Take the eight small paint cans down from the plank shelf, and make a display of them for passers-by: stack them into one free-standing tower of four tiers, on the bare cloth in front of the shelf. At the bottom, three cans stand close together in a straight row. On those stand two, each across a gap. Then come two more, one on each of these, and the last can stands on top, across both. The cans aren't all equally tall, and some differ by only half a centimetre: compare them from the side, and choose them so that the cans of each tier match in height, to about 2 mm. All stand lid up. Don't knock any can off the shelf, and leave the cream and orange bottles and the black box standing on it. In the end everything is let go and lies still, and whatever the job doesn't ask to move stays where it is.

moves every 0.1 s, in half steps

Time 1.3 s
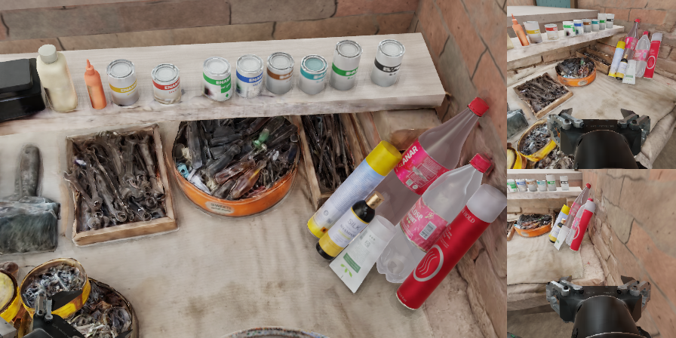C553 R604724295507558581600499493104e545684161 L452722352549556567581500441104e411690212

L510496511
L520492523
L543482549502496499500e467526555
L560476569504492499500e404496586
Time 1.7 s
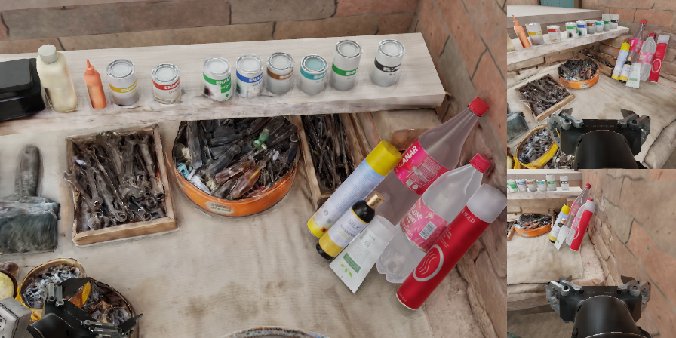C553 R604724295507558581600499493104e545684161 L457720360546555569583500445104e406692221

L583468580508488498490
L590474582506484500490
L598470586508478498482e425514695
L599468592510472499488e484548707
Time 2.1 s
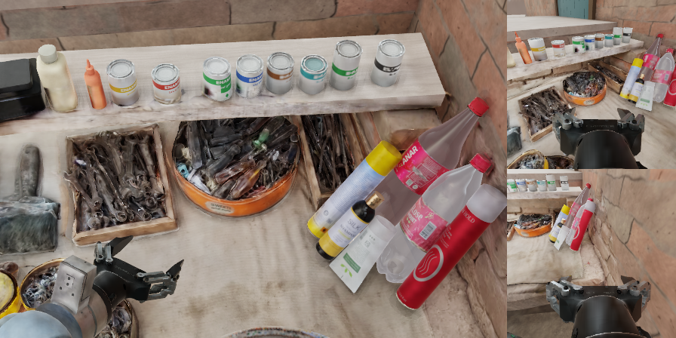C553 R604724295507558581600499493104e545684161 L471714377535551579591501458089e390693249

L599468596510468499482e547580701
L602466599511468496488e603596685
L600462600513470496483
L594468600511470494488
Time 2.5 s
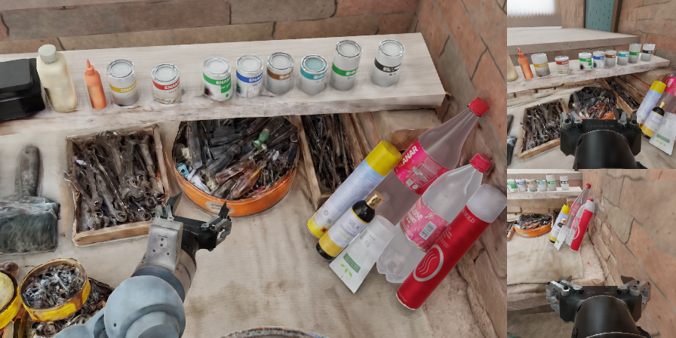C553 R604724295507558581600499493104e545684161 L488708397515543589598502483069e408709282

L580474604509470495485e647540620
L572476611510472497490e628510620
L560480617508478499490
L552486620504482499494
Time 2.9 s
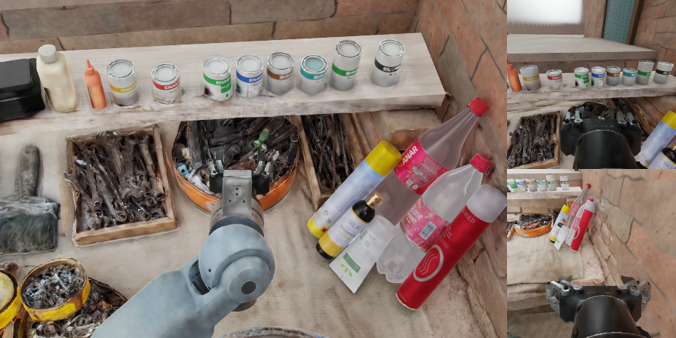C553 R604724295507558581600499493104e545684161 L502702419499538593600500501055e433713303

L527492609502488499500
L517496596501494502500e519456582
L502500569e491458568
L495496548
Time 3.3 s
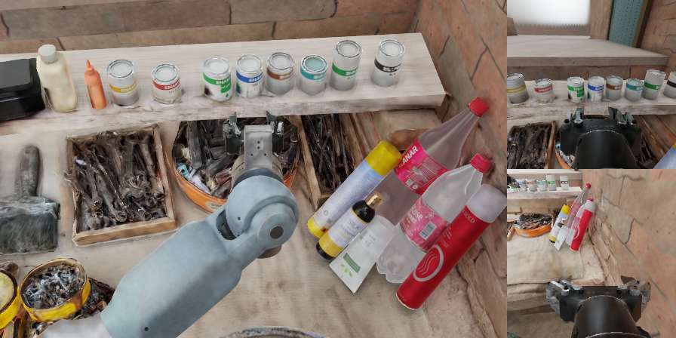C553 R604724295507558581600499493104e545684161 L505701436496537593600500505053e440707317

L499500521
L498502507
hold
hold
L501502515
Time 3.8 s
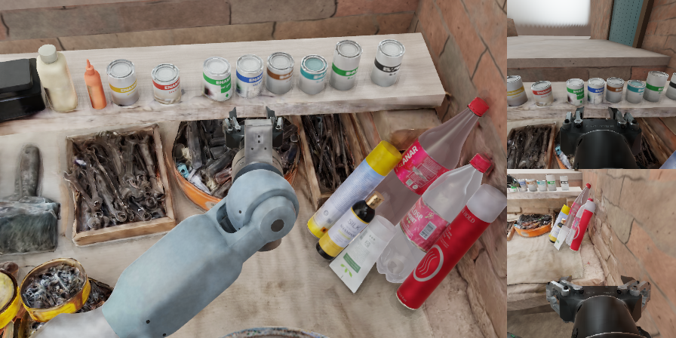C553 R604724295507558581600499493104e545684161 L505701438495537593600500505053e440705319

L501502527
L496500546
L495500556e491464543
L493500563e490458547
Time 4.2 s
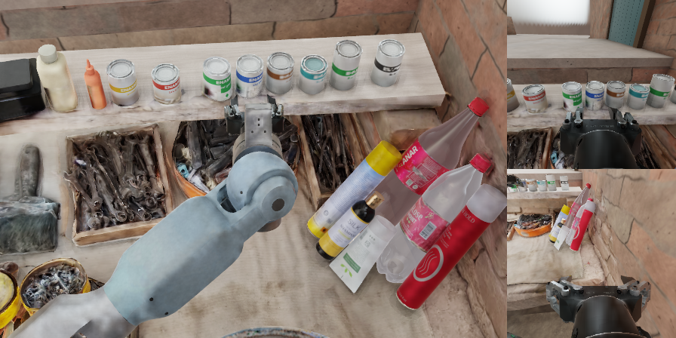C553 R604724295507558581600499493104e545684161 L505701447496537593600499505053e440701324

L492498566
L495502556
L493502551
L497500535
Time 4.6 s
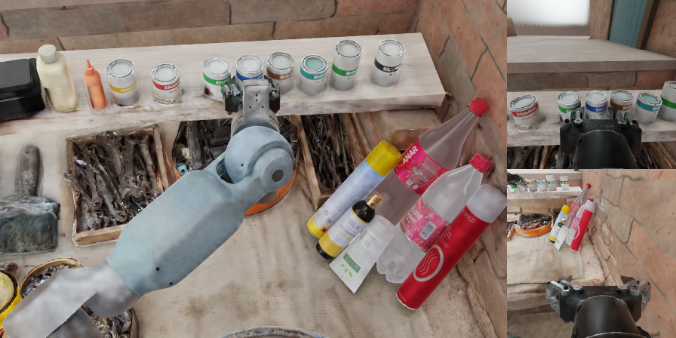C553 R604724295507558581600499493104e545684161 L504701457495537593600500505053e441696330

L499500523e496478520
L501502510500500500482e492484515
L496498506501498502482
L496502501500498500487
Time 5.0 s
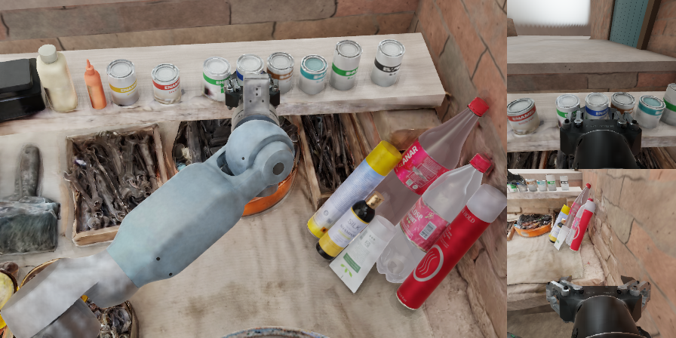C553 R604724295507558581600499493104e545684161 L504701460495537593600500505049e441693332

L498502501500500500487
L502500499500500500487
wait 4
L501490491
L501480485
L505470456
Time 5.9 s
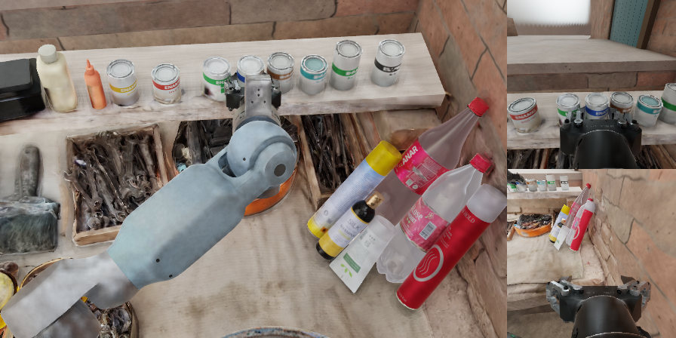C553 R604724295507558581600499493104e545684161 L504700457494538592600501506049e440694331

L502464434
L506474403501504497490e463522472
L506484384501506497490e456528462
L508518382504516499490
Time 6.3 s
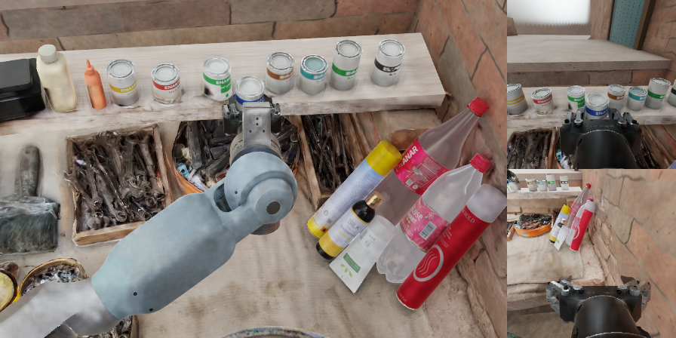C553 R604724295507558581600499493104e545684161 L505697437497537593600500503049e432698325

L509550387502524499490
L495584413501530502490
L495596434500536500490
L486604450501534502490
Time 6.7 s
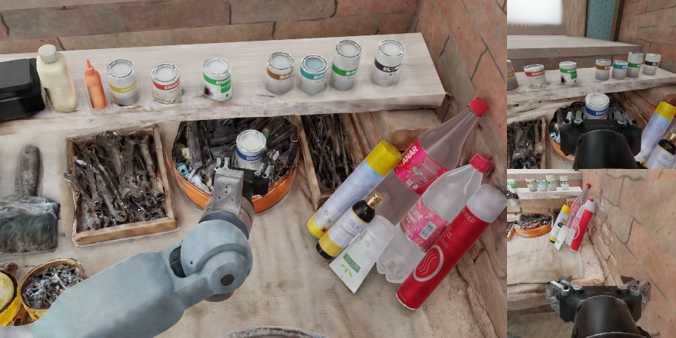C553 R604724295507558581600499493104e545684161 L505714421519537591598499480049e412699312

L487602454501536502490
L487608454499536503490
L482614458499532503490
L482624458499528503490e460492454
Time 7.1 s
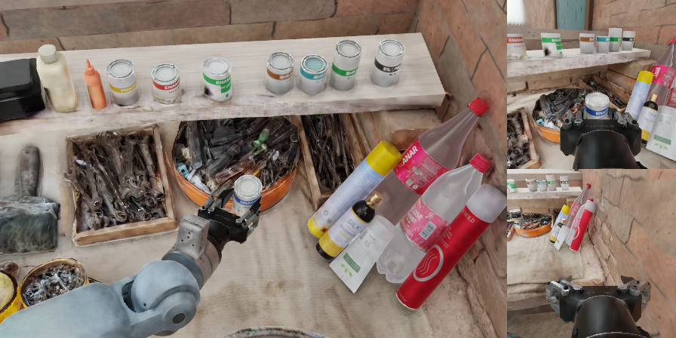C553 R604724295507558581600499493104e545684161 L505735412542536584590499456049e396693304

L480628458499522503490e479508454
L479622469498510501490
L484610478
L492592484
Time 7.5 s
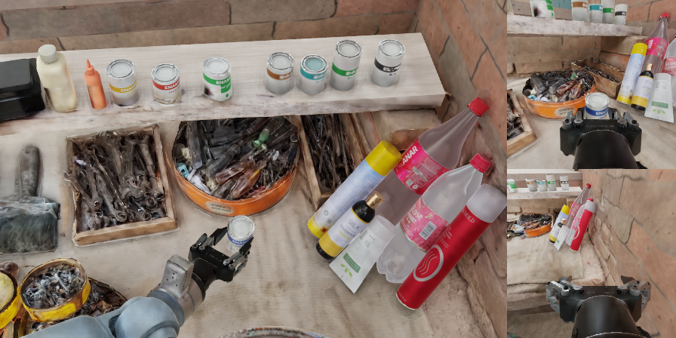C553 R604724295507558581600499493104e545684161 L502757406548536580586499449049e396697298

L495576491
L496550499
L498534501e515518489
L499514503e509512489
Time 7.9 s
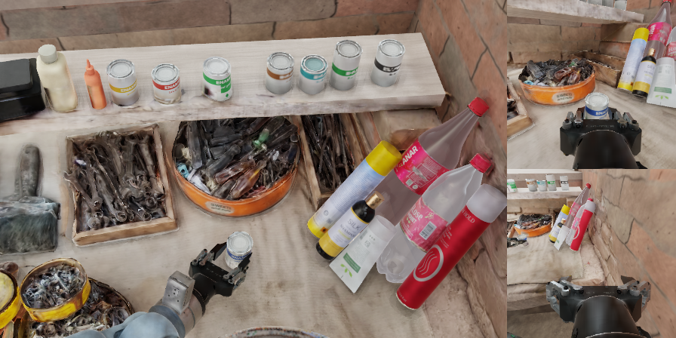C553 R604724295507558581600499493104e545684161 L502767405548537580586500449049e399700296

L499502503
L497496505
L499496503
L499496503
L499496504
L501496504
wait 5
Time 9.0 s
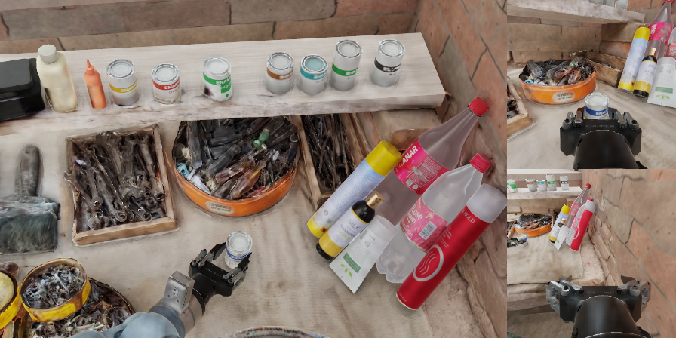C553 R604724295507558581600499493104e545684161 L502768405547537580586500449049e400701295

L500512500
L500524500
L497526499
L499522496
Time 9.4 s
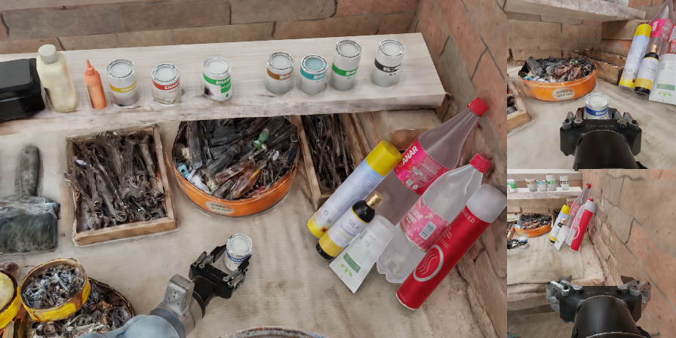C553 R604724295507558581600499493104e545684161 L502771405547536580586500449049e401702295

L499512498
L501506497
hold
L501502497
L501504497
L501504497
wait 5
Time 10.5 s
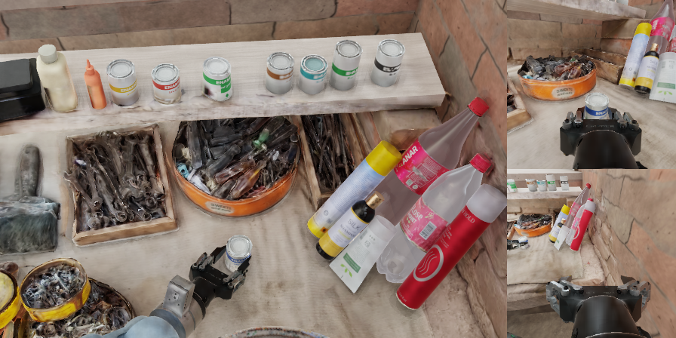C553 R604724295507558581600499493104e545684161 L502771405547536580586500449049e402702295

L499502498498500501514
L499502498500500500511
L499500498500500500508
hold
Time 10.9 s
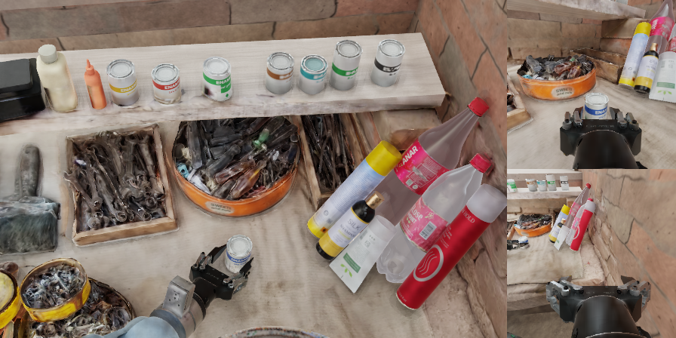C553 R604724295507558581600499493104e545684161 L502772405547537580586500449058e402702295

hold
hold
hold
L497484499
L494470496
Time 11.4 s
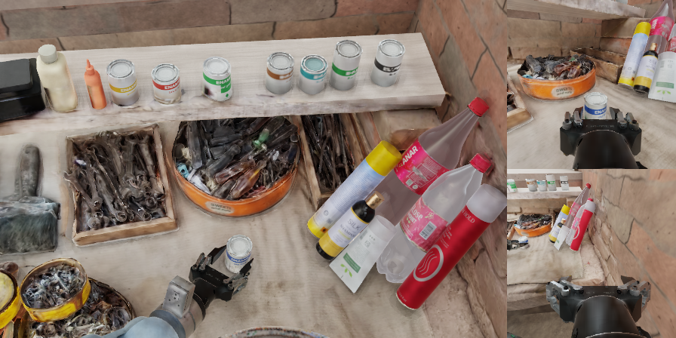C553 R604724295507558581600499493104e545684161 L502770404547537580586500449058e400701295

L493436492
L491412486
L497382490502498499500
L503368495502496499500
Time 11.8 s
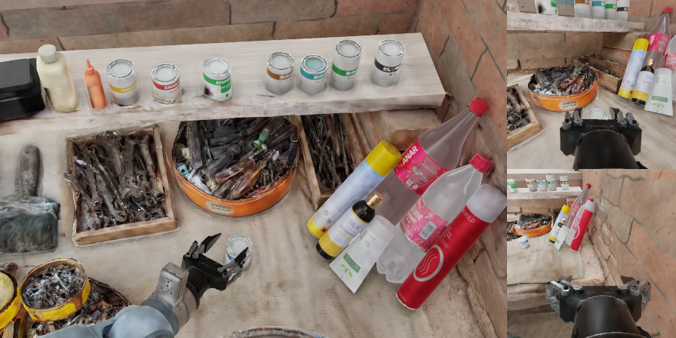C553 R604724295507558581600499493104e545684161 L499753403545538581587500451058e394696295

L518362515503490497500e502504493
L525366532503482497500e534532500
L535372548503476495500
L541376560503474497500
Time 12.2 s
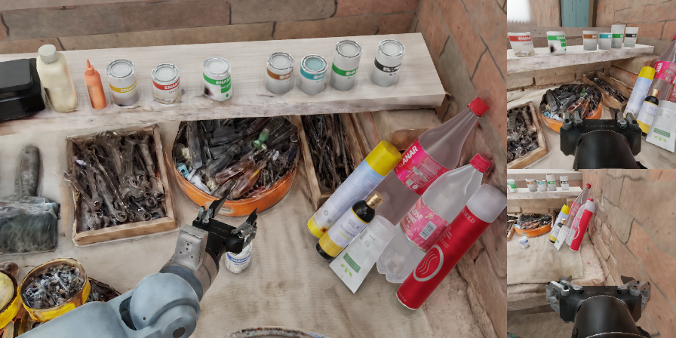C553 R604724295507558581600499493104e545684161 L503730410532539586593501464058e401700297

L544380570503474497500
L543384574503474497500
L536398585503478497500
L537410593501482497500
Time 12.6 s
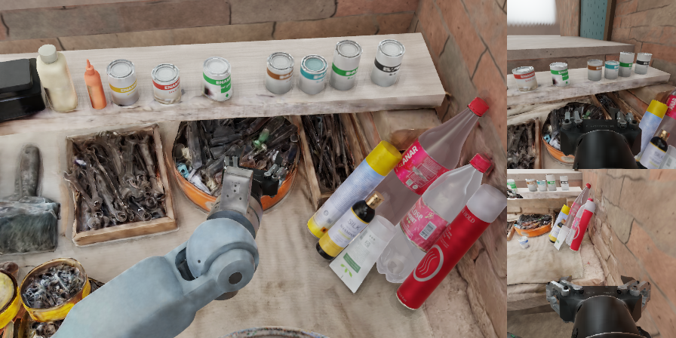C553 R604724295507558581600499493104e545684161 L511709424518537591598500480058e422706310

L524438591502488499500
L522458585e537460574
L509484565e507456559
L503490547
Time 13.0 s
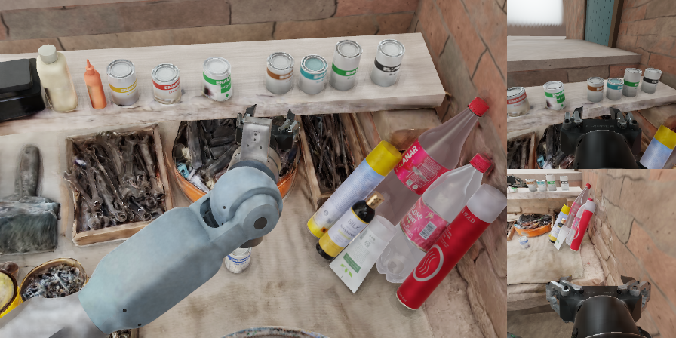C553 R604724295507558581600499493104e545684161 L515701439515537592599500484058e431701322

L501500523
L498500507
L503500501
hold
L504500513
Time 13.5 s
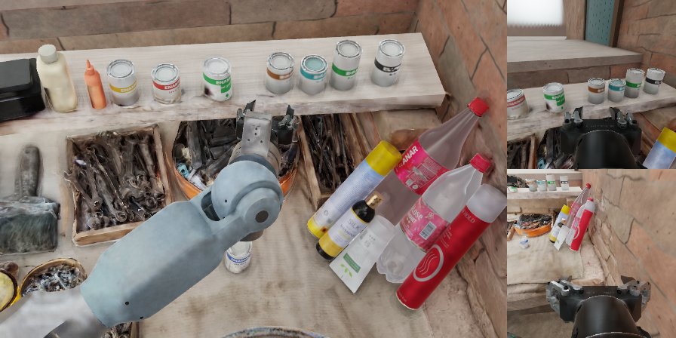C553 R604724295507558581600499493104e545684161 L515701441515537592599500484058e431699324

L506498525
L507498542
L509500554e511466539
L507500561e512460542
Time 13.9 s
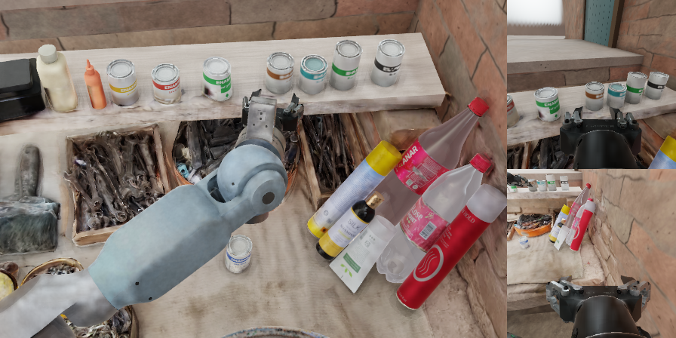C553 R604724295507558581600499493104e545684161 L517701449516537592599499483058e434695329

L502498565
L504500556
L507502546
L503502535
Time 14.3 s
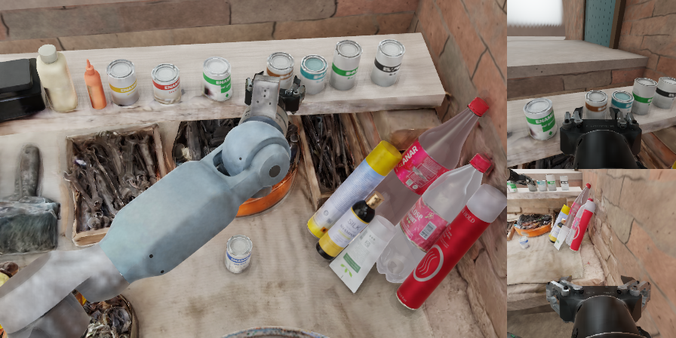C553 R604724295507558581600499493104e545684161 L518701459515537592599500484058e437690334

L500502525e504476520
L504500511500498500477e497478516
L499498504501498502477
L499498503500500500484
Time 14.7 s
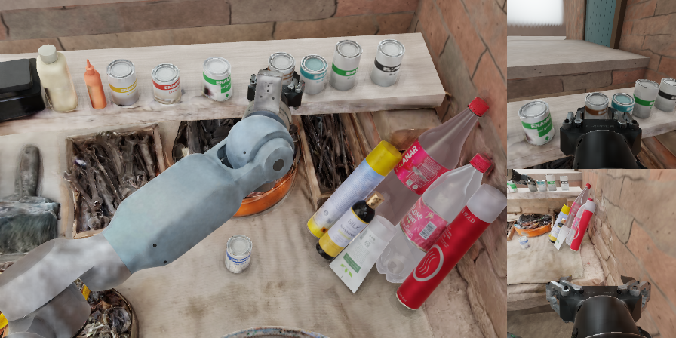C553 R604724295507558581600499493104e545684161 L519701461515537592599500484049e438688337

L497500503500500500488
L497500503500500500488
L496500501500500500488
hold
hold
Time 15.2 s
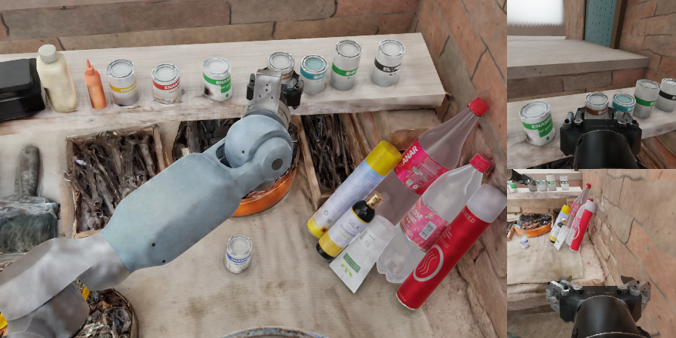C553 R604724295507558581600499493104e545684161 L519701461515537592599500484049e437687337

hold
hold
L499488492
L496476482
L495468451
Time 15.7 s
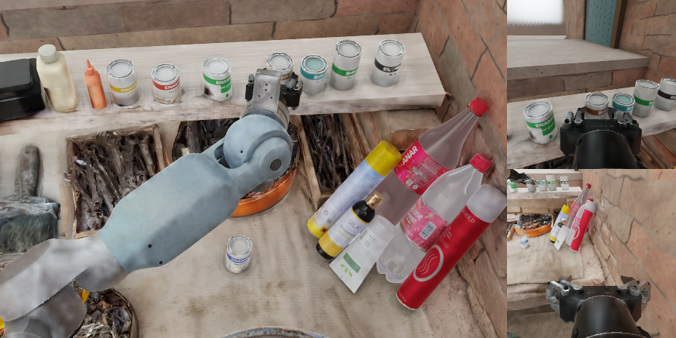C553 R604724295507558581600499493104e545684161 L518699459514537592599500485049e435688336

L491466427
L490478394e444518470
L486486374502504499490e433518461
L477516373502512499490
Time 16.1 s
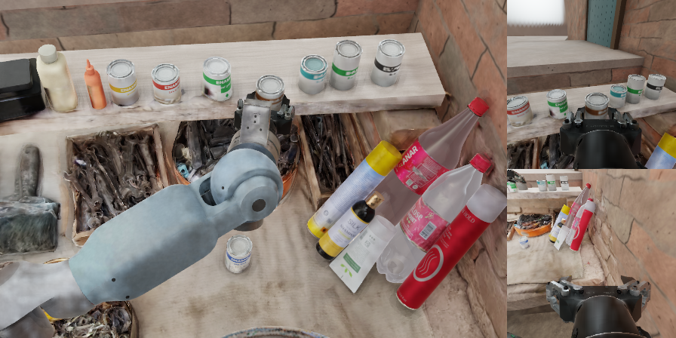C553 R604724295507558581600499493104e545684161 L513697438515537592599500484049e423691329

L468542382501518497490
L450574405500520500490
L445590423500522500490
L438604434499524503490
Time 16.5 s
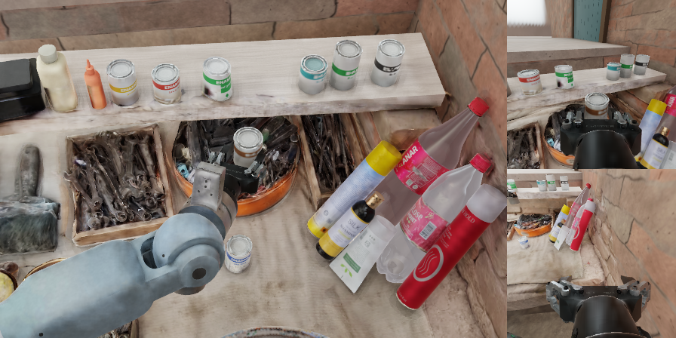C553 R604724295507558581600499493104e545684161 L503712421529536589595499469049e400689314

L437608436499526503490
L436610439498524501490e416458429
L434612440498520501490e435464435
L438618451499516503490
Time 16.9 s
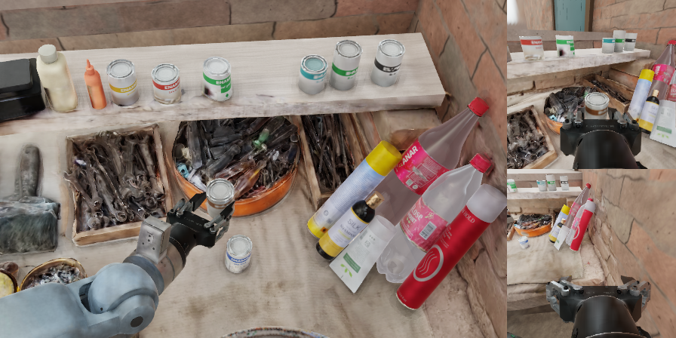C553 R604724295507558581600499493104e545684161 L492733409544536582588499453049e384681302

L446624459499512503490
L467626471499506503490
L482624483
L499600492e534560476
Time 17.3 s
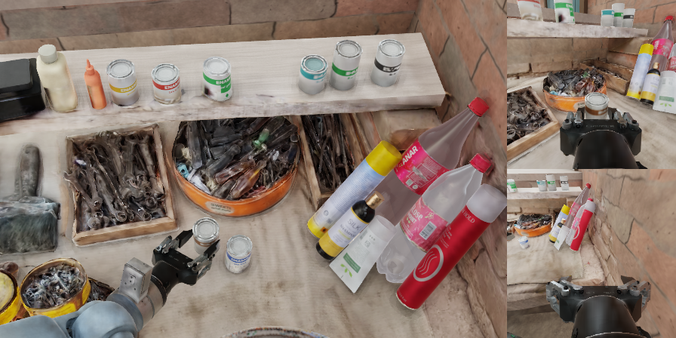C553 R604724295507558581600499493104e545684161 L487756403547536580586500449049e385685297

L504584499e537556477
L501556504
L500536506
L501516504
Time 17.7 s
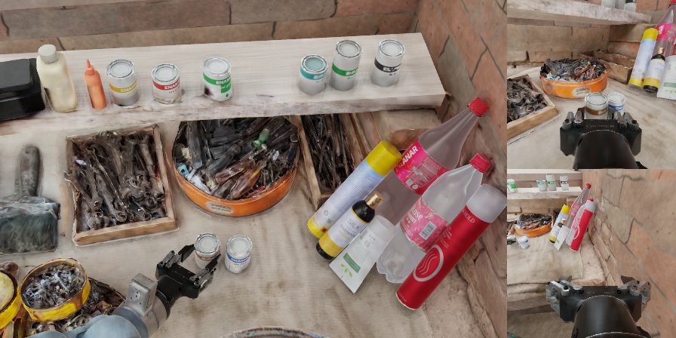C553 R604724295507558581600499493104e545684161 L487767403547537580586500450049e390692295

L504504501
L504496501
L504496501
L504498501
hold
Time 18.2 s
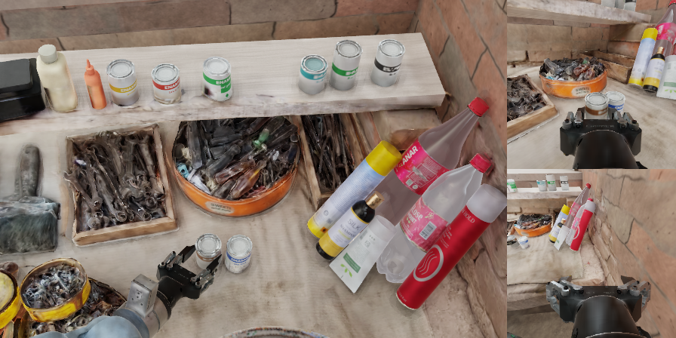C553 R604724295507558581600499493104e545684161 L487767403547537580586500450049e390693295

hold
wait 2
L503512501
L504524501
L504526499
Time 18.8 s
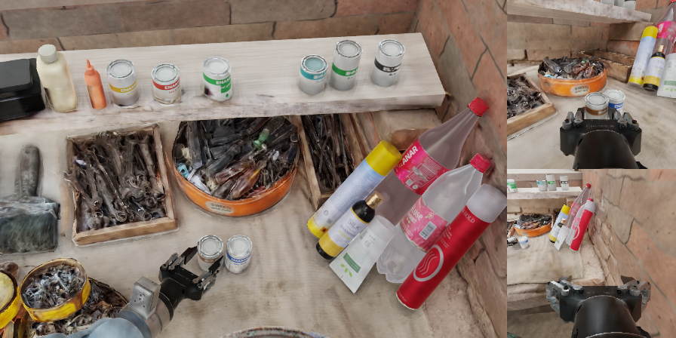C553 R604724295507558581600499493104e545684161 L488770404547536580586500450049e392694295

L500520500
L498508501
hold
hold
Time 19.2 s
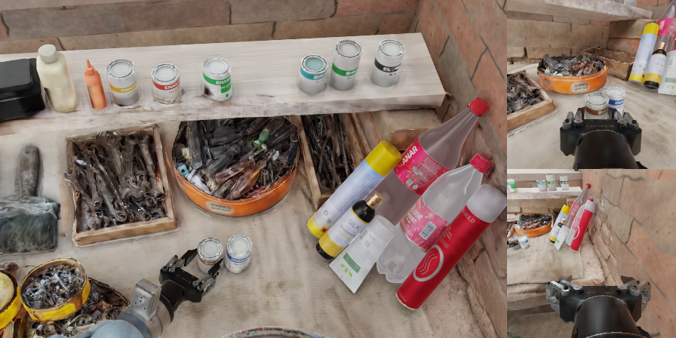C553 R604724295507558581600499493104e545684161 L488771404547537580586500450049e393695295

hold
L500500500498502501514
L500500500498502501512
L498500501500500500509
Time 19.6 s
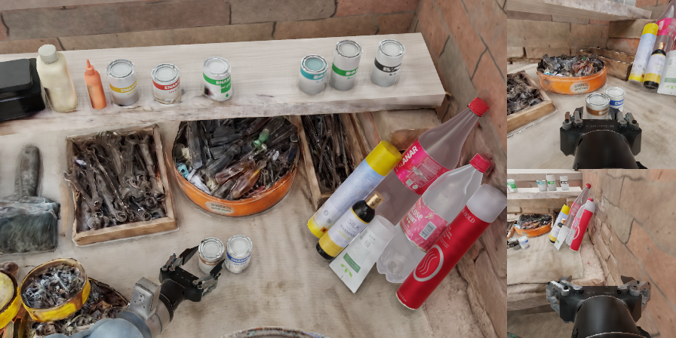C553 R604724295507558581600499493104e545684161 L488771404547537580586500449058e392694295

hold
hold
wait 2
L499488496
L498474494
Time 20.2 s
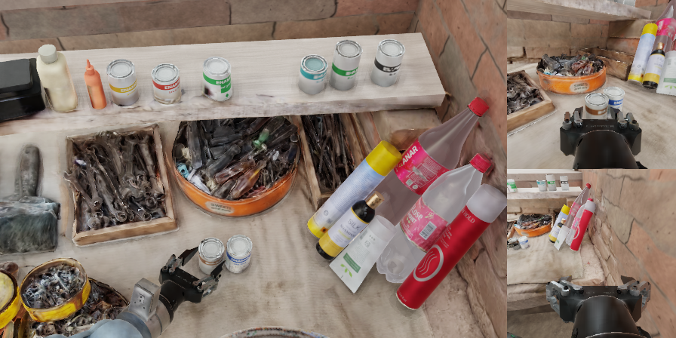C553 R604724295507558581600499493104e545684161 L488770403547537580586500449059e391693295

L493440492
L489416487
L492388490502498499500
L496374493501496497500
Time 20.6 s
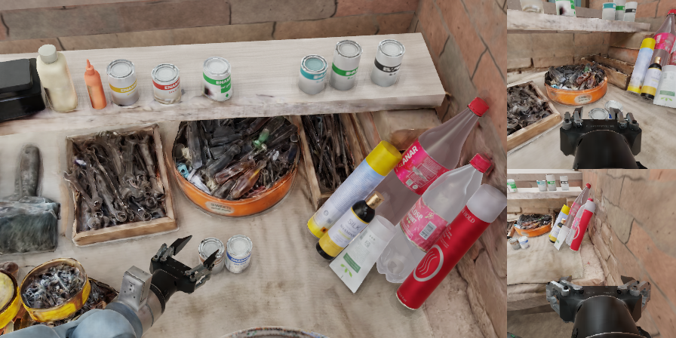C553 R604724295507558581600499493104e545684161 L485754401545538581587500451059e384686294

L501364510501488497500e477474489
L503368522502480499500e497500490
L509370539503474497500
L512376551503472497500
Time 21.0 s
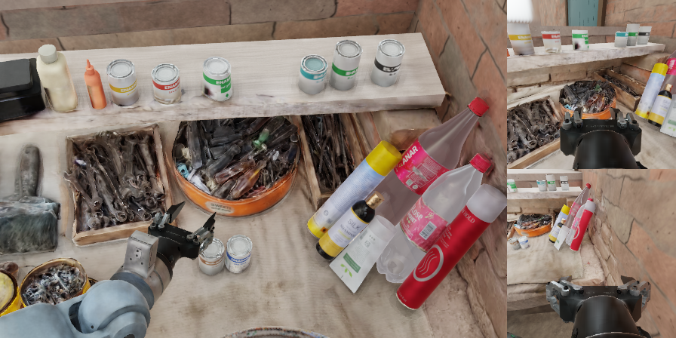C553 R604724295507558581600499493104e545684161 L483730407531539587594501466059e384685295

L514376563505472496500
L512378570503472497500
L512390580503478497500e581550555
L515398590505482496500e582536564
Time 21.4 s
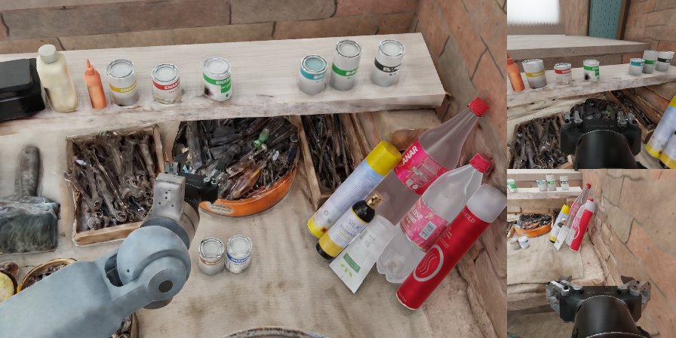C553 R604724295507558581600499493104e545684161 L486709421515538591599501483059e398694304

L504434589501486497500
L507456584502494499500
L502480563
L501492542e505478534
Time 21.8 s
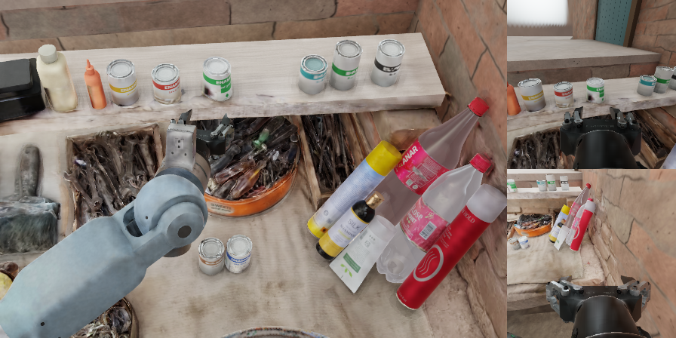C553 R604724295507558581600499493104e545684161 L487701435512537592599500488059e407695314

L502500520e496480520
L497496509
hold
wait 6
L500500513500500500507
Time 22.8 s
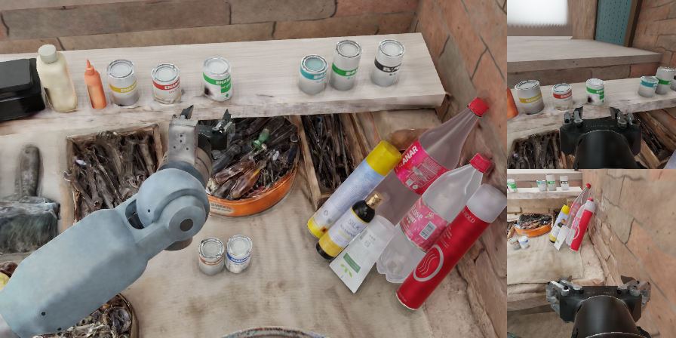C553 R604724295507558581600499493104e545684161 L487701437511537592599500488060e406693317

L502502525500500500507
L505502542499500498505
L511502551e518482534
L509500558e519478538
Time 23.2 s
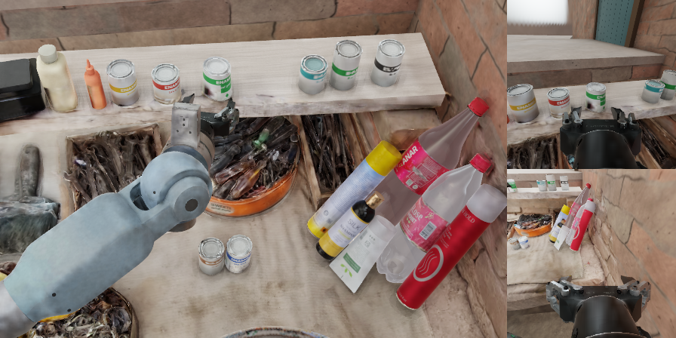C553 R604724295507558581600499493104e545684161 L488701446512537592599499488065e409691321

L507498559
L507500553
L506502544
L506502532
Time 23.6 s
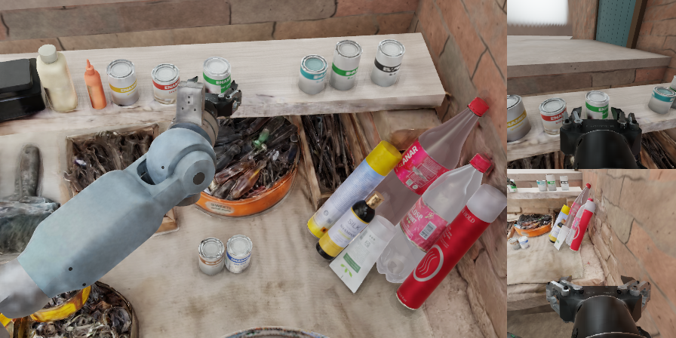C553 R604724295507558581600499493104e545684161 L489701456511537592599499488065e413688326

L505502522
L506502511500500500470e500486513
L503502503500500500470e496488508
L500498500501500502479
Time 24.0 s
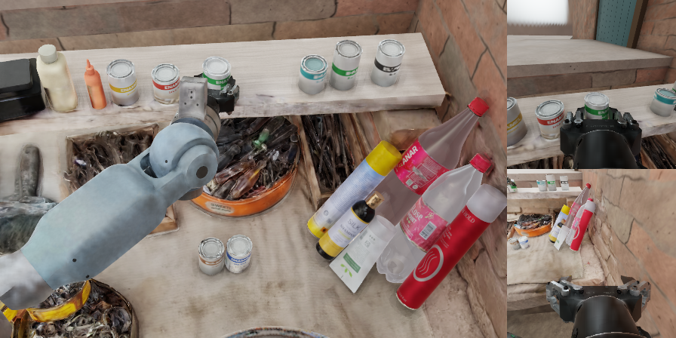C553 R604724295507558581600499493104e545684161 L490702458511537592599499488051e414687328

L500498500501500502486
L500498500501500502486
L502498499500500500486
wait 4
L499488492
L499478484
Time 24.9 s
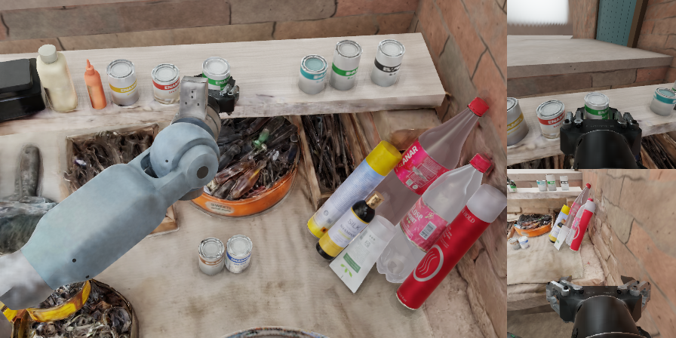C553 R604724295507558581600499493104e545684161 L490701456511538592599500488051e413686328

L495470458
L491468434
L491478402e441492462
L491488383502506499490e429490452
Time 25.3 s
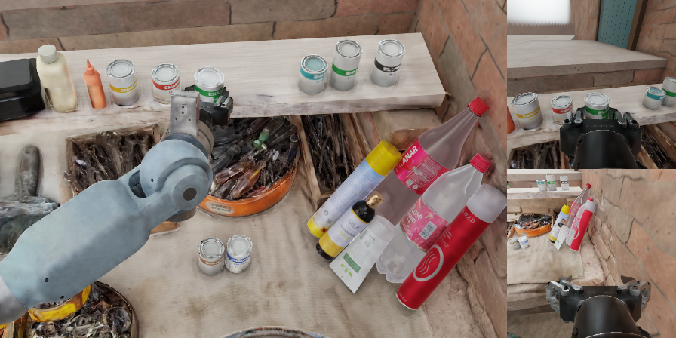C553 R604724295507558581600499493104e545684161 L486696442510537592599500489051e405685322

L487520378503514501490
L482544382500518500490
L470578402498520501490
L470596421500524500490
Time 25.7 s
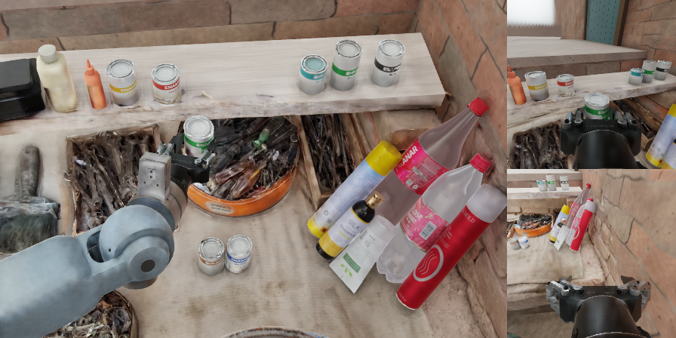C553 R604724295507558581600499493104e545684161 L483706421523536591597499476051e387679308

L462616435499526503490
L461622439497528503490e444454438
L457626445497526503490e459466446
L452626449497522503490
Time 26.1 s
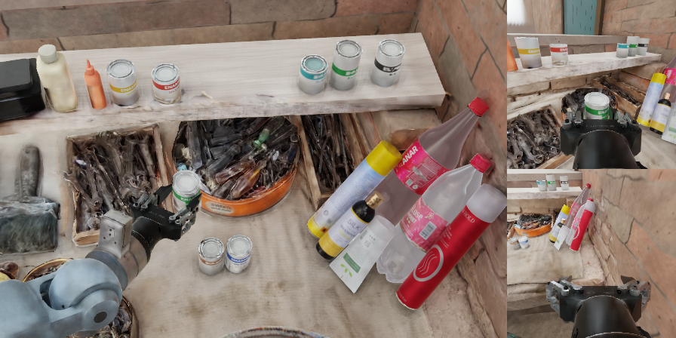C553 R604724295507558581600499493104e545684161 L477728409541536584590499456051e377672297

L459628459499518503490
L469634464497514503490
L482628477497506503490
L492618488e534574474
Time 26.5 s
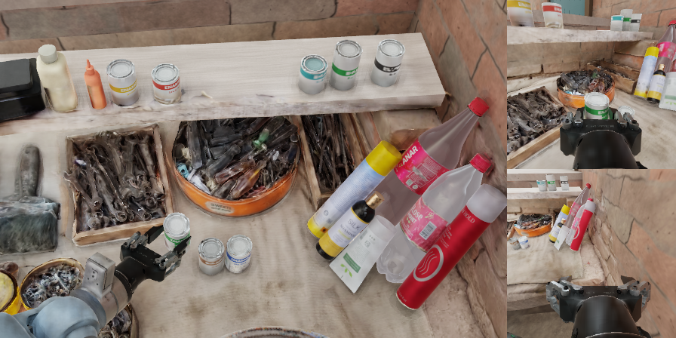C553 R604724295507558581600499493104e545684161 L473752403548537580586500449051e378676293

L501594496e537570477
L498576501
L497548505
L501536502
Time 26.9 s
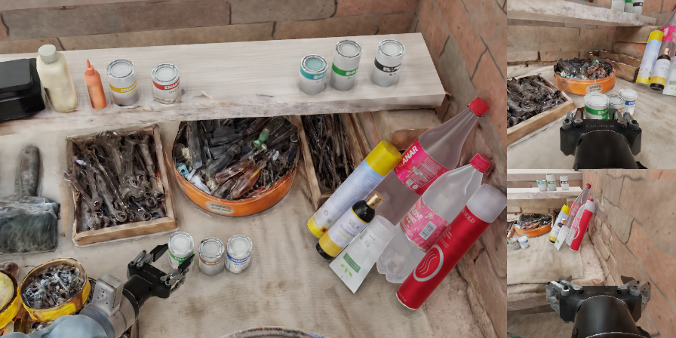C553 R604724295507558581600499493104e545684161 L474766403547537580586500449051e383686290

L501518502
L500506500
hold
hold
L504512501
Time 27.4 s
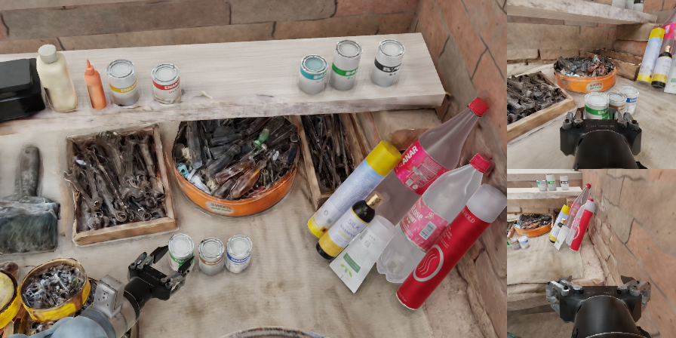C553 R604724295507558581600499493104e545684161 L474768403547537580586500449051e384688290

L506524500
L504526499
L500518500
L500508500
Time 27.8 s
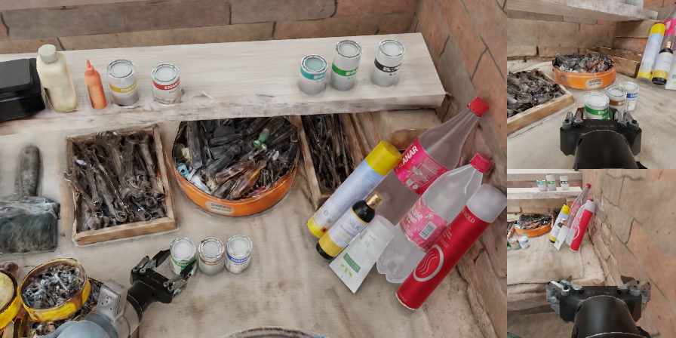C553 R604724295507558581600499493104e545684161 L474771403547537580586500449051e386690290

hold
hold
hold
L502502499500500500514
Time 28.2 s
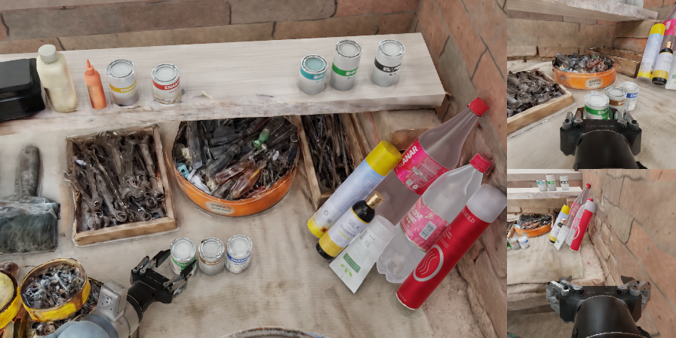C553 R604724295507558581600499493104e545684161 L475771403547537580586500449051e387690290

L502502499500500500510
L500500500500500500507
hold
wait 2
L497486497
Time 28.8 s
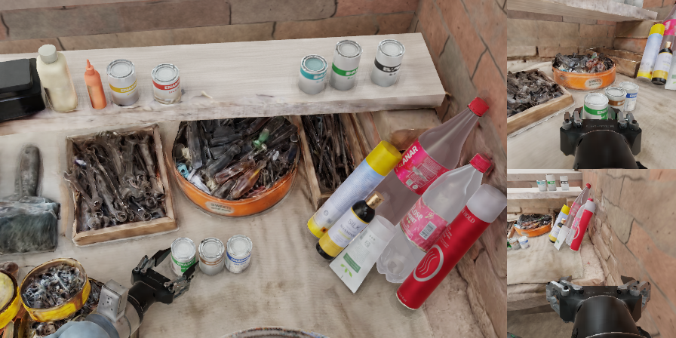C553 R604724295507558581600499493104e545684161 L475771403547537580586500449059e386689290

L496470493
L494432487
L492404484
L507378489
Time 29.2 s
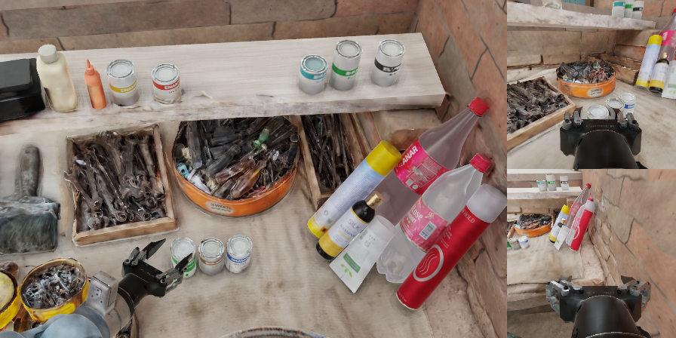C553 R604724295507558581600499493104e545684161 L472758401546538580587500450059e380681290

L523370494
L552372519e490482503
L573384537e516522510
L584394552
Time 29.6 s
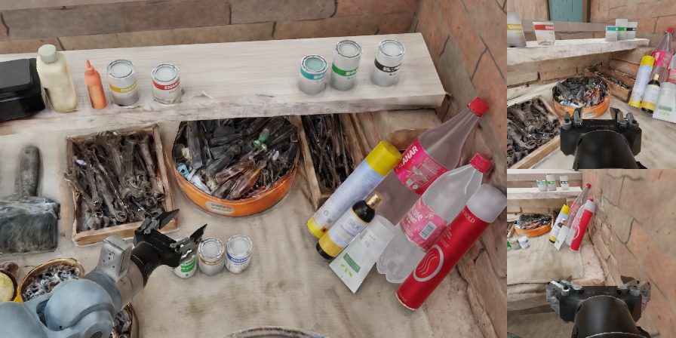C553 R604724295507558581600499493104e545684161 L482736405546539580586501449059e379678293

L590400563503498497500
L593404566
L594406562
L589410567
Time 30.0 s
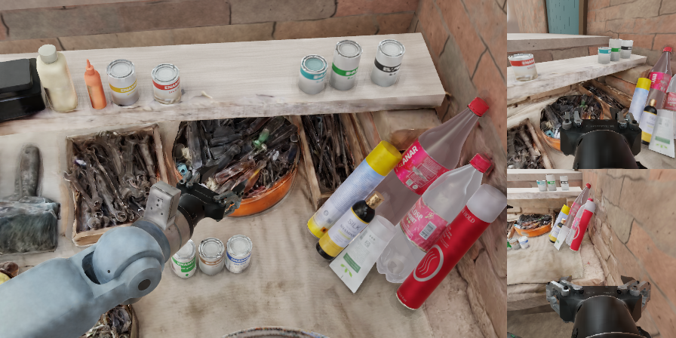C553 R604724295507558581600499493104e545684161 L500718418546538580587500450059e392688304

L588414570501498497500e591542573
L586424577e597528578
L586432581
L567454581
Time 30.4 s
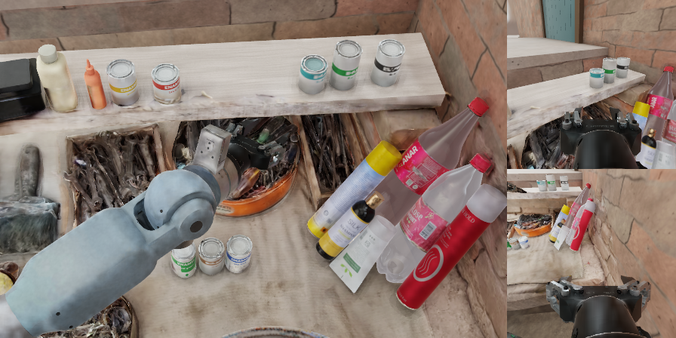C553 R604724295507558581600499493104e545684161 L517705433546537581587500451059e410693319

L555468577
L536488558e538472553
L524494541e519470540
L505500522
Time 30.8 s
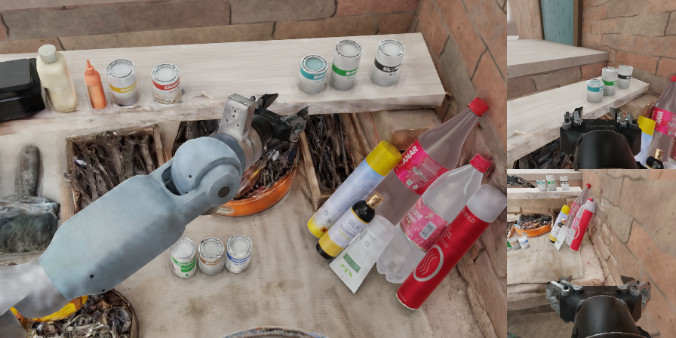C553 R604724295507558581600499493104e545684161 L524702443546537581587500451059e418690328

L501500508
hold
hold
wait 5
L506500511
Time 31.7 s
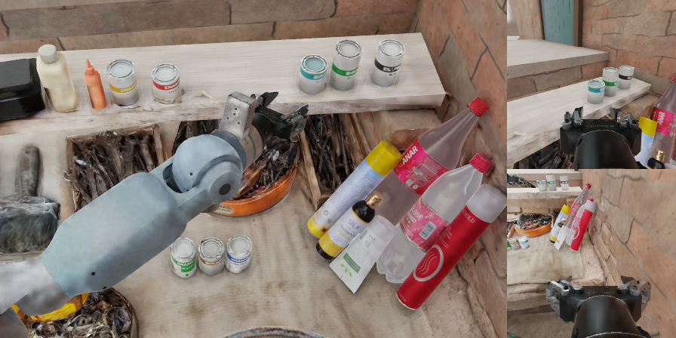C553 R604724295507558581600499493104e545684161 L524702444546537581587500451059e419689329

L511500522
L519498538
L523498549e533474536
L524500555e536470539
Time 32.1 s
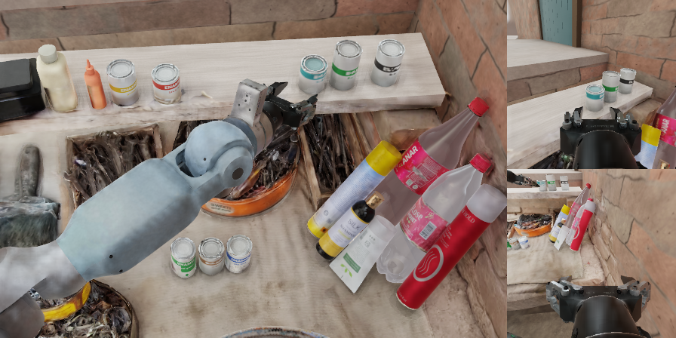C553 R604724295507558581600499493104e545684161 L529701451546537581587499451059e424686334

L522500556
L522502548
L516502543
L509502533
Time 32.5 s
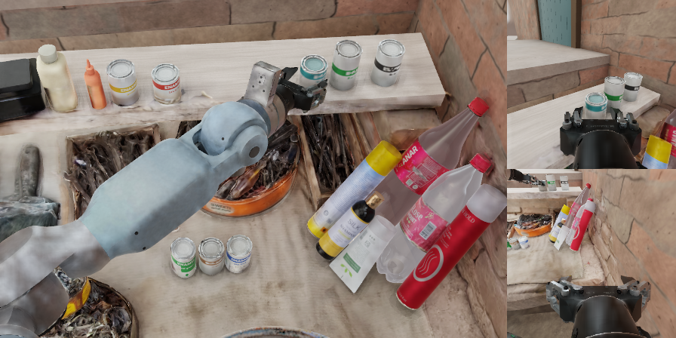C553 R604724295507558581600499493104e545684161 L534701460546537581587499451059e431683339

L506502523
L504500511501498502476e502482512
L501500504500498500476e495482510
L496498501501498502483
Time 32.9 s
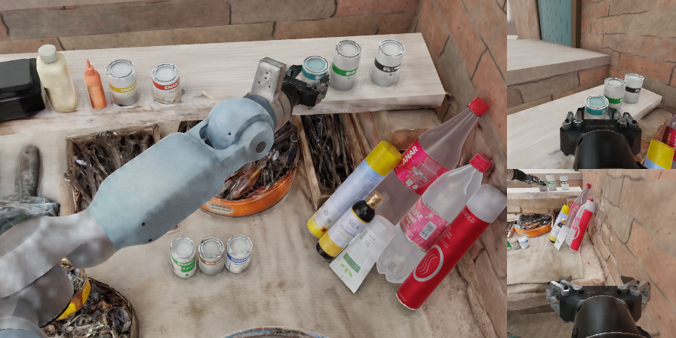C553 R604724295507558581600499493104e545684161 L536702461546537581587499451049e433680341

L492500502501498502488
L494500502501500502488
L496500501500500500487
L496500501
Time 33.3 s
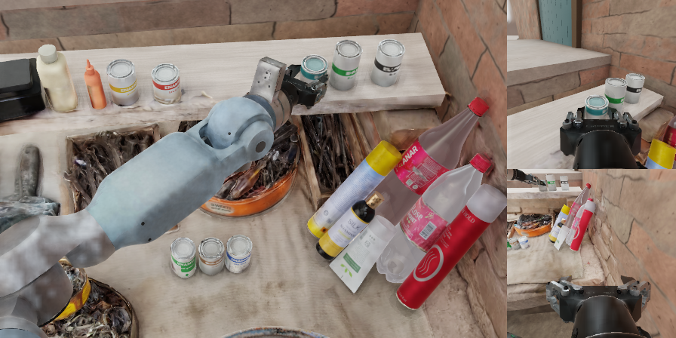C553 R604724295507558581600499493104e545684161 L535702462545537581587500451049e432680341

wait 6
L496488493
L491476484
L479466456
L469466432
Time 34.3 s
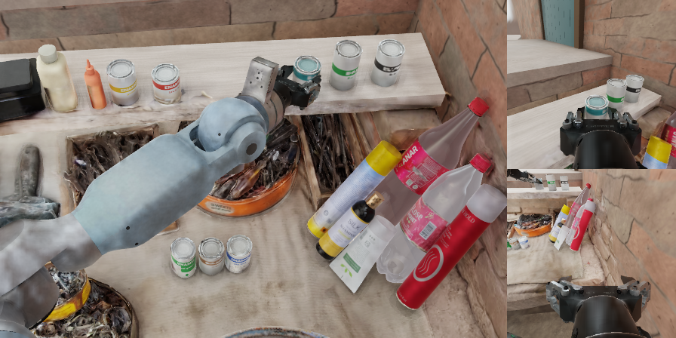C553 R604724295507558581600499493104e545684161 L530698456544538581588500453049e426680338

L456476403
L449482384e398500451
L447502378e393494443
L447518378504506499490
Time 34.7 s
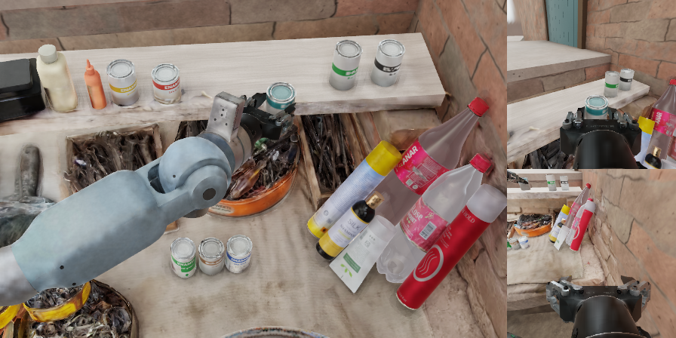C553 R604724295507558581600499493104e545684161 L517697435544537582588500453049e407681328

L449556390500506500490
L447578408
L450598424500504500490
L452612430
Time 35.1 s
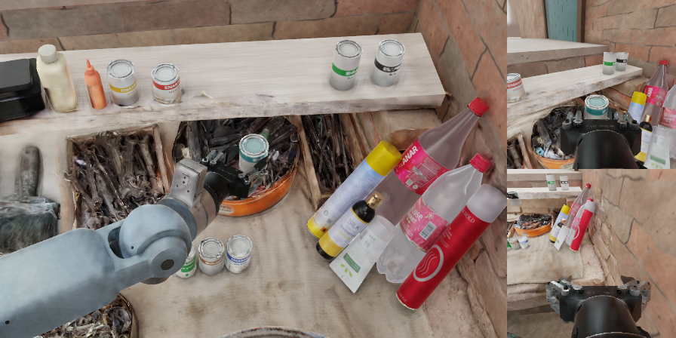C553 R604724295507558581600499493104e545684161 L506713419546536581587500451049e392680315

L451620434e460508435
L454620435498504501490e467512439
L460618448
L460616462
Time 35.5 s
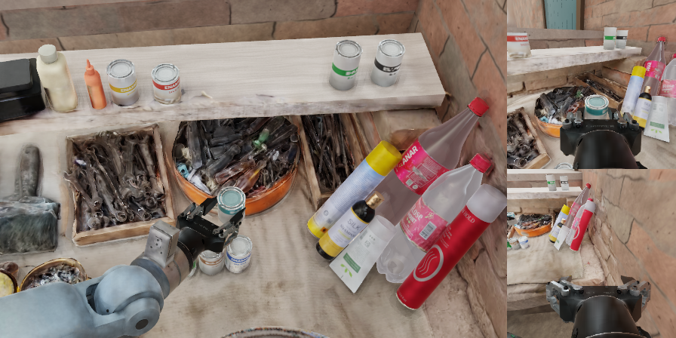C553 R604724295507558581600499493104e545684161 L497735408548536580586500449049e386681304

L477600476
L489586485
L496558495e515532482
L499542496e513528483
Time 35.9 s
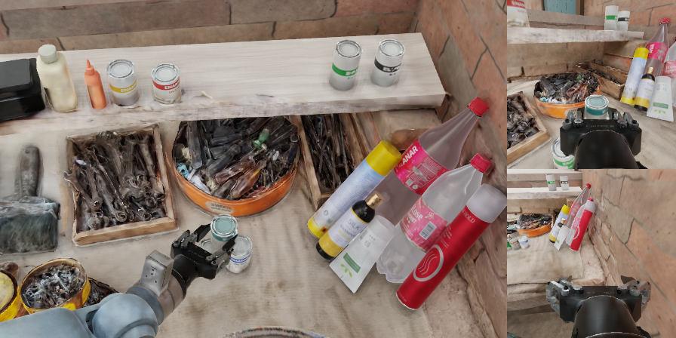C553 R604724295507558581600499493104e545684161 L495751404548537580586500449049e387686301

L500518500
hold
L505496503
L505496503
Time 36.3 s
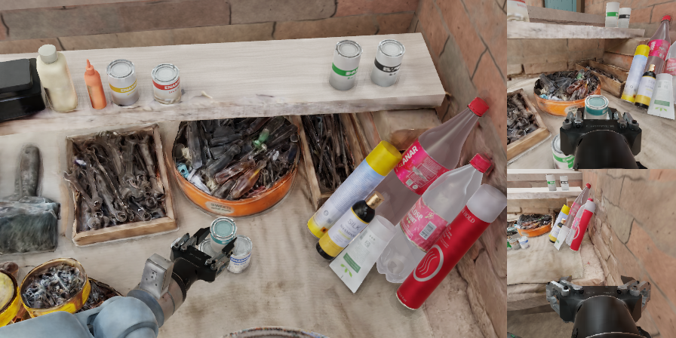C553 R604724295507558581600499493104e545684161 L495752404547537580586500449049e388687300

L503496501
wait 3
L502512499
L502524499
L499528498
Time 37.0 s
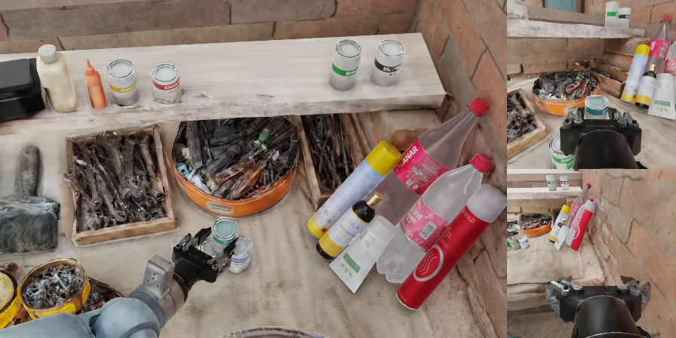C553 R604724295507558581600499493104e545684161 L495754405548536580586500449049e389689300

L497524497
L499514498
L499510496
L501506496
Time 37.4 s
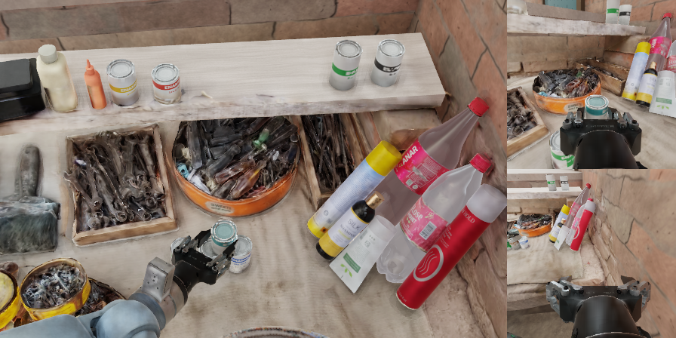C553 R604724295507558581600499493104e545684161 L495756405547536580586500449049e390689300

L501504496
L501504496
L501506496
L499504496
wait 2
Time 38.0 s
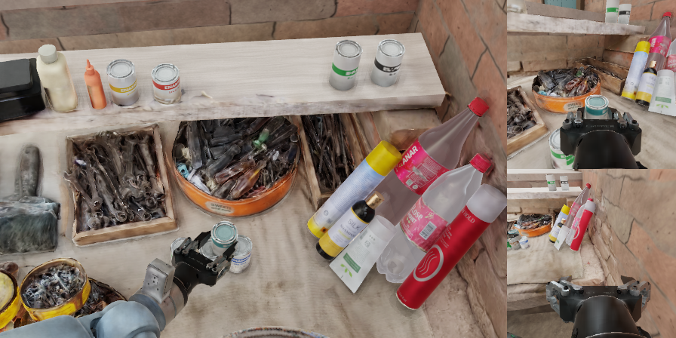C553 R604724295507558581600499493104e545684161 L495756405548536580586500449049e390689300

hold
L500502500
L500504500
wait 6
L500502500498500501514
L500502500498500501512
L500500500500500500509
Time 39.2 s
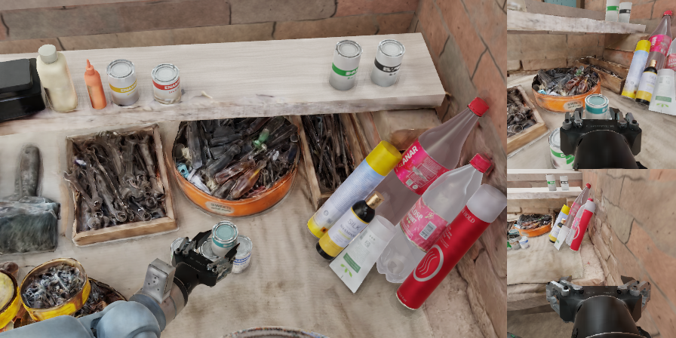C553 R604724295507558581600499493104e545684161 L495757405547537580586500449059e390689300

hold
hold
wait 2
L499484496
L496468493
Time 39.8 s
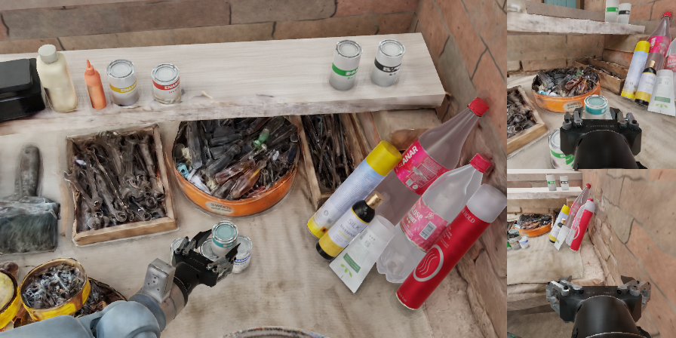C553 R604724295507558581600499493104e545684161 L495755404548537580586500449059e389688300

L490434489
L489406485
L480380490502496499500
L471370495502490499500e459448484
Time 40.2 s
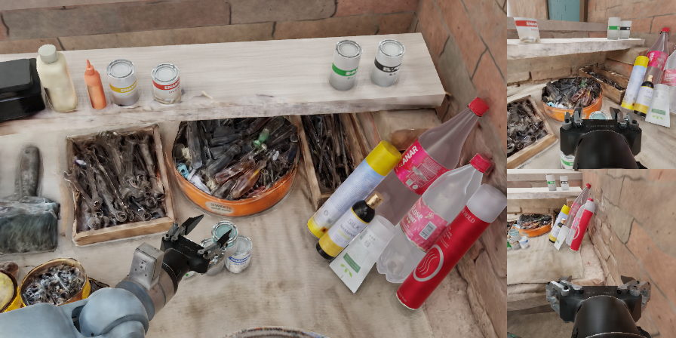C553 R604724295507558581600499493104e545684161 L490737402544538581588500452059e382679299

L454374513502480499500e470462485
L439384526501472497500
L428396543502468499500
L424404552502466499500
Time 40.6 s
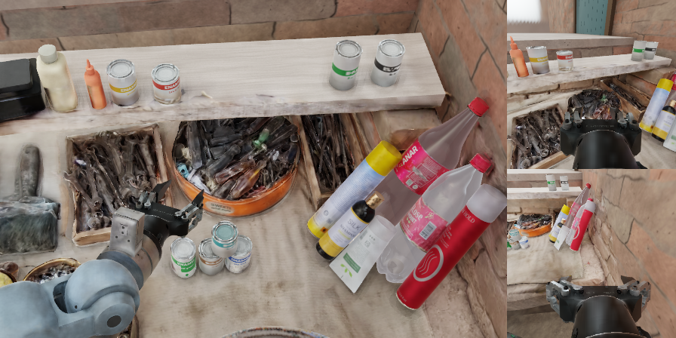C553 R604724295507558581600499493104e545684161 L476716409526538589596500472059e378673299

L429410572504470499500
L433416585504474499500e521522518
L451440590503482501500e528534522
L472460587502490499500
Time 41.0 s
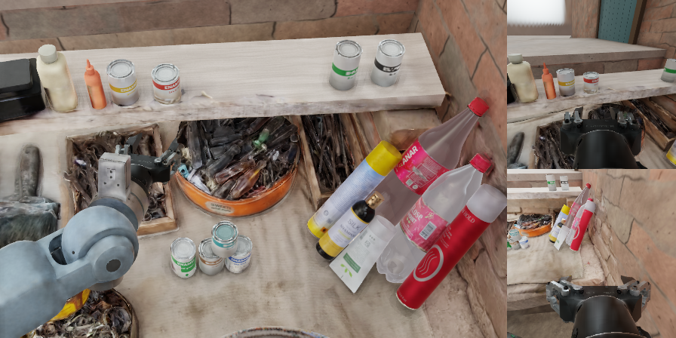C553 R604724295507558581600499493104e545684161 L465703425513537592599500486059e382676302

L486480568
L493488549
L499498523
L498500507
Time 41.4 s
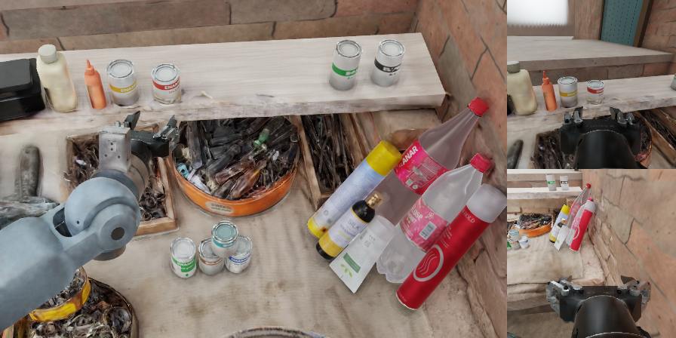C553 R604724295507558581600499493104e545684161 L464701433511537592599500488059e385679306

hold
hold
L502502512500500500505
L504502524500500500505
L504502543
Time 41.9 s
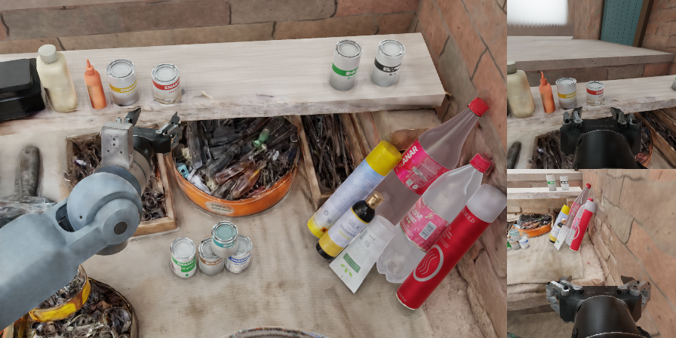C553 R604724295507558581600499493104e545684161 L465701436512537592599500487063e387680308

L505500555
L503500562
L503500562
L501500554
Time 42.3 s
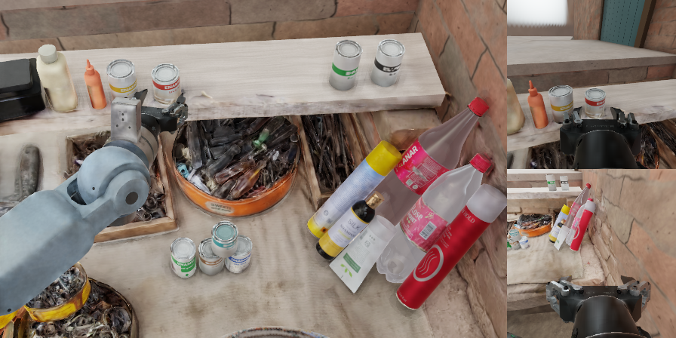C553 R604724295507558581600499493104e545684161 L467701447512537592599500487064e393682314

L502500546
L500500534
L499502523
L500502513500500500472
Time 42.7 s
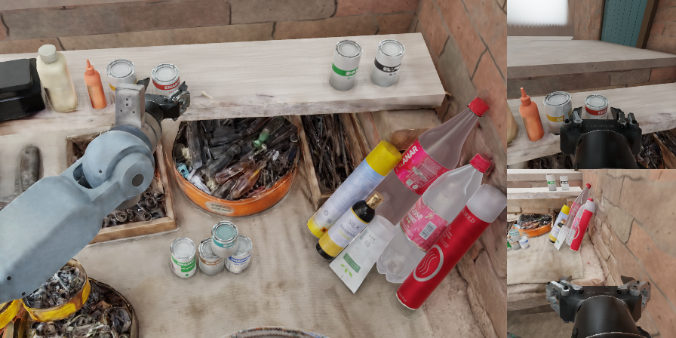C553 R604724295507558581600499493104e545684161 L467701453512537592599500488060e397683318

L499502504500500500472e498492507
L500500500500500500480e497492503
L498500501500500500488
L496500501500500500488
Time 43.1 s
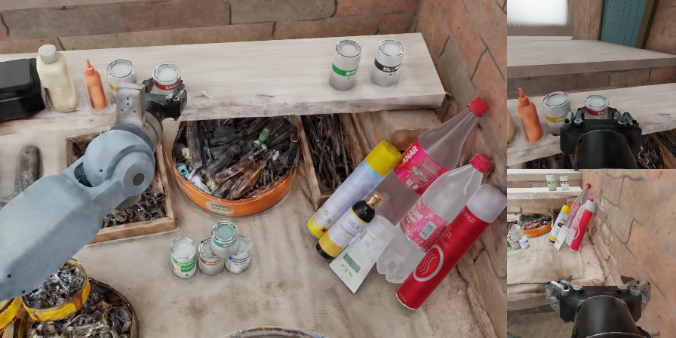C553 R604724295507558581600499493104e545684161 L468701454512537592599499487049e397682318

L496500501500498500488
hold
hold
hold
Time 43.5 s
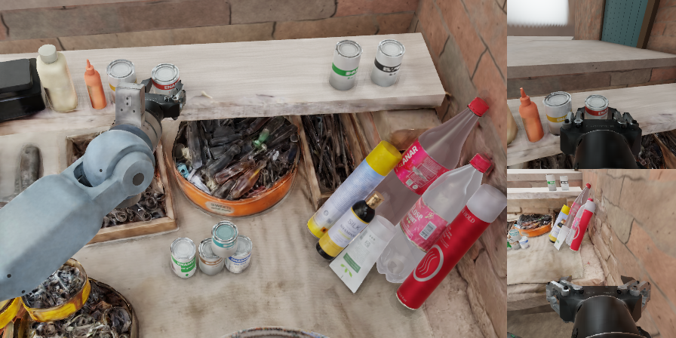C553 R604724295507558581600499493104e545684161 L467701454511537592599500488049e396682318

hold
L501490491
L499480484
L495470458
L490462438
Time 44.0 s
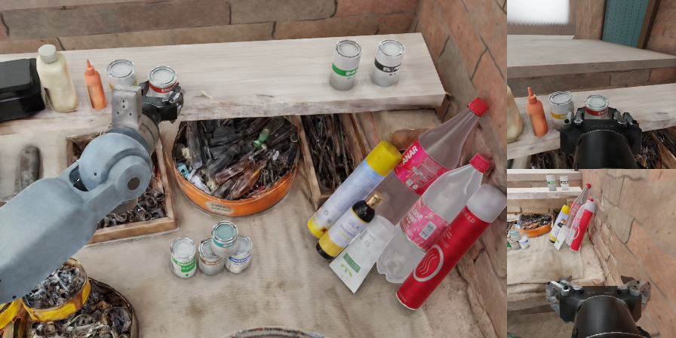C553 R604724295507558581600499493104e545684161 L466698448511537592599499489049e393680315

L492472406501504502490
L494482384501506502490e429458439
L502510377503514501490
L517532379502522499490
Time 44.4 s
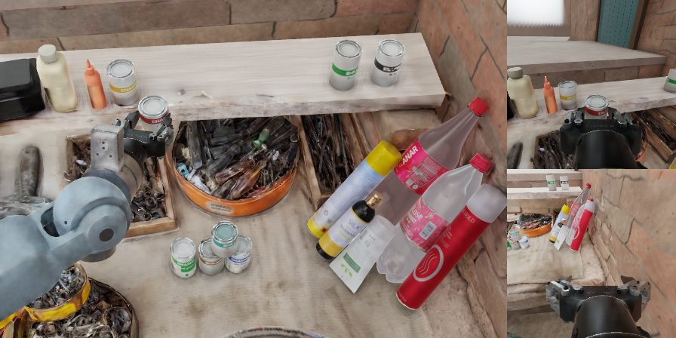C553 R604724295507558581600499493104e545684161 L465698427516536592598499483049e380672304

L527570396499528503490
L537588414499534503490
L535608427499534503490
L534614436499532503490e492510469
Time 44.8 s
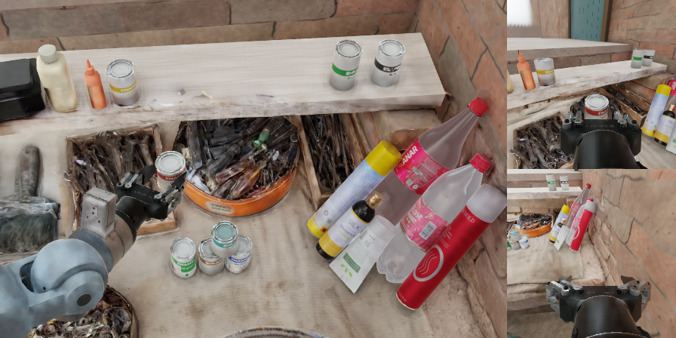C553 R604724295507558581600499493104e545684161 L473715410538536585591500459049e373664296

L528622451496524501490e507544470
L524620463498518501490
L517612480498510501490
L511608488
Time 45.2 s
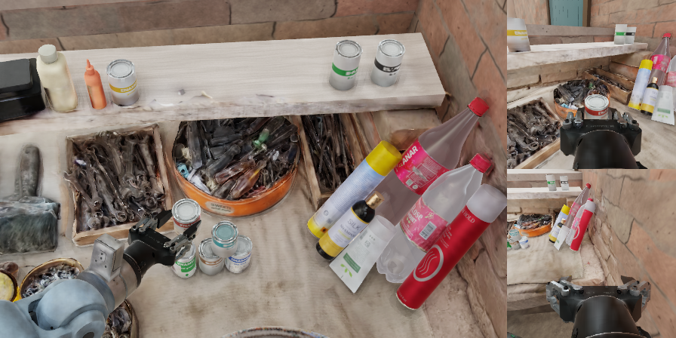C553 R604724295507558581600499493104e545684161 L479738403548537580586500449049e376674292

L510584499
L507570502e530556484
L504546505e523540486
L499530504
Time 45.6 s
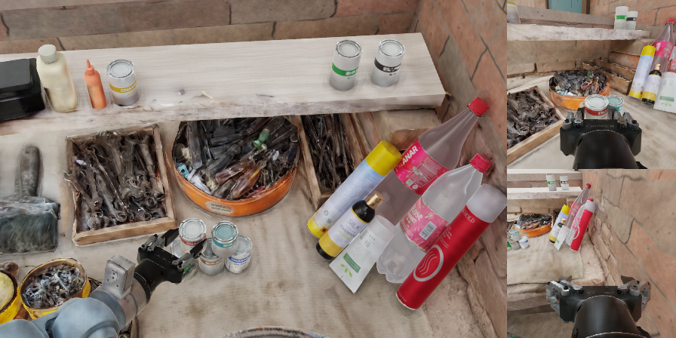C553 R604724295507558581600499493104e545684161 L480751403547537580586500449049e381684289

L499510504
hold
hold
L503496501
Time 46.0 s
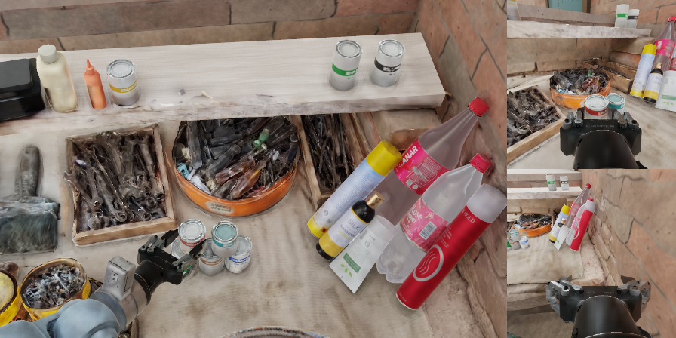C553 R604724295507558581600499493104e545684161 L480752403547537580586500449049e382685289

hold
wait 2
L503512501
L506524500
L504526499
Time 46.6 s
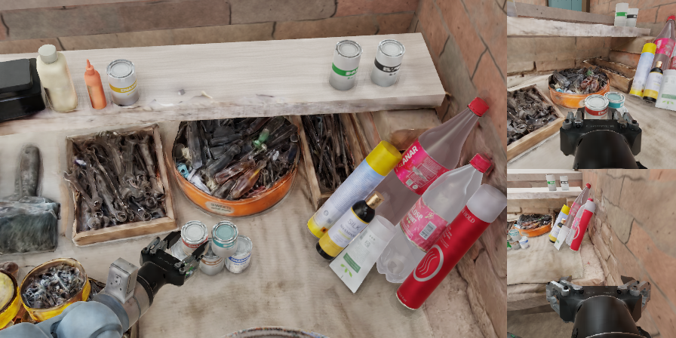C553 R604724295507558581600499493104e545684161 L481754403547537580586500449049e383686289

L500520500
L496508501
L498504501
hold
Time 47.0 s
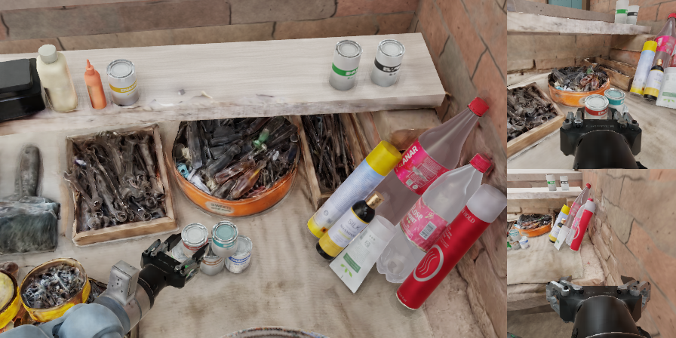C553 R604724295507558581600499493104e545684161 L481756403547537580586500449049e384687289

hold
L499502498500500500514
L499502498500500500512
L499502498500500500509
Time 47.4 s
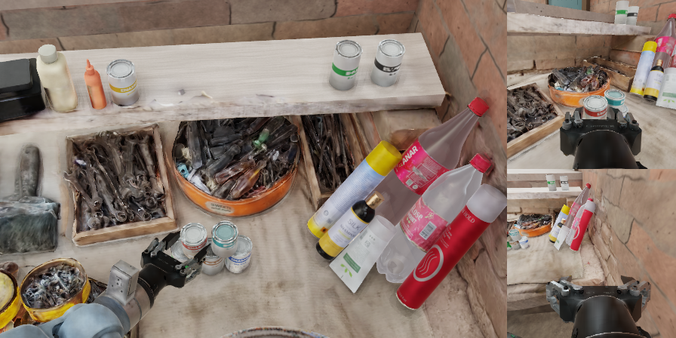C553 R604724295507558581600499493104e545684161 L481756403547537580586500449058e384687289

hold
hold
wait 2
L497486497
L496472495
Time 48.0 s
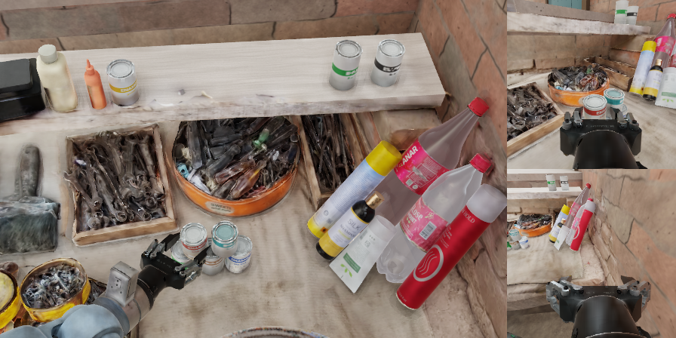C553 R604724295507558581600499493104e545684161 L481755402547537580586499449059e383686289

L492436490
L491408486
L509384489
L527374493
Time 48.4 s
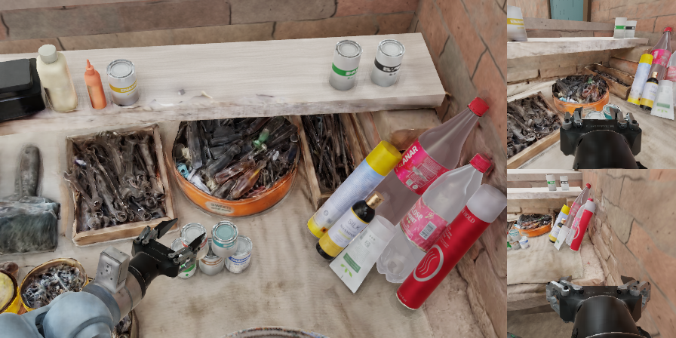C553 R604724295507558581600499493104e545684161 L480738400546538580587500450059e378679290

L565386512502498499500e520526508
L594406530504496499500e559582519
L612424541503492495500
L613438549503492497500
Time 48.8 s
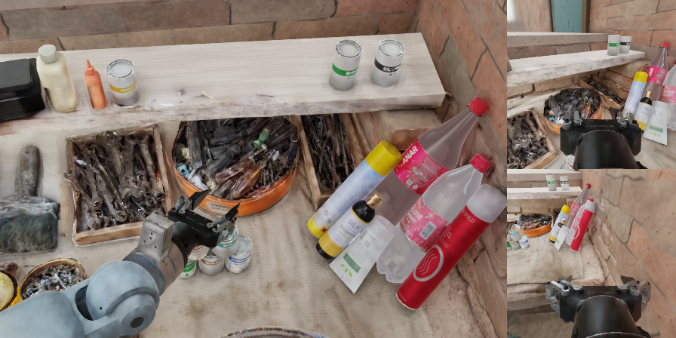C553 R604724295507558581600499493104e545684161 L498722406543538582589500454059e389690295

L619444549503492497500
L612452552502490499500
L614452551502490499500
L612452552502488499500
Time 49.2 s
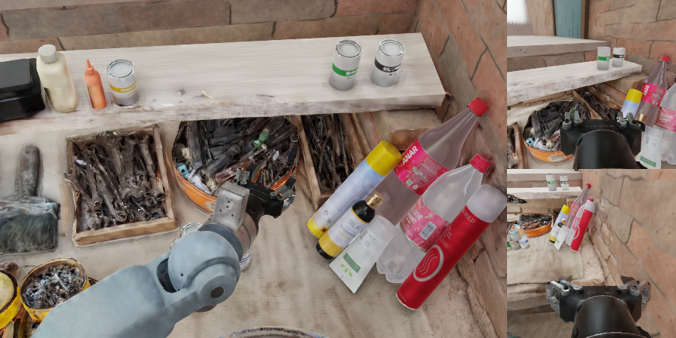C553 R604724295507558581600499493104e545684161 L521713416536537586592500461059e415703308

L612454552499488498500
L611454550499490498500e629494573
L609456555500490500500e622474576
L608458559503492501500
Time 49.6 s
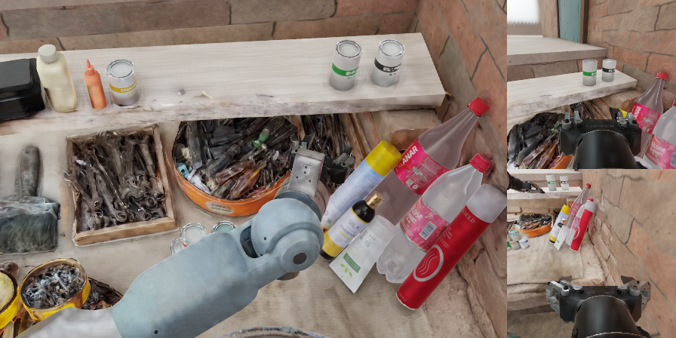C553 R604724295507558581600499493104e545684161 L543704426531537588595499467059e442703322

L602464568501494502500
L589470578501494502500
L565476582e573430562
L548488577e548428558
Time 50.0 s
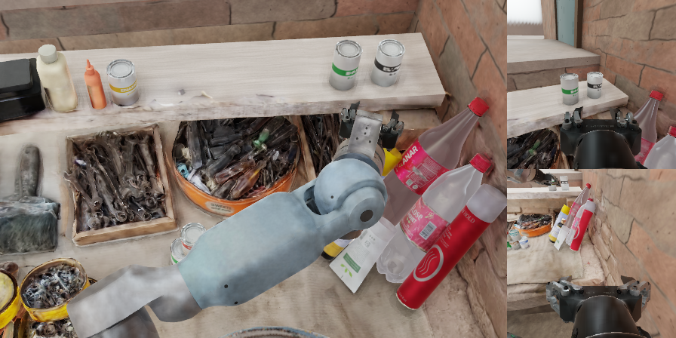C553 R604724295507558581600499493104e545684161 L561699440529537589595499470059e461693332

L522492562
L514496542
L503502522
L499500509e496482514
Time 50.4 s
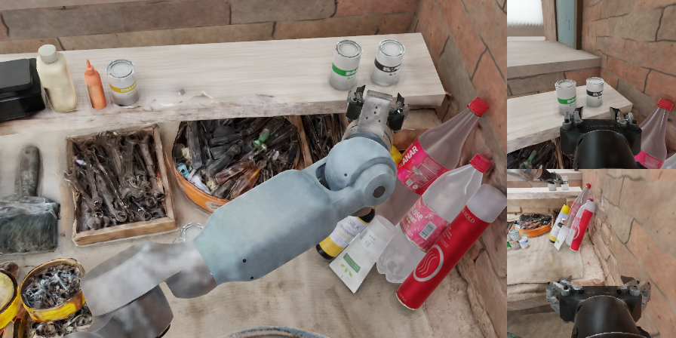C553 R604724295507558581600499493104e545684161 L564699447528537589595500470059e465687337

Le496486512
L495494504
L493498504
L495498504
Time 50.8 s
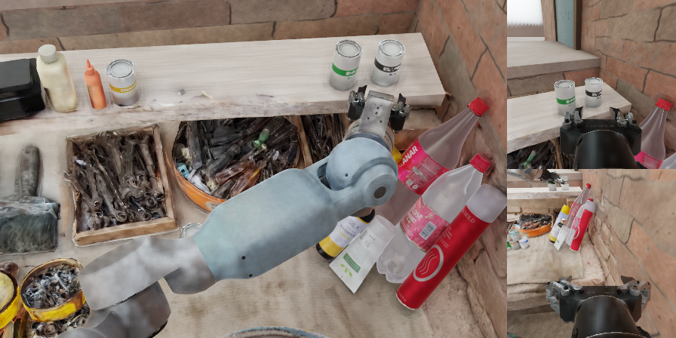C553 R604724295507558581600499493104e545684161 L564698447528536589595500470059e464686338

L496500501
hold
hold
hold
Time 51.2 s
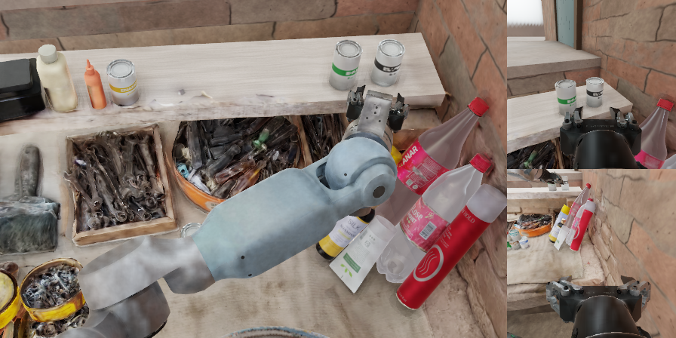C553 R604724295507558581600499493104e545684161 L564699447528537589596500470059e465685338

hold
L504498511
L508496525
L516496541
L521498550e532450525
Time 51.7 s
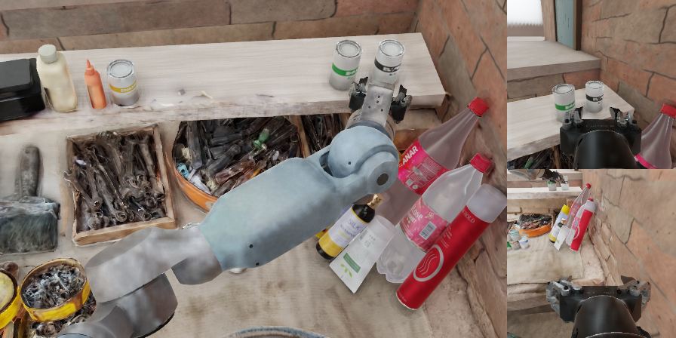C553 R604724295507558581600499493104e545684161 L566698453528537589595499470059e468682340

L519500557e534444527
L514498561
L513502553
L511504547
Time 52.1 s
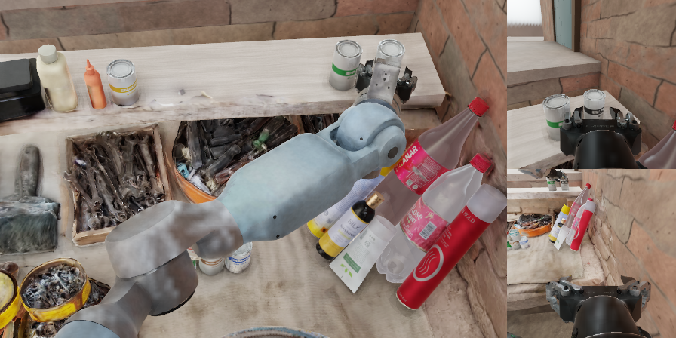C553 R604724295507558581600499493104e545684161 L570697464528536589595500470059e475673343

L507504534
L503502522
L500504513498498501477
L499502504500500500477e498484507
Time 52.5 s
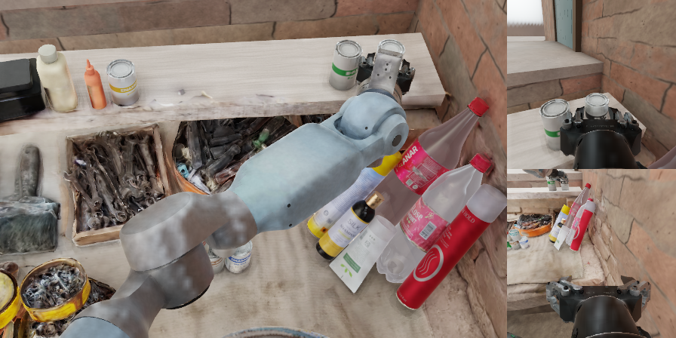C553 R604724295507558581600499493104e545684161 L570698468527537589596499471051e479669343

L502500499500500500483e494488508
L498500501501500502488
L500500500500500500488
L500500500500500500488
hold
L499490492
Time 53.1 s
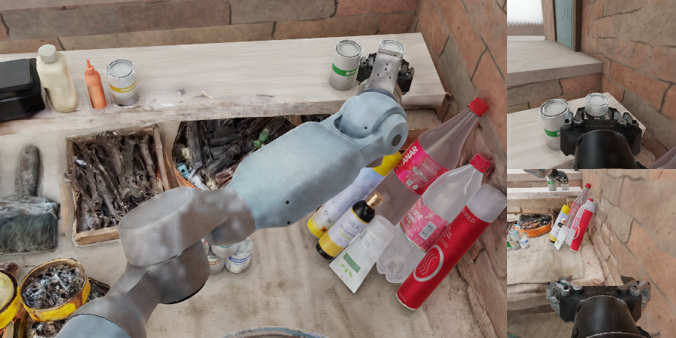C553 R604724295507558581600499493104e545684161 L570698468527537589596500471049e477668344

L497478484
L491470459
L485468435
L481478403
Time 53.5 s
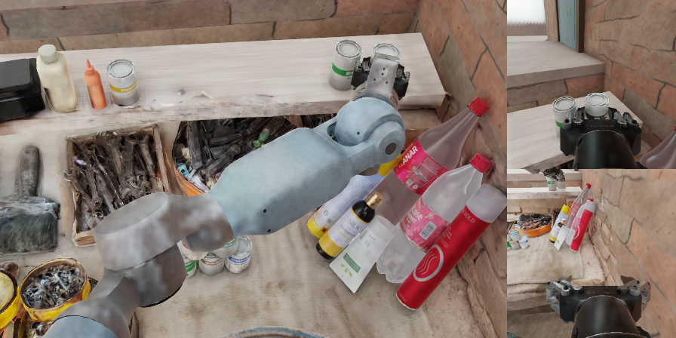C553 R604724295507558581600499493104e545684161 L565694459525538589596501473049e468672345

L480482382
L464494377501508497490e401548486
L451502383501512497490e391540483
L428516404502512499490
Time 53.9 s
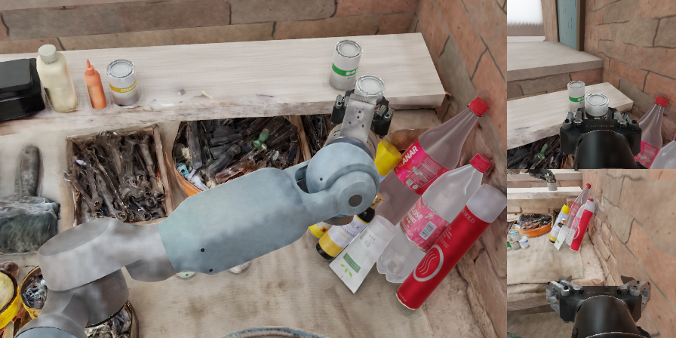C553 R604724295507558581600499493104e545684161 L554694437529537588595500469049e448681341

L419532415499514498490
L404540431499514498490
L400542440501516497490
L400544444502516499490
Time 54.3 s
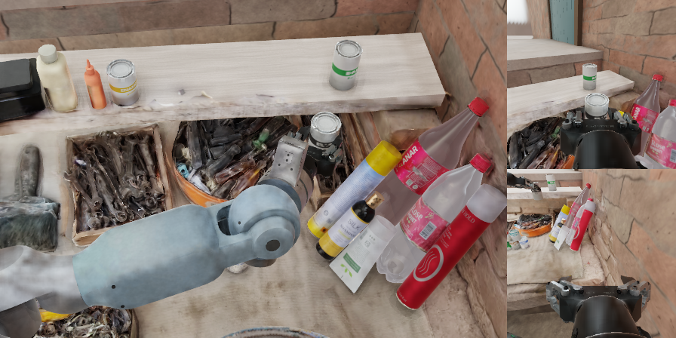C553 R604724295507558581600499493104e545684161 L535703424538537585591500459049e420684333

L398546445500514500490
L398546445500512500490
L396546446500512500490e386476422
L398548447500510500490e397470418
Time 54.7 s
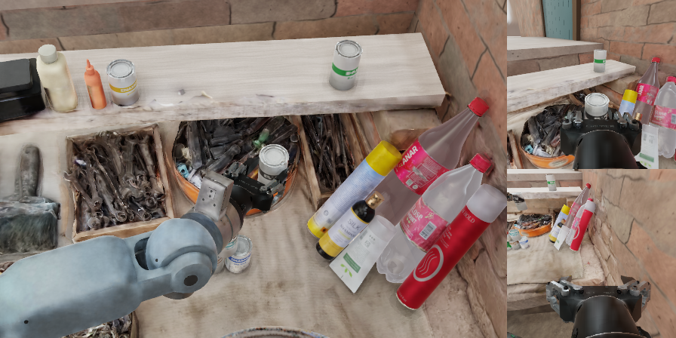C553 R604724295507558581600499493104e545684161 L513713414546537581587500451049e396679319

L397552450
L416562456500502500490
L434570465
L458574476
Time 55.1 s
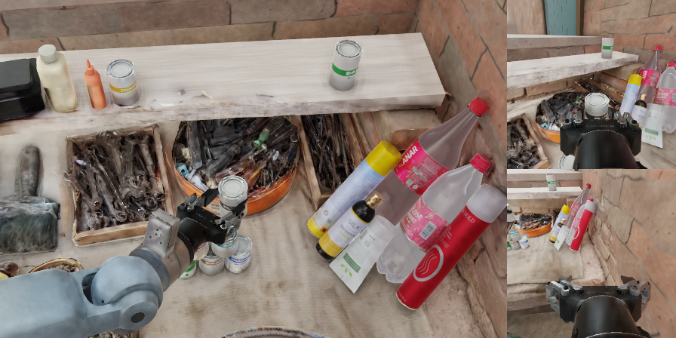C553 R604724295507558581600499493104e545684161 L498725406547536580586500449049e383673309

L471572488
L488550496
L497536497e506522487
L502514499e503516489
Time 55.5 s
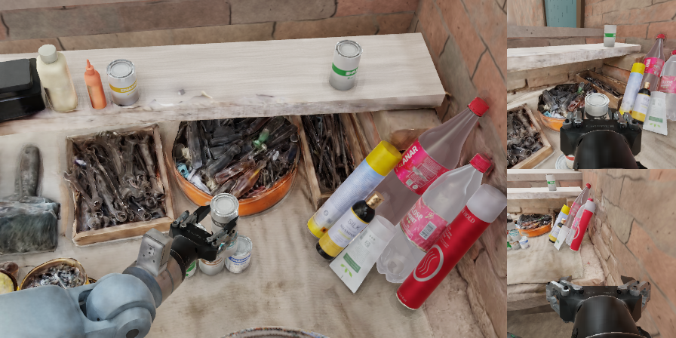C553 R604724295507558581600499493104e545684161 L495735405547537580586500449049e383675307

L501504502
L501496504
hold
hold
hold
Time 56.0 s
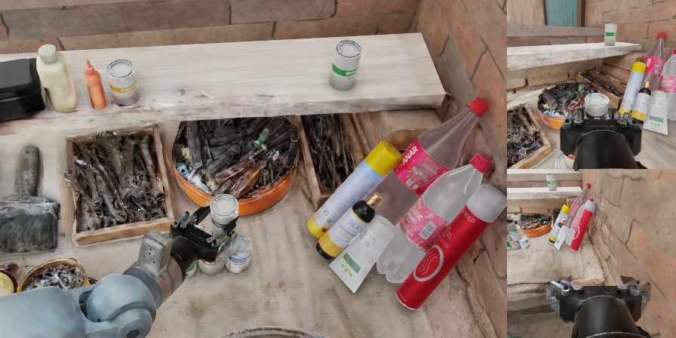C553 R604724295507558581600499493104e545684161 L495735405547537580586500449049e383676306

hold
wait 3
L500512500
L500524500
L497526499
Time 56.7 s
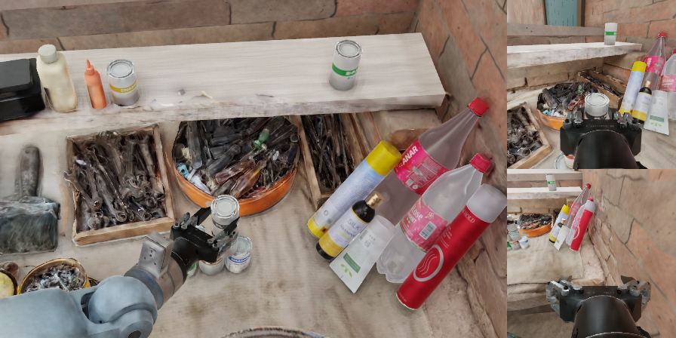C553 R604724295507558581600499493104e545684161 L495737405547536580586500449049e384677306

L497522499
L499510498
L501506497
L501504497
L499504498
L499504498
L499504498
L499504498
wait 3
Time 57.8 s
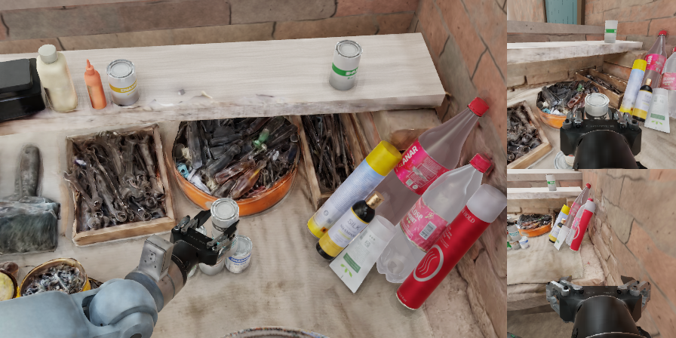C553 R604724295507558581600499493104e545684161 L495738405547536580586500449049e384678306

L499502498498502501514
L499502498498502501512
L498500501500500500509
L499496503
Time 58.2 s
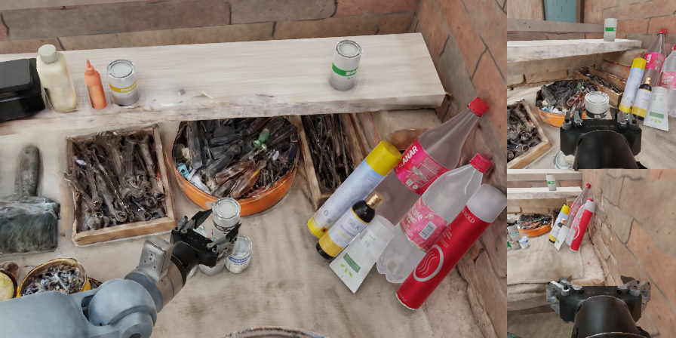C553 R604724295507558581600499493104e545684161 L495739405548537580586500449059e384677306

L499496503
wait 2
L497482499
L496466495
L494428487
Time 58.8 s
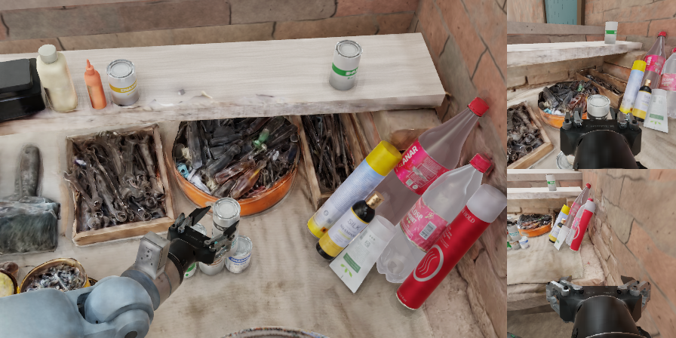C553 R604724295507558581600499493104e545684161 L494735404547538580586500449059e382675306

L492398482
L487386492502486499500
L481392500502474499500e498502494
L485416505503470497500e517536501
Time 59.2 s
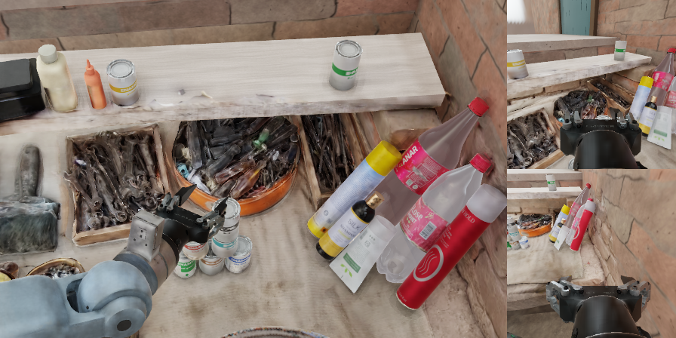C553 R604724295507558581600499493104e545684161 L488715404535537586592501462059e380671305

L483440514503464497500
L484462516499464498500
L486462521501464496500
L483468525501464497500
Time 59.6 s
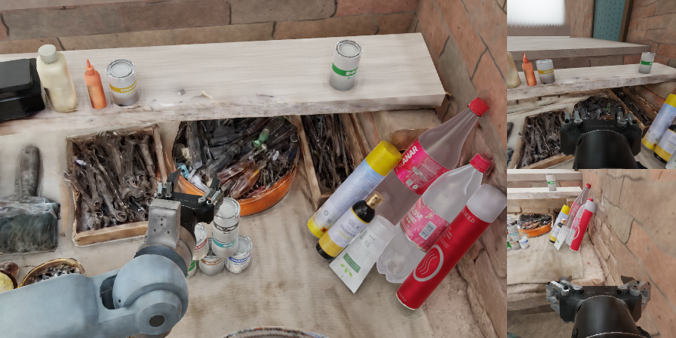C553 R604724295507558581600499493104e545684161 L483708408510537592599501489059e390683309

L481476525499464498500
L478478528499462498500
L478480530501462497500e595572513
L479482532502464499500e613590492
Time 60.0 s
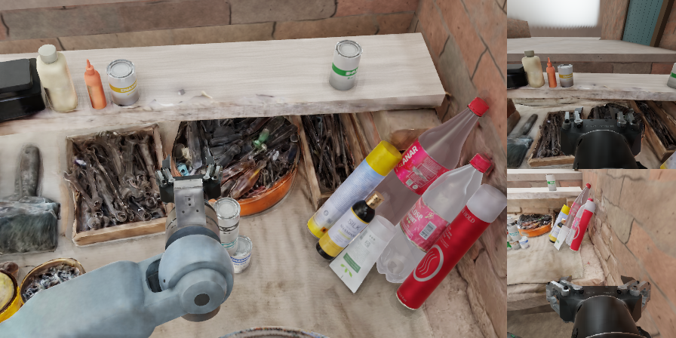C553 R604724295507558581600499493104e545684161 L478703414485536592599500516059e408696312

L474490530499462498500
L470494531497460497500
L466504530494460496500e677572457
L461502536497460497500
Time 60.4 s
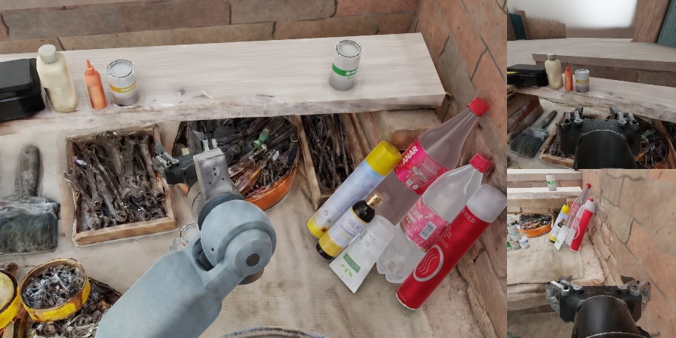C553 R604724295507558581600499493104e545684161 L471699420460536585591500542059e440713305

L461496542497460499500
L455494557497468499500
L450496567497478497500
L452494554500488500500
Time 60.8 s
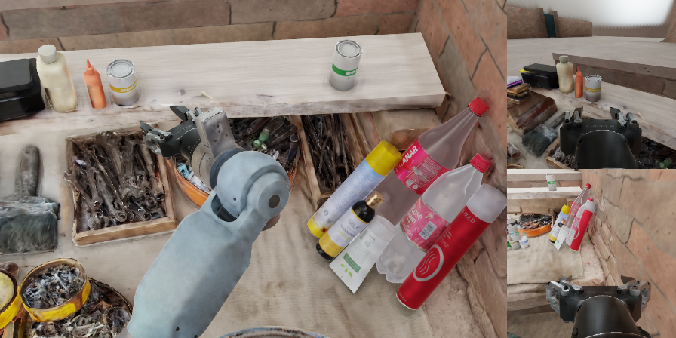C553 R604724295507558581600499493104e545684161 L462698431445537575580500559059e456711310

L468496538
L487502517
L496500506
hold
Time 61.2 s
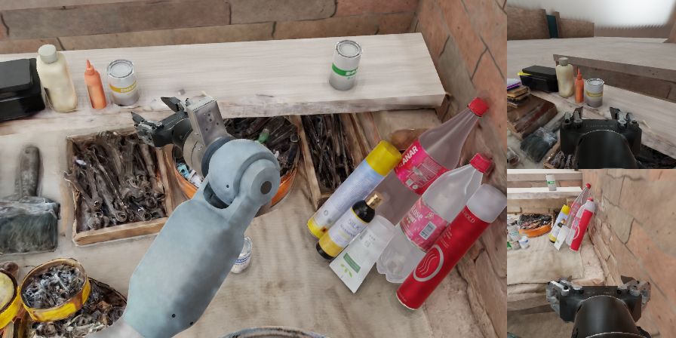C553 R604724295507558581600499493104e545684161 L459698434444537574580500560059e454710313

hold
L493500511
L486500521
L469502535
L462502544
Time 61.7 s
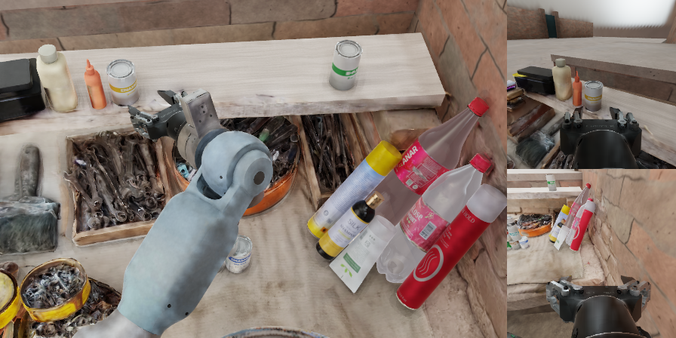C553 R604724295507558581600499493104e545684161 L456698440445537575580500560059e453708315

L458502545
L461500547
L465500541
L468500536
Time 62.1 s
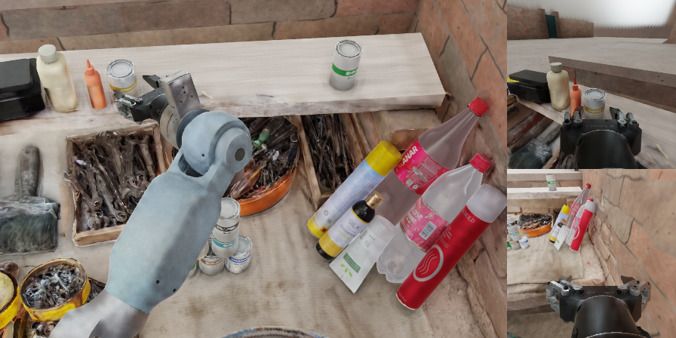C553 R604724295507558581600499493104e545684161 L449698449444536575580500560059e449705320

L477502526
L482500516
L490500508500500500476e484492509
L492500501500500500476e483494506
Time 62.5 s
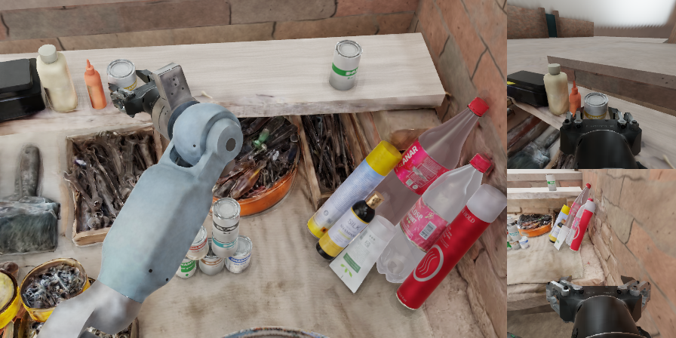C553 R604724295507558581600499493104e545684161 L446699452444537575580499560051e447703322

L495498497498500501483
L499498498500500500488
L499498498500500500488
L499498498500500500488
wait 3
L504488494
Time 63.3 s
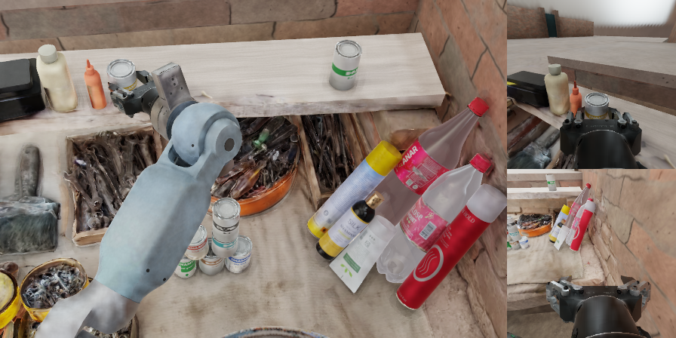C553 R604724295507558581600499493104e545684161 L446698451444537574580500560049e447704322

L508478487
L531470465
L549470444
L569482423502508499490
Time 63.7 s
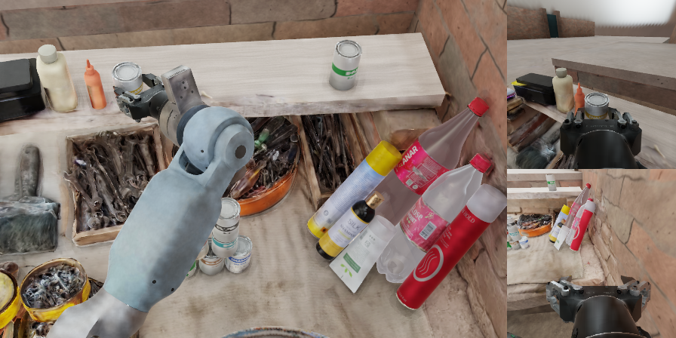C553 R604724295507558581600499493104e545684161 L452693442444537574580500560049e449706319

L578490409502516499490
L568500419500528500490
L552502439501536497490
L532504451502536499490
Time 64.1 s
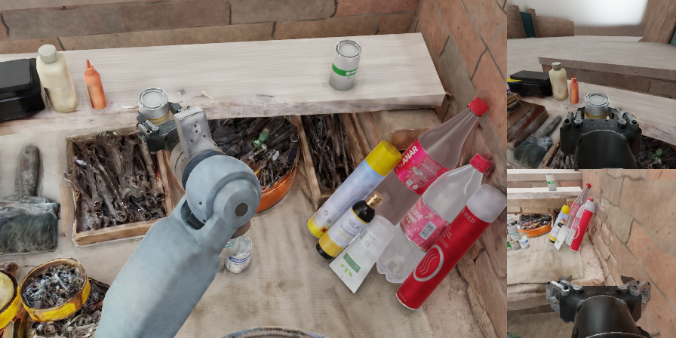C553 R604724295507558581600499493104e545684161 L464694428460537584590500543049e443712307

L527506455502536499490
L524510458500536500490e393496462
L520512460500536500490e376480469
L518512465503538501490
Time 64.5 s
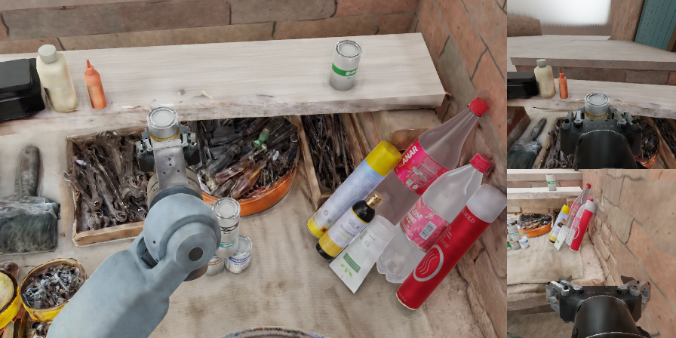C553 R604724295507558581600499493104e545684161 L469696421484537591599500517049e422711299

L520518464501538502490
L512522467500536500490
L511522469502536499490e365422475
L506526468501534502490e363402480
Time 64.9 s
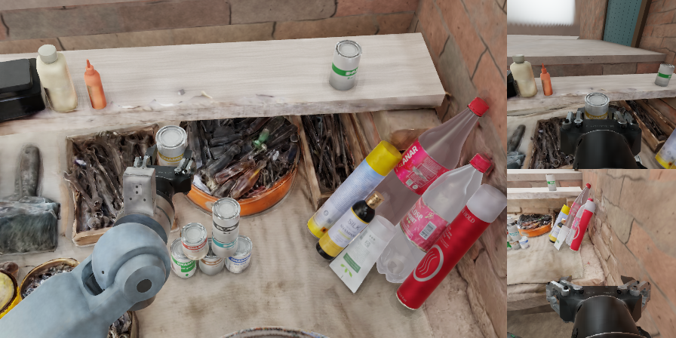C553 R604724295507558581600499493104e545684161 L473701414510537593599499490049e398700291

L508530468499536504490
L512538467498536501490
L505540471500534500490
L506554473501536502490e438420476
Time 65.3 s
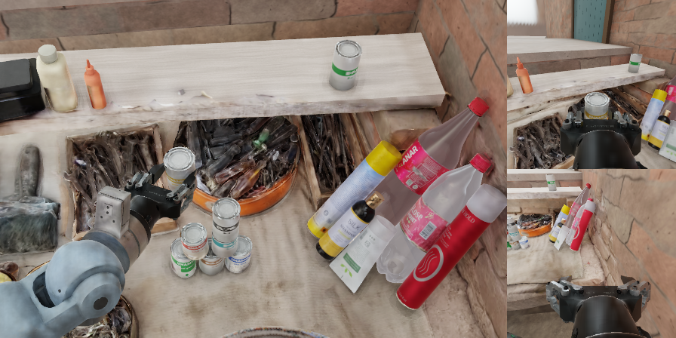C553 R604724295507558581600499493104e545684161 L477707407535536586593499463049e380684286

L504568473499534503490e453430484
L504592480499522503490
L506606485499512503490
L509604489496504501490
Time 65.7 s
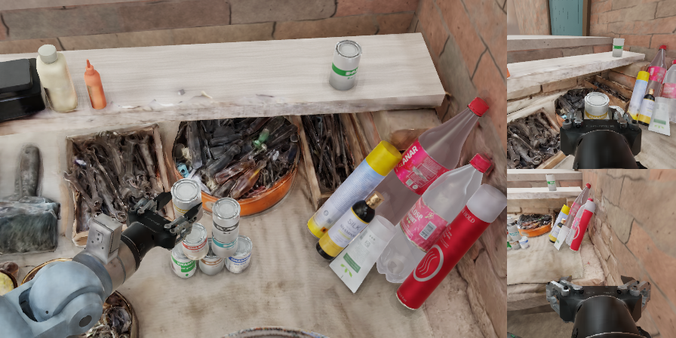C553 R604724295507558581600499493104e545684161 L479724403547537580586501449049e377679284

L506584498e527548485
L505552503e523538488
L503536503
L501514504
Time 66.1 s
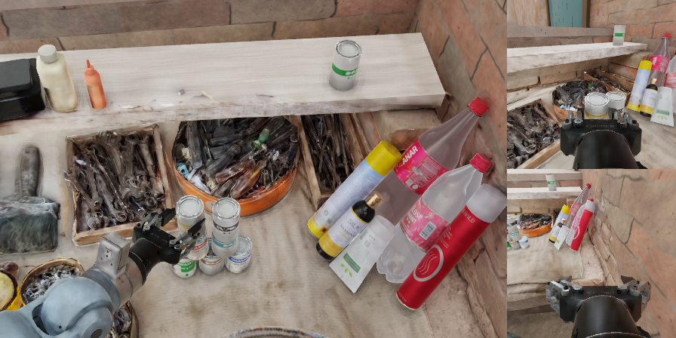C553 R604724295507558581600499493104e545684161 L480734403547537580586500449049e380685282

L501506502
hold
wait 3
L504512501
L507524502
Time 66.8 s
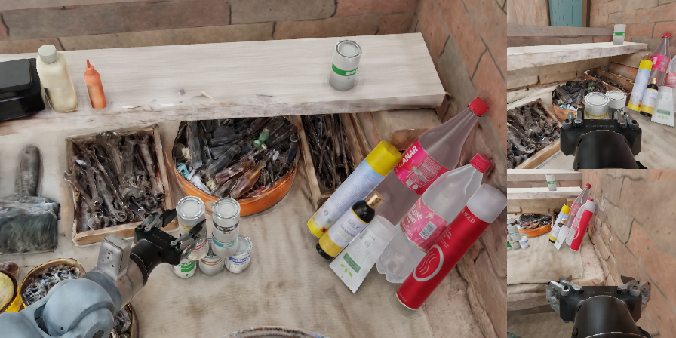C553 R604724295507558581600499493104e545684161 L481736403547537580586500449049e381686282

L504526499
L500518500
L500508500
L500504500
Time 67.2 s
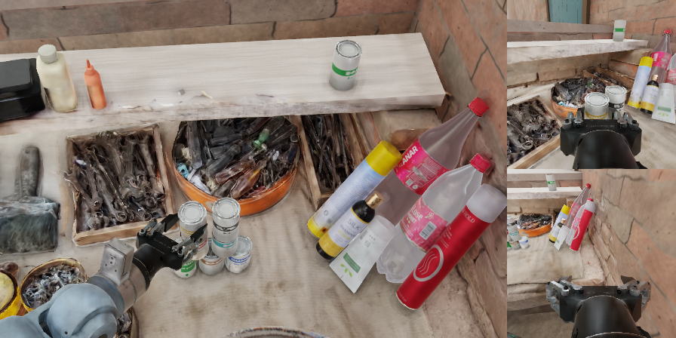C553 R604724295507558581600499493104e545684161 L481739403547537580586500449049e382688282

hold
hold
L500502500500500500514
L500502500500500500512
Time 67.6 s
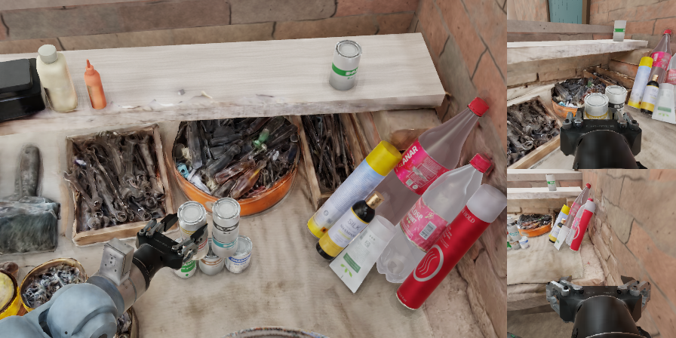C553 R604724295507558581600499493104e545684161 L481739404547537580586500449054e382688282

L502502499500500500509
hold
hold
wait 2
L497484497
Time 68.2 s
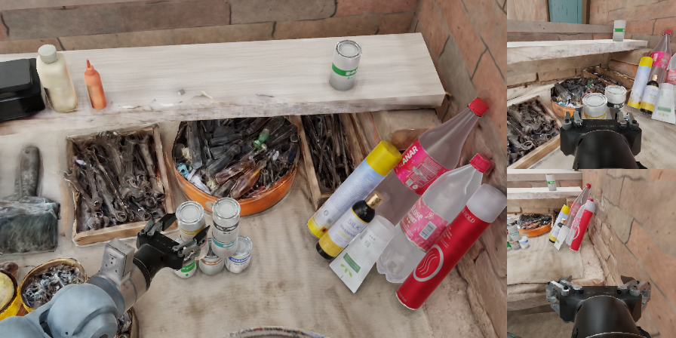C553 R604724295507558581600499493104e545684161 L481739403547537580586500449059e382687282

L496468493
L492430488
L492404482
L516380491502500499500
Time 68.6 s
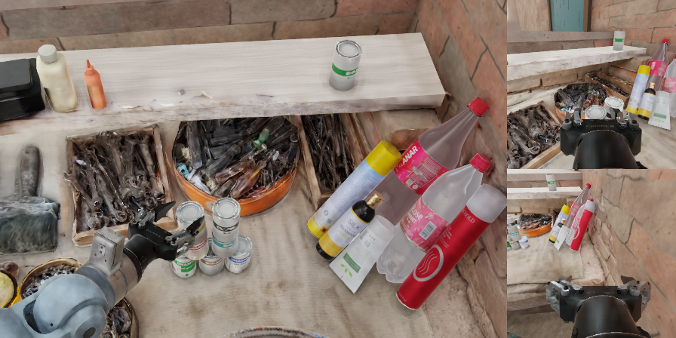C553 R604724295507558581600499493104e545684161 L479726401546538580587500450059e379683282

L540374500502496499500e513514513
L581394522504490499500e564576542
L610422540503486497500
L629446548503484495500
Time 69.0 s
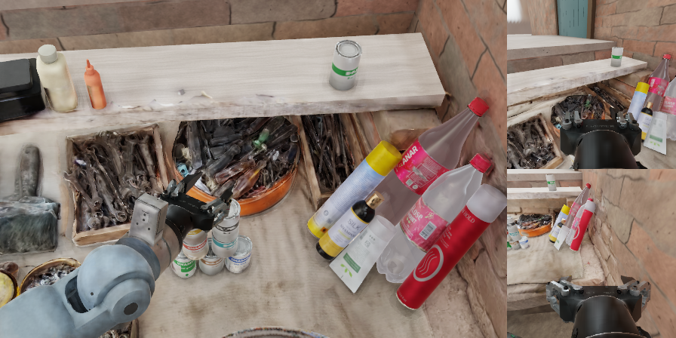C553 R604724295507558581600499493104e545684161 L495709407538538584591501459059e393695292

L627454555503480497500
L629466552501478497500e668560601
L627466553501476497500e667530599
L624470558500478500500
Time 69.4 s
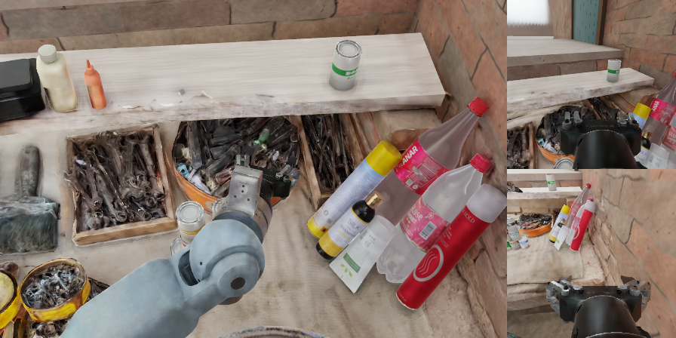C553 R604724295507558581600499493104e545684161 L519702417523537590597499475059e427707310

L623472561500480500500
L608478572500482500500
L600482581498486501500e620446578
L570488586499490503500e576434578
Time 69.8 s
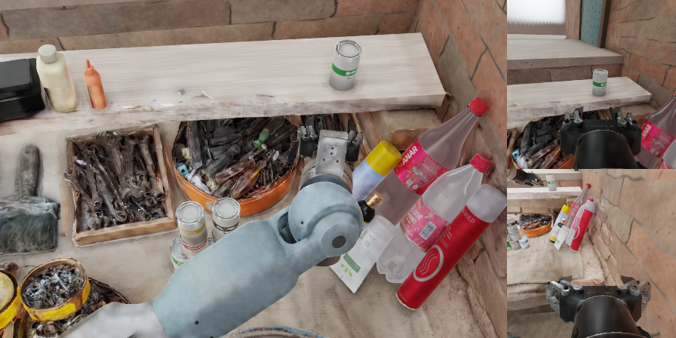C553 R604724295507558581600499493104e545684161 L541697432513537592599498486059e455703323

L548488588501494504500
L522498567
L509500546
L501502523e490474527
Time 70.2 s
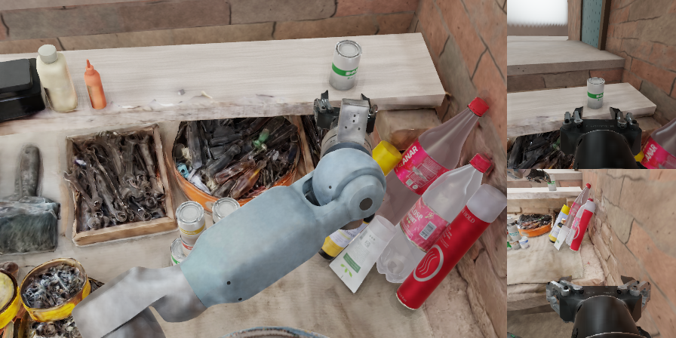C553 R604724295507558581600499493104e545684161 L546697443511537592599499488059e462694331

L500500506e485482520
L495498504
L496500501
L496500501
L496500501
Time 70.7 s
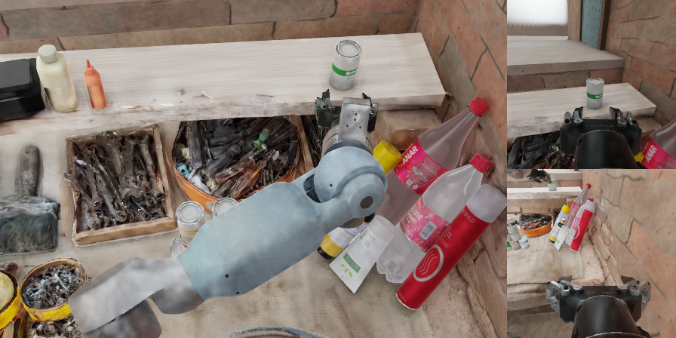C553 R604724295507558581600499493104e545684161 L546697444511537592599500488059e461692333

hold
hold
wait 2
L502500512500500500507
L504498524500502500507
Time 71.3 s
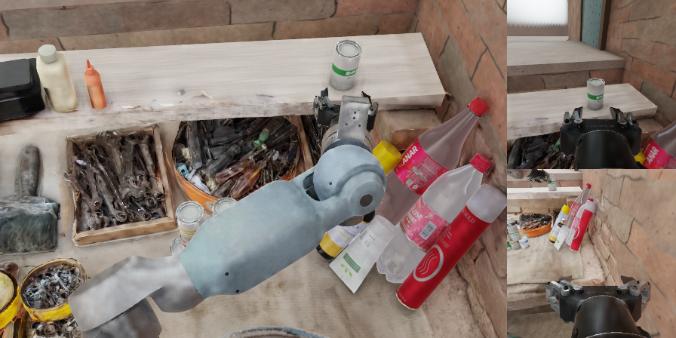C553 R604724295507558581600499493104e545684161 L546696445511537592599500488062e461691334

L506500544500500500505e500462532
L506500557e506452536
L502496565
L503500562
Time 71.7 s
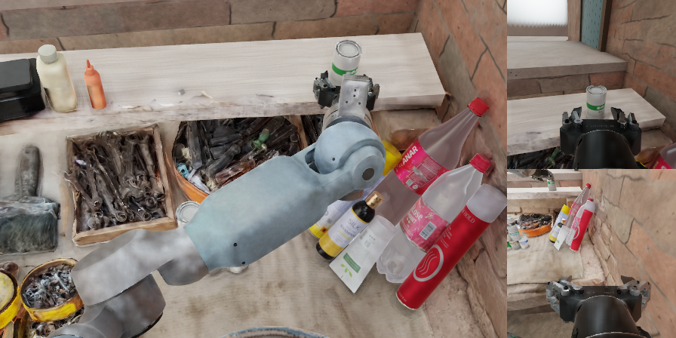C553 R604724295507558581600499493104e545684161 L548696456511537592599500488065e463683340

L506502551
L505502547e515460520
L504502532e508466518
L502498525
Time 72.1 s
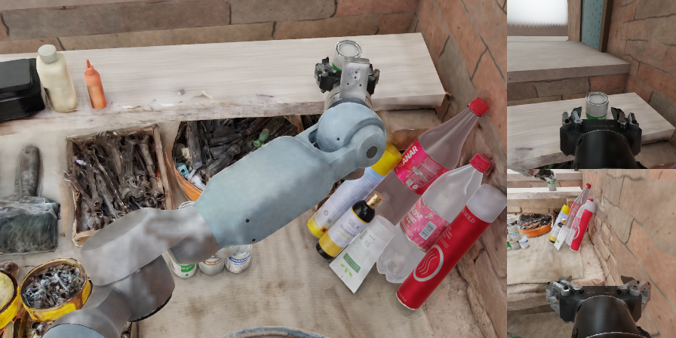C553 R604724295507558581600499493104e545684161 L549696464511537592599500488065e466677343

L504502511500500500470
L503502501500502500470
L504502499500502500479
L504502499500500500488
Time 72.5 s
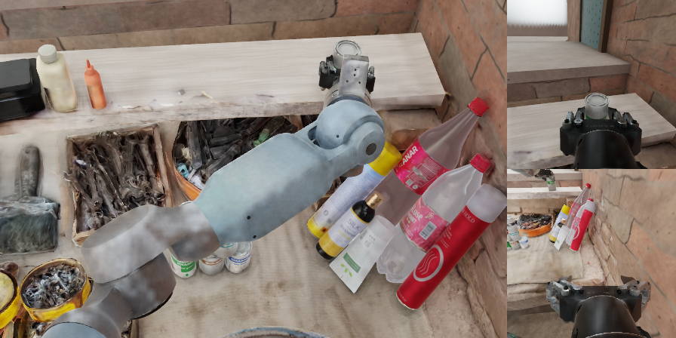C553 R604724295507558581600499493104e545684161 L549696465511537592599500488049e466676343

L504502499500500500488
L504502499500500500488
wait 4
L499488490
L498476480
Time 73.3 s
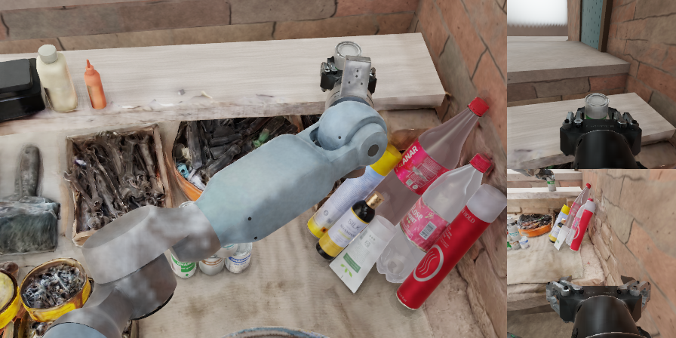C553 R604724295507558581600499493104e545684161 L549696464511537592599500488049e466677343

L494468449
L488464426
L488474392501504497490e437534487
L482478373501508497490e427538482
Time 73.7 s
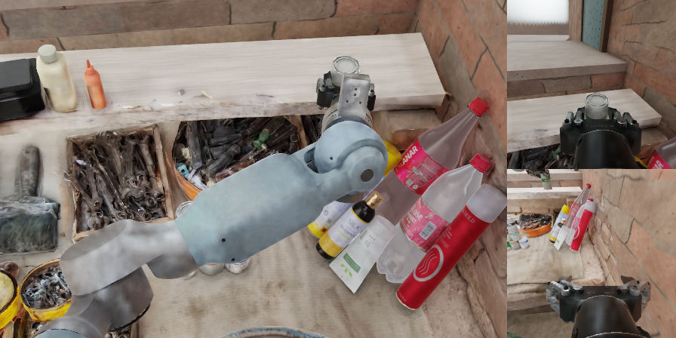C553 R604724295507558581600499493104e545684161 L545692447511538592599500488049e456683340

L458488377502516499490
L437498384501524497490
L402504408502526499490
L392506422502530499490
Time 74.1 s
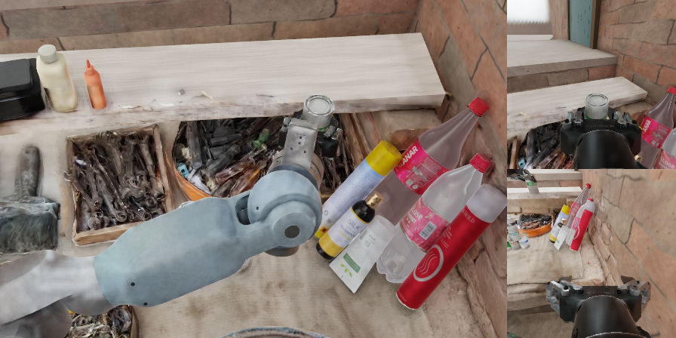C553 R604724295507558581600499493104e545684161 L530694426526538589596500472049e427687332

L381508434504530499490
L378510435502530499490
L378514435502526499490
L376512437502522499490
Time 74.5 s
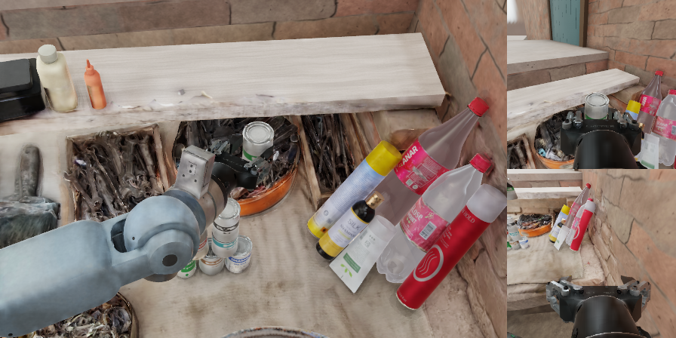C553 R604724295507558581600499493104e545684161 L506698413544537582588499452049e391675317

L391532443501512502490
L402546452501504502490
L441560462
L463568478
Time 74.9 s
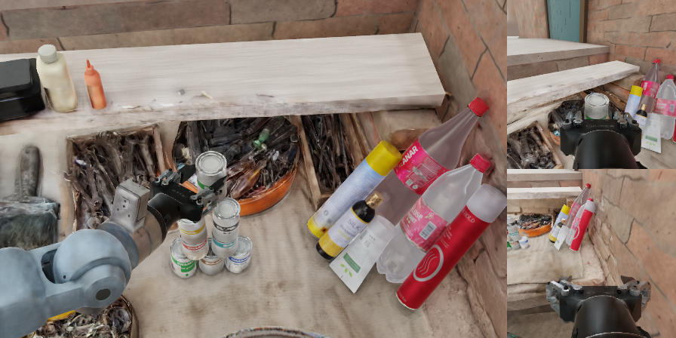C553 R604724295507558581600499493104e545684161 L490707405548537580586500449049e375660304

L486554490e497514484
L487538500e501518489
L497512503
hold
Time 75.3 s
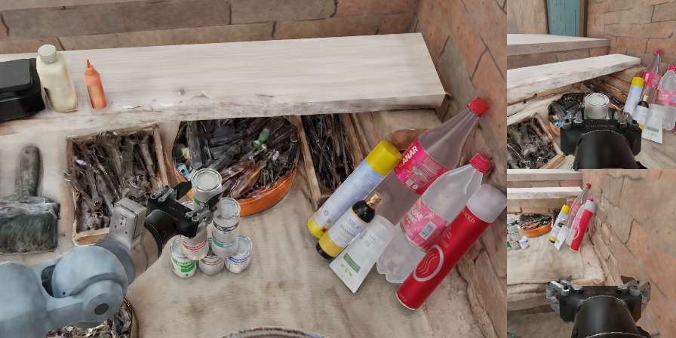C553 R604724295507558581600499493104e545684161 L488715404547538579586500449049e375662303

L501492504
L501492504
L499492503
L501494502
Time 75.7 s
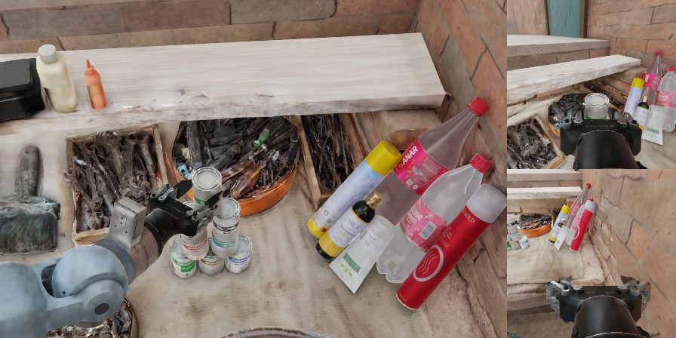C553 R604724295507558581600499493104e545684161 L488714404547537580586500449049e375662303

hold
hold
L500510500
L500522500
L499528498
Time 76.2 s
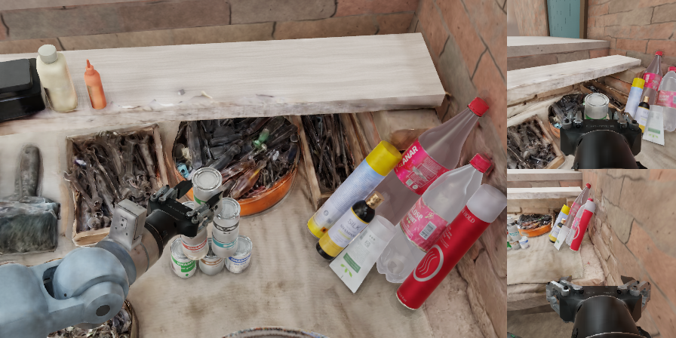C553 R604724295507558581600499493104e545684161 L488716405547537580586500449049e375663303

L499524498
L499514498
L499508498
L501506497
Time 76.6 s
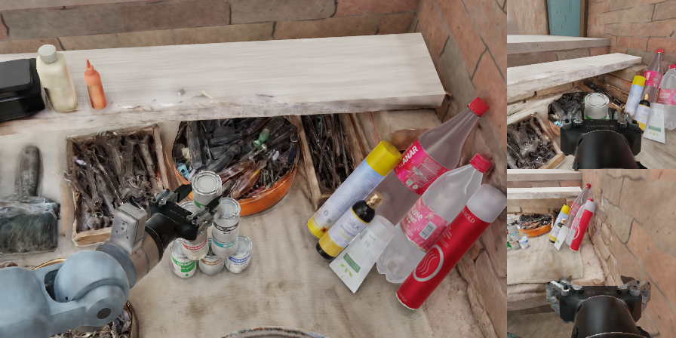C553 R604724295507558581600499493104e545684161 L488718405547537580586500449049e376664303

L501504497
L501504497
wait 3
L500502500500500500514
L500502500500500500512
L500502500500500500509
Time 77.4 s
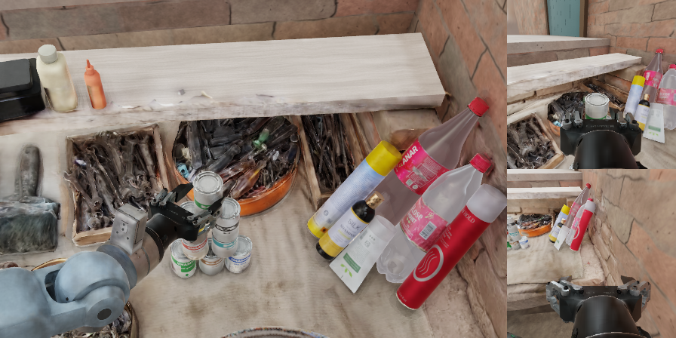C553 R604724295507558581600499493104e545684161 L488718405547537580586500449058e376664303

hold
hold
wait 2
L492498490
L487496479
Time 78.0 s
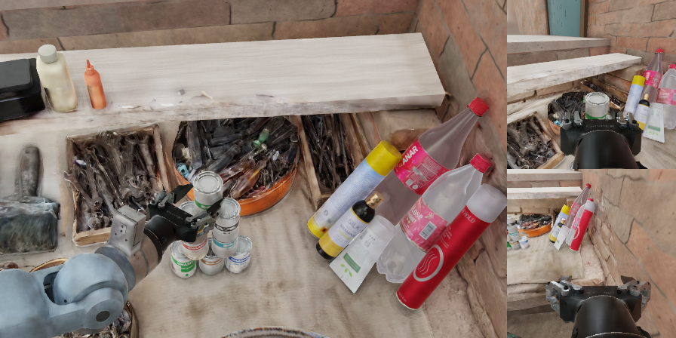C553 R604724295507558581600499493104e545684161 L487718403547537580586500449059e375662302

L472494454500500500515
L464490434500500500515
L456492418499502503535
L456492411498502501528
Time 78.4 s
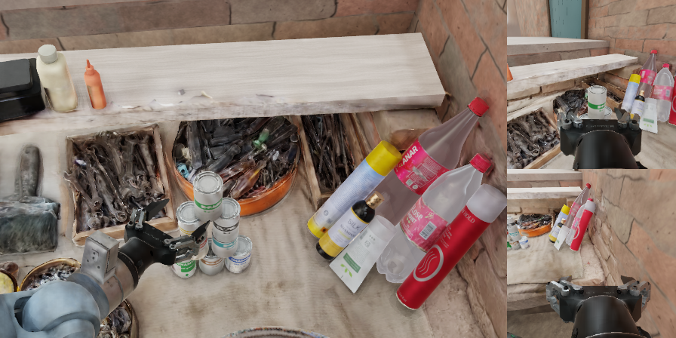C553 R604724295507558581600499493104e545684161 L479715391547536581586500449087e370647298

L459494419498500501523
L466498427497502503510
L477498449
L485498467
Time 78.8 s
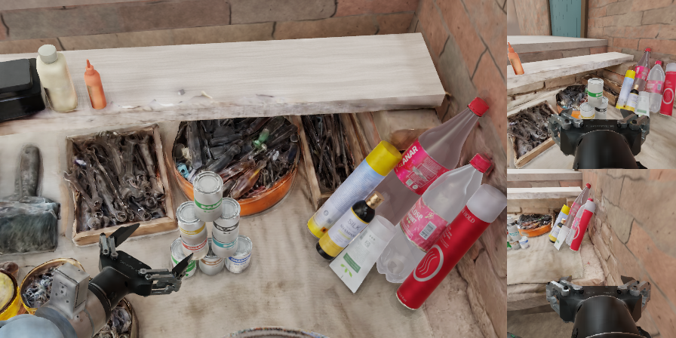C553 R604724295507558581600499493104e545684161 L473714379548537580586500449102e368631297

L492498484
L498500492
hold
hold
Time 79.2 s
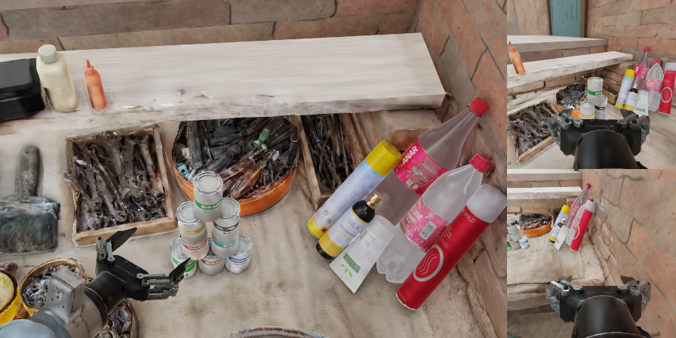C553 R604724295507558581600499493104e545684161 L472715378548537580586500449102e368630297

hold
hold
hold
hold
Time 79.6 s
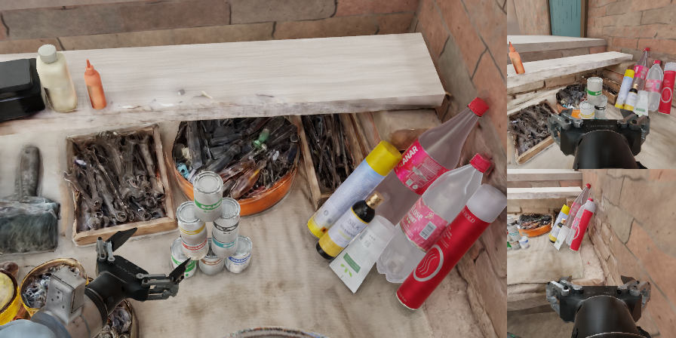C553 R604724295507558581600499493104e545684161 L472714378548537580586500449102e368629297

hold
hold
hold
hold
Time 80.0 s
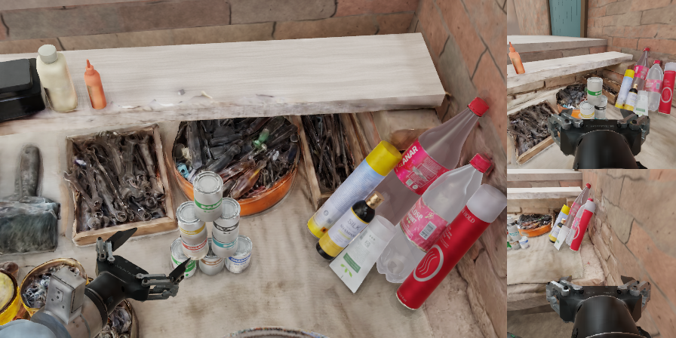C553 R604724295507558581600499493104e545684161 L472714378548537580586500449102e368629297

hold
hold
hold
hold
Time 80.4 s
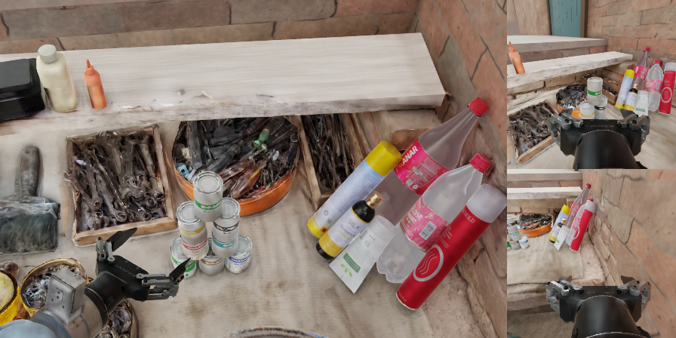C553 R604724295507558581600499493104e545684161 L472714378548537580586500449102e368629297

done
